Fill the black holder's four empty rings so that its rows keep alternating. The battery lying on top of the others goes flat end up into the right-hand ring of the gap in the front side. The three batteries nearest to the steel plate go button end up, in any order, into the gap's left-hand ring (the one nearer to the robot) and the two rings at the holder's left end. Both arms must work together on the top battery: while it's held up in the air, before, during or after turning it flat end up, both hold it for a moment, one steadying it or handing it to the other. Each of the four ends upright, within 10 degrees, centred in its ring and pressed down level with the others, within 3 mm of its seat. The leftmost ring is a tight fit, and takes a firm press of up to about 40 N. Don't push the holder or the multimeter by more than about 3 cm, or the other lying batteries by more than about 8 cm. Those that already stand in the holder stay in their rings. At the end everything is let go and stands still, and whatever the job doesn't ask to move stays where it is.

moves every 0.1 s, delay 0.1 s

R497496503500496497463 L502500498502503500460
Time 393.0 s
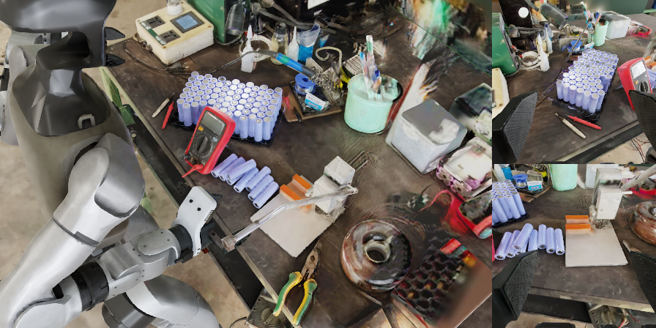C552 R496684364572530563566499425083e432651306 L439663450595527516518496402083e392671402

R494491507499491493463 L505500497504506500460
R491489510499488491477 L507500495505509500460
R493493506499492494495 L505499497504507500478e489492501
R493493506499492494500 L505499496504507500490e486490501
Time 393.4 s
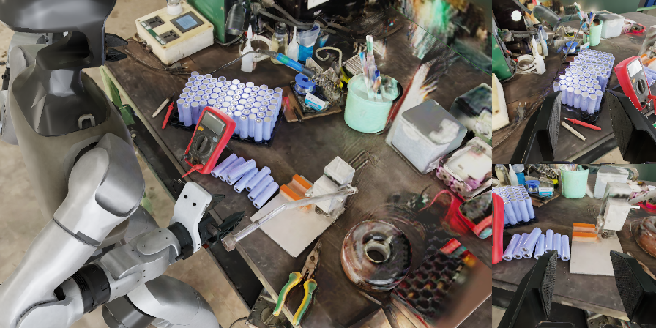C552 R495681366568525569572493431046e433650305 L440664449596527511512499401035e392671403

R492491507498490493500 L507498495505508499500
R491489508498488491500 L509496494506509498500
R491488508498487491500 L508497495506510499500
R493486508498487490500 L508498494506510499500e490491506
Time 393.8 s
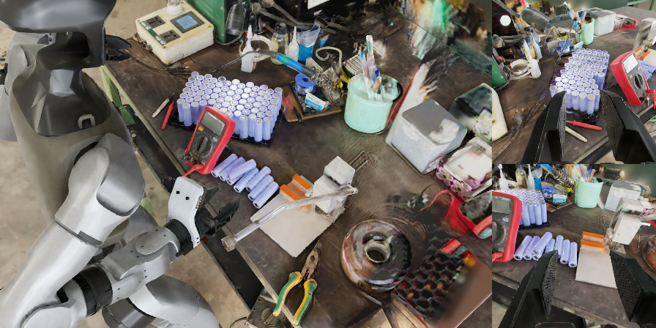C552 R492678369561521576579486440046e435650303 L442664448596527505504505400029e389668404

R494487508497488490500 L507499495506510500500e488488506
R495485508497487490500 L508498493506510499500
R495485508497487490500 L509496494506510498500
R496485508497488490500 L508497495506509498500
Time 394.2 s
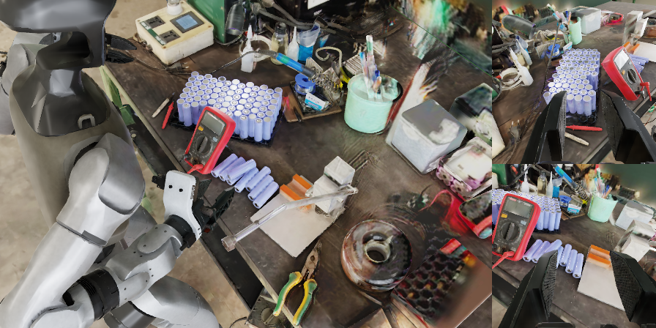C552 R489673372549517586586474456046e439648301 L445664446596528494491512401029e386665407

R496485508497488490500 L507498495506510499500e493490509
R497484508496486490500 L507499495507510500500e491487510
R498486506496487492500 L507498494506510499500
R499486506496488492500 L508496495506509497500
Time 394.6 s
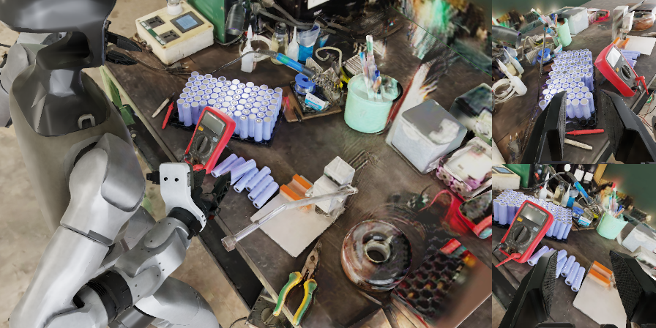C552 R488668375536516592588462472046e444647298 L447664444594530485478519404029e385663410

R500485506496487492500 L508496495506510498500
R500486506496488492500 L506497495506509499500e496490511
R501486506495488492500 L506499495506509500500e494487512
R501486506495488492500 L507498494506510499500
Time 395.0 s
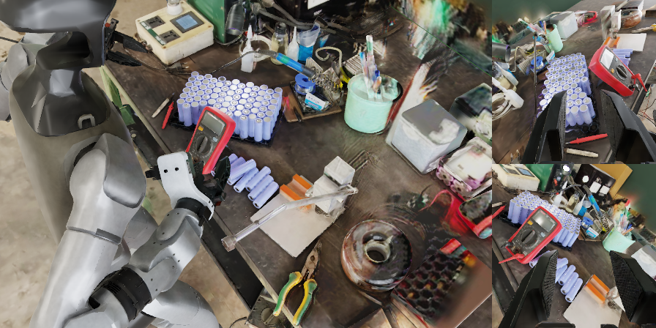C552 R487664377524517595587453486046e450646296 L449664442592531477469525408029e386662413

R502487506495489493500e528490495 L508496496505509497500
R503487506495489492500e530488496 L507496496505509498500
R504487507495487492500 L507497496506510499500e500490514
R505487506496490493500 L506498496506509500500e497487513
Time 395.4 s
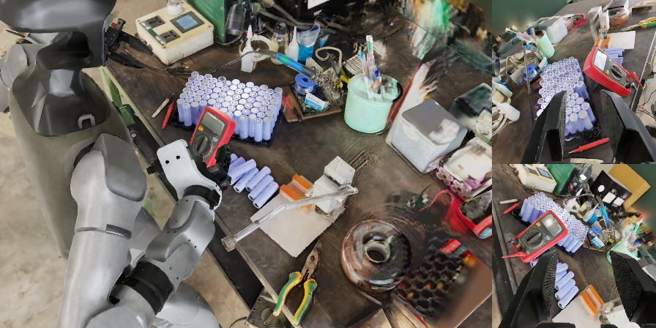C552 R486661379511522597583445504046e460643295 L452664440590531469459530414029e386660416

R506489507495489493500 L506497496506509499500
R507489508494488491500 L507496495506509497500
R507490507495490492500 L507496496506508498500
R509492507494491493500e529480507 L506497496506509499500e502490513
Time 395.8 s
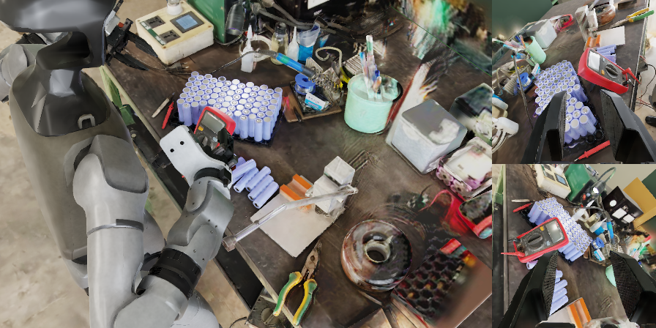C552 R487656383497527596576438520046e470640296 L454664438586534461450536421029e386657421

R510491509493490491500e532476510 L507498496507510500500e502487515
R510491509494490491500 L507496497505509498500
R511490510496492492500 L507495497504508497500
R511493511494491492500 L507496497505509498500
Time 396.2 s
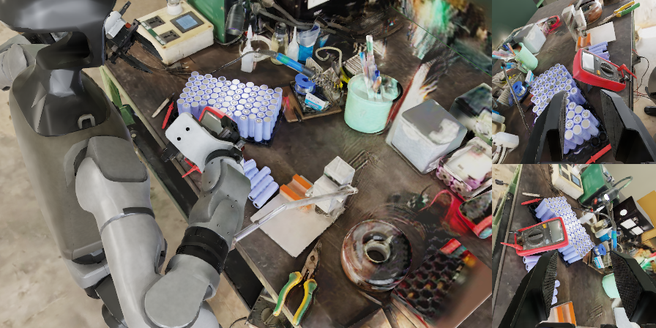C552 R488654386486536592564432536046e482633300 L457665436580537453441540430029e388654426

R511495510494491492500 L506496497506508498500e504488513
R512498511494493493500 L506497497506508499500e504486513
R512499512494493493500 L507496496506508498500
R512501512493493493500 L508494497505508497500
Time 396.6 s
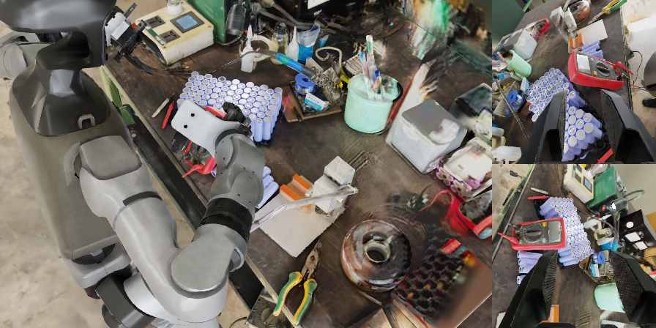C552 R489651391478544587548427549046e490629306 L459665435574541447433545441029e390651430

R513508511491495494500 L507495497505508498500
R515509511490495492500 L506497498506508499500e508489512
R516507513491495490500 L506498498506508499500e508487512
R514504509494497492500 L505496499504506498500
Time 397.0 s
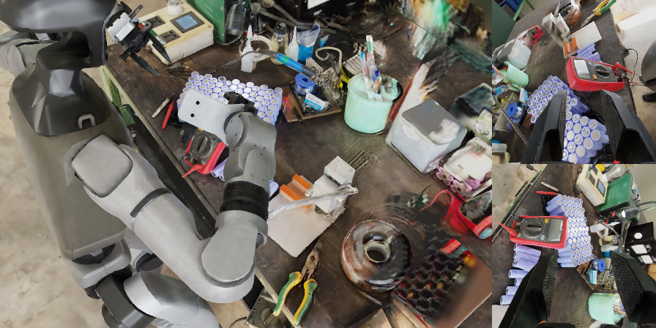C552 R491654396472554579536429561046e497633313 L461665433568546443427548451029e393650433

R515505509495498492500 L506494498502505497500
R515504510495498491500 L506494499503506498500
R515502514495496490500 L507494499505507498500e509490510
R515502512495497491500 L506495499505506498500e508488509
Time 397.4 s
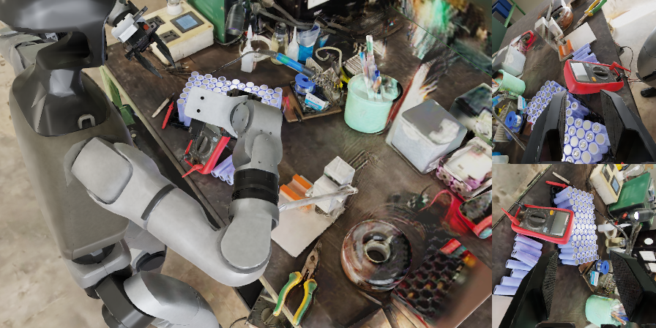C552 R492657398471561574527431567046e500636319 L462665432565546439424550457029e395648435

R515504512495497491500 L505495499504506498500
R514505512496497491500 L506494498503506497500
R513504513496497491500 L506494499504506498500
R514504512496497491500 L506496499504506498500
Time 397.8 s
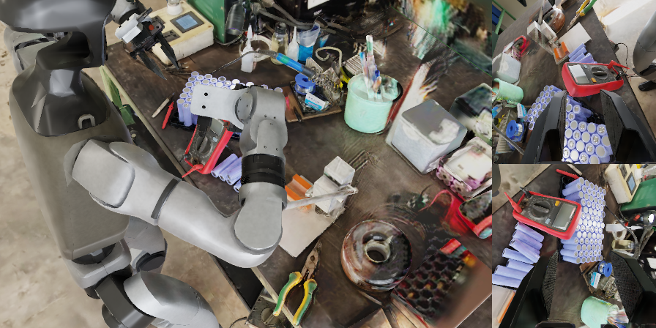C552 R494662403471570566516436575046e504638327 L464665431559549436421552467029e398646438

R513500509498498493500 L505496500504504499500e506490506
R512501509498498493500 L504496500504504499500e506488506
R511502509498497493500 L505496500503504498500
R511504512497496492500 L508493499502505496500
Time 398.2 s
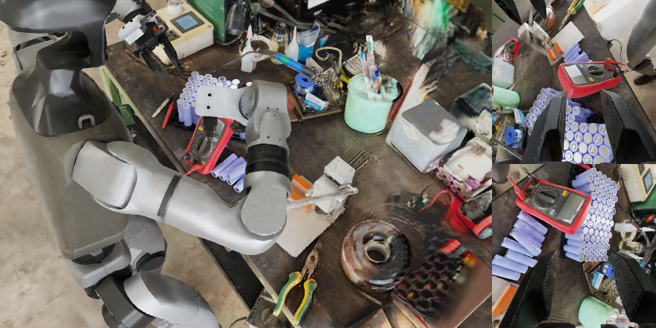C552 R495666405472576559506440580046e505639332 L465665430554553435419552474029e401644440

R513505511496496491500 L507494499503506497500
R512500509498498493500 L504495500504504498500e507492505
R511501508498497494500 L504496500504504499500e507491505
R510503508498496494500 L505496500504505499500
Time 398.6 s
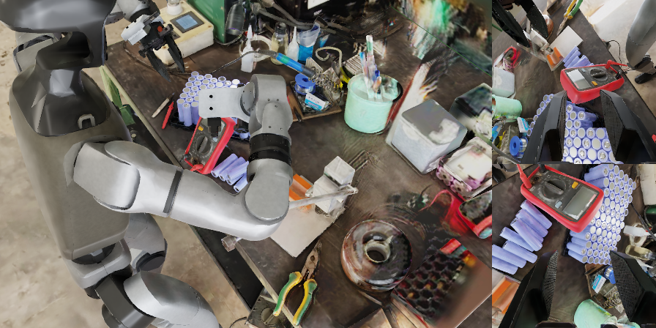C552 R497671407474581552497445584046e506640338 L466666429550556434417553482029e404644441

R510505509498494493500 L508493499503506497500
R511505509497494493500 L507495499503506498500
R511500507499497494500 L505496501503504498500e507492504
R510500506499496495500 L505496501504504498500e507491504
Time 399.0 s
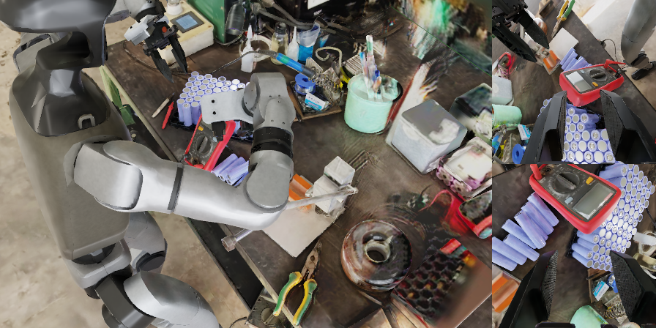C552 R497675408474585545487450586046e506641342 L468665428546557432416554489029e407644442

R509502505498495495500 L505496500504504498500
R509505506498493494500 L508493498503505497500
R509505505498493494500 L507494499504506498500
R509505504498492495500 L507495499505506498500
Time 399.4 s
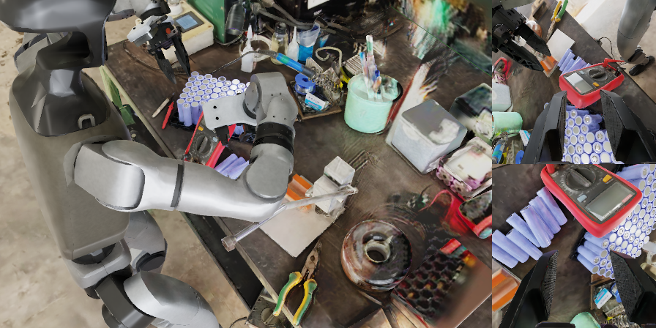C552 R498680408475589538477456587046e506641346 L469665427541560431416554497029e409642444

R508505503498491495500 L507495500505506498500e512492504
R508506502497491495500 L507495500505506498500e512490504
R508505502498492495500 L507495500504506498500
R507504502499492496500 L507495498502506498500
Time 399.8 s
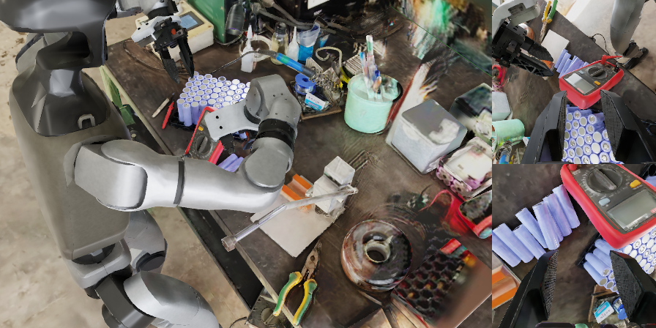C552 R498687407474593528463464586046e505642351 L471666426534564432416554508029e414641445

R508504500499492496500 L507494498503506498500
R506503502500492497500 L507494499504505497500e511491503
R507502502500493497500 L507494501504505497500e510489503
R507500503500495498500 L506494501503504497500
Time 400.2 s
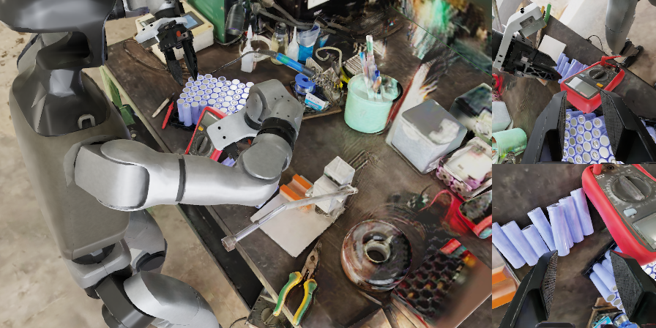C552 R498692405474594520452469582046e504643354 L472666425529568432417553518029e418640445

R507499503501496498500 L506494499501503498500
R506498503502498499500 L505493499501502498500
R506497503503499499500 L506492500501502497500
R505497504503499500500 L506493501501501497500e505489502
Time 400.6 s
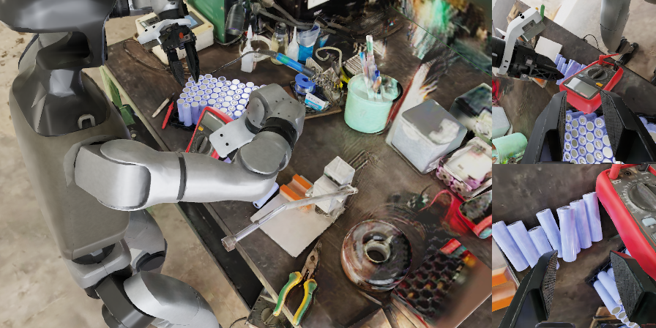C552 R499695403474595517448471580046e503643356 L473666424526568432417552521029e420639446

R504498504 L506492501501502496500e505487502
R504498504502500500500 L505492501501501497500
R504497504 L504494500
R505497504502500500500 L506492501500500497500
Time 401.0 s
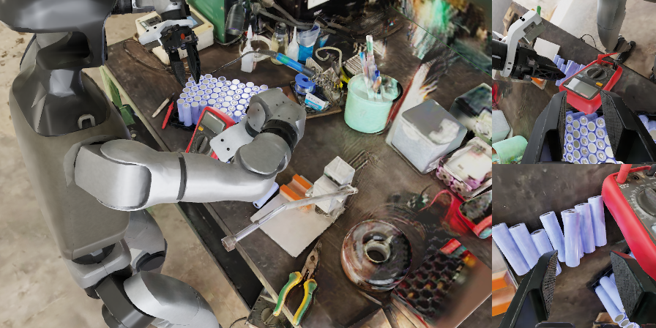C552 R498697402473595515445472579046e503644356 L473667424523570432418551525029e421636446

R505496504 L507491501501500496500
R505497504503500500500 L507491501501501496500
R505496505503500500500 L506491501501501496500e504490501
R505497504 L506492501501501497500e505488501
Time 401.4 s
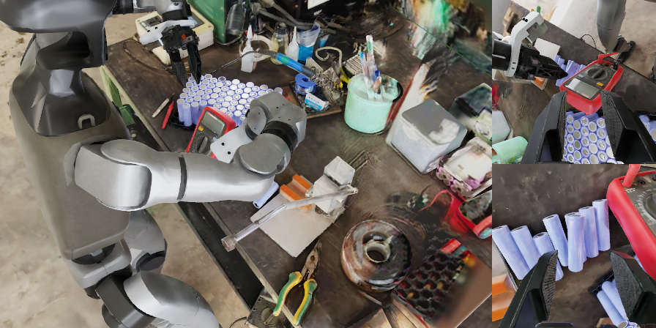C552 R498699401472595514444472578046e502645356 L474666424523571433419552527029e422636446

R504497504 L504493501
R505496504503501500500 L504494500499500497500
R505496504503500500500 L506491501500501496500
R506496504 L507490501501501496500
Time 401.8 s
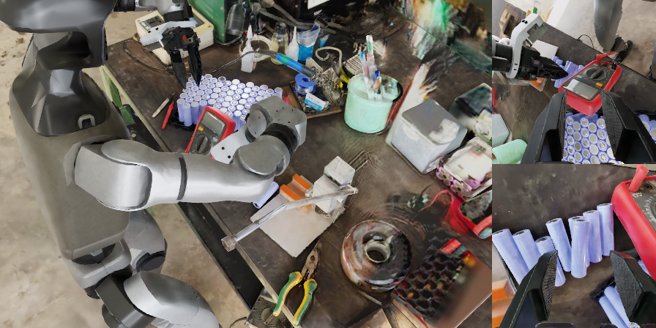C552 R498700400471595513443472577046e502645356 L473667423521571433419551528029e423634446

R505495506 L507490501501500496500
R505494506 L506491501500500496500
R504493507 L506491501500499496500e502492500
R504493507 L506491502500499496500e502492500
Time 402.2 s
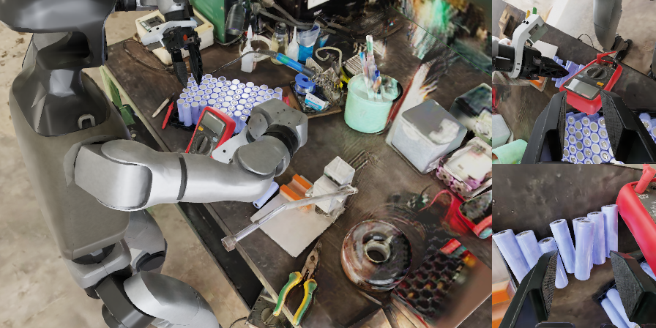C552 R498701400471595513442472576046e502645357 L474666423521571433419551529029e423634446

R505492507 L504492501499499497500
R505492508 L505492501499499497500
R505492508 L506490501499499496500
R505492507 L506490501500499496500
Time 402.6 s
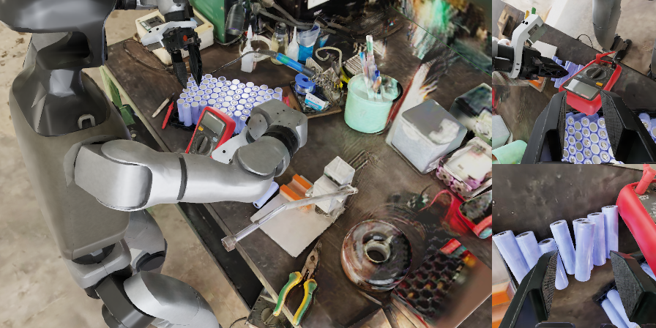C552 R498701400471595513442472576046e502646357 L474667423520572433419550529029e424633446

R505492507 L506490501500499496500
R505491508 L506490501500499496500
R505491508503502500500 L506490502500499496500
R505492507503502500500 L506491502500499496500
R505491508503502500500 L505492501499499497500
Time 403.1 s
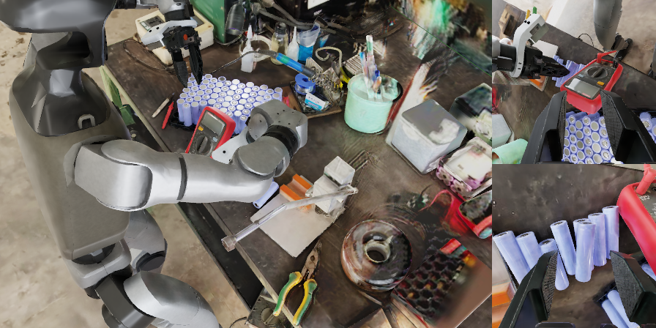C552 R498701400470595513442472576046e502646357 L474666424521572434419551529029e424632446

R505491508503502500500 L504493501499500497500
R505491508503502499500 L504493501499500497500
R505491509503502499500 L504493501
R505490509503501499500 L504493500
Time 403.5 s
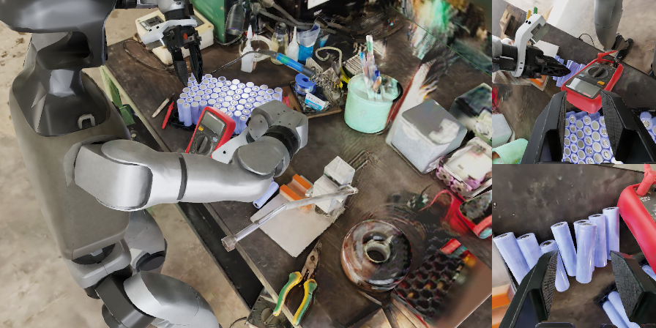C552 R498701400470594513442471576046e502646357 L474666424521571433419551529029e424632446

R507491508503502499500 L504494500
R506490508503502499500 L504494500
R506490509503502499500 L504494500
R506490509504502499500 L504494500
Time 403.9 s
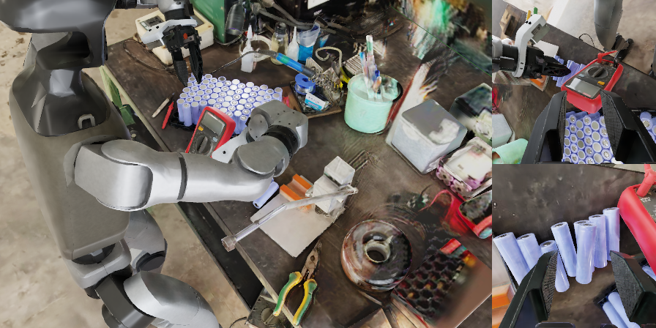C552 R498702399470595512442472576046e502646357 L474666424521571433419551529029e424632446

R505490509504502499500 L504494500
R506490509504502499500 L504494500
R506490508503502499500 L503495500
R507491507503503499500 L502497500
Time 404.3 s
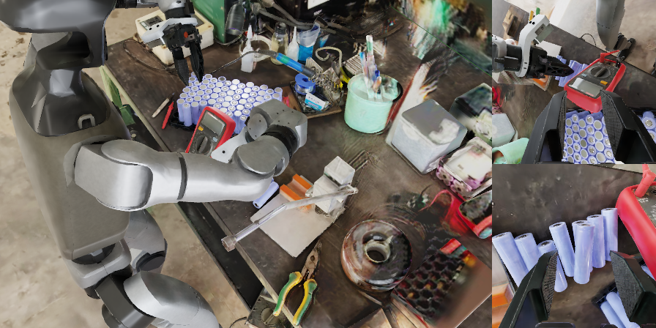C552 R498702400470595512441472576046e502646357 L475665424523571433420553529029e424632446

R506491508503502499500 L501498500
R506490508503502499500
R506491508503503500500
R507492511503503498486
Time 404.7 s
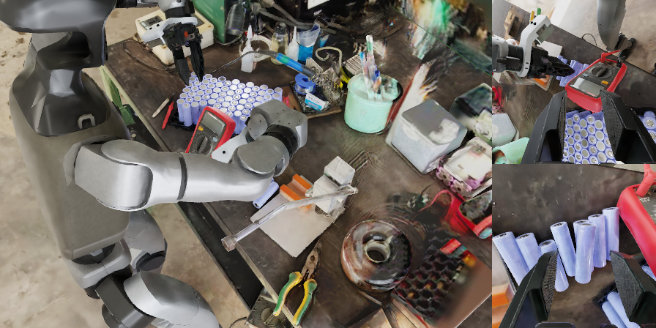C552 R498702399470595512441472576046e502646357 L475665424523571433420553529029e424632446

R508493514502505497486
R508492514502504496492
R509493513501505496500
R509495513501505496500
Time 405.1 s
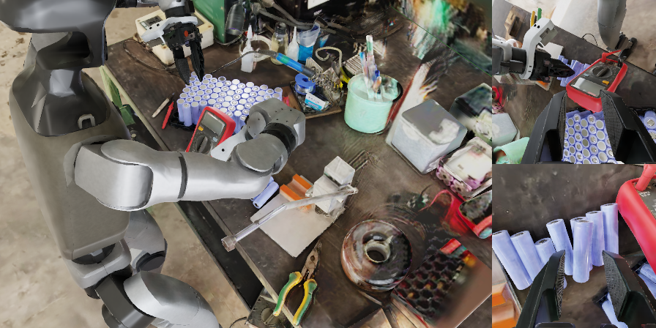C552 R498702401472595512443474578032e501646358 L475664424523570433420553529029e424632446

R508495512502504497500
R509496510502503497500
R506497510503503498500
R505496510503502498500
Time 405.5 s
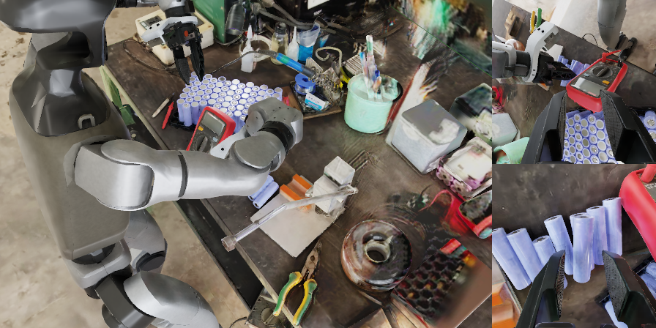C552 R498704402475596511443476579032e500646360 L475664424523570433421553529029e424632446

R505496509503502499500
R503499508503502499500
R504498508503502499500
R505495508503502499500
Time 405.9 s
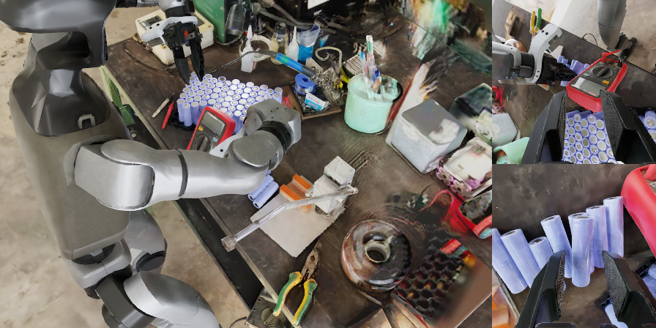C552 R498706403475596511444476579032e500647361 L475664424523570433421553529029e424632446

R505493507503502500500
R506493507502502499500
R505493507502502499500
R506493507502502499500
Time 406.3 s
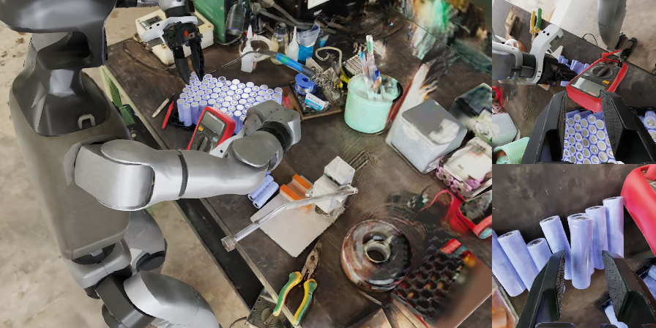C552 R498706403474596511443476579032e500647361 L475664424523570433421553529029e424632446

R506493507502502499500
R506493506502502499500
R506493506502502499500
R500500500500500500500
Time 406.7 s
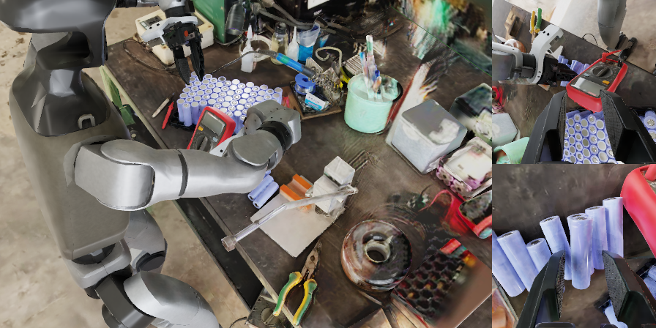C552 R498706403474596511443476579032e499647362 L475664424523570433421553529029e424632446

hold
R501498501
R502497501
R503496501
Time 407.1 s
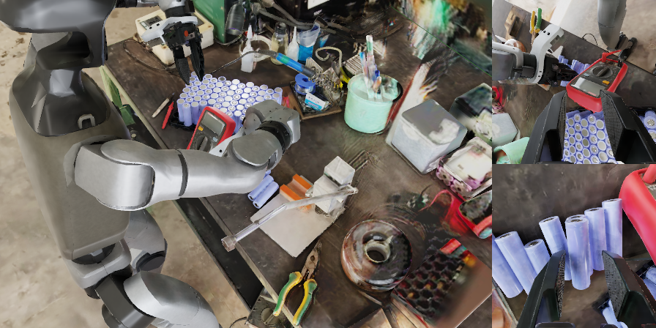C552 R497706403474596511443475578031e499647361 L475664424523570433421553529029e424632446

R503496501
R503496502
R503496503
R503496503
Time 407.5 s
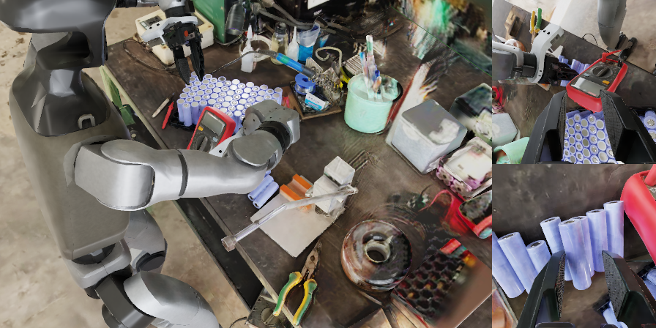C552 R497706403474596510442476578031e500647361 L475664424523570433421553529029e424632446

R503496503
R503496503
R503496503
R504496503501496499495
R505496503500490499495
R508496502499486498500
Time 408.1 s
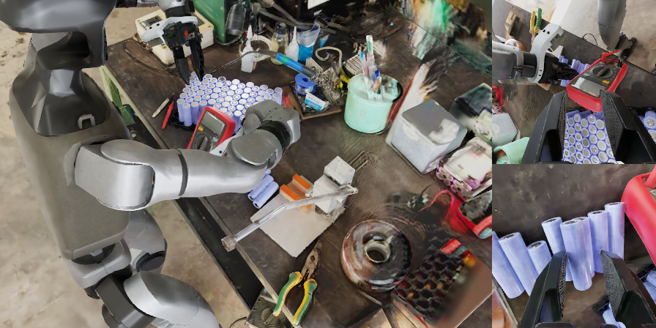C552 R497706402474596509439476575028e499646363 L475664424523570433421553529029e424632446

R510496500499487497500
R511496497499492497500e492487517
R511496498499498497500
R509496500
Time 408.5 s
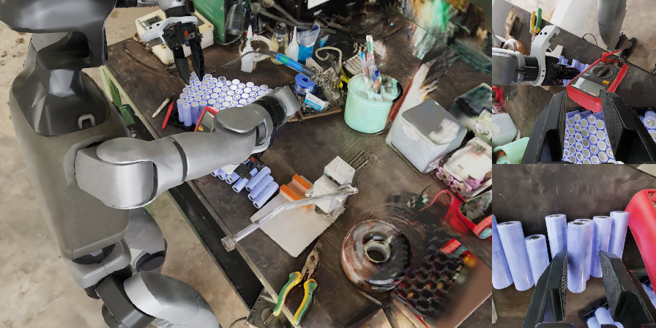C552 R497706403473596504427477564027e495642372 L475664424523570433421553529029e424632446

R508495502
R507495503
R507495503
R507495503e503497498
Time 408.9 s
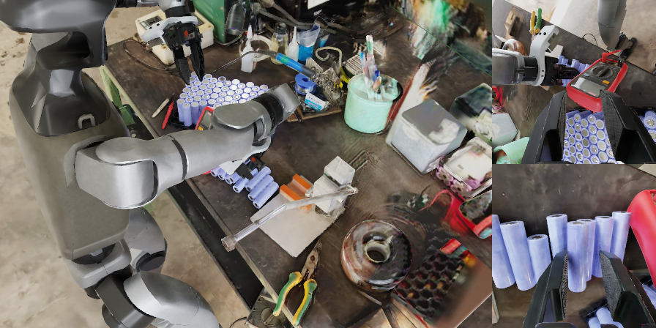C552 R497706402473596503427477565027e494641373 L475664424523570433421553529029e424632446

R507495503e503497497
R507495503e504498497
R506495504e504498497
R506495504e504498496
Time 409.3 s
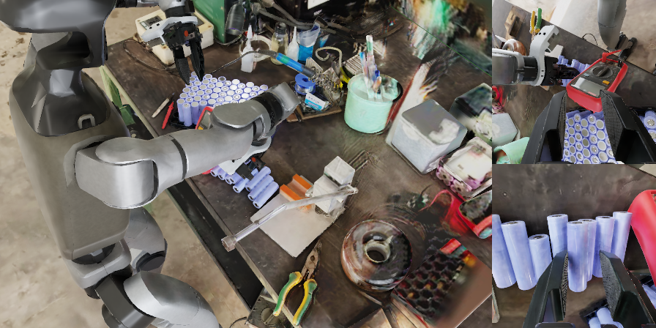C552 R497706402473596503427478565027e494641373 L475664424523570433421553529029e424632446

R505495504502502499500e504498496
R505495505502502499500e505498496
R505495505502502499500
R506495504502502498500e504497496
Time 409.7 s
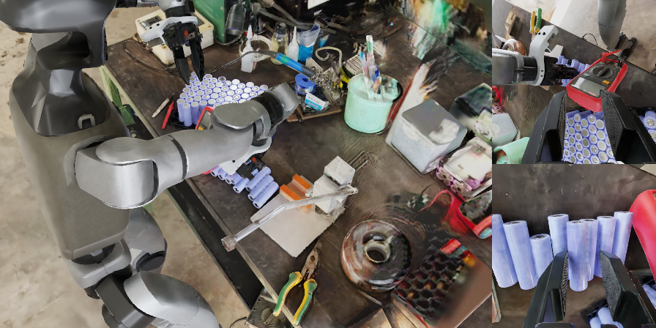C552 R498706402474596503427478565027e494641373 L475664424523570433421553529029e424632446

R505495505e504498496
R505495505502502499500
R504495505502502499500
R505495505502502499500
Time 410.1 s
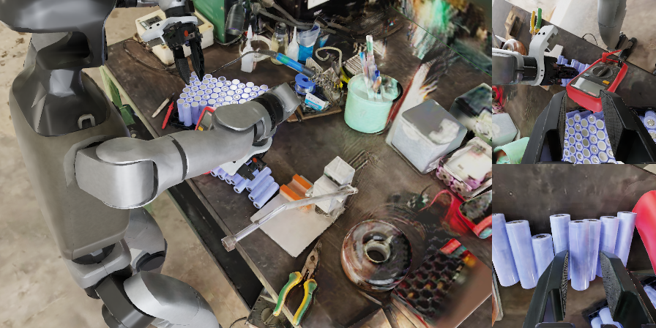C552 R498706402474597502426479564027e494641373 L475664424523570433421553529029e424632446

R505495505502502499500
R505495505502502499500
R505495505502502499474
R505495505502502499474
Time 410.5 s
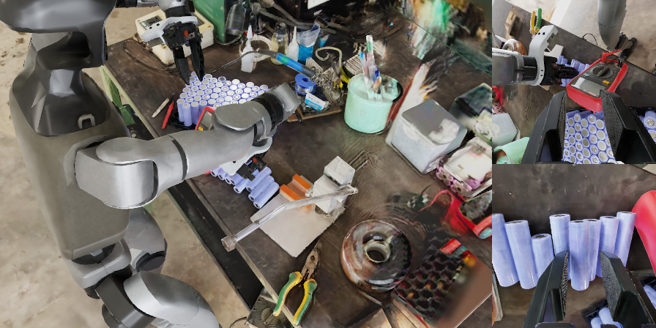C552 R498706401475597502426479565018e494641373 L475664424523570433421553529029e424632446

R504495506502502499484
R504495506502502499484
R504494506502502499484
R504494506
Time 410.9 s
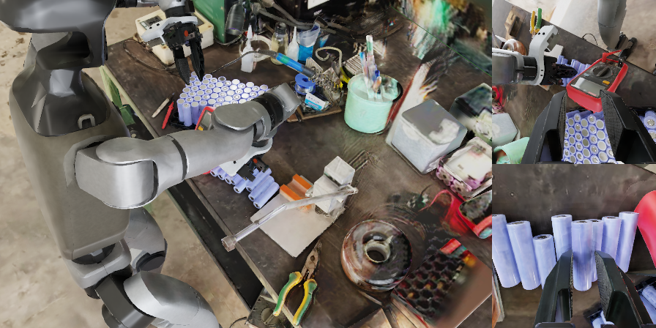C552 R498706401474597502427479565018e494641373 L475664424523570433421553529029e424632446

R503494506
R503495506
R503494507502502499490
R504494507503502499490
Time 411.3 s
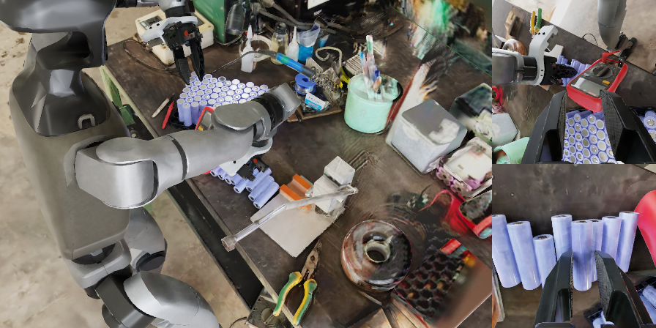C552 R498706401474597502427479565018e494642373 L475664424523570433421553529029e424632446

R504494506503502499490
R504494506503502499490
R504494506502502499490
R503494507502502500490
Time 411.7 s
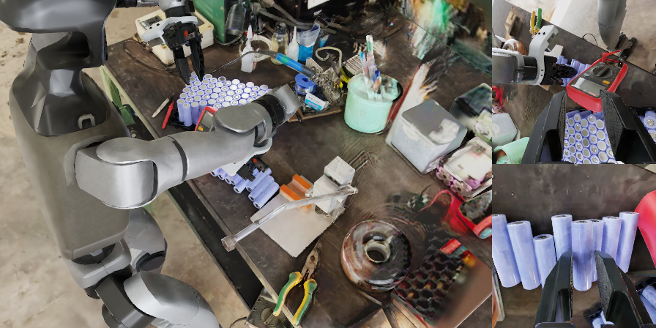C552 R498706401475597502427480565018e494642372 L475664424523570433421553529029e424632446

R504495506502502500490
R504495506502502499490
R504494506502502499490
R504494506502502499490
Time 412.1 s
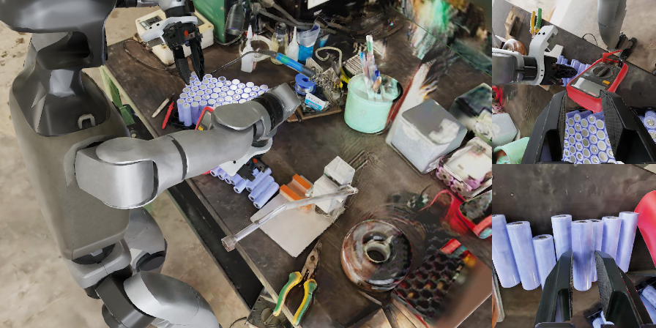C552 R498706401474597502427479565018e494642372 L475664424523570433421553529029e424632446

R503494506
R505479507505498497490
R506463507508494495490
R501456511514489494490e526495462
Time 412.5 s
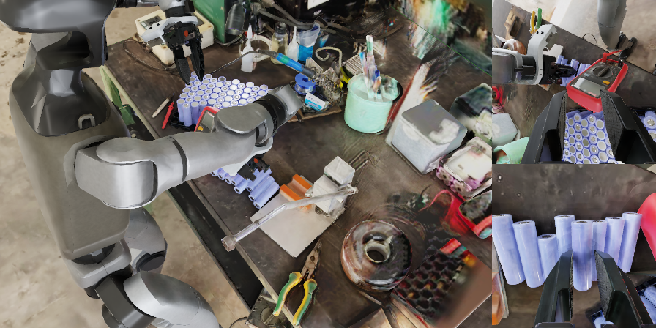C552 R500705400477597501425482564018e496641370 L475664424523570433421553529029e424632446

R496455517518486492490
R496460516517485491490
R495461515517484491490
R496462514517485491490
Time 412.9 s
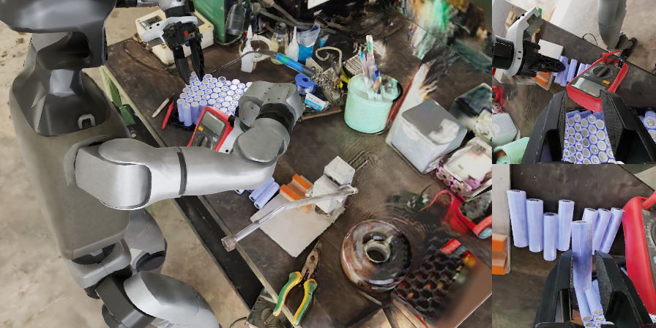C552 R499693401486598513412482544018e503640358 L475664424523570433421553529029e424632446

R496462514517485490490
R492464516517485490490
R490466516517486490490
R487468517517486490490e503489495
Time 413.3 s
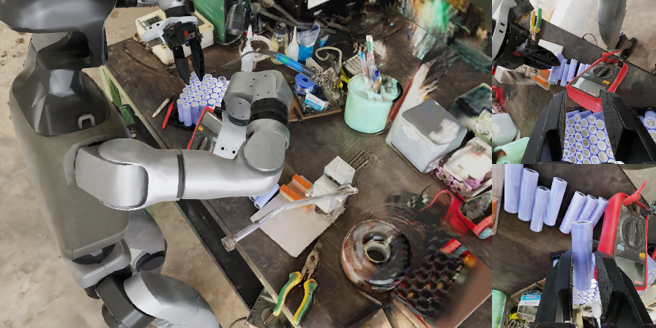C552 R496685403492597524404486525018e505638354 L475664424523570433421553529029e424632446

R485471518517486490490e502490497
R484473519517486490490
R481476520517485490490
R483477520516487491490
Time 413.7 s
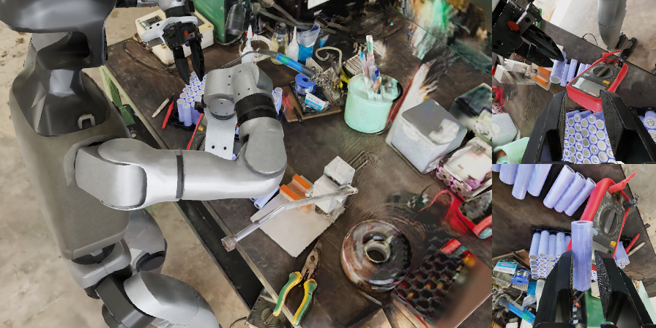C552 R488678407497592539400496501018e505637353 L475664424523570433421553529029e424632446

R484481518515489492490
R488483516513492493490
R494485513510496496490
R497486512508497497490
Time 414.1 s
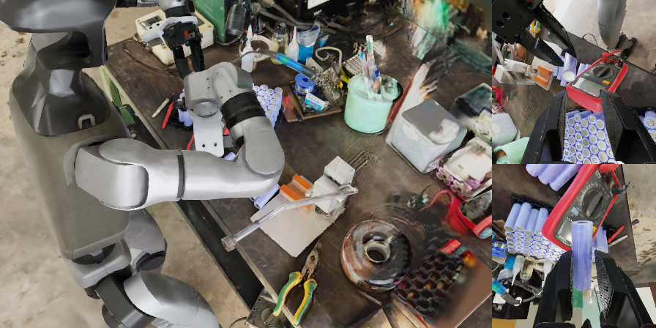C552 R482676410496588548401503488018e505639354 L475664424523570433421553529029e424632446

R498487511508497497490
R496488511508496497490
R496488510508497497490
R496488511507497497490
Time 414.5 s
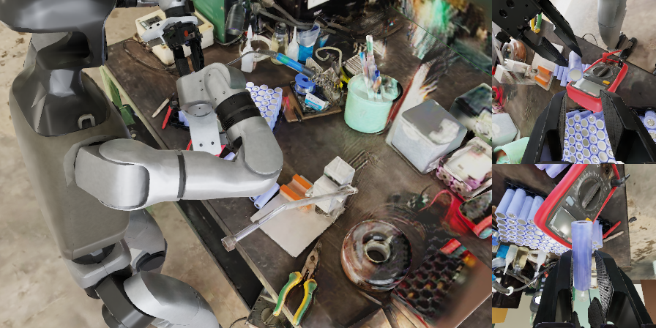C552 R480675412497585553402507482018e504640355 L475664424523570433421553529029e424632446

R496488511507497497490
R499488510507498498490
R501489508505500499490
R503489507504501500490
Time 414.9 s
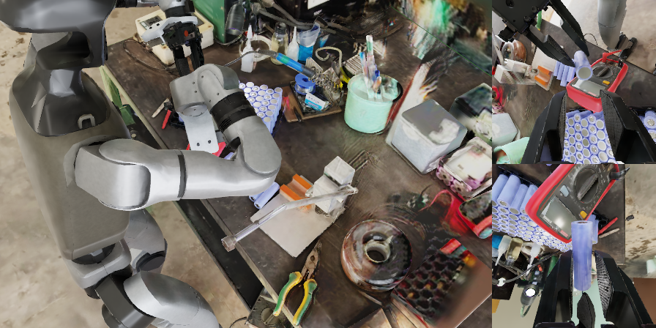C552 R478674413496583556403511478018e504641356 L475664424523570433421553529029e424632446

R503490507504502500490
R504490507504502500490
R504490507504502500490
R504490507503502500490
R503489506503502500490
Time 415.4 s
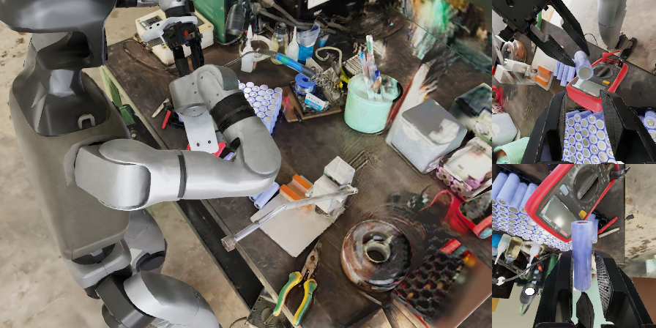C552 R478674413496583556403511478018e504641356 L475664424523570433421553529029e424632446

R503490506503502500490
R504490507503502500490
R504490506503502500490
R503490506503502500490
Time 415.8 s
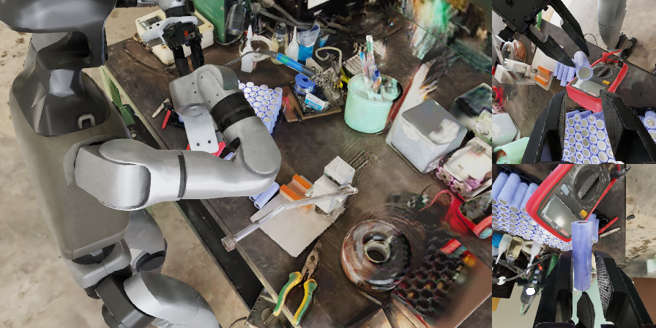C552 R478674413497583556403511478018e504641356 L475664424523570433421553529029e424632446

R503490506504501500490
R504490506504501500490
R504490507504502500490
R505489507503502500490
R504490507503502500490
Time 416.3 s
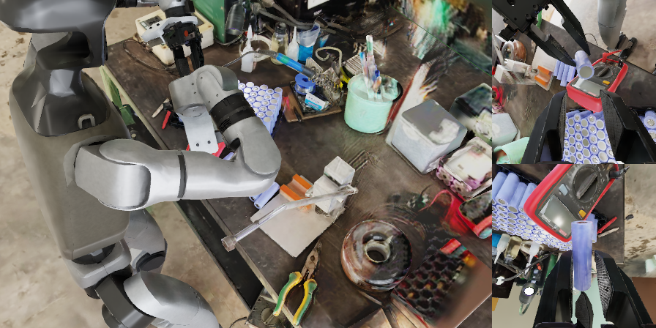C552 R477674413496583556403511477018e504641356 L475664424523570433421553529029e424632446

R505490507503502500490
R504490507503502500490
R504489506503502500490
R504489507504502500490
R504490506503502500490
R504489507504502500490
R504489507504502500490
R504490507504502500490
R504490507503502500490
R504490506503502500490 L500501498
R504490506503502500490 L500502497
R504490507503502500490 L500504496
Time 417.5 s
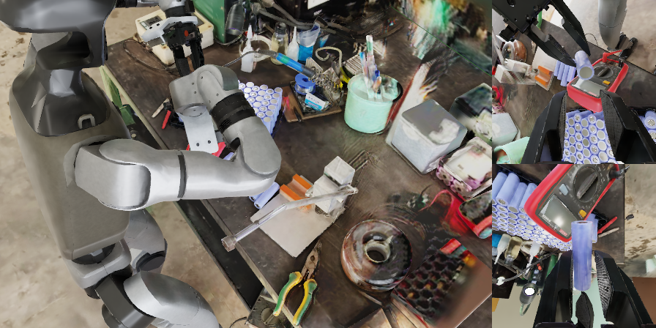C552 R477674413496583556403511477018e504641356 L475664423524570433421554528029e424632446

R504490507503502500490 L499504497501499500500
R504490507503502500490 L498505497
R504489506504502500490 L498505496
R504489506504502500490 L499506495
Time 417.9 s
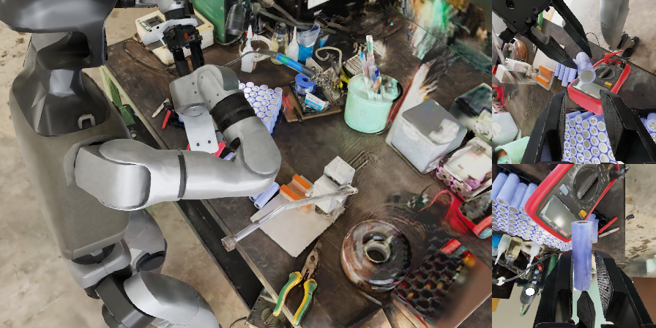C552 R478674413496583556403511478018e504641356 L475665422525570433421554528029e423632446

R503491505503502500490 L499505497500500500500
R503492505 L499505497
R503493504 L499505497
R503493504 L500506496500500499500
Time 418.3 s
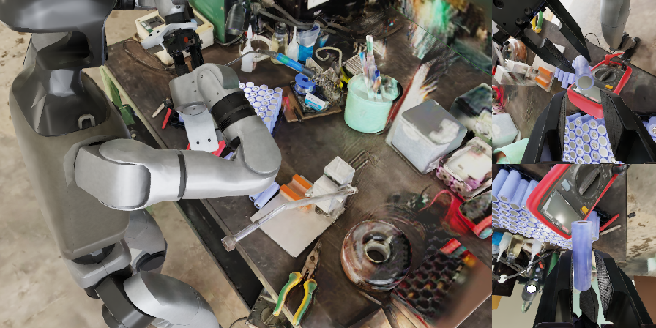C552 R478673414497582557403511478018e504641357 L475666421525570433421555528029e423632446

R503494504 L500505497
R503494504 L500505496e499497500
R503494504 L500505496
R503494504 L499507496500499501500
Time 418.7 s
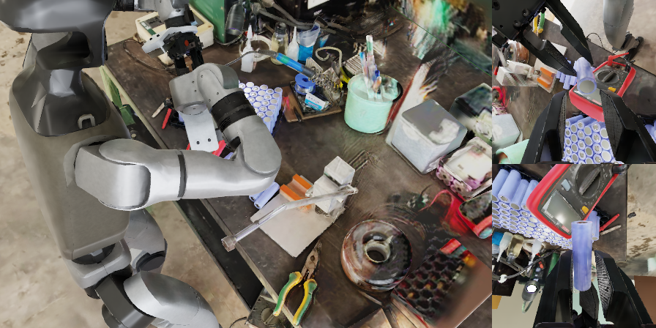C552 R478673414497582557403511479018e504641357 L476667420527569433422556527029e423632446

R503494504 L498507497
R503494504 L498505498
R503494504 L498504499
R502494504 L498503500
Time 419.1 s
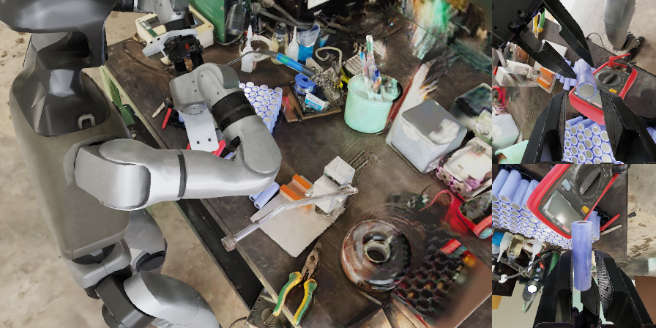C552 R478673414497582557403511479018e504641357 L476668419527569433422556526029e422632446

R502494503 L498503500
R502494503 L498503500
R502494503 L498503500
R502495503 L498503500
R502495503 L498503500
R502495503 L498503500
R502495503 L498502500
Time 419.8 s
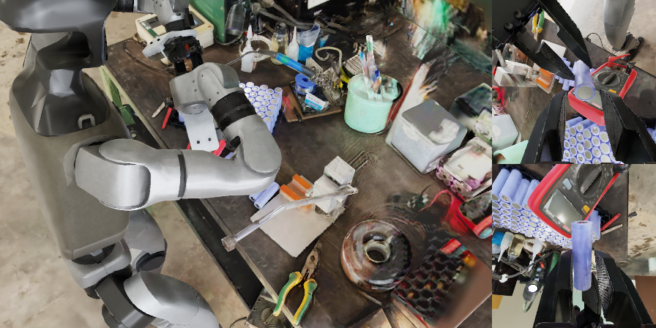C552 R478673414497582557403511479018e504641357 L476668419527569433421556526029e422632446

R502495503
R502496502
R501497501
R501498501
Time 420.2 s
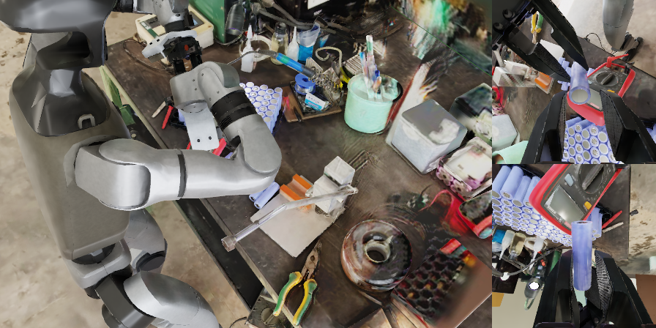C552 R478672415497581558403511480018e504640357 L476668419527569433421556526029e422632446

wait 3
L501499501501500500500
L502497501503500500500
L502497501503499500500
L501496502503499500500
L501495503503499500500
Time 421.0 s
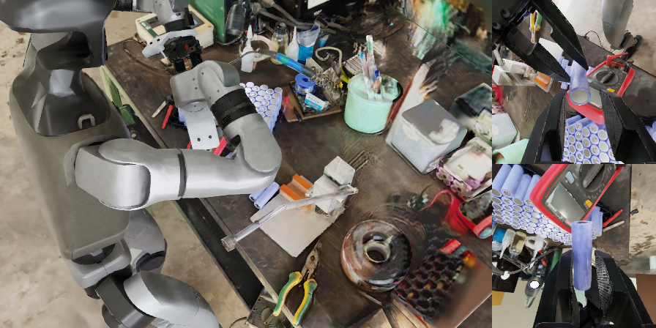C552 R478672415497581559403511480018e504640357 L476668419527571435421555527029e422631446

L502494503503499499500
L502496502
L502497500
L502497500
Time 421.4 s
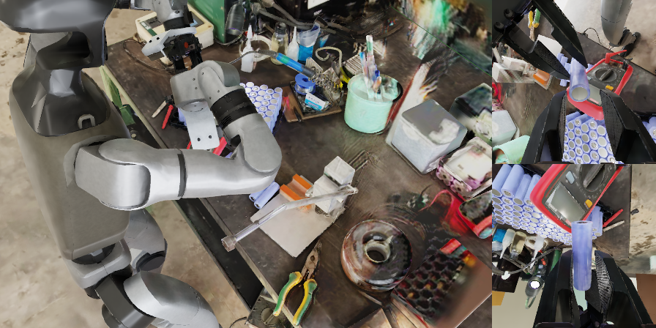C552 R479672415497581559403511480018e504640357 L476667420527573437420554527029e421630446

L502497500
L502497501
L502497500
L502497500
L502497500
L502497501
L502498501
L502498501
L502497500
L502497500
L501497500
L501498500
L502497500
L502498500
L502498500
L502498500
L502498500
L502498500
L502498500
L502497500
L502497500
L502497500
L503496501
L504494501
L504494501
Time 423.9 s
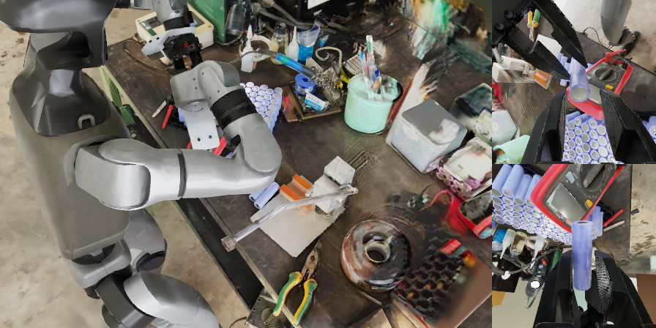C552 R479672415497581559403511480018e504640357 L476667420527574438420553529029e421630446

L504494499
L503495499
L503496499
L503496499
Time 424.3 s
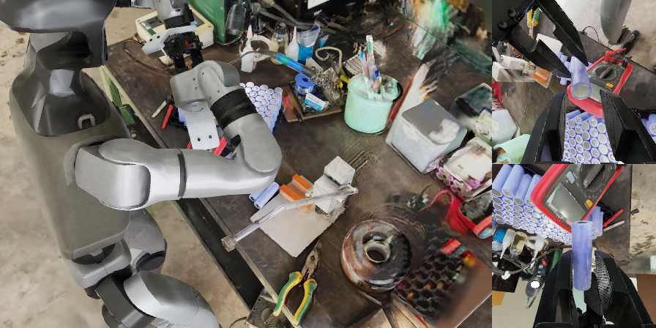C552 R479672415497581559403511480018e504640357 L476667420527574438420553528029e422630446

L503496499
L503496499
L503496498
L503496498
L503496498
L503496498
L503496499
L502496499
L502496499
L502497499
L502497500
L501497499
L501497499
L501497499
L502497500
L502497500
L502497500
L501497499
L501497499
L501498499
L501498500
L501498500500500500472
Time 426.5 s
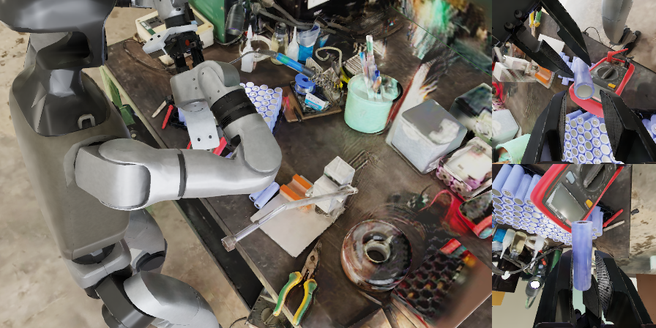C552 R479672415497581559403511480018e504640357 L477666420527573437420554528029e422630446

L501498500500500500472
L501499500500500500483
L501499500499500500484
L501499500499500500484
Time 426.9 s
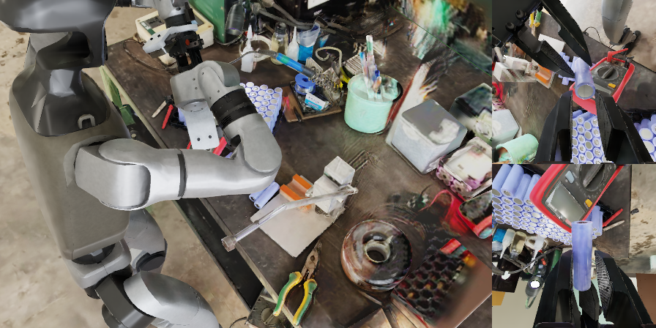C552 R478672415497581559403511480018e504640357 L477666420527573437420554528018e422630446

hold
hold
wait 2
R500500500500499500529
R500500500500499500529
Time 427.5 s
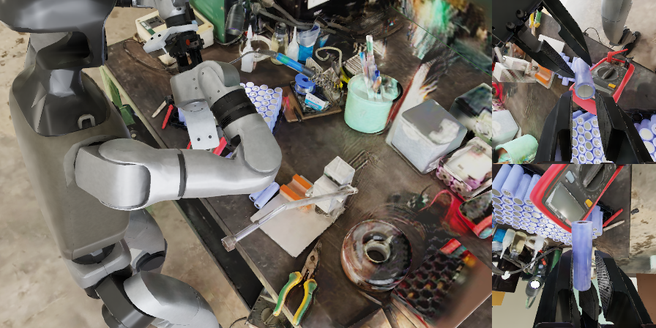C552 R479672415497581558403511480023e504640357 L477666420527573437420554528018e422630446

R499500500500500500522
hold
hold
hold
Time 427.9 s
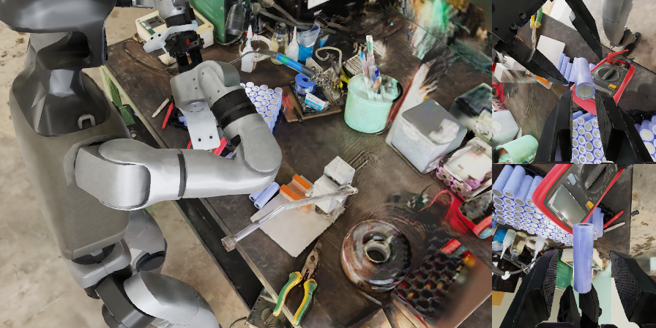C552 R479672415498581558403512480045e504640357 L477666420527573437420554528018e422630446

hold
hold
hold
R504497497500501501500 L499497503502500501490
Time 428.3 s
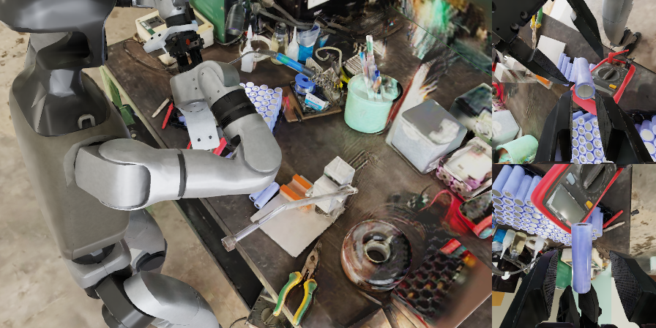C552 R479672415498581558403512480045e504640356 L477666420527573437420554528018e422629446

R508495493499503501500 L498494506504499501490
R511494490498504501500 L497491509504498502490
R511493490498505502500 L496491510504498503490
R512492491498505502500 L497491508504499502490
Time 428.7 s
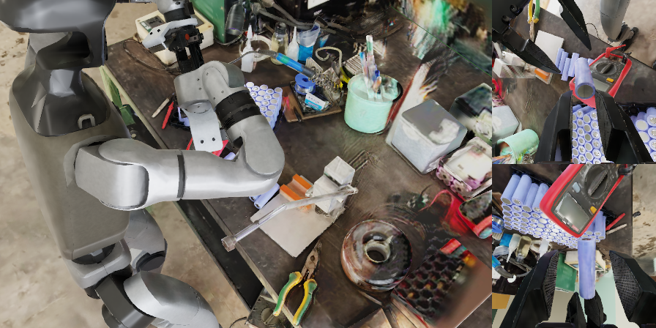C552 R482671411499583556402510484045e505638354 L476663422526576441419551530018e422628446

R513497494498506502500 L498492509505498503490
R514503497497508502500 L498492510506497504490
R516507499496510502500 L499492510507497504490
R516510498495511503500 L498492510507497504490
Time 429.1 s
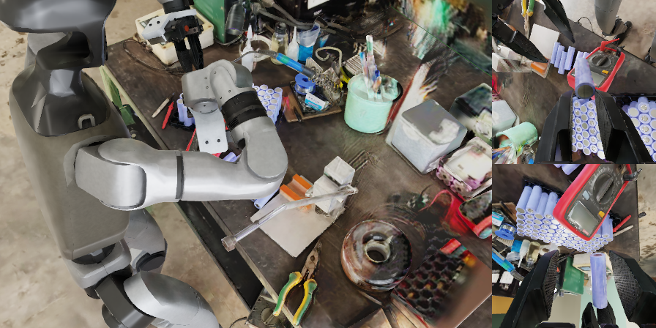C552 R485670410501584554401508489045e506637352 L476661425525580446417547531018e421626446

R511508498496508502500 L498496506505498503490
R511508499496508503500 L499496507505497503490
R512509499496509503500 L500496508506497503490
R515511499495511503500 L501495511508497504490
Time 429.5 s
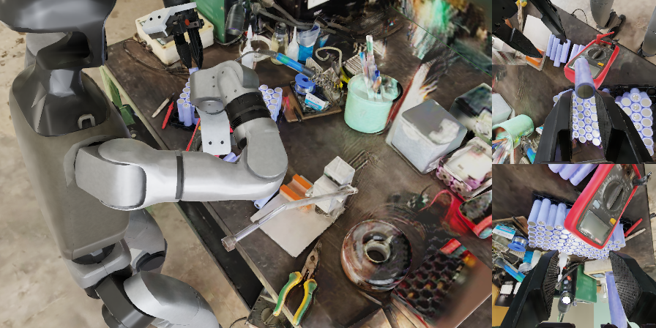C552 R490673410504587550400506499045e506637352 L476658427524584451415543532018e422624446

R514512499495511503500 L500496512508497505490
R509509499496507502500 L500499509506498503490e503490498
R509509500496507502500 L500504508506497503490e502490498
R510511500496508503500 L499510507506497504490
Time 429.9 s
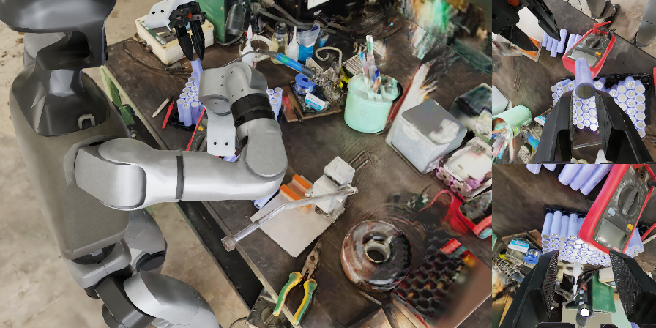C552 R494676410508589545401504509045e506637352 L477656430523588459414538534018e423622446

R512513500495510503500 L498515508507496506490
R513513499495510503500 L500514509508497506490
R509509499496507502500 L500510506506498504490
R509509499497507502500 L500510505506498504490
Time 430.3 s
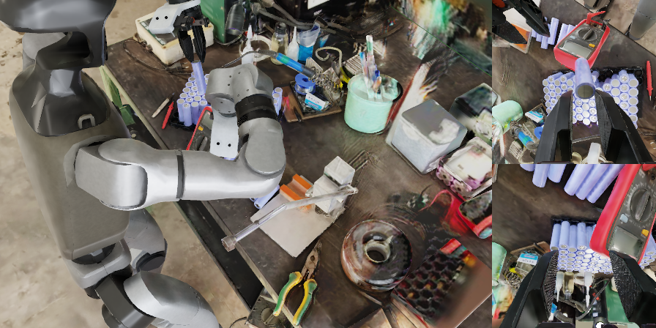C552 R497680410509592539402501519045e505638353 L477660432520592466411532533018e423620445

R509511499496508502500 L499511506507497504490
R511513498495510503500 L500513506509497504490
R513515497495511502500 L500514505509497504490e503493498
R509510498497507502500 L500510504507498503490e503493498
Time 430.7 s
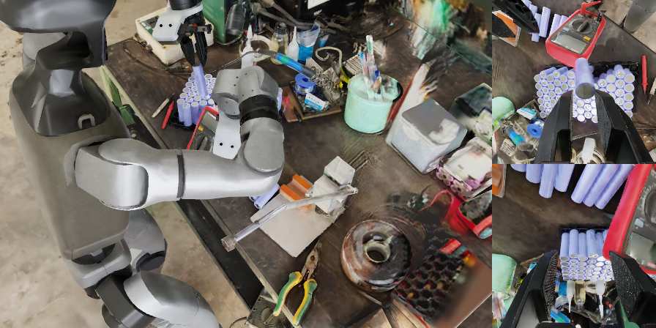C552 R501684409510594533405500530045e505639355 L477663433518595474409526533018e424620445

R507510498497507502500 L497512504506497505490
R508512497496508502500 L497515504506497505490
R509515497495510503500 L499514504508497505490
R510515496495511503500 L499514505509497505490
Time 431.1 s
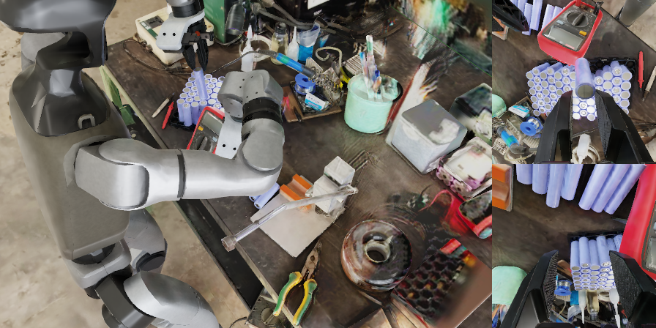C552 R504688409511595528408499539045e504640356 L477666433514597480407520532018e425618445

R509516496495511503500 L499514505510497505490
R508516495495510503500 L499513505509497504490
R507515495495509503500 L500512504509498504490
R507513495495508502500 L500511505508498503490
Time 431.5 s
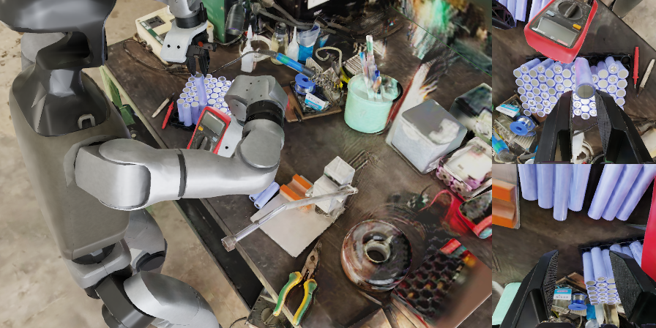C552 R507693407511597521413499549045e503641357 L477670434510599489406513532018e427619445

R506512496496507502500 L500510505508498503490
R504511496497506501500 L499508505506498502490
R504510496498504501500 L499507504505498502490
R504509496499503500500 L499506504504499502490
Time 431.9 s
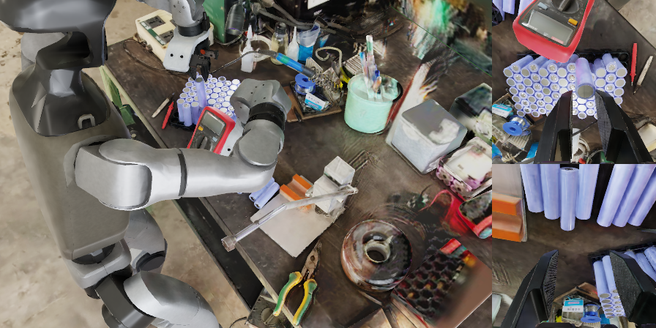C552 R508696406511598517417500555045e503642359 L477673434508600494405509531018e428619445

R504509497 L499507504504499502490
R503508497499502501500 L499506504504499501490e504495498
R503507497 L499506504504499501490e503495498
R502507497 L498507503503499502490
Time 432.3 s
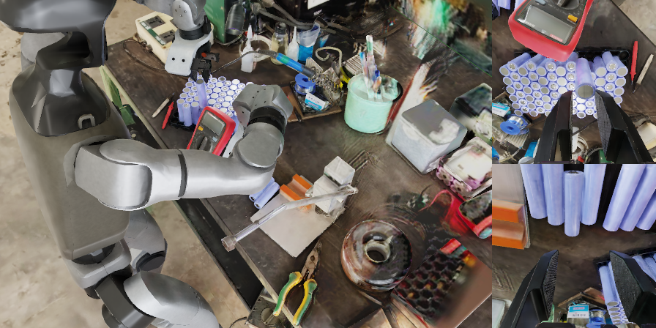C552 R509699406511598516418500558045e502643358 L477674435508600499405508530018e429618444

R502507497499501500500 L498507502502499502490
R502507497 L498505503503499502490
R501507497498501500500 L498506503503499502490
R502506497 L498506503503500502490
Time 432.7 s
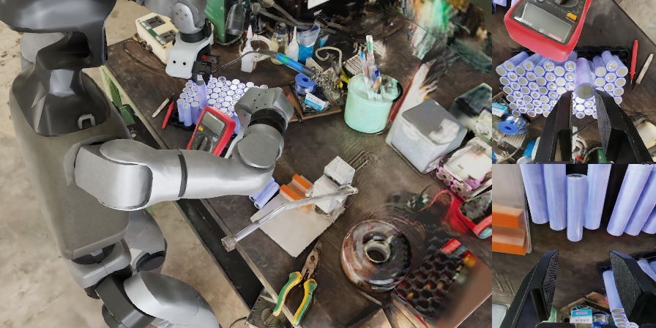C552 R510701405511598515419500559045e502644359 L477675434506600499405506529018e430618444

R502507497499502501500 L499506503503500502490
R502506497 L498506504503499502490
R502507497 L498505504503499501490
R501506497499501500500 L498505504503499501490
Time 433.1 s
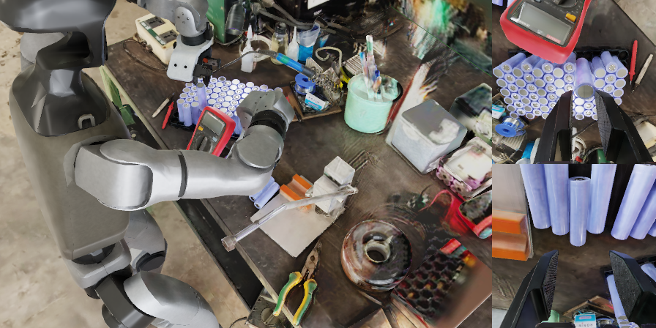C552 R510702404510598514420500560045e502644359 L477677434505600501404505529018e431618444

R502507497 L499505504503500501490
R501505498 L499505504503499501490
R501503498 L499504504
R500502498 L498503504
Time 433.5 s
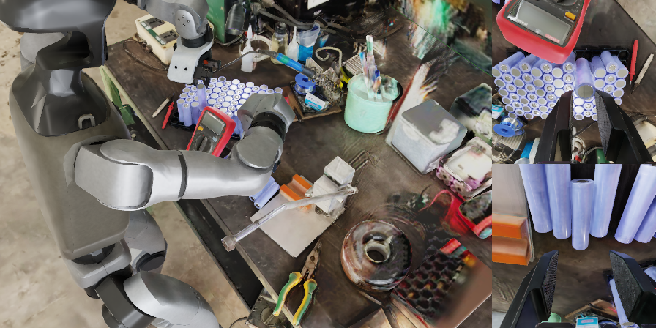C552 R511704404510599513421500561045e502645359 L477677434505600502404505528018e431618444

R500502498 L498502503
L498502503
L499502504
L499502504
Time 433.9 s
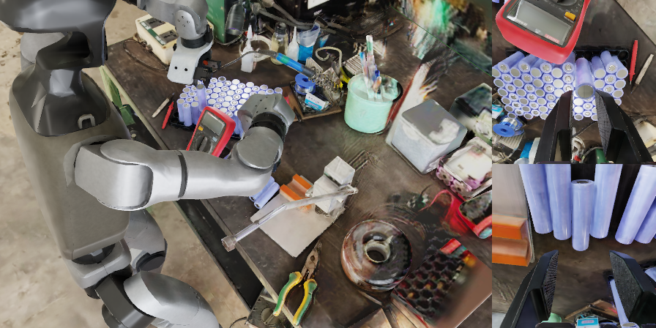C552 R511704404510599513421500561045e502645359 L477677434505600502404504528018e431618444

L499502504
L499502504
L499502504
L499502504
L498502504
L498502504
L499502503
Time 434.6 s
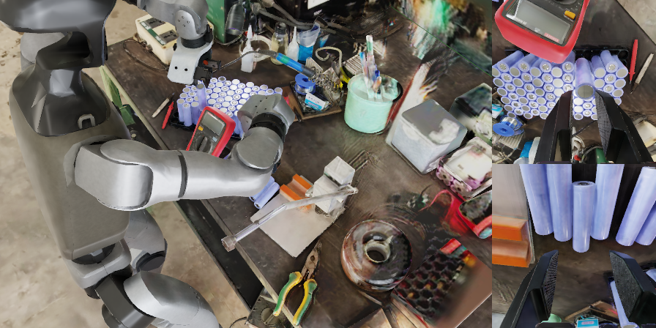C552 R511704404510599513420500561045e501645359 L477678434505600502404504528018e431618444

L499502502
L499502502
L499502502
L499501502
L499501502
L499501502
L499501502
L499501502
L499501502
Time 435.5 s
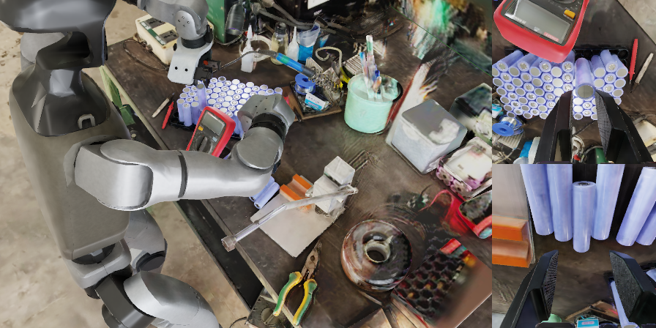C552 R511704403510599513421500561045e502645359 L477678435505600503404504528018e431618444

L499501502
hold
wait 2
L499507501501500500490
L498512501503500499490
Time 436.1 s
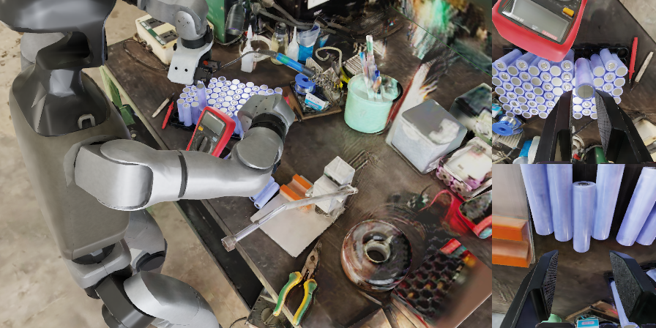C552 R511704403510599513421500561045e502645359 L477678435504600504404503528018e431618444

L499510500503500499490
L500510499503500498490
L500510500503500498490
L500511499503501498490
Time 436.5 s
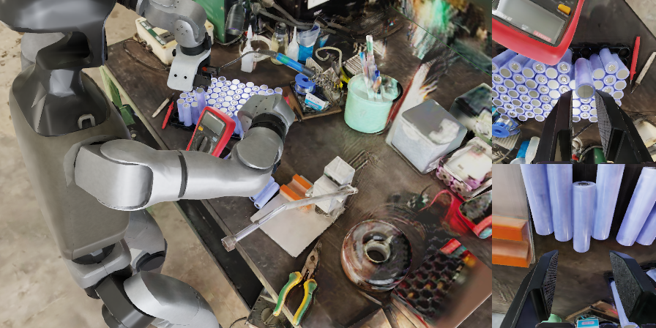C552 R511704403510599513421500561045e502645359 L476682435506600507404504528018e432620444

L500510500503501498490
L501510500503500498490
L501509500
L501508500502500499490
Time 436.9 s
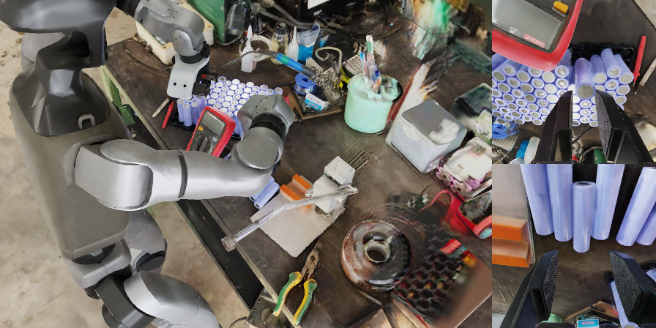C552 R511704403510599513421500561045e502645359 L476685436508599510404505528018e432621444

L501507501
L501506501
L502506500
L502505501
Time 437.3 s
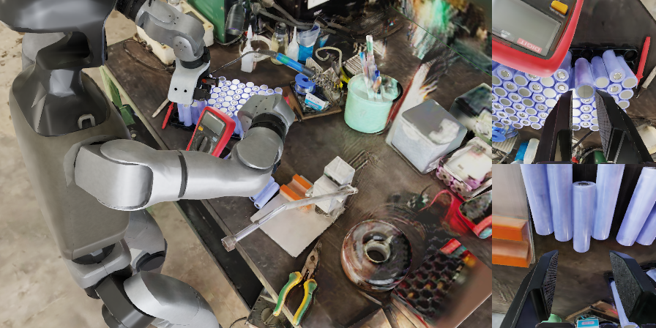C552 R511704403510599513421500561045e502645359 L477688436508599511404505528018e433622444

L502505501
L501505502
L501505502
L502505501
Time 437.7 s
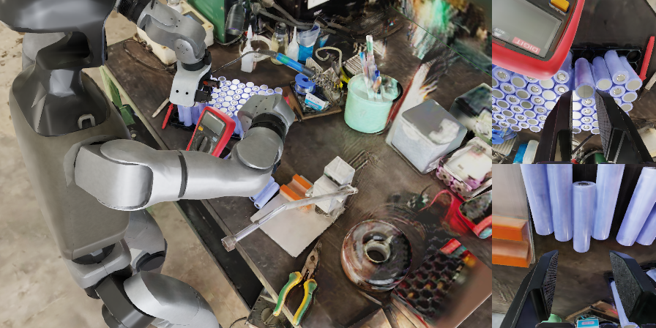C552 R511704403510599513421500561045e502645359 L477690436508599511404505527018e434623444

L502505501
L502505501
L501505501
L502505501
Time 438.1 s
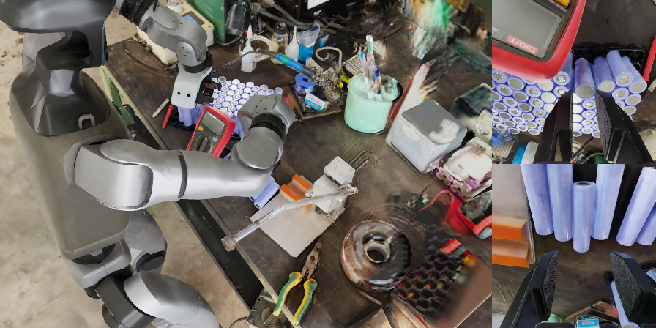C552 R511704403510599513421500561045e502645359 L478692437508599511404505527018e435624444

L501504501
L501502501
hold
hold
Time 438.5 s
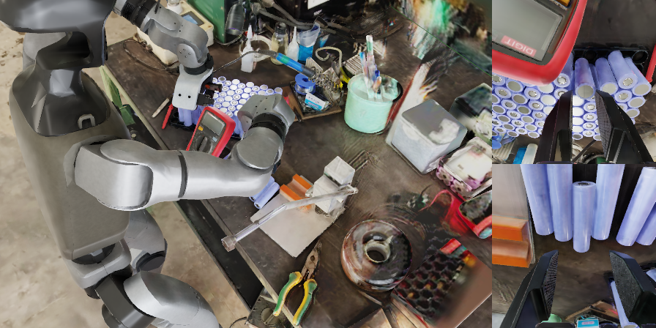C552 R511704403510599513421500561045e502645359 L478693437508599511404505528018e435624444

hold
L501502501500501499490
L503503501
L504502502
L503502502
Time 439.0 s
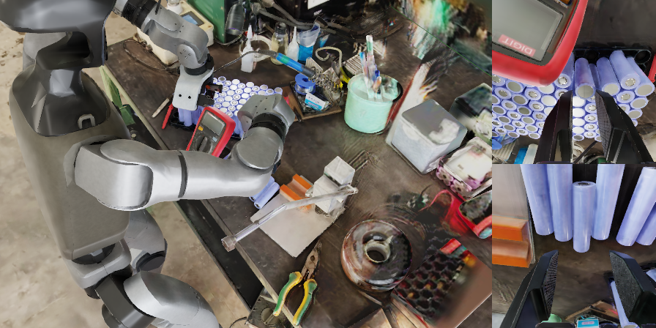C552 R511704403510599513421500561045e502645359 L479693437509599511404505528018e435625444

L501503501
L500504500
L500504500
L500503500
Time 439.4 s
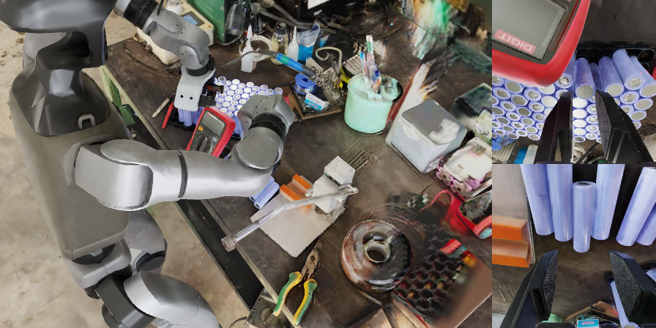C552 R511704403510599513421500561045e502645359 L479695438509599511404505528018e436625444

L500503499
L501502500498501501490
L502501501496500504490
L503500502494500505490
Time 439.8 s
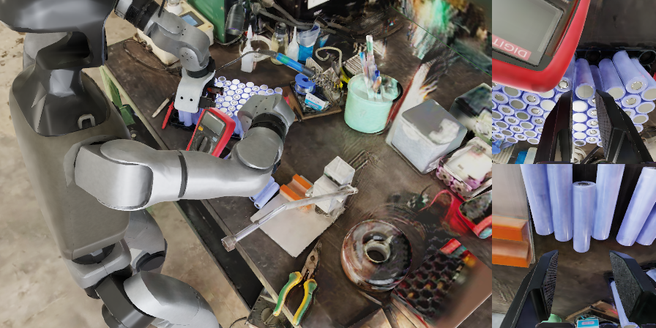C552 R511704403510599513421500561045e502645359 L479695438508599511405505529018e436626444

L503500502493499506490
L500500500500500500490
L500500500500500500490
hold
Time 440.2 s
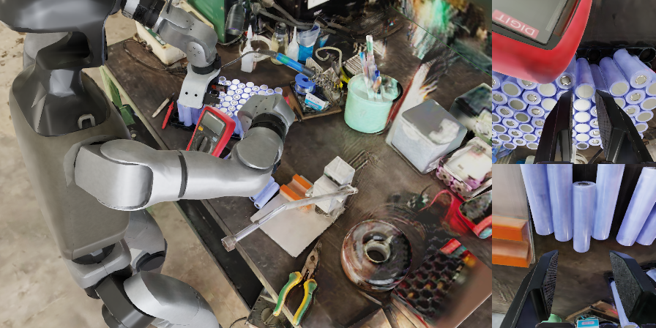C552 R511704403510599513421500561045e502645359 L479696438505600507404503529018e438626444

hold
hold
hold
hold
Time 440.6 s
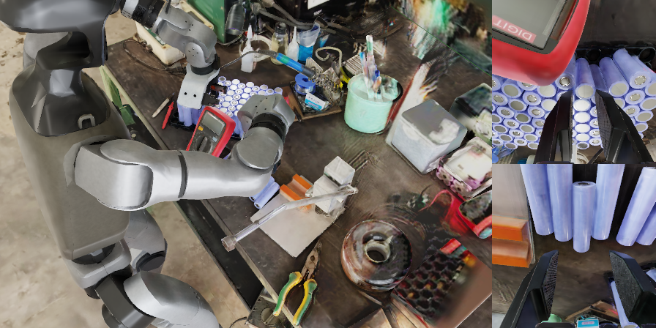C552 R511704403510599513421500561045e501645359 L480696438504600507405502531018e438626444

R501502502499500500480
R502504504499499500480
R503504504499499500489
R504504504
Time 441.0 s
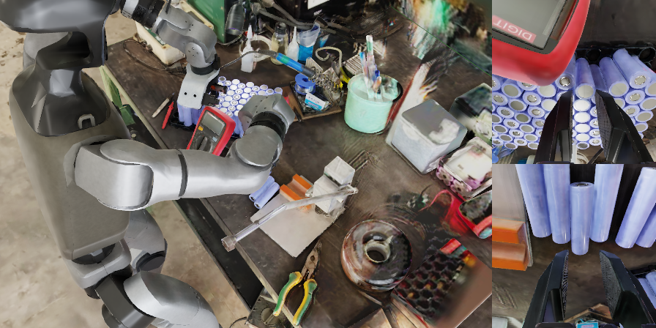C552 R511705404510599512420500561026e501645360 L480696438504600507405502531018e438626444

R503505504
R503504503
R503504503
R503505504
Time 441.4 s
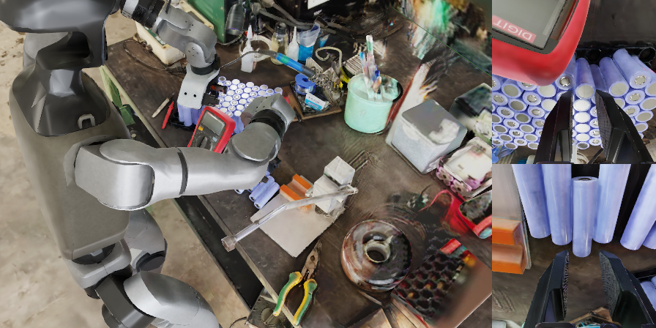C552 R512707405509599512421500561026e500645362 L480696438504600507405502531018e438626444

R503504504
R503504503
R503505503
R503504503
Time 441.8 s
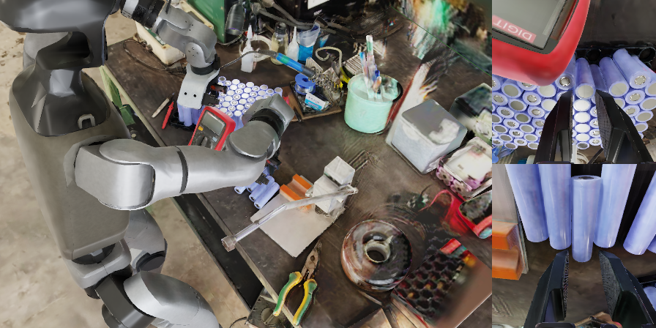C552 R512710405508599512420499561026e499645364 L480696438504600507405502531018e438626444

R502502501
R501501500
hold
hold
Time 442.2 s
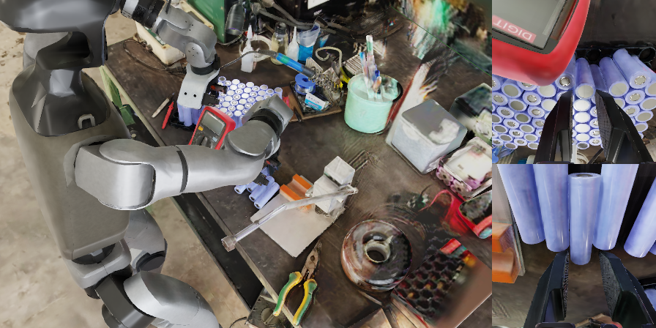C552 R512710406509599513420500560026e499646364 L480696438504600507405502531018e438626444

hold
hold
R500500499500500499475 L500500500500500500514
R500500499500500500475 L500499499499500500505
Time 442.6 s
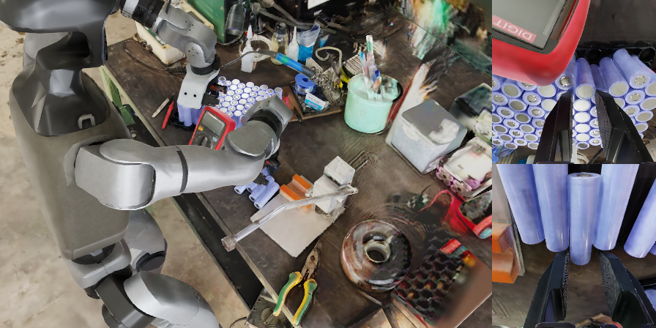C552 R512710406510599512420500560018e499646364 L479696438504600507405502530019e438626444

R500500500500500500484
R500500500500500500484 L501499498
R500500500500500500484
hold
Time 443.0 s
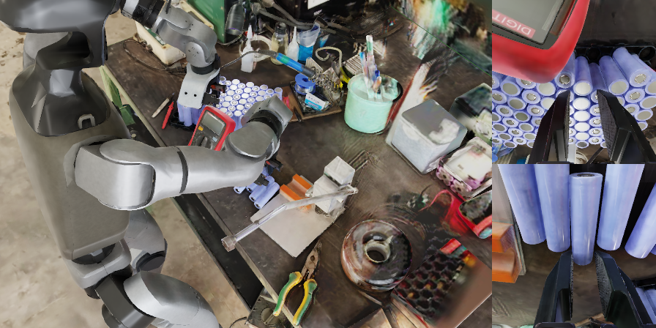C552 R512710406510599513420500560018e499645364 L480695439504600507405502530023e438626444

R499485501501504503490 L500488498499501498500
R498470503501508506490 L500476498499502496500
R496466507503512511490 L502473496499504492500
R494468512505515513490 L503476495499506489500
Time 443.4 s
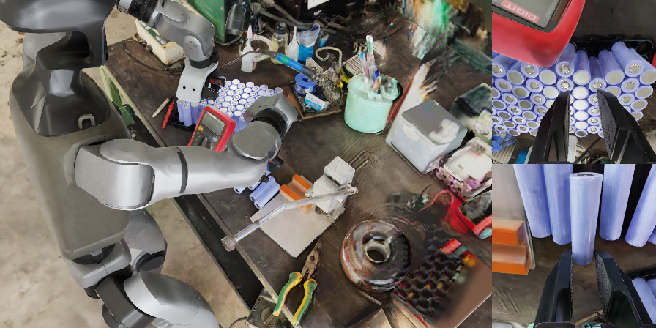C552 R512705405507599512424498565018e500644363 L480691440507599507405505530023e435624444

R497473511505518514490 L504480493500508488500
R497473512505518515490 L506480495501509487500
R498473513505518515490 L507480494501509486500
R496474514505518515490 L507480494501509486500
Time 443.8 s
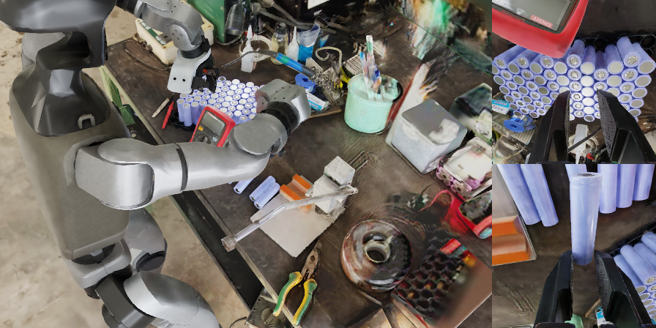C552 R512697408496599515441485579018e500641364 L480684438520598506409517537023e429621445

R495475515505518515490 L507480493501509486500
R495475517505518514490 L507480493501509486500
R494475518505519514490 L507480493501509486500
R493476519505519514490 L507480494501509486500
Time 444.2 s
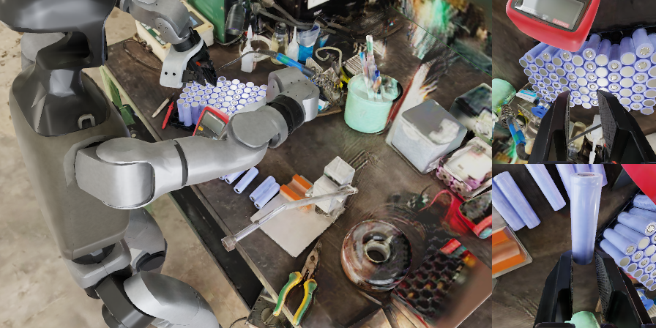C552 R511689412483596521466474590018e500639366 L482677436538592503417532546023e422619445

R491477520506518514490 L507480493501509486500
R491478519506518514490 L507480493501509486500
R489479520506518515490 L506479494501509486500
R490478521505518514490 L506479493501509486500
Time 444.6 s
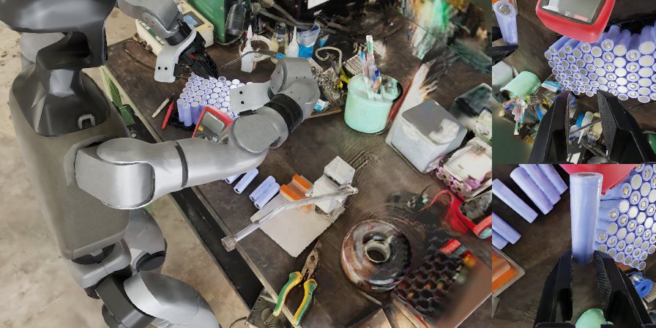C552 R508683417474591531492466594018e500640365 L484671435552585500428545553023e416618444

R489479521505518514490 L506480493501509486500
R488480521505518514490 L506480493501509486500
R487481522505518515490 L506480493501509486500
R489481522505518515490e502498498 L506479494501508486500
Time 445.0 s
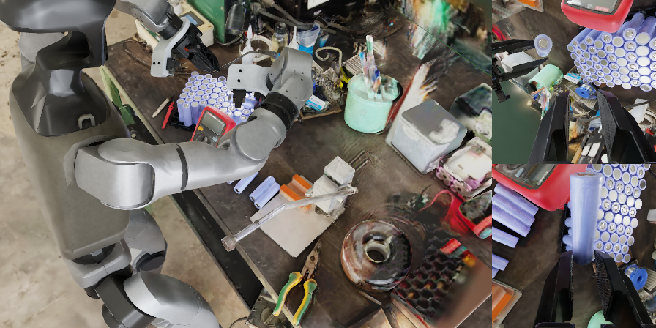C552 R505677424468586541518463591018e500641364 L485665433565576495441555559023e412618443

R491485517505513511490e502496498 L505485494501507489500
R492490511503508506490 L503489496501505493500
R494491509503505504490 L502493497501503496500
R495492508503504503490 L501494498500502496500
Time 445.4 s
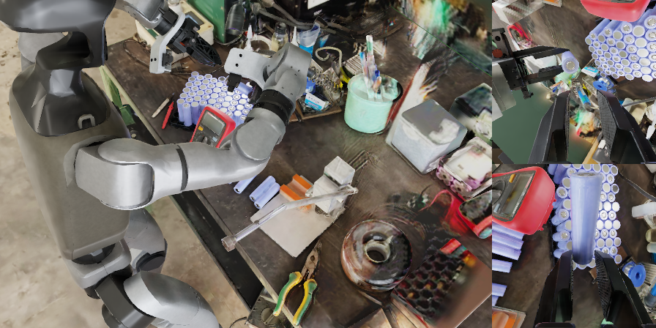C552 R503674428466581548534464587018e501641364 L486661432572569491450560562023e409618442

R496493507502504503490 L502494498500502496500
R495492507503503504490 L502494498501502496500
R496493507503504504490 L501494497501503497500
R494492509503504504490 L501494498501503496500
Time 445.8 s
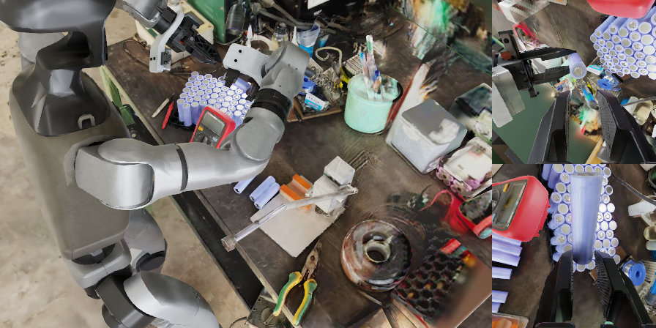C552 R503674429466580550540464585018e501641364 L487659432574567490453561563023e408618442

R494492508503503504490 L501494498500502496500
R496493506503502503490 L501496499
R497494505503500502490 L501497499
R497495504
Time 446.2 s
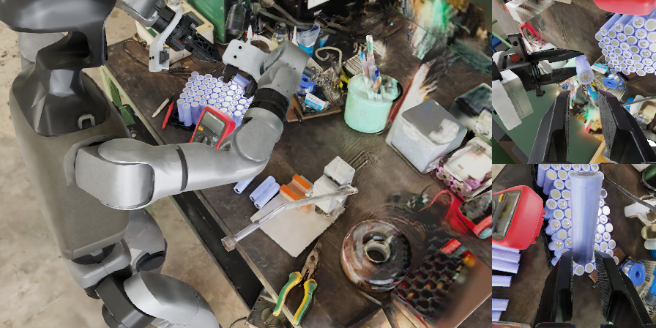C552 R502673430465579551543465583018e501641364 L487658431576564489456563564023e408618442

R498495504
R497494504
R497494504
R497494504
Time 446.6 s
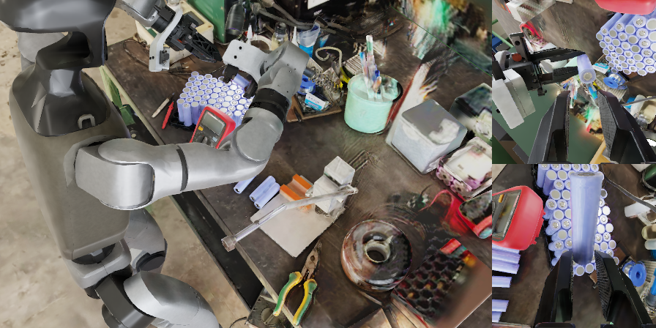C552 R502673430465578551543465583018e500641364 L487658431576564489456563564023e408618442

R497494504
R497494504
R497494504
R497494504
R498495503
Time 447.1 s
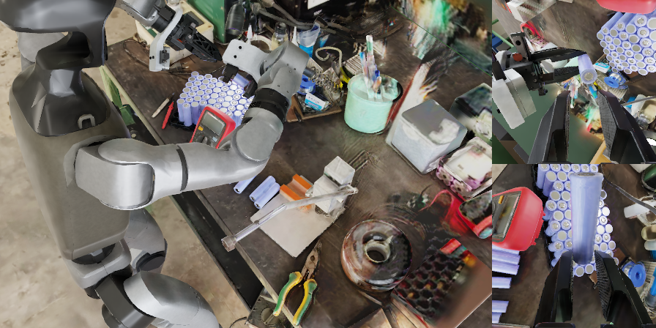C552 R501673430464578552544465583018e500641364 L487658431576564489456563564023e408618442

R498496503
R499497502
R499497501
R500497501
R500497501
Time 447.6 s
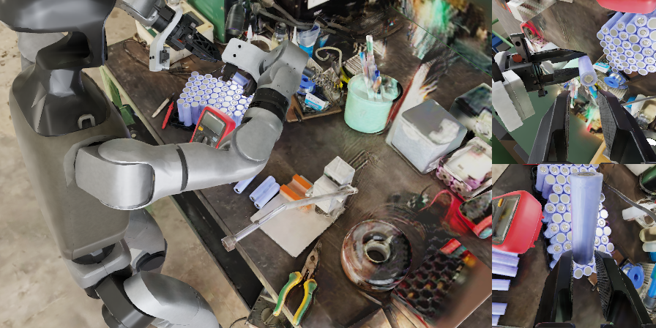C552 R501672430464577552543464583018e500641364 L487658431576564489456563564023e408618442

R501498501
hold
hold
hold
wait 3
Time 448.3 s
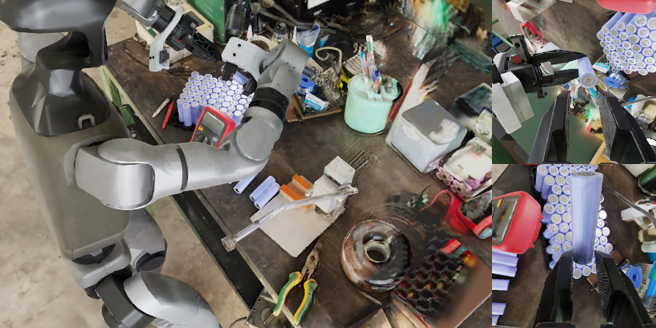C552 R501672431464577553543464583018e500641364 L487658431576564489456563564023e408618442

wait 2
L501502501500500500506
L502504501500500500506
L503505502
L503504502
L503505502
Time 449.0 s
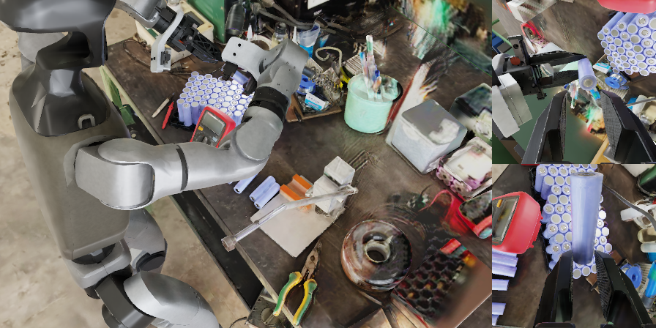C552 R501672431464577553543464583018e500641364 L488658431576563489457563564028e408618442

L503505502
L504506502
L503505502
L503505501
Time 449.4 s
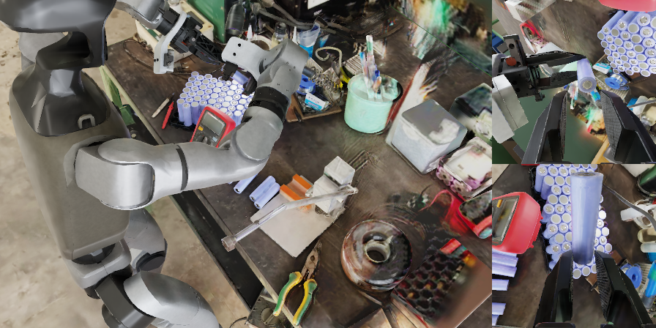C552 R501672431464577553543464583018e500641364 L489660432576564488457563564028e410618443

L503505501
L504506500
L503505501
L502503501
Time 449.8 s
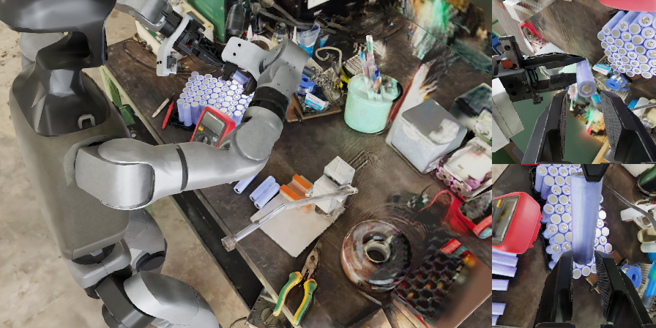C552 R501672431464577553543464583018e500641364 L490661431576564488457563564028e411618443

L501502501
L500502501
L500502501
L500502501
L500502501
L500502501
L499502500
L499502500
L499502500
L499502500
L499502500
L499502500
hold
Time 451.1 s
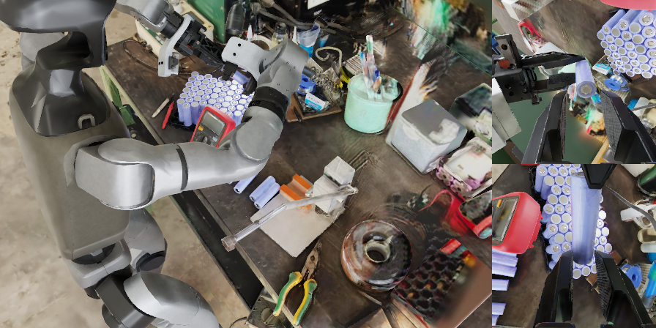C552 R501672431464577553543464583018e500641364 L491661432576564489457563564028e412618443

hold
hold
hold
L500500500500500500472
L500500500500500500472
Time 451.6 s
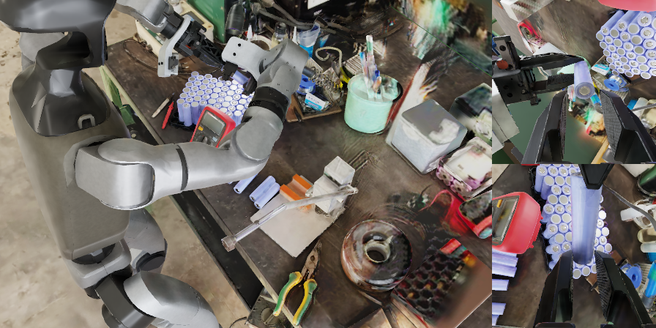C552 R501672431464577553543464583018e500641364 L490661432576564489457563564018e412618443

L500500500500500500483
L500500500500500500483
L500500500500500500483
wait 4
R500500500500500500529
R500500500500500499529
R500500500500500500522
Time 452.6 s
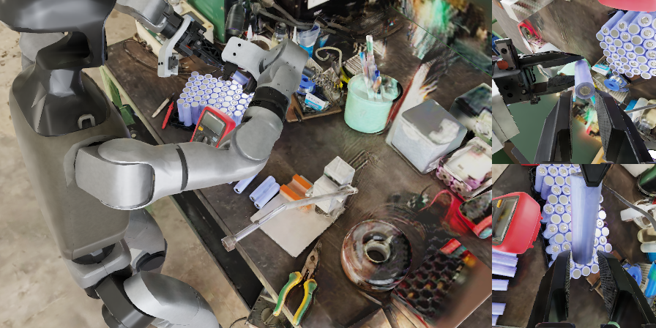C552 R501672431464577553543464583032e500641364 L490662432576564489456563564018e412618443

hold
hold
hold
hold
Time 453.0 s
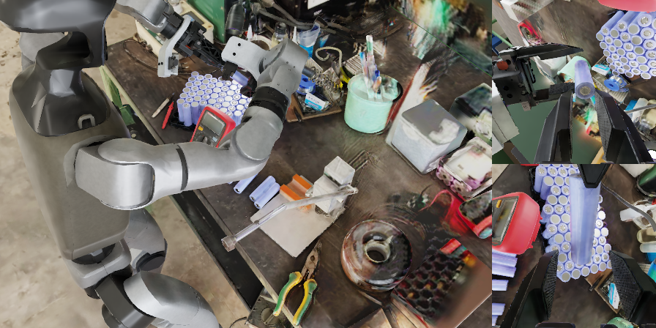C552 R501672431464577553543463582045e501641364 L490662432576564489456563564018e411618443

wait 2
R502500494 L497498500500500502490
R505500489499499499500 L494496501500499503490
R506501484 L493494501500498503490
R506502483 L493493501499497503490
R506502483500499499500 L493493499499498503490
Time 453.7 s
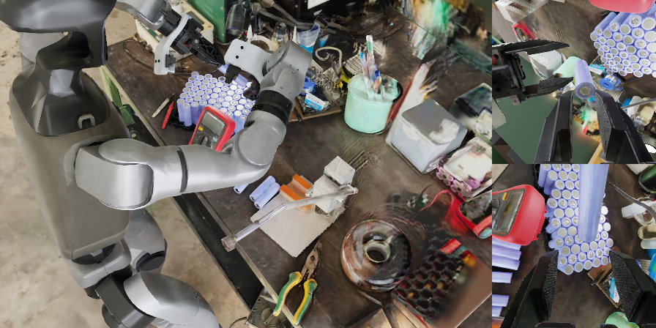C552 R503671427465578552542463583045e502641361 L488661433573567491453560564018e410618443

R505501485 L492493499499498503490
R504507487499493496500 L490494499499497506490
R502512489498489493500 L488495498499495509490
R502515491497488492500 L489495498498495509490
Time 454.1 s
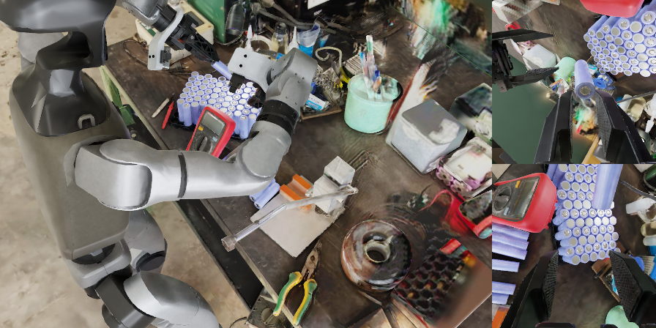C552 R505672422465579550536462585045e503642358 L484659433569572495446556563018e408617442

R502516491496487491500e501493503 L488498498498494509490
R502517491496487490500e501493504 L487500499498494510490
R502516491497488491500 L488501498499494509490
R502518490497488491500 L489504498499494509490
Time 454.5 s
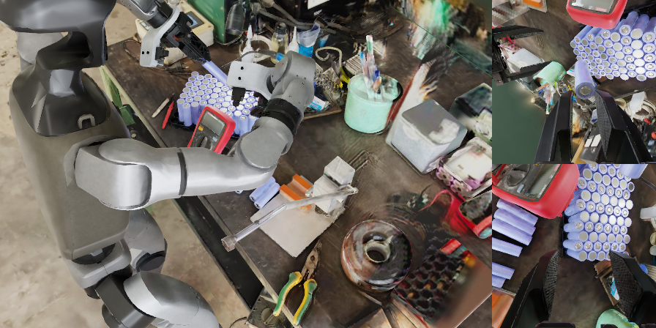C552 R505677420466584542517462591045e503640359 L480659433560580498436549558018e408617442

R504517490497487490500 L490507498499493510490
R503515492497488491500 L492507499498494509490
R504515491497488490500 L494509499498494510490
R505516489496487490500 L494511499498493511490
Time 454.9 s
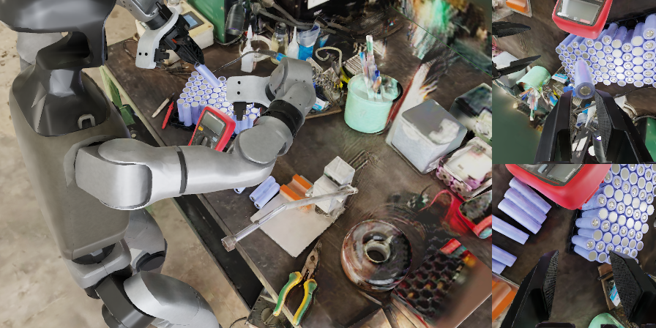C552 R506682417469589535500463593045e502640360 L477662433551586502427542554018e409616442

R504515489496488490500 L495512499499493510490
R504515489496488490500 L495512500499493510490
R505516488497487490500 L495514500499493511490
R505515488497488491500 L496514500498494511490
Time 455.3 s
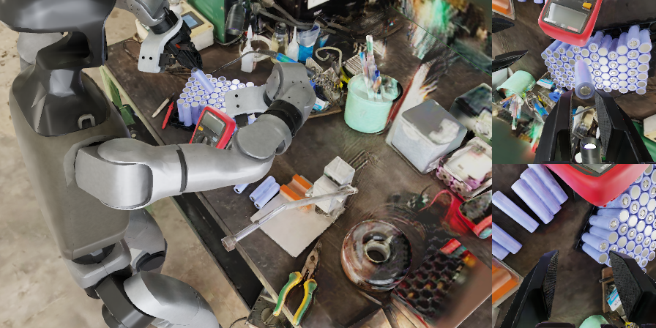C552 R507686414475593528481467592045e502640362 L476666432540592505419532549018e413616443

R504515488496487491500 L496514502498492511490
R504515488496487490500 L497514502499492511490
R505514487496488490500 L497513501499492510490
R505514487496487490500 L497514501499492510490
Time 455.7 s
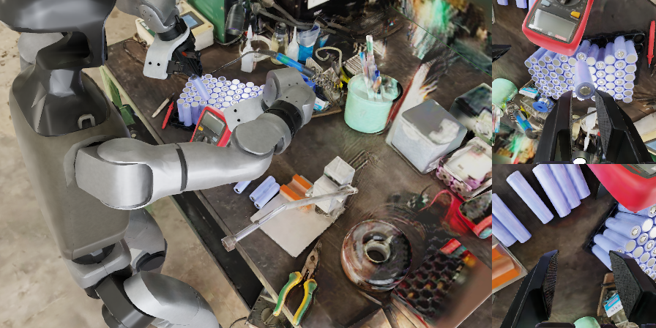C552 R508690411481596522464472589045e502640362 L475670432528596507412522543018e419616444

R506515486496487489500 L497514502499492511490
R506514486496488490500 L498513502499493511490
R504514487497487491500 L498513503499492511490e516508502
R506516484496487490500 L498514502499492511490e517509501
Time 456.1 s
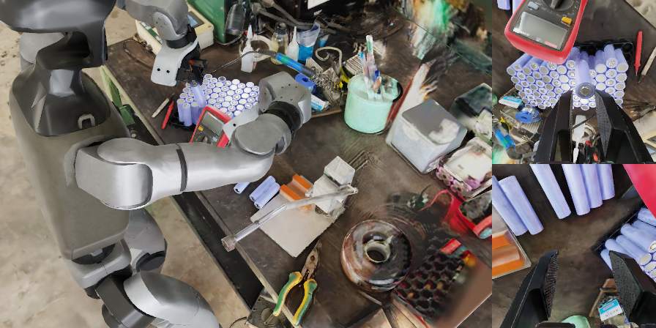C552 R509693408489598518448479583045e502640361 L474675433514599508407510536018e425617444

R505515485496488491500 L500510502500493509490
R505513486496490492500 L502509502500495505490
R504512488496492493500 L500512503500496503490
R504512488496493494500 L500514503499497503490
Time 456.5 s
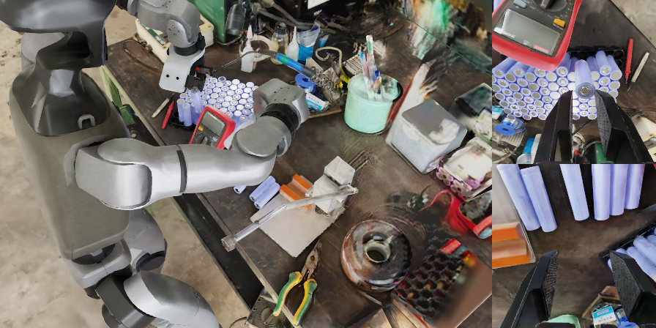C552 R510697405497599514435487575045e503640360 L474680433505600508405502530018e430620445

R504511489497493495500 L501513503500498502490
R504510489497494495500 L501512503
R503509490497496496500 L501509503501499501490
R502508491498497497500 L501508504
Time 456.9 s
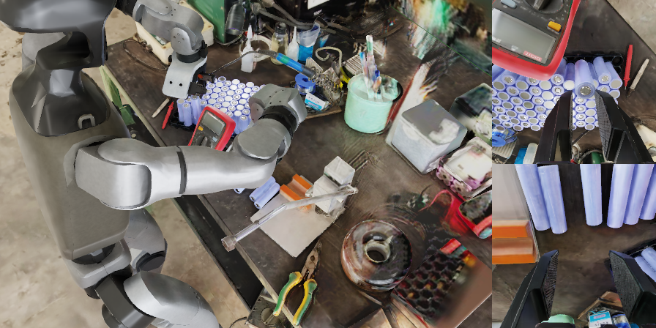C552 R511699403501599512429492570045e503640359 L474684433502600507404500529018e432622445

R503508492498497497500 L501508504
R503508491498497497500 L501509504
R503508492498498498500 L501508503
R502508492498498498500 L501507503
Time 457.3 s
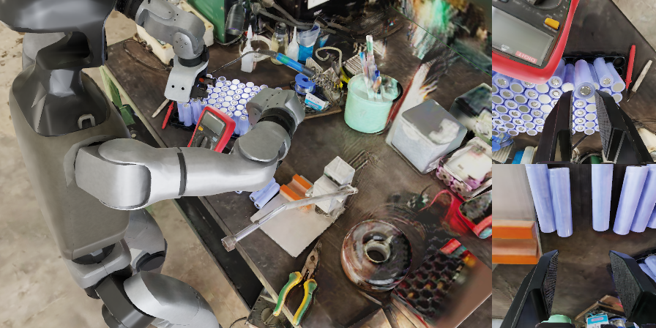C552 R511700402503599512425494566045e503641358 L474687434502600507404500528018e432623445

R503507492498499498500 L501506503
R503507492498498498500 L501506503
R503507493 L501505503
R503507492498499498500 L500505503
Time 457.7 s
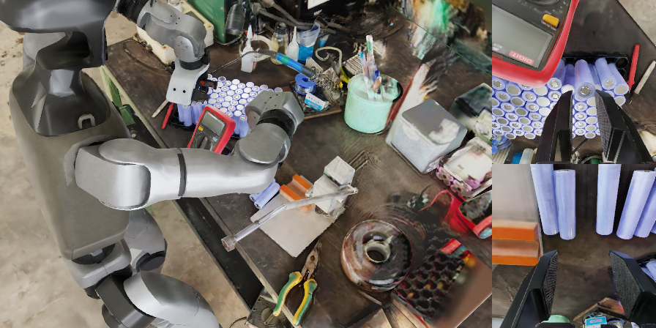C552 R512701401505599512424496565045e503641357 L474689434502600508404500527018e433624445

R502507492498499498500 L500505502
R502507492498499498500 L500506502
R503507492498499498500 L501506502
R503507492498499498500 L501506503
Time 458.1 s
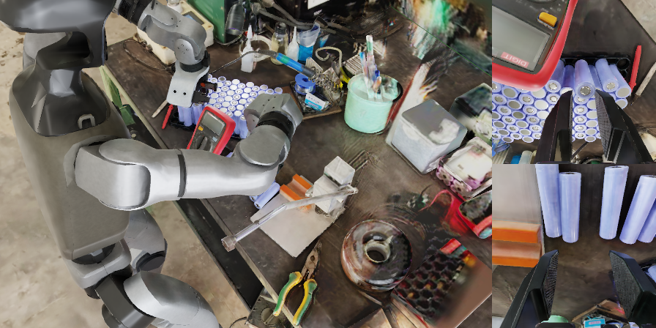C552 R512701400506599512422498563045e503642357 L474691435502600508404500527018e433625445

R503507492498499499500 L501505503
R502506493498498499500 L500505503
R503506493 L500504502
R503505493 L500503502
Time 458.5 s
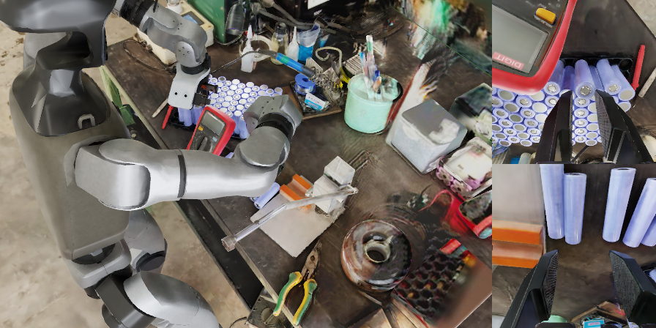C552 R512702400507599511421499561045e503642356 L474693435502600508404500527018e434625445

R502505494
R502504494
R502504494
R502504494
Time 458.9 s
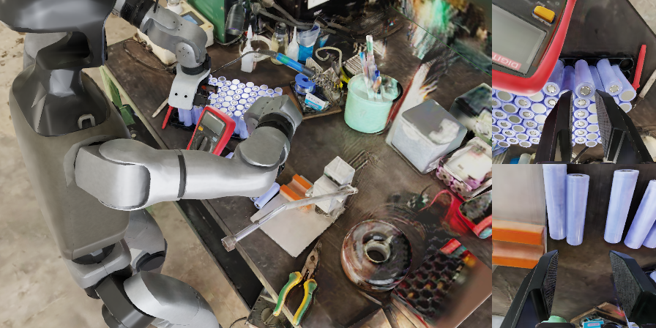C552 R512702400507599511420499560045e504642356 L475693436502600508404500527018e434626445

R502505494
R502505494
R502505494
R502505494
R502504494
R502504494
R502504495
R502504495
R502504495
R501504495
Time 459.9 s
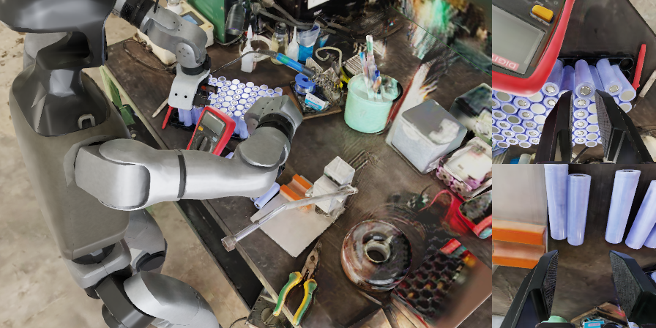C552 R512702399508599511420499561045e504642356 L475693436502600508404500528018e434626445

R501504495
R501504495
R501504495
R501504495
R501504496
R501503496
R501503496
R501503496
R501503496
R501503496
R501503496 L501501500
R501503496 L502502501502500500490
R501502497 L501502501
R501501498 L500502500
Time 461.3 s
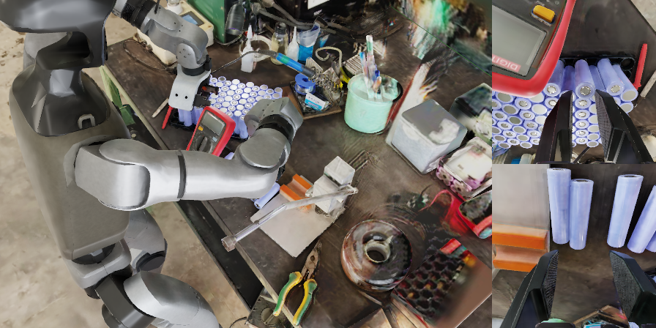C552 R512703398507599510421499561045e504642356 L475693436502600509404499528018e434626445

L499503500
L499504500
L499504499
L499504498
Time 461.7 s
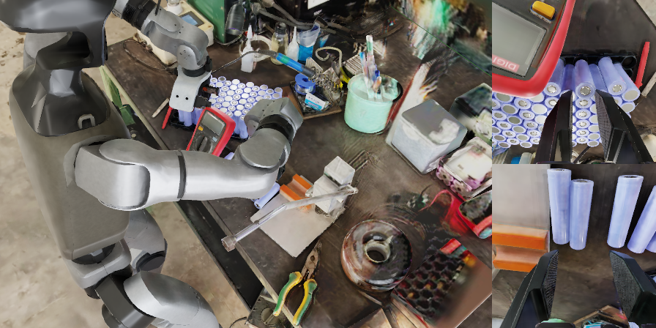C552 R512703398507599510421499561045e504642356 L475694436502599510404499528018e435626445

L499504498498500500490
L499504499
L499504500496500501490
L499504502495500502490
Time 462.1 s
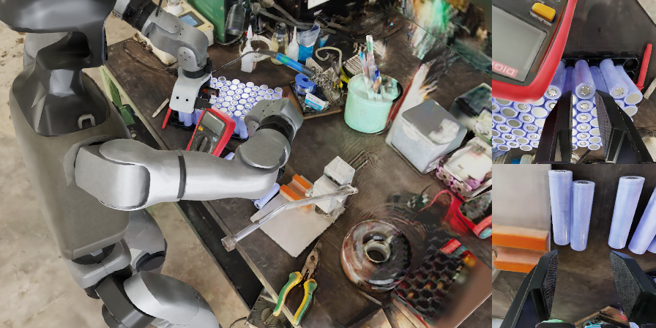C552 R512703398507599510421500561045e504642356 L475695436502600509404500528018e435627445

L499504501494500502490
L499504500494499502490
L499503499496499501490
L500501498
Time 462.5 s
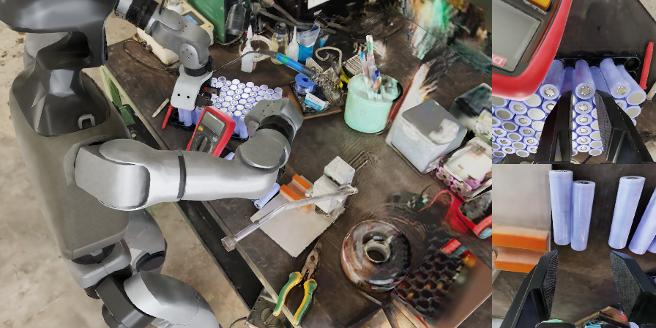C552 R512703398507599510421500561045e504642356 L475696437501600504404500529018e435627445

L500500498
L500500498
L500500498
L500500498
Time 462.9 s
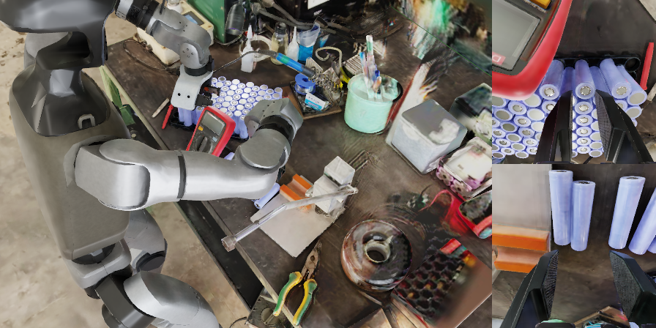C552 R512703398507599510421500561045e504642356 L475696437501600504404500529018e435628445

L500500498
L499500498
hold
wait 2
R502502502500501499481
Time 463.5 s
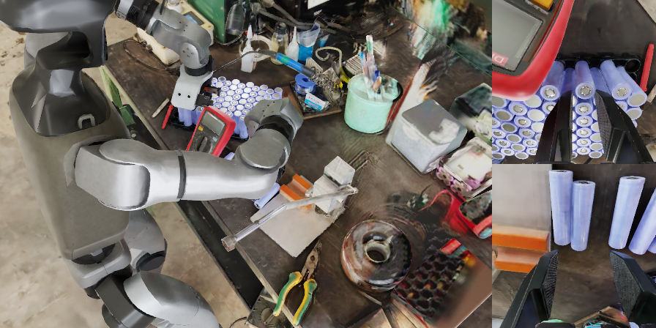C552 R512703398507599510421500561045e503642356 L475696437501600503404500528018e435628445

R504503504500502499481
R504503504500502499489
R503504506
R504503507501502499500
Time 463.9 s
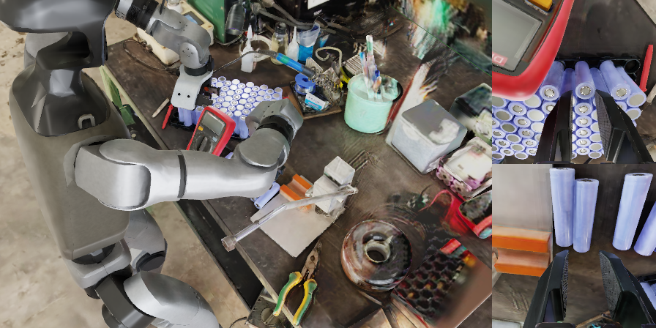C552 R513705398508599509422500563026e503643357 L475696437501600503404500528018e435628445

R505502505
R505502506
R504503506
R503503506
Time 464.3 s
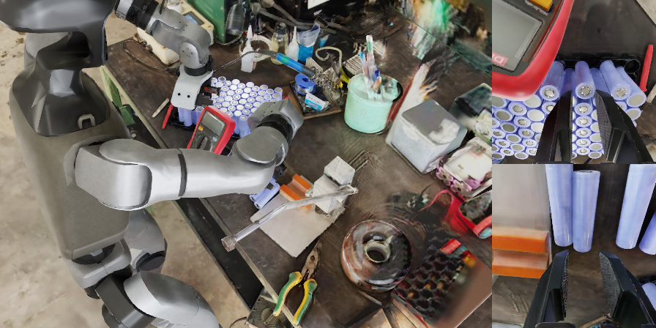C552 R514707399508599509423500564026e502643359 L475696437501600503404500528018e435628445

R504503504
R504504505
R504503504
R504504503
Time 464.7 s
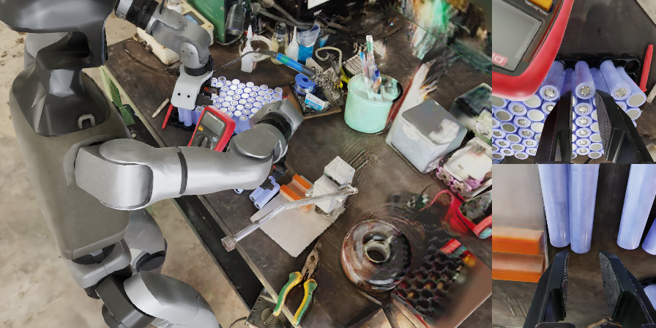C552 R515709401508599510423500564026e501643361 L475696437501600503404500528018e435628445

R503504503
R502504504
R501502502
R501501501
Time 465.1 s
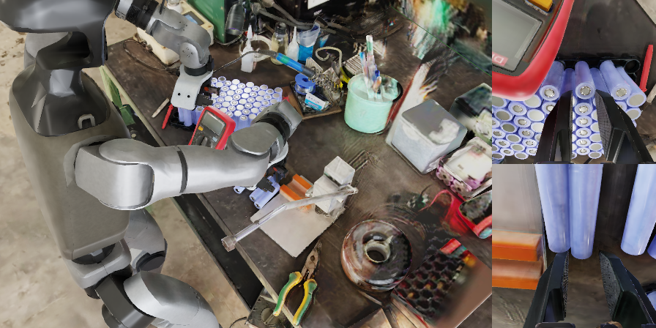C552 R515711401508599509423500564026e500644362 L475696437501600503404500528018e435628445

R498500499
R498500496
R496499496
R494498499
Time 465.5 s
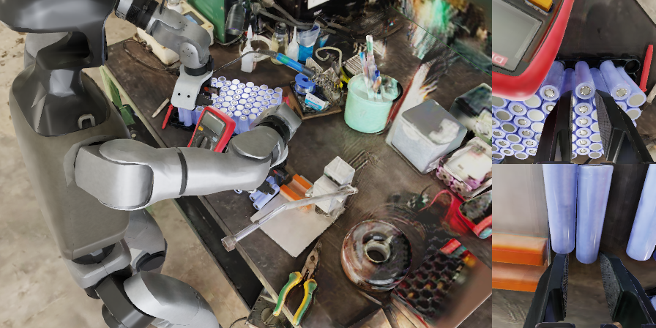C552 R515711399510599509423502564026e501645361 L475696437501600503404500528018e435628445

R494499501
R497499501
R498499502
R499499502
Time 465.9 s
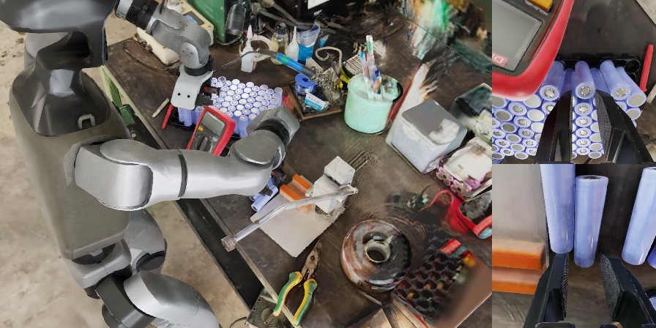C552 R514711399509599509423501563026e501645359 L475696437501600503404500528018e435628445

R499499502
R499499502
R499499502
R499499502
R499499502
R499499502
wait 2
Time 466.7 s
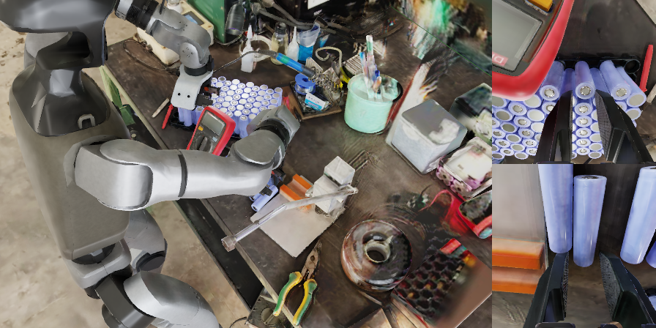C552 R514711399509599510423501564026e501645359 L475696437501600503404500528018e435628445

hold
R500500500500500500475 L500500500500500500514
R500500500500500500475 L500500500500500500505
R500500500500500500484
R500500500500500500484
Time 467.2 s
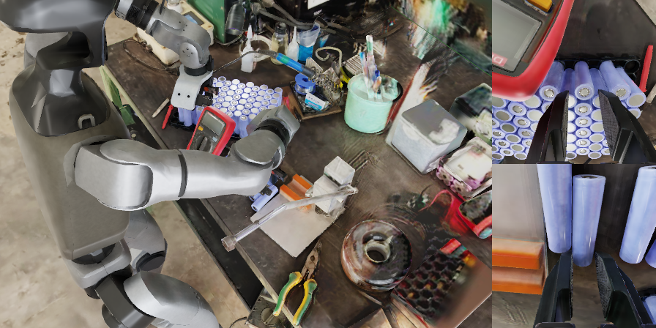C552 R514711399509599510423501564018e501645359 L475696437501600503404500528023e435628445

R500500500500500500484
hold
R499484503501503503490 L500488500500501498500
R498469507502507506490 L500476500500502496500
R497466510503512510490 L503472499500505492500
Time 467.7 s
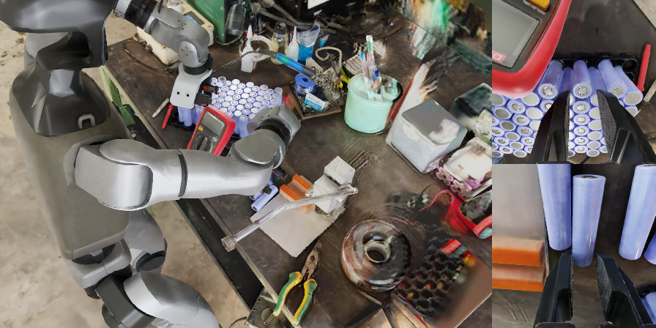C552 R514706400507599510426499567018e502644359 L475693438502600504404501528023e433626445

R496471512504515512490 L506477495500508489500
R497476512504517513490 L507481495501509487500
R497477514504517514490 L508481497502509485500
R495478517504517514490 L509481497502509485500
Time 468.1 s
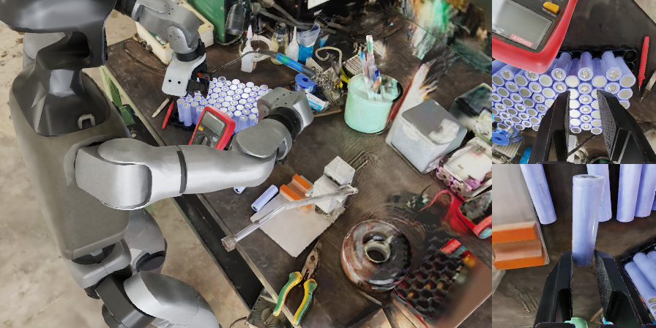C552 R513698404495599513441486579018e502640361 L476685437516599502407514534023e427622445

R496479516504518514490 L510481496502509485500
R494479517505518514490 L511480496502509485500
R494479517505518514490 L510480496503509485500
R493479518505518514490 L510481496502509485500
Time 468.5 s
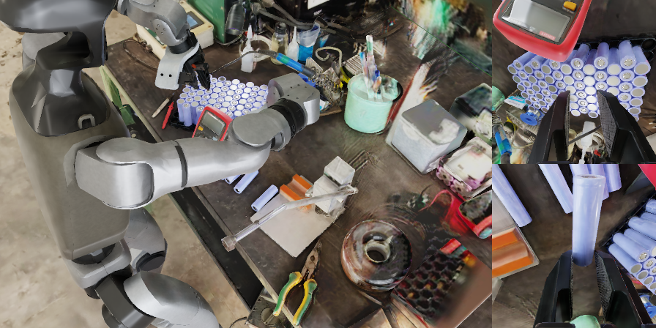C552 R512692408484597518459477588018e501639365 L478680436531595502413527541023e421621445

R493479519504518514490 L510481496502509485500
R492479520505518513490 L510481497502509486500
R491480520505517513490 L510480497503509486500
R490480520505517513490 L510480496503509486500
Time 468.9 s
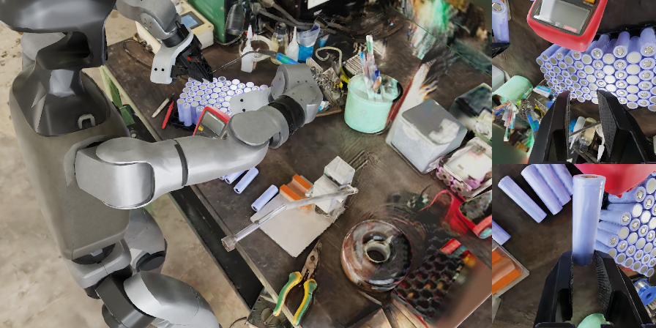C552 R509686415474593527484468593018e500638366 L481674435546589500423540549023e416619444

R489481519504517514490 L510480496502509485500
R489481519504518514490 L509480496502509485500
R490481519504518514490 L509480496502508485500
R490482519504518514490 L509481496502508486500
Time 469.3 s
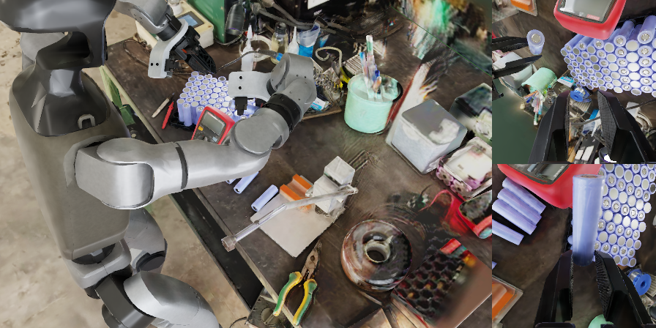C552 R505679422466586539512463592018e501640364 L483666433562578496437553557023e411619443

R489481519505518514490 L509481496502509486500
R489481520505518514490 L508481496503509486500
R489481519505517514490 L508480497503508485500
R494486514504511509490 L506486498502505490500
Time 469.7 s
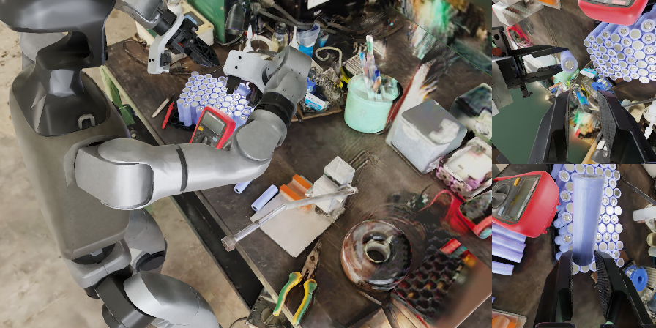C552 R502674428463578550538464585018e501641363 L486660432574567491452561563023e408618442

R495492507503505504490 L503494498501503495500
R498496503 L502498499
R498497502
R500497501
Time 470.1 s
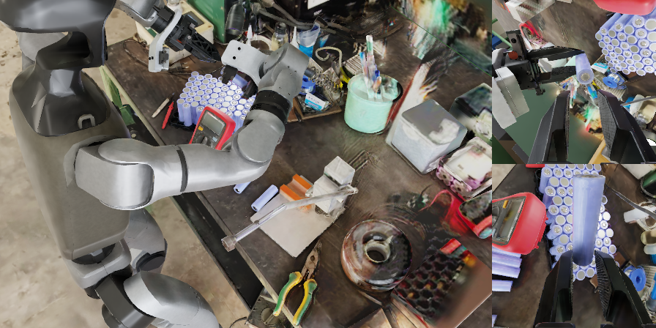C552 R500673429462576552543464583018e501641363 L487658431576564489456563564023e407618442

R500497501
R500497501
R500498501
R500498501
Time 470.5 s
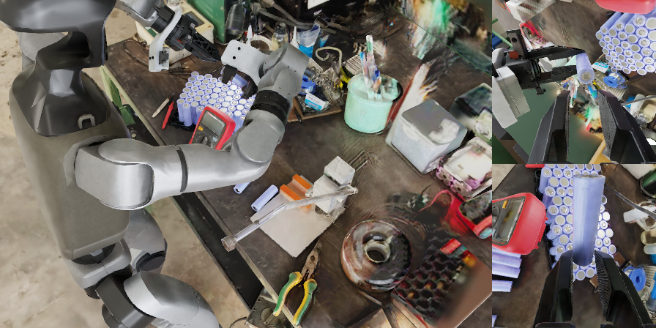C552 R500673429462576552543464583018e501641362 L487658432576564489456563565023e407618442

R500497501e502495499
R500497501e502495499
hold
R499497502
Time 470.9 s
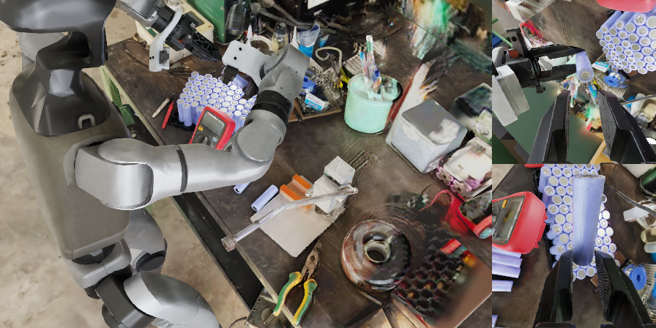C552 R501673429462576553544465583018e502640362 L487658432576564489457563565023e407618442

R500496502
R500497501
R500498501
R500498501
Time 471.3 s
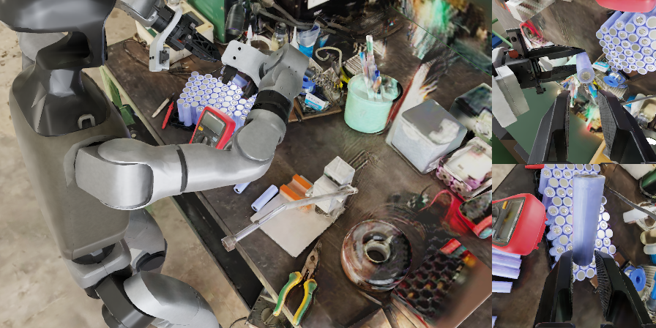C552 R500673429462576553543464583018e502640362 L487658432576564489457563565023e407618442

R501498501
R501498501
R501498501
R500498501
R500497501
R500498501
R500498501
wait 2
L501502500500500500506
L502504499500500500506
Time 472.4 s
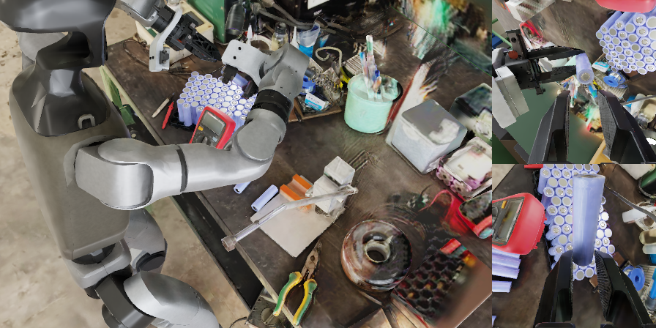C552 R501672430462576553543464582018e502640362 L487658432576564489457563565024e408618442

L503505499
L503504500
L502505499
L502505500
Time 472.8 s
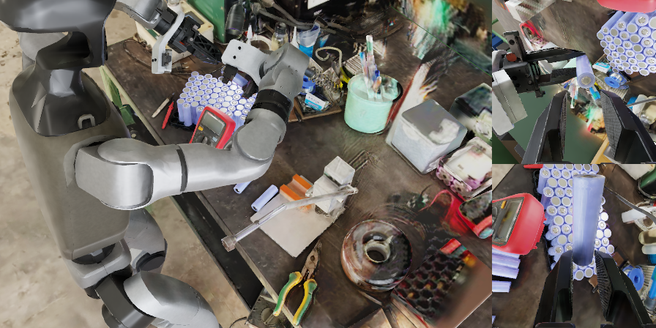C552 R501672430462576553543464582018e502640362 L488659431576564489457563565028e409619443

L502506500
L502506500
L503505501
L504505501
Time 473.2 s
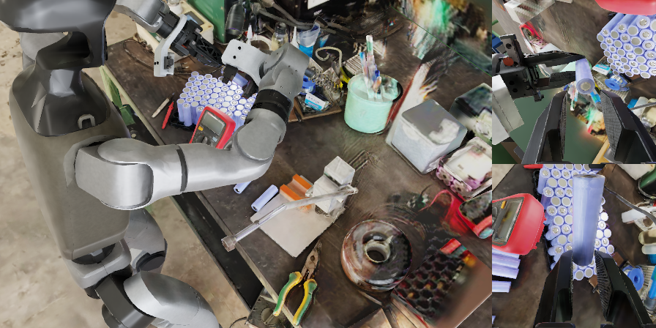C552 R501672430462576553543463582018e502640362 L489661431576564489457563565028e410619443

L504505501
L503505501
L501503501
L500502501
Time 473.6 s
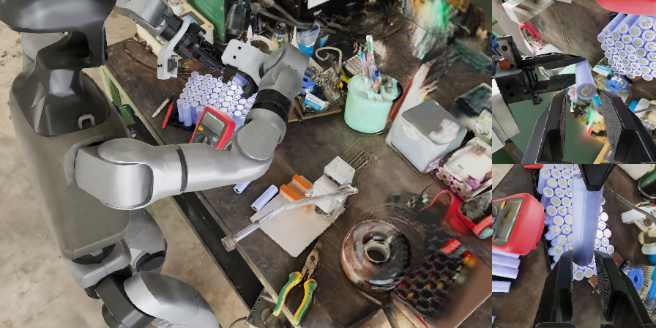C552 R501672430462576553543463582018e502640362 L490662431576564489457563565028e412619444

hold
hold
L499501501500500501472
L499501501500500501472
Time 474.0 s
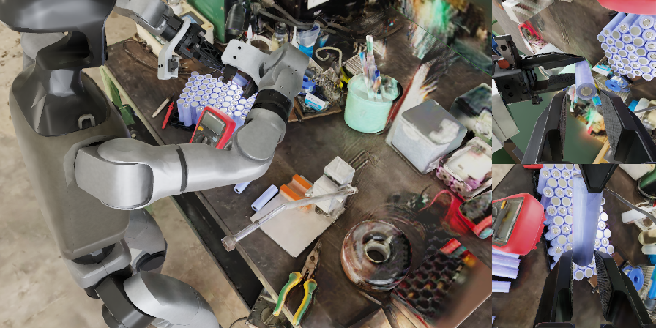C552 R501672430462576553543463582018e502640362 L490662431576564489457563565018e412619444

L500501500500500501483
L500501500500500500483
L499501500500500500483
L499500500
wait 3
R499500500500500500529
R500500500500500500529
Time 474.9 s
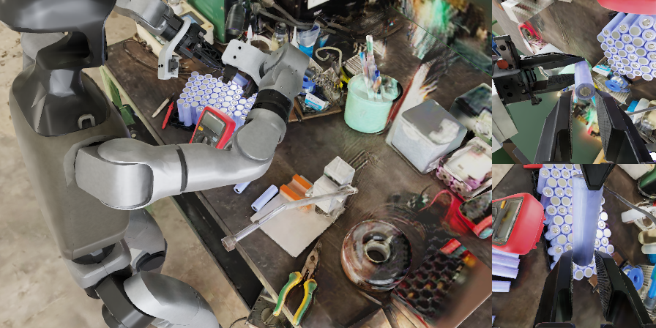C552 R501672430462576553543463582023e502640362 L490662431576564489457563565018e412619444

R500500500500500500522
hold
hold
hold
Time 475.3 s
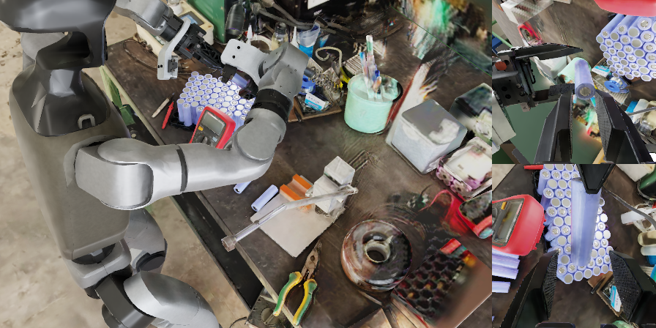C552 R500672430462576553543463583045e502640362 L490662431576564489457563565018e411619444

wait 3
R502500494 L497499501501501501490
R503499488 L493498502502501502490
R501499484 L490497503503502503490
R500500483499498501500 L490497502503502503490
R500500483 L490497501503503503490
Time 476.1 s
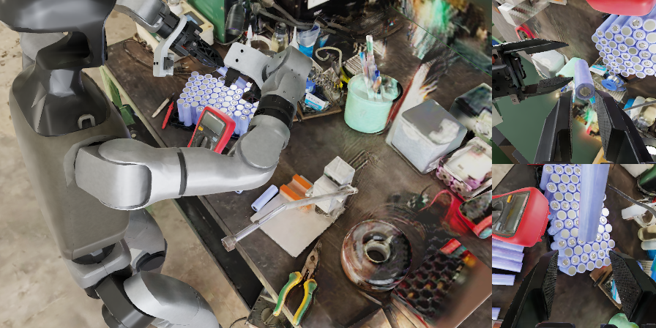C552 R502671425463576554543463582045e503640357 L487662432574567489456559567018e409619443

R501500483 L491496502503503503490
R501500483499499500500 L491496502503503503490
R498504485498494497500 L488498503504504505490
R497509485497490494500 L486499504506506507490
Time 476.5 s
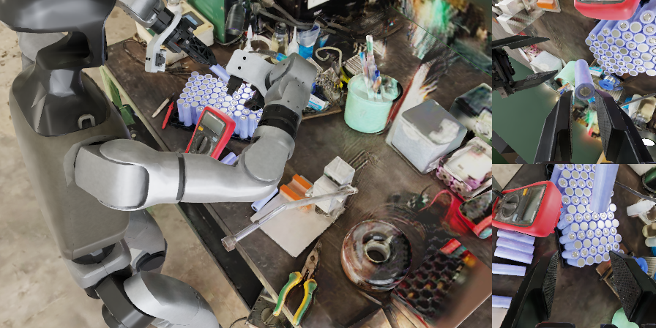C552 R503671420463577552541463583045e505641353 L484661432571570490456555571018e407618442

R497513485496487492500 L484500505508507508490
R499512489496491494500 L489501504506505506490
R499513489495491494500 L489502505506505506490
R500514488495491493500e501495499 L488503505506505507490
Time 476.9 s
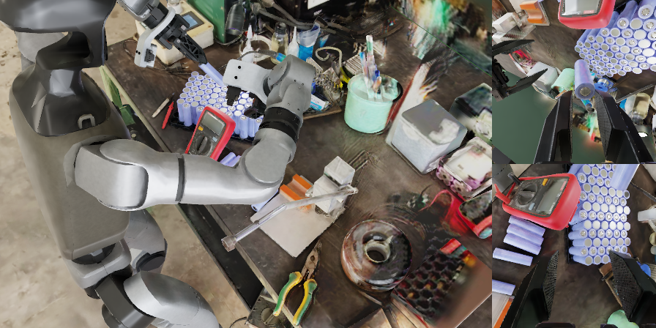C552 R502673416463581545527463589045e505640352 L479661433564576490457546578018e406617441

R498516487494488492500e502494499 L485503506508507509490
R498511491496492495500 L490502504506505506490
R498512491496492495500 L489503505506505506490
R499512490496490494500 L488504505506505507490
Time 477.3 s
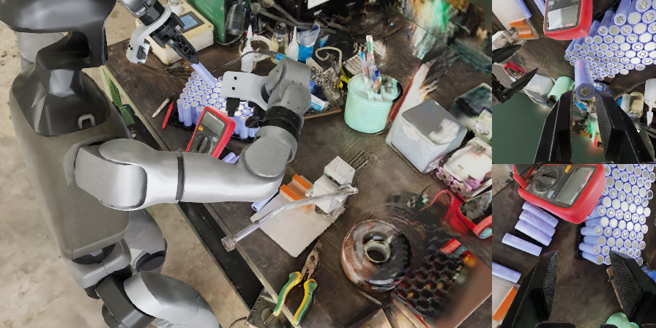C552 R502677413464586537514466593045e505639352 L475662435557582492460536584018e406617441

R500514487495487491500 L485505506508507509490
R501511490496491494500 L490504504506505506490
R500511490496491494500 L490504504506505506490
R501512490496490493500e501495500 L489505505507505507490
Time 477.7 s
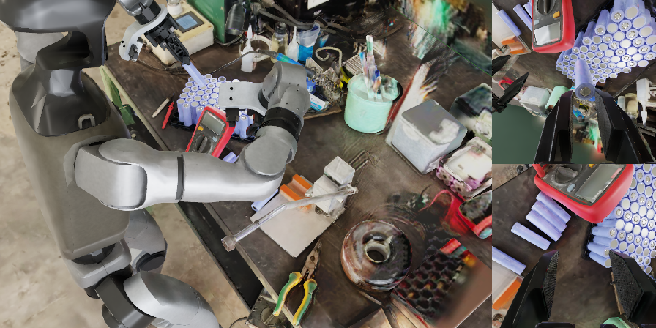C552 R502680410467590530501468595045e505638353 L470663437550587495462526589018e407617441

R501515487495488491500e501494501 L486506506508507509490
R501511491496492494500 L490504505505505506490
R502512490496492494500 L490505505506505506490
R502512489496490493500 L489506505507506507490
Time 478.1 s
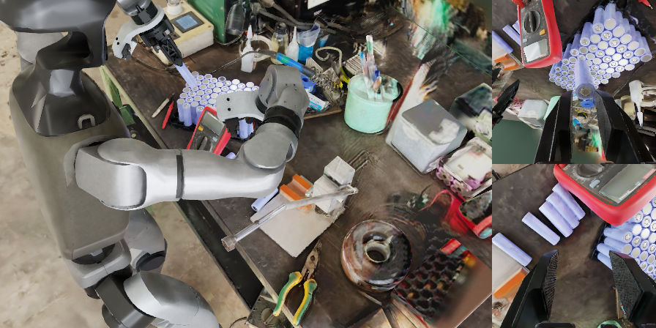C552 R502683407472593523487473595045e506637353 L466665438542591499467517593018e407616441

R503515488495488491500 L486508505508507509490
R502511491497492494500 L490506503506505507490
R503511491497491494500 L491507503506505507490
R503512490496490493500 L490508504507506507490
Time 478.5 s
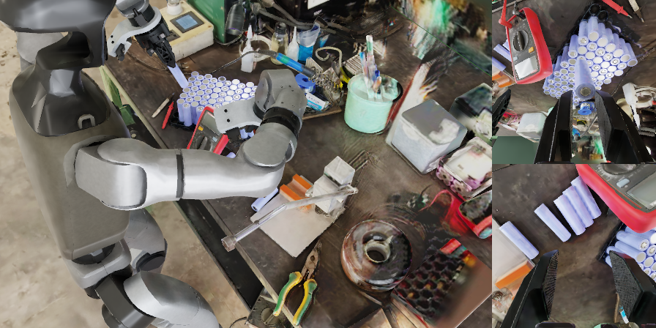C552 R503687404477596517474477594045e505637353 L462667439535594503472507596018e408616441

R505514487495488491500e500496502 L486511505508508509490
R503510491496492494500e500495502 L489508504505505507490
R503511490496491494500 L490510504505505508490
R504514488495490493500 L490513503506506509490
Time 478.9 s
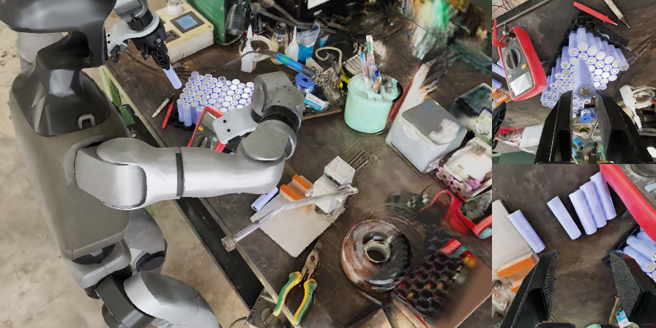C552 R504690401483598511461484591045e505636354 L459669441528596508479498598018e409616442

R506515487495488491500 L488516504508507510490
R506515487494487491500 L489518504509507511490
R506514487495487491500 L491518503509507511490
R506514487495487491500 L493519503509507510490
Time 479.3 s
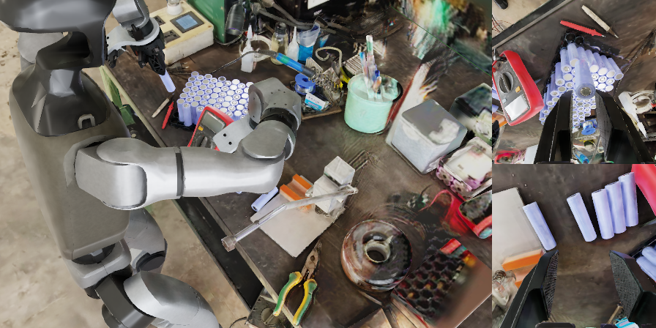C552 R505693398491599505449491585045e505636354 L456673442520597515488488598018e411617443

R507514487495488491500 L495519503508506509490
R507514486494488491500 L497519503507506509490
R506513487495489492500 L499517502507505508490e517511505
R504512489495490493500 L498515502506504507490e513511504
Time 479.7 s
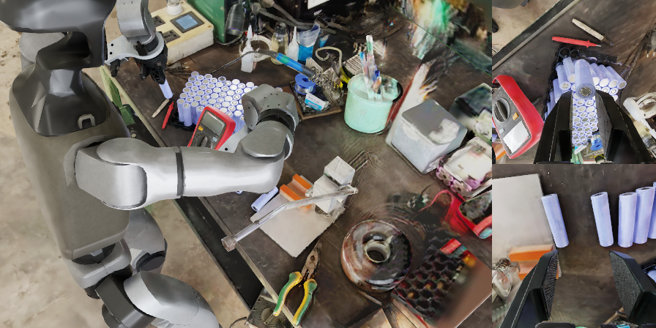C552 R508697395503600499435502576045e505637354 L455681442509597523499477597018e417618444

R503511490496493495500 L502511502504502503490
R503510490496495497500 L504509501
R501509492497497498500 L503510502
R502509492497497498500 L503510503
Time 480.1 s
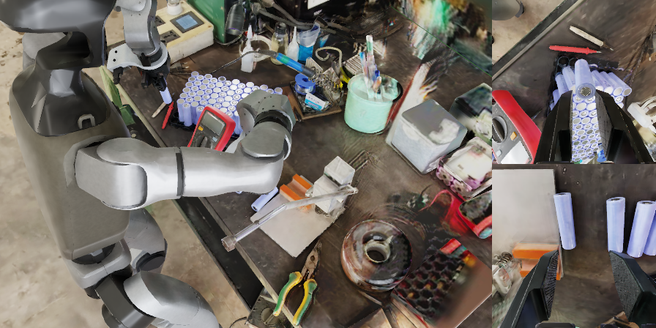C552 R509699393507600498430507572045e505637354 L455684442507596526502474597018e420621445

R502509492498498498500 L502509502
R502508493498498498500 L502509501
R501507493498498499500 L502508501
R502507493497498499500 L501508501
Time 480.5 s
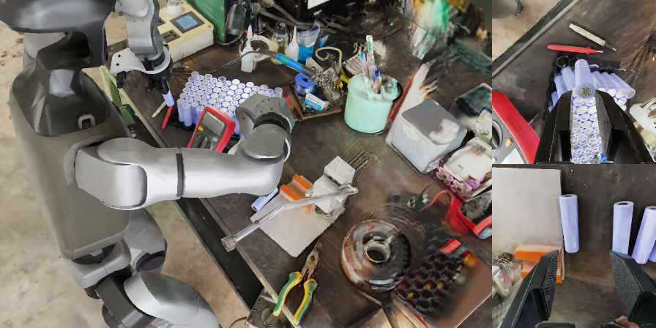C552 R510700392510599497428509569045e505638354 L456687443508596526502474596018e421622446

R501507493497498499500 L501507501
R502507493497498499500 L501507501
R501507494 L500507501
R501507493498499499500 L499508501
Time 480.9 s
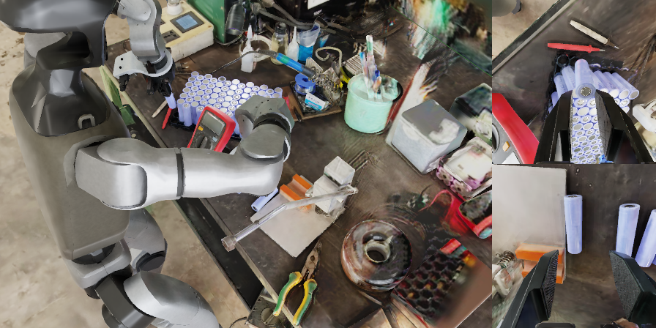C552 R510701391511599496426511567045e505638354 L457689443508596526501474596018e422624446

R501507493498499498500 L500508501
R501507493498499498500 L500508501
R502506493498498498500 L500507501
R502506493498499499500 L499507501
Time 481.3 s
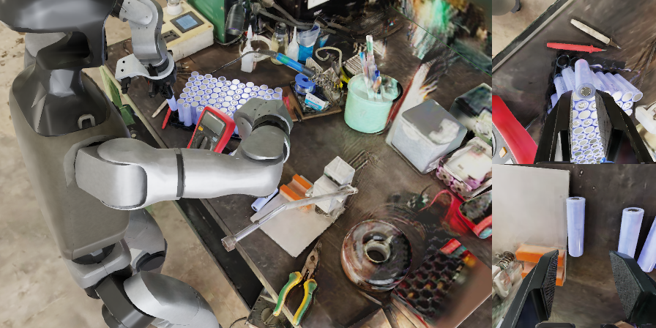C552 R510702391513599496425512565045e505638354 L458691443508596526501474596018e423625446

R502506493497499499500 L499507500
R502506493 L499507500
R501506494 L499505500
R500505495 L498503501
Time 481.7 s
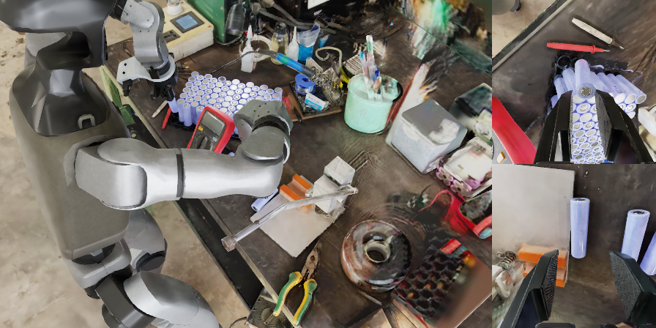C552 R511702390514599496425513565045e505638354 L458692443508596526501474596018e424625446

R500505495 L498503501
R500505495 L498503500
R500505495 L498502500
R500505495 L497502500
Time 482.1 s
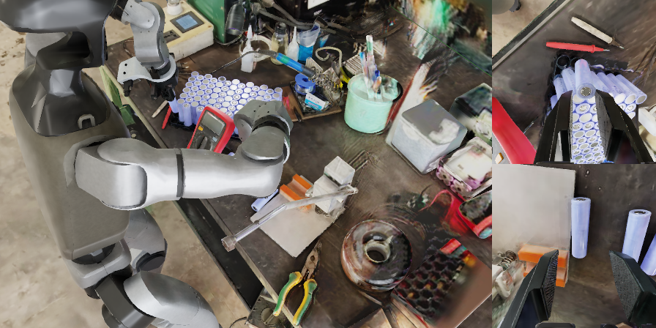C552 R511702390514599496425513564045e505638354 L458692443508596526501474596018e424626446

R500505495 L497502500
R500503497 L497502500
R500503497 L497502500
R500503497 L497502500
R500503498 L497502500
R500503497 L497502500
R500503497 L498502500
R500503497 L498502500
R500503497 L498502500
R500503497 L498502500
R500503497 L498502500
R500503497
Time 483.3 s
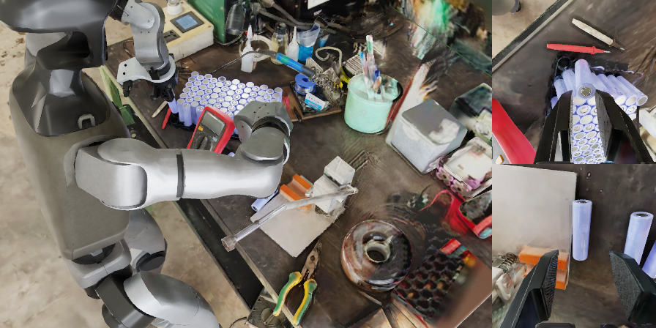C552 R511703390514599495425514564045e505639354 L458693443508596526501474596018e424626446

R500503497
R500503497
R500503497
R500503497
R500502498
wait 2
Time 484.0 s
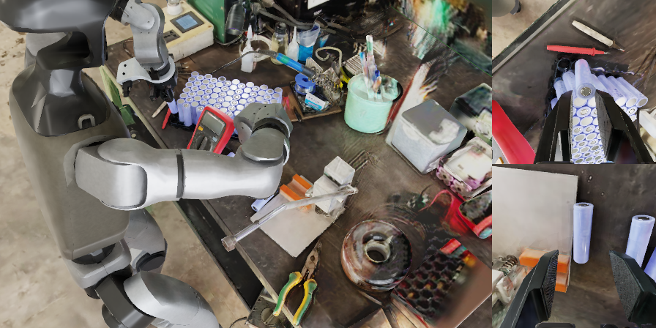C552 R511703389514599494425514564045e505639354 L458693443507596526501474596018e424626446

hold
L503502501500500499490
L505504502500500498490
L504504502
L503503502
L503502499
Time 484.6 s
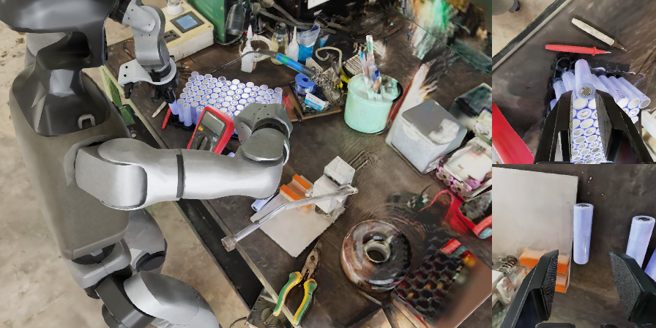C552 R511703389514599494425514564045e505639354 L458694444508596526501473596018e424627446

L503503497
L502503495
L499503493
L497501494
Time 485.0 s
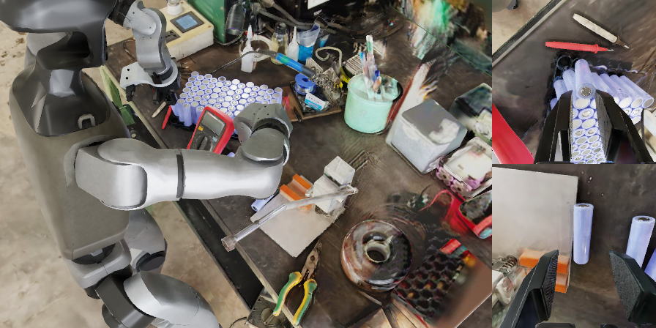C552 R511703389514599494425514564045e505639354 L459695443509596527501472596018e425627446

L496501492497500500490
L498500497494500502490
L499500500491500503490
L500500502490500504490
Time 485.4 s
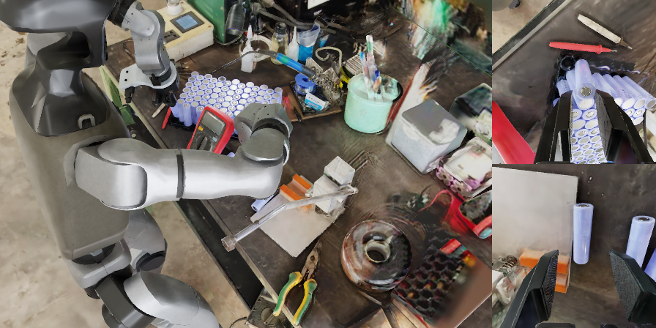C552 R511703389514599494425514564045e505639354 L459695443509597524500476597018e425627446

L500500502492500504490
L500500502493501503490
L500500502493501503490
L500500501494501503490
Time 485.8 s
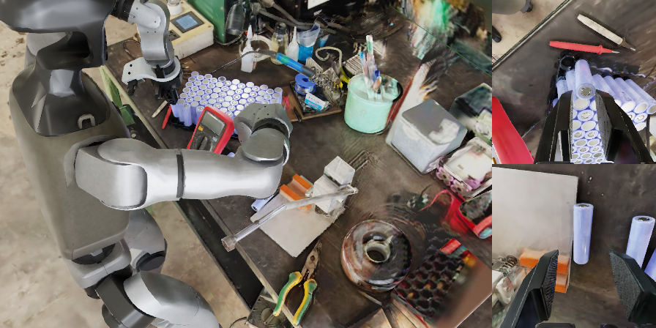C552 R511703389514599494425514564045e505639354 L459695444506598517501483599018e426627446

L500501501494500503490
L499502502493500503490
L499503502492500504490
L499503503492500504490
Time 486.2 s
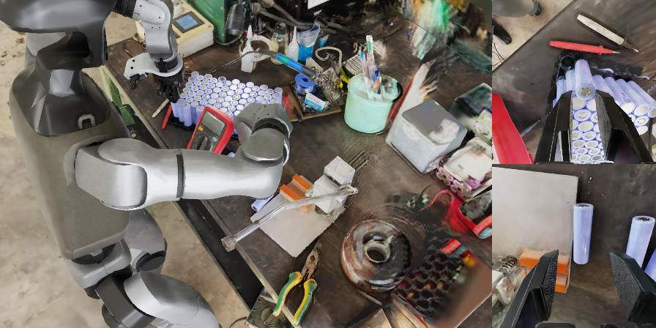C552 R511703389514599494425514564045e505639354 L460695445503600509502491600018e427627446

L498504503492500505490
L497504503494499504490
L497504501496500503490
L496504500
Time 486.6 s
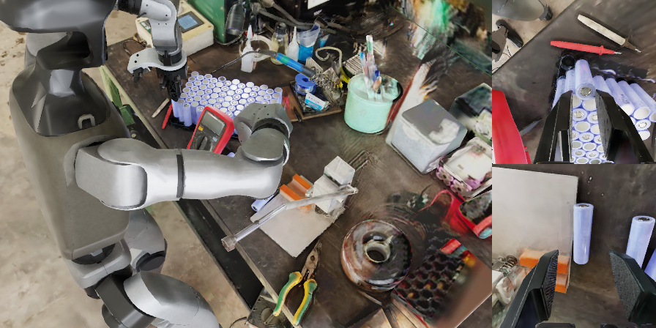C552 R511703389514599494425514564045e505639354 L460695446500600502503498600018e429627446

L496504500
L496504499
L496504499
L496503499
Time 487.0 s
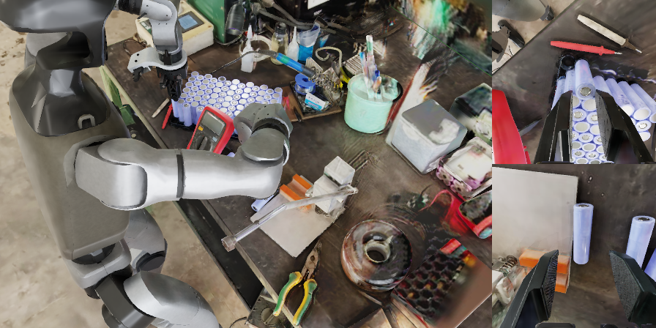C552 R511703389514599494425514564045e505639354 L460696446500600501503499600018e429627446

L496503499
L496503499
L495505499
L494506499500500503490
L493508498499500503490
L491509498499500504490
L490510497498500504490
L489511497499500504490
L488512497499500505490
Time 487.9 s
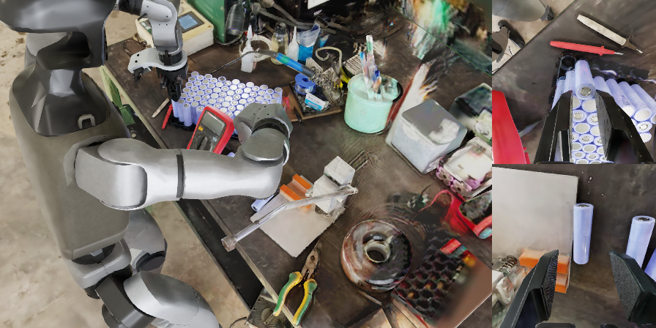C552 R511703389514599494425514564045e505639354 L460696446500600501503499600018e429627446

L488512497498499505490
L487512497499499505490
L487513497499499505490
L487513497499500505490
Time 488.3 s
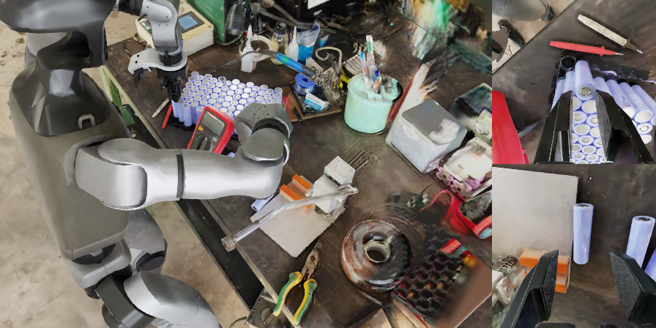C552 R511703389514599494425514564045e505639354 L460696446500600501503499600018e429627446

L487512497499500506490
L489509498499500504490
L492506499499500503490
L494504498
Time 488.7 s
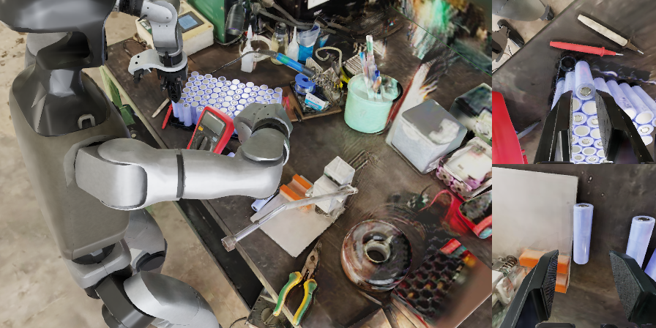C552 R511703389514599494425514564045e505639354 L460697446500600501503499600018e429628446

L496502500500500502490
L499500500500500500490
hold
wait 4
R501503500500499500482
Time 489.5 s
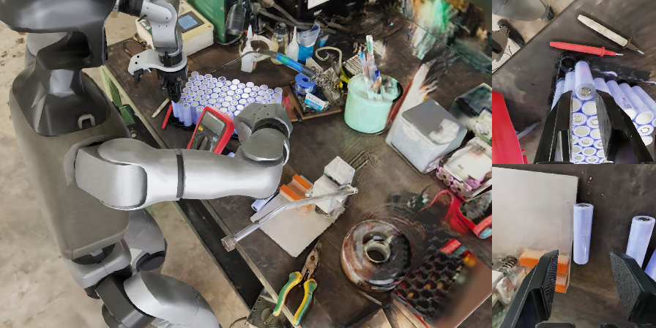C552 R511703389514599494425514564045e505639354 L460697446500600501503499600018e429628446

R501506500501500500482
R501506499500500499490
R501506499
R502507500
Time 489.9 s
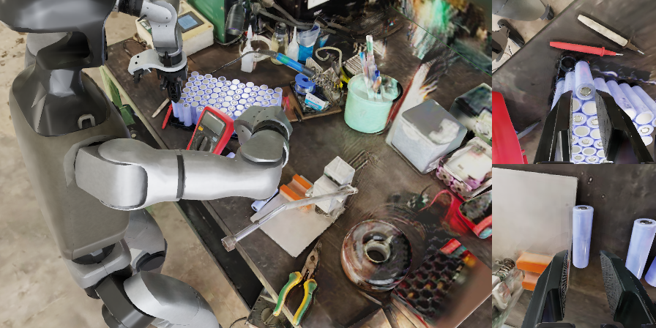C552 R511705389514599494425514564027e505640354 L460697446500600501503499600018e429628446

R501506499
R502506499
R502507499
R502507499
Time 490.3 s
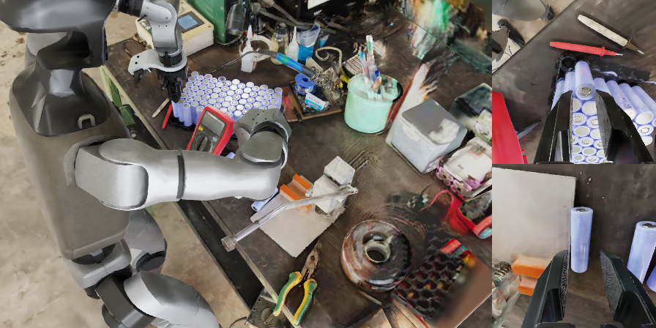C552 R511707389513599494425514564027e504641354 L460697446500600501503499600018e429628446

R502507498
R502507499
R502506499
R501504499
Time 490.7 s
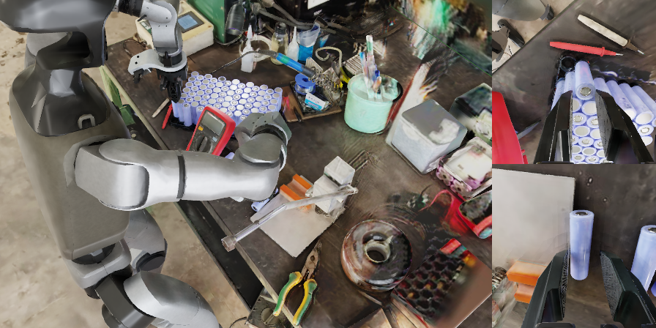C552 R511710389513599495425514564027e504642355 L460697446500600501503499600018e429628446

R501502499
hold
hold
hold
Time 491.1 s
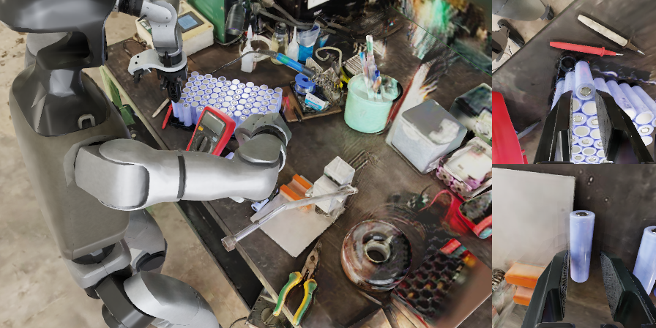C552 R511710389513599494425514564027e504642355 L460697446500600501503499600018e429628446

hold
R500500499500500500473 L499500500500500500514
R500500500500500500473 L500500500500500500505
R500500500500500500484
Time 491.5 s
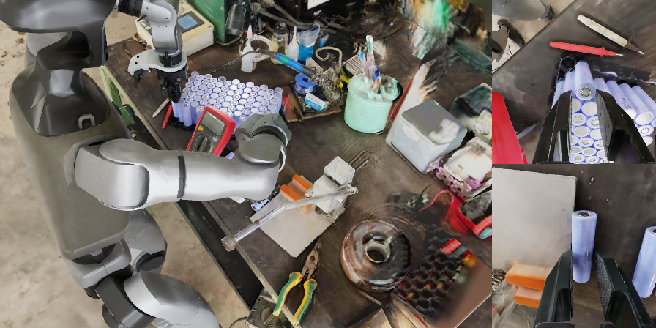C552 R511710389514599494425514564018e504642355 L460697446500600501503499600025e429628446

R501500499500500500484 L502498501
R500500500500500500484 L502498500
L502498500
R497483506501503503490 L503483500499499498500
R493467513503507506490 L504469499498497496500
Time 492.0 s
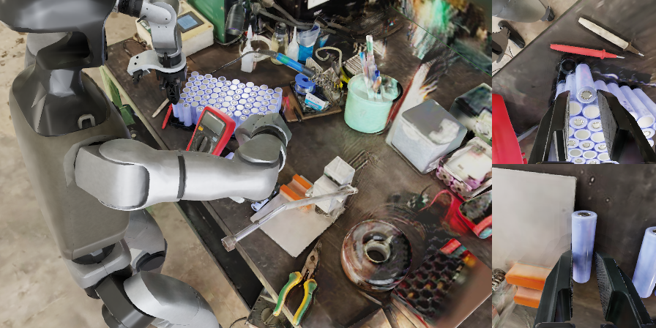C552 R511710389514599494425514565018e504641355 L460696447500600502503498600023e428627446

R491463518505513510490 L508466496495493492500
R489467520507516513490 L513472490492490489500
R491473520506518514490 L516477488491489487500
R493473521507518514490 L519477488491489486500
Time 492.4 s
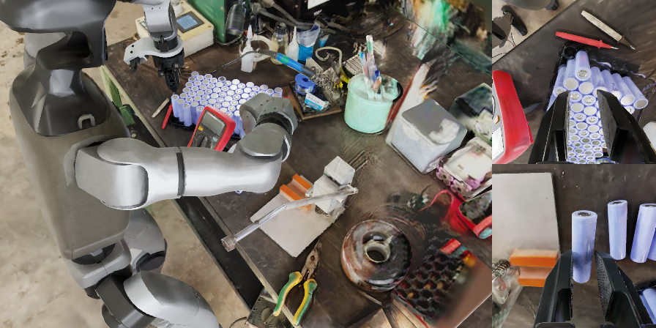C552 R508699394500600498436502577018e505638356 L461687446508600496492505600023e424623446

R493474523507519514490 L521477488491489485500
R492474524508518515490 L521477488491488485500
R492474525508519515490 L521477488491488485500
R492474526508519515490 L522477487491488485500
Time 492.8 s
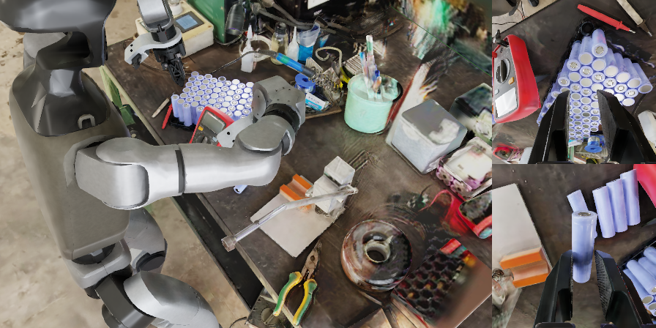C552 R506693400486599505452489587018e504636358 L465682443522597491480514597023e420622445

R491474526508519515490 L523476487491488485500
R492474526508518515490 L523475487491488485500
R492474526508518514490 L522475488491488485500
R492474527508518514490 L522475488491489484500
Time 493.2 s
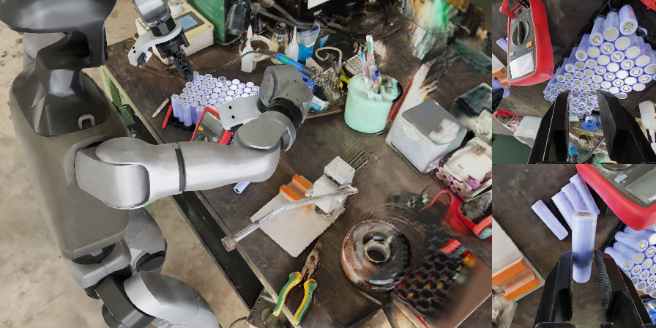C552 R503686407472595516476477594018e504636359 L471676440537592487469526591023e416621445

R492474527507518514490 L522475488491489484500
R491473528508518515490 L521476488491488484500
R491473528508518515490 L520476488491488485500
R492473527508519515490 L520476488491488485500
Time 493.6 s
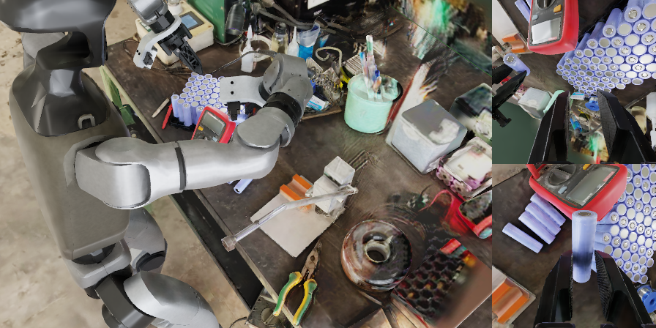C552 R501680416463588529501469595018e504636360 L477670437553583486461539583023e412620444

R491473528508518515490 L521475489491488485500
R490473528508518515490 L520475490491488485500
R492473528508518514490 L520475490491488485500
R491472528509518514490 L520475490491488485500
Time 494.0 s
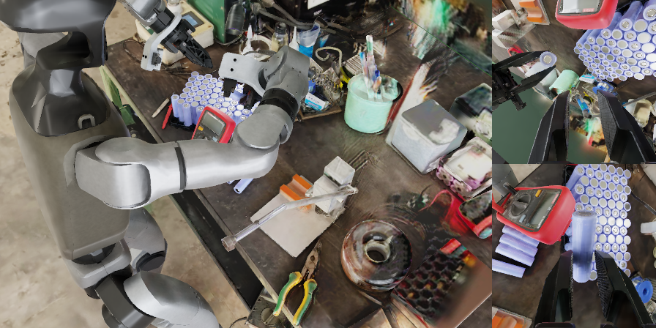C552 R498673424457579544528466590018e503635360 L483663434567573487457553573023e408620443

R494479519507511509490 L514482493494492490500
R495485510504505505490 L508488496497496494500
R498490504503501502490 L504492499499499497500
R498491503 L503493499
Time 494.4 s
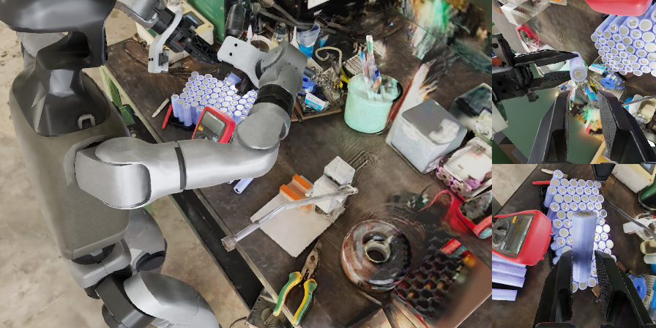C552 R497670429456573553543466583018e503635360 L486660432575566490456561566023e408620442

R498491503503499501490 L502494500
R499492503 L502494500
R499492503 L502494500
R499492503 L503494499
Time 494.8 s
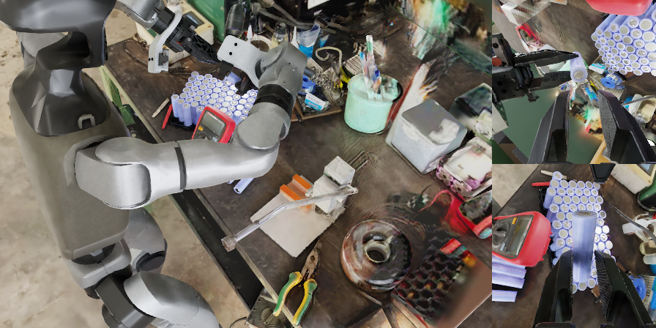C552 R497669429456572553543465583018e503635360 L486659432575566490456561566023e407620442

R498492503 L503494499
R498492503 L502495499
R498492503 L502496500
R498492503 L502496500
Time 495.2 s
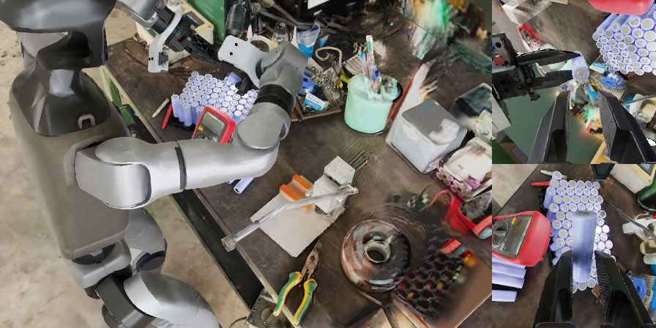C552 R497669429456572553543465583018e503635361 L486659432575565490456561566023e407619442

R498491502 L502496500
R498492502 L502496499
R498492502 L502496499
R499492502 L502497499
R499492502 L501497499
R499492502 L501497500
R498492502 L501497499
R499492502 L502497499
R499492502 L502497500
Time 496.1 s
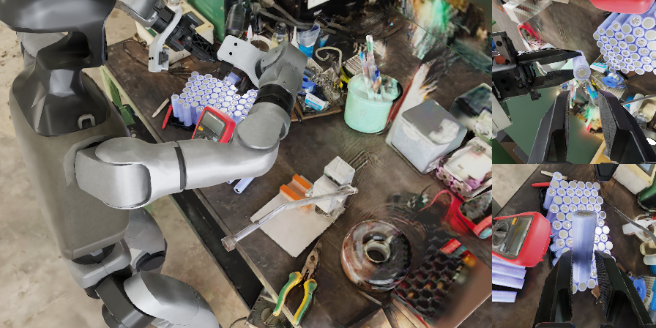C552 R496669429456572553543465583018e503635361 L486659432575565490456561566023e407619442

R500492502 L501498500
R499492502 L501497499
R500492502 L501498499
R500492502 L501498499
R499492502 L502499498499500499519
R499492503 L503501497499500499519
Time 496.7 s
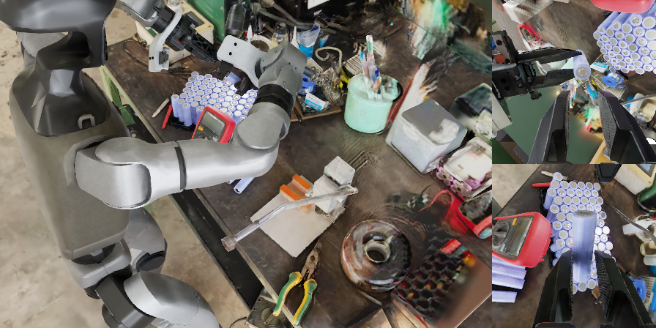C552 R496669429456572553543465583018e503635361 L487659432576565490456562566030e407620442

R499492502 L503502497500500499511
R499492502 L503502496
R499492502 L503503497
R499492502 L503504498
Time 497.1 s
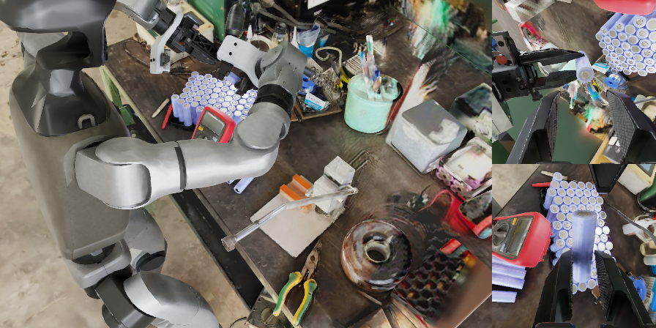C552 R496669429456572553543465583018e503635361 L488659431576564489457563565041e408620443

R499492502 L503505498
R499492502 L503504499
R499492502 L503504498
R499492502 L503503498
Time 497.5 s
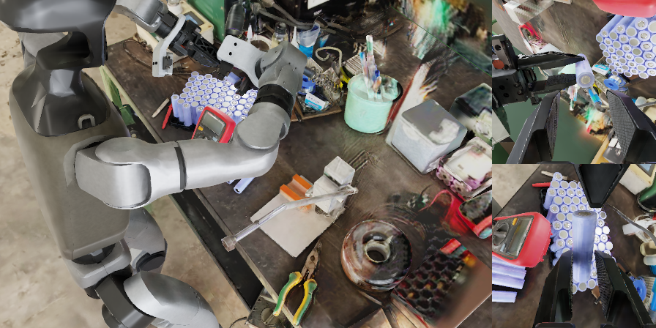C552 R496669429456572553543465583018e503635361 L488661430576564489456562565041e409620443

R499493502 L504504498
R500495502 L503503499
R500497501 L503503499
L504503500
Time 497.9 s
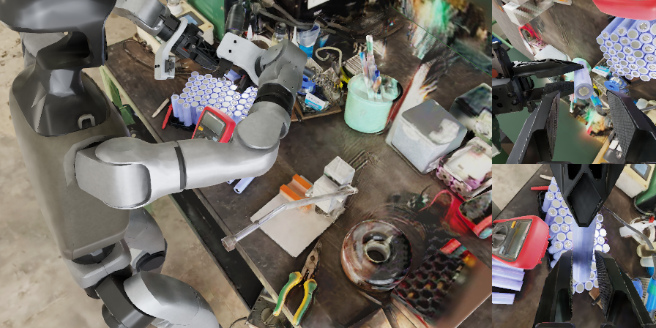C552 R496668430455571554543464583018e503635361 L489662430576564489456562565041e410621444

L505504500
L504503500
L502501501
hold
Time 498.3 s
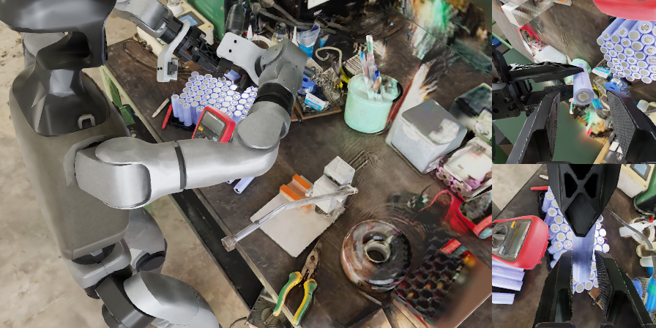C552 R496667430455571554543464583018e503635361 L490663430576564489456562565041e411621444

hold
hold
hold
L501498501500500501488
L500496501500500501488
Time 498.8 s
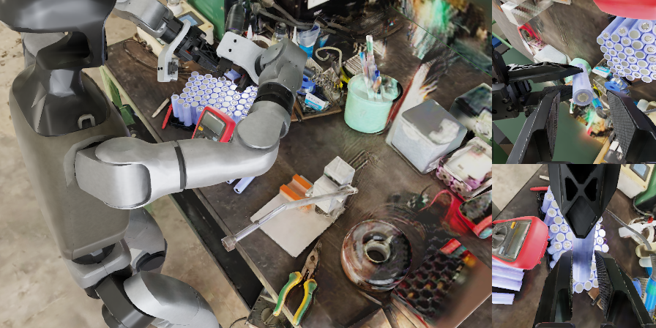C552 R496667430455571554543464583018e503635361 L490663430576564489456562565039e412621444

L500495501500500501492
L500496500
L501496500
L501496500
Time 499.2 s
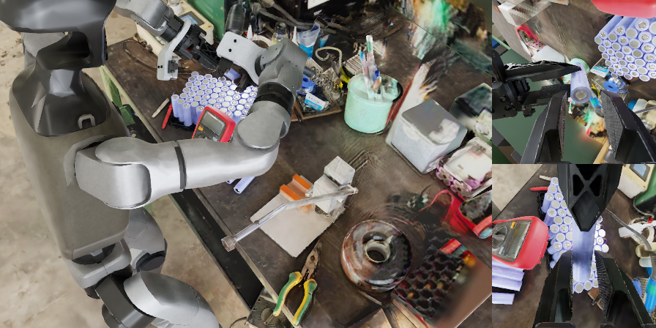C552 R496667430455571554543464583018e503635361 L490663430575565490456561566029e412621444

L501496499
L501496499
L501496499
L501496499
L501496499
L501497499
L501498500
hold
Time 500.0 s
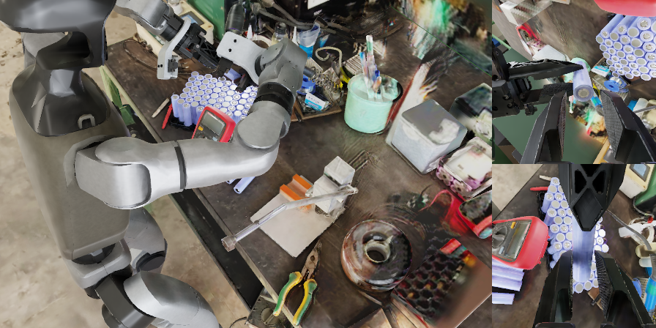C552 R496667430455571554543464583018e503635361 L490662430575565490456561565029e412621444

hold
hold
L500500500500500499472
L500500500500500499472
L500500501500500500483
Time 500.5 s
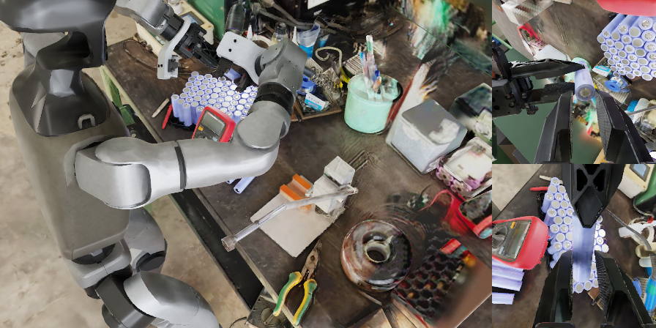C552 R496667430455571554543464583018e503635361 L490661430576565489456562565018e412621444

L500500501500500500483
L500501501500500500483
hold
hold
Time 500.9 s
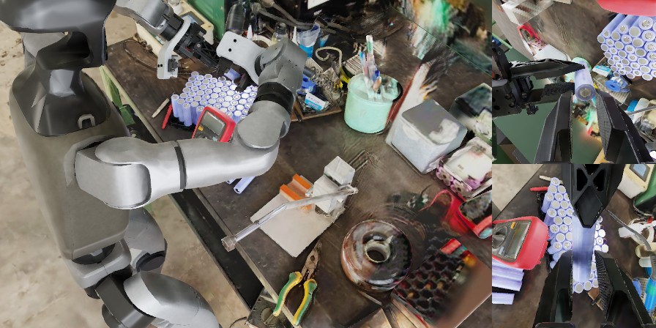C552 R496667430455571554543464583018e503635361 L490661430576565489456562565018e412621444

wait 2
R501500500500500500528
R501500500500500500528
R500501500500500500522
R499501500500500500505
hold
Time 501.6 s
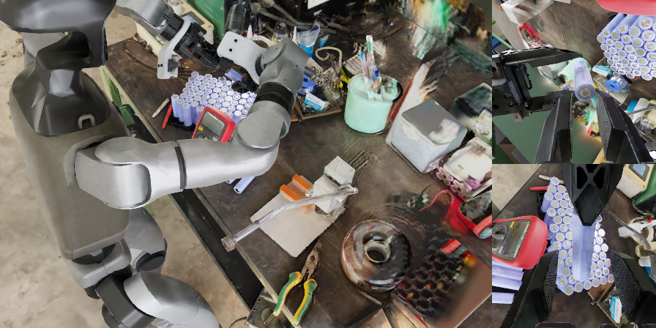C552 R496667430455571554543464583045e503635361 L490661430576565489456562565018e412621444

hold
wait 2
R500501500
R501499498 L494499501501500502490
R502498497 L488498502501500503490
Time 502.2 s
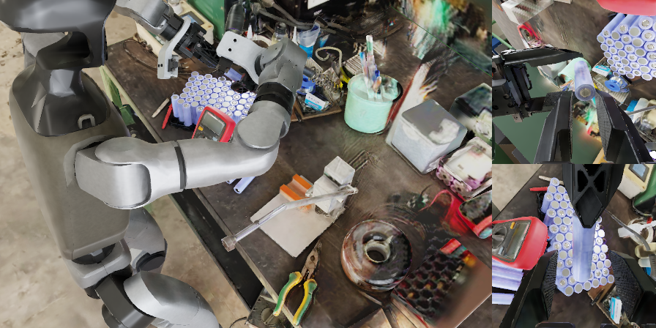C552 R496667430455571555543463583045e503635360 L490661430576565490456562565018e411621444

R502497496 L483497502501501505490
R502496496 L483496499501501505490
R502496496 L484495499501501505490
R501496497 L484495499501501504490
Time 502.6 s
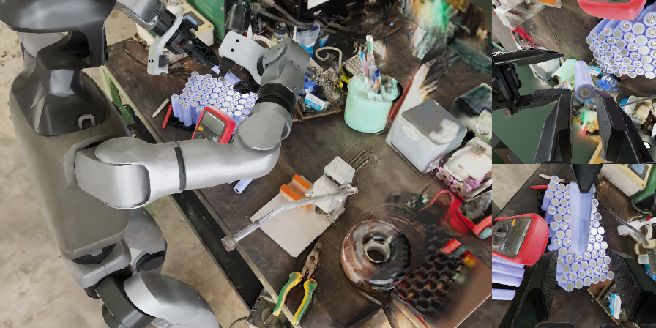C552 R498666428456571555543464582045e504634359 L484661432572569492452557566018e407619442

R501495497 L484496499500502504490
R501495496 L484499500501501505490
R502495496 L484501500501501506490
R502495496 L484503502501501507490
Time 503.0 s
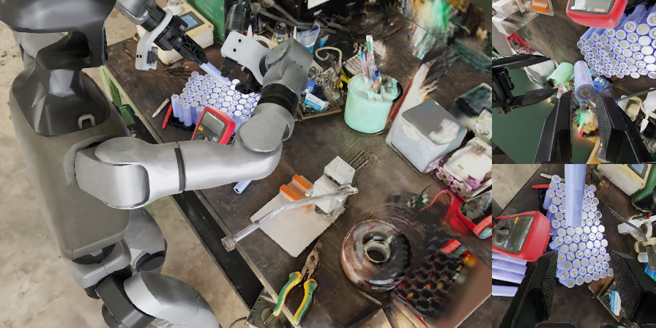C552 R498665427456571555544464582045e504634358 L479660433568573493450554568018e404618441

R502495496 L483503501501501507490
R502495496 L483503502501500507490
R501495496 L483503502502500507490
R501495497 L486503500501501506490
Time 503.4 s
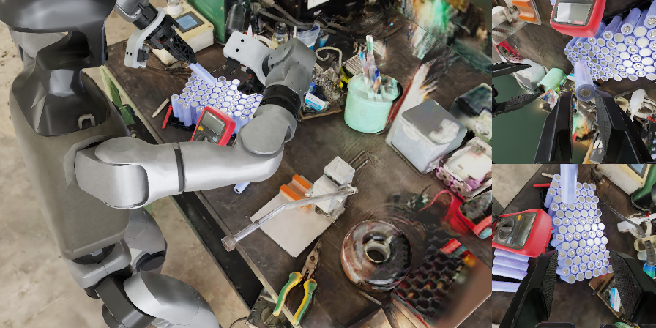C552 R500664426456571555544464582045e505633357 L473662434561579495445547569018e401618439

R501495497 L487504501501501506490
R502496496 L486505501501501506490
R502496496 L485505502501500507490
R502496496 L484506502501500507490
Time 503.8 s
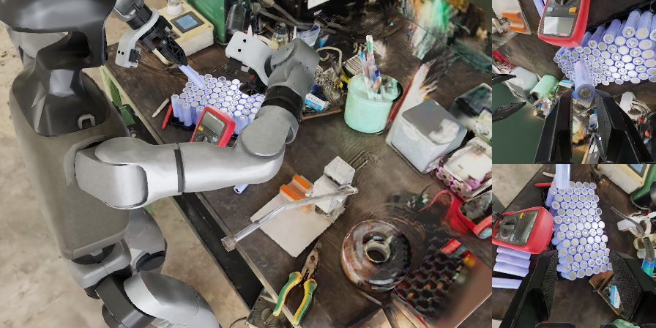C552 R501663425456571555544464582045e505633356 L469663435556583496443542570018e400618438

R502496495 L483506502501500507490
R502496495 L483507503501500507490
R502497496 L485507502501500507490
R501498496 L486509502501500507490
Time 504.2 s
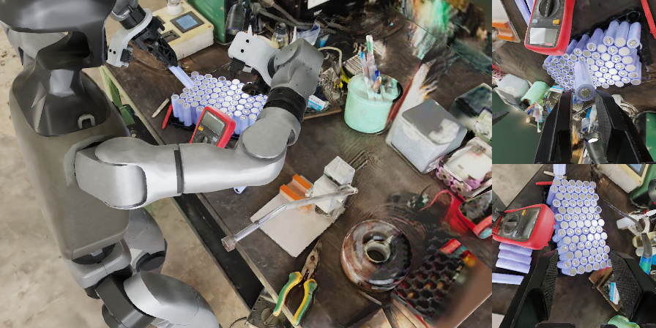C552 R502662423456571555543464582045e506632355 L463665436549587498440535572018e398617437

R502498495 L485511502501500508490
R503498495 L484513502501500508490
R502498495 L484514502501500508490
R502499494 L483514503502500509490
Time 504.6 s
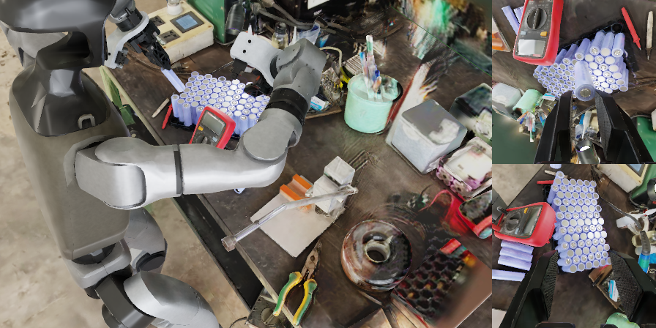C552 R503661422456571555543463583045e506632354 L459668437543590499437530572018e397617437

R503499494 L483514503502500509490
R501499495 L485511502501500508490
R501499495 L489514501501500507490
R502500495 L492517501501500507490
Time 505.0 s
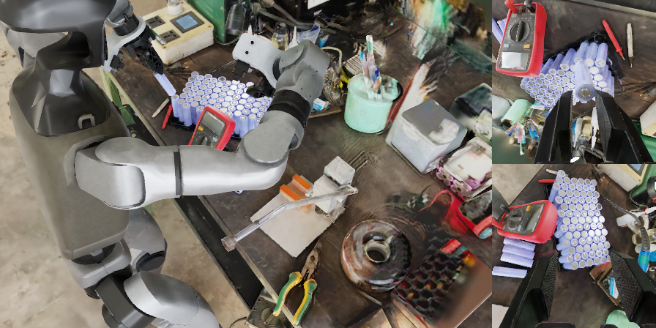C552 R504661420456571555543463582045e506632353 L455671438536593501436524573018e397618437

R502500494 L494519501502500508490
R503500494 L495519501502500508490
R503500494 L494519501502500508490
R502500495 L494519501502499508490
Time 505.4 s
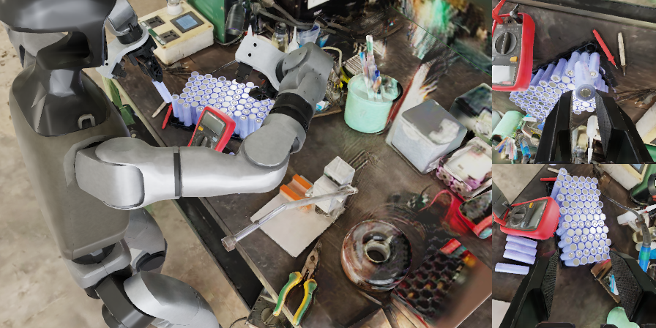C552 R505660418456571555543463583045e507632351 L454678438528596503434517573018e400618439

R503500495 L495516501502499507490
R502500496 L496514502501499504490
R502500496 L498513502
R502500496 L499514501
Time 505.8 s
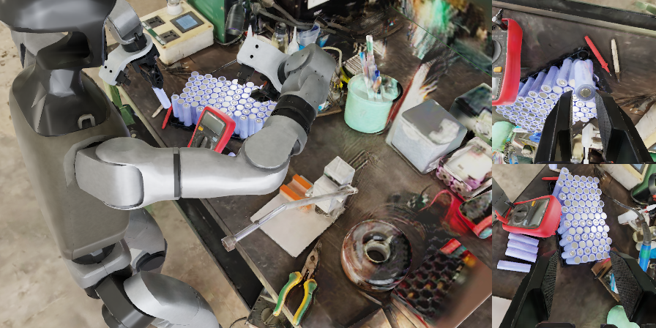C552 R506660417456571555543463583045e507632350 L453683439523597505433512573018e403620440

R503500496 L500513501
R502501497 L499511503
R502501497e501495497 L499510502
R502501497e501495497 L498509502
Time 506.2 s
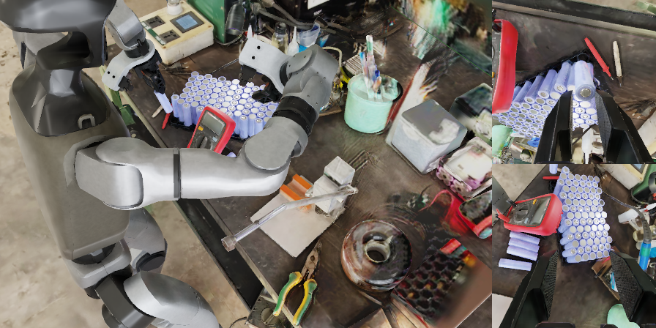C552 R506660416455571555543463583045e507631350 L454686439524597505433513573018e404620441

R501502497 L498509501
R501501498 L498508501
R501500498 L498508500
R501500498 L498508501
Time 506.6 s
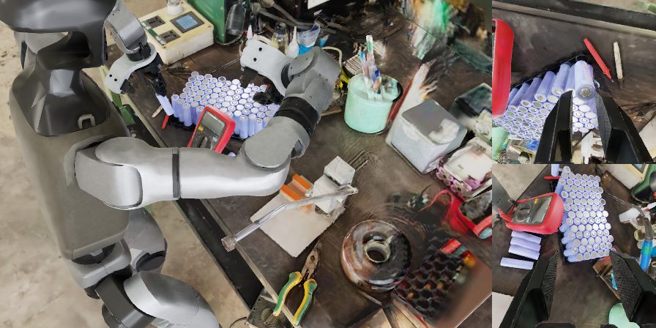C552 R507660415455571555543464583045e507630349 L454688440524597505433513573018e405621442

R501501498 L498508501
R501501498 L498507501
R501501498 L498507500
R501501498 L498507500
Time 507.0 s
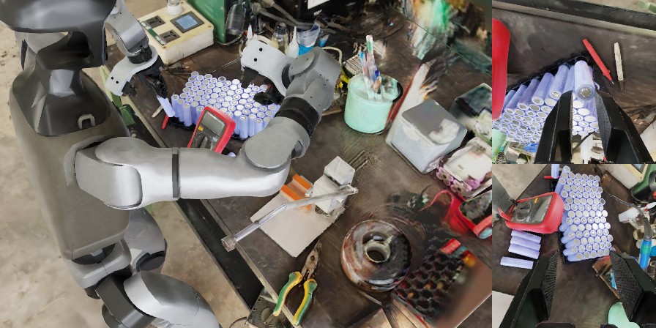C552 R507660415455571555543463582045e507630349 L454690440524597505433513573018e406622442

R501502497 L498508500
R502502497 L498507501
R501502497 L498507501
R501502498 L498506501
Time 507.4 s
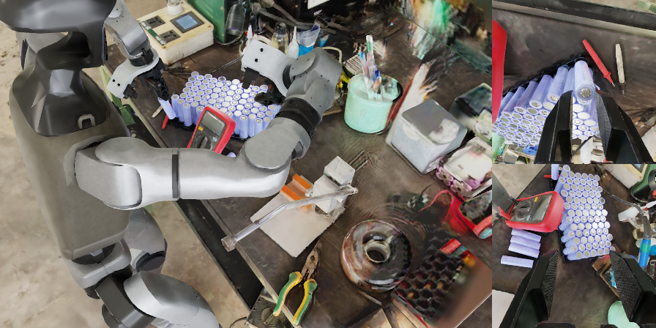C552 R507660414456571555543463582045e507630348 L455692441524597505433513573018e406623443

R500502498 L498505500
R501502498 L497503499
R500502499 L497502499
R501502499 L497502499
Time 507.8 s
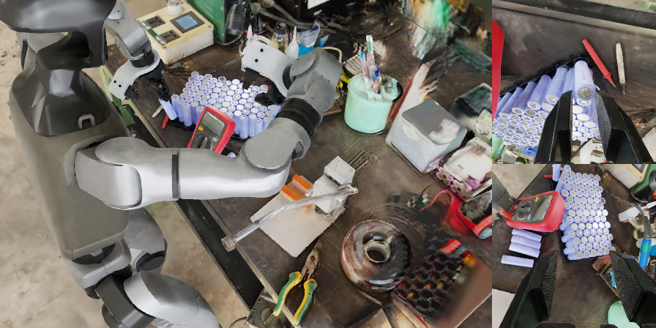C552 R507660414455571555542463583045e507630348 L455693441524597505433513573018e407623443

R500502499 L497502499
R500502499 L497502499
R499502499 L497502499
R500502499 L497502499
R500502499 L497502499
R500502499 L497502498
R500502499 L497502499
R500502499 L498501499
R500502499 L498501500
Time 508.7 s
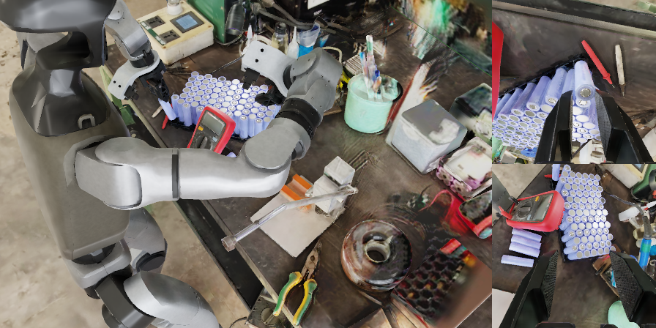C552 R507660414455571555543463583045e507630348 L454693441523597505432512573018e407623443

R500502499 L498501499
R500502499
R500502499
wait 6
L502501500
L503502500
L505502500
L505502500
L504502501
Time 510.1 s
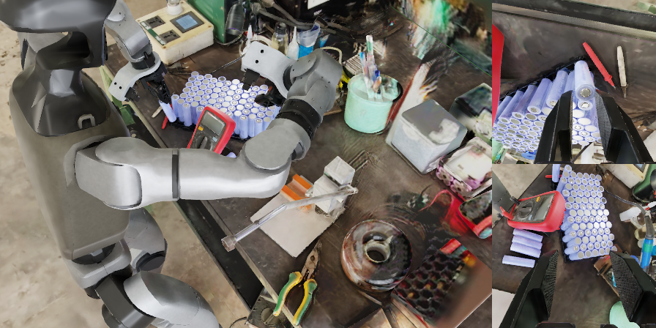C552 R507660414455571554543464583045e507630348 L455694440522597505433512573018e408623443

L502502501
L501503502
L502504503
L501504503
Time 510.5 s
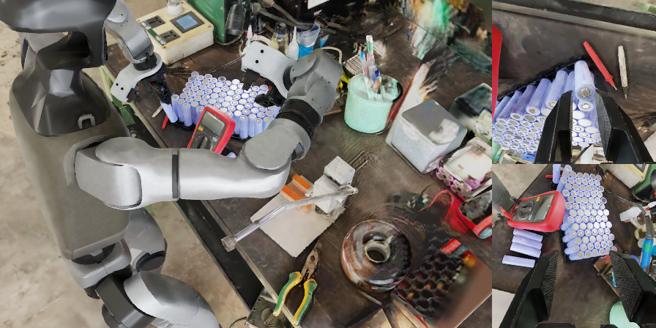C552 R507660414455571554543464583045e507630348 L455695441522597505433512573018e409624444

L499503502
L497502500500500501490
L496501499
L499501499499500506490
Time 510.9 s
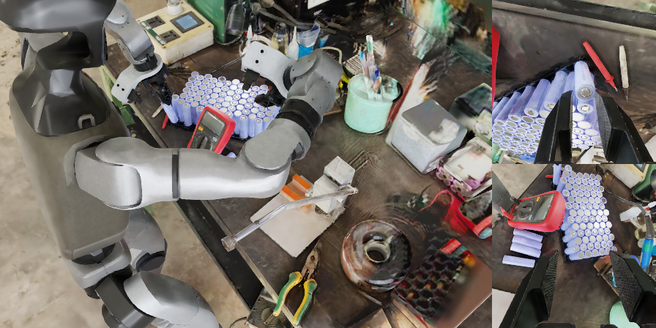C552 R507660414455571554543464583045e507630348 L456696441523597504433512573018e410624444

L501501498498500510490
L503501500497499512490
L503502501497499511490
L502502500497499508490
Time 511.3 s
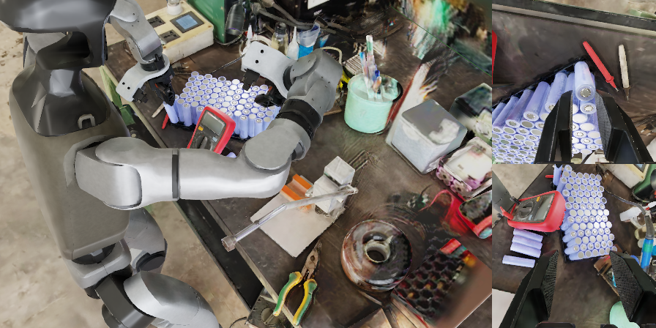C552 R507660414455571554543464583045e507630348 L457696441512599503432506573018e415626445

L502503501498499507490
L502503500498499507490
L502504500497499508490
L501504501498498507490
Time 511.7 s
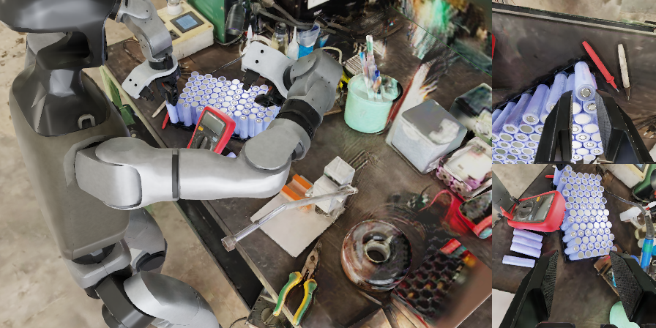C552 R507660414455571554543464583045e507630348 L458696441504600502433501574018e419627446

L499504500498498505490
L498504499498499504490
L498504499499499503490
L496505499
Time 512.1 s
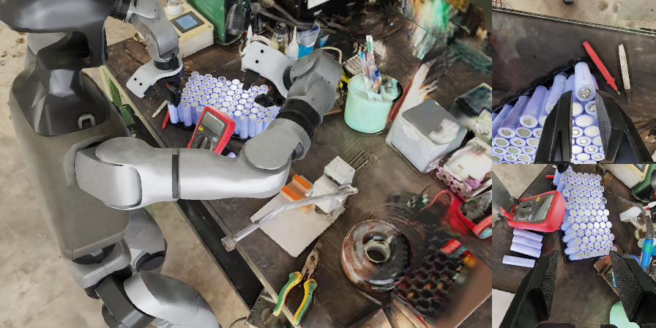C552 R507660414455571554543464583045e507630348 L459697441500600500432500573018e422628446

L495506498
L498503499
L501500500500499500490
hold
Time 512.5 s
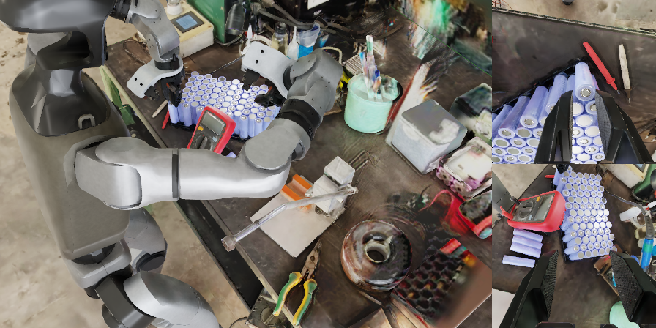C552 R507660414455571554543464583045e507630348 L459697441500600501432500573018e422628446

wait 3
L500500500500500500514
L500500500500500501507
L499500500500500501505
hold
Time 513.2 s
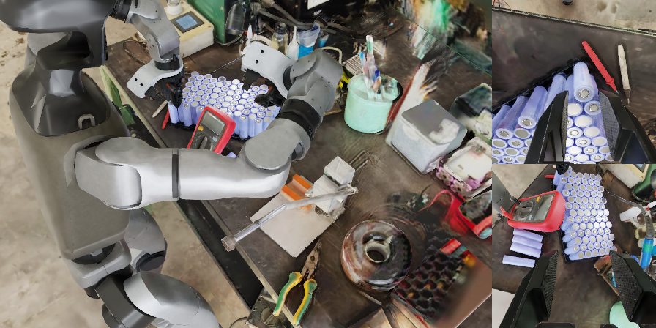C552 R507660414455571554543464583045e507630348 L459697442499600501432499573025e422628446

L501486499
L502474500
L502464498
L503463496
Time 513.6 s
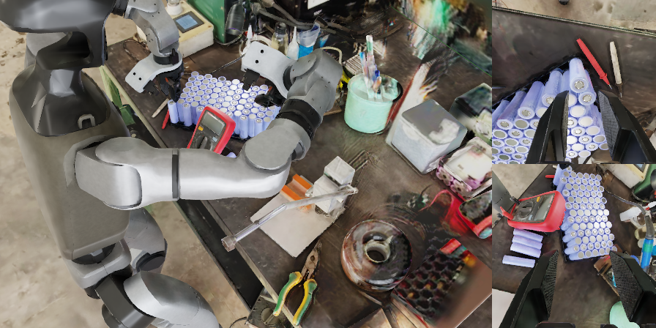C552 R507660414455571554543464583045e507630348 L458691443498600503431497572025e421625446

L503463495
L503463495
L503475496
L503487496
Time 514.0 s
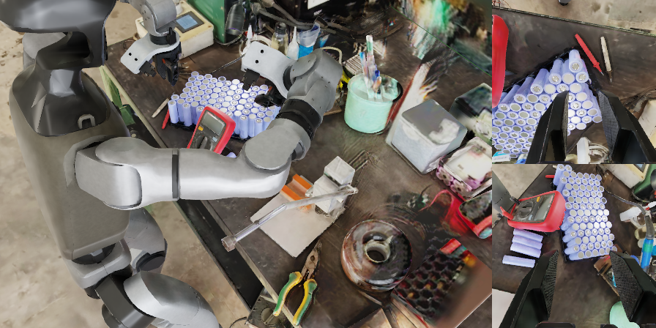C552 R507660414455571554543464583045e507630348 L458681443498600503431497572025e419621445

L503495497
L504496498
L504496498
L504496499
L505496498
L505496498
L505496499
L505496499
L505496499
L505496498
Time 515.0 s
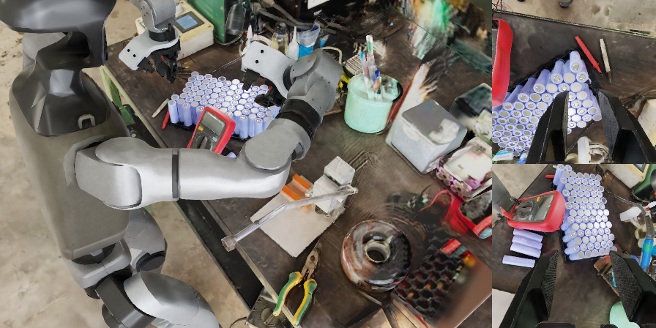C552 R507660414455571554543464583045e507630348 L458679442498600502431497573025e419621445

L505496498
L504497498
L503497499
L503497499
L503497499
L503497499
L503497499
L502498499
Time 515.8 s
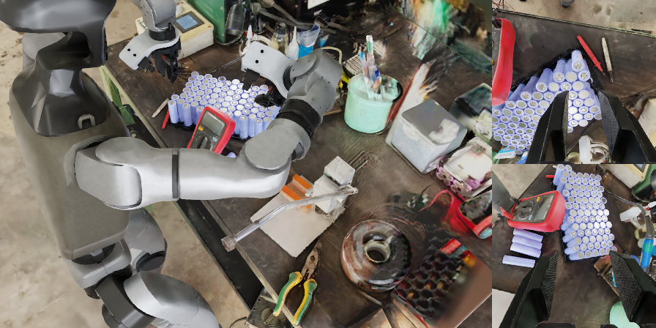C552 R507660414455571554543464583045e507630348 L458679442499600501432498573025e419621445

hold
hold
hold
hold
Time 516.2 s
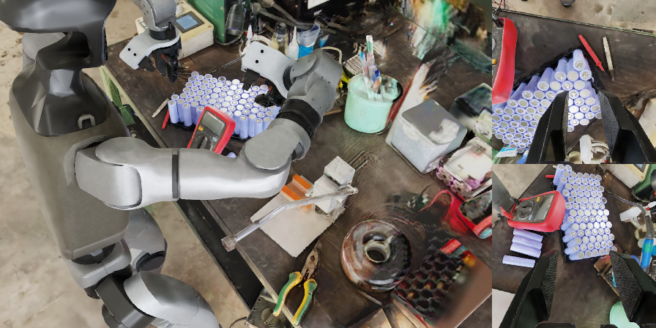C552 R507660414455571554543464583045e507630348 L459679442499600501432499573025e419621445

hold
hold
hold
hold
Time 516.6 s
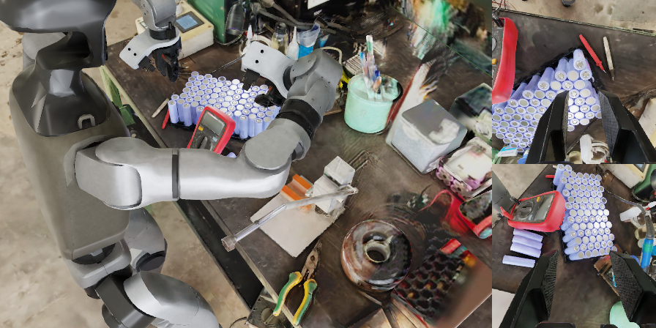C552 R507660414455571554543464583045e507630348 L459678442499600501432499573025e419621445

hold
hold
hold
hold
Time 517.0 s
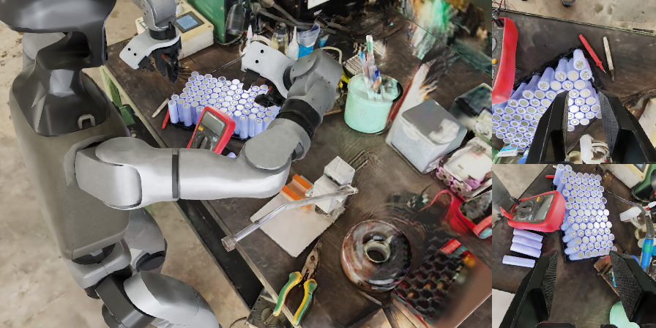C552 R507660414455571554543464583045e507630348 L459678442499600501432499573025e419621445

done
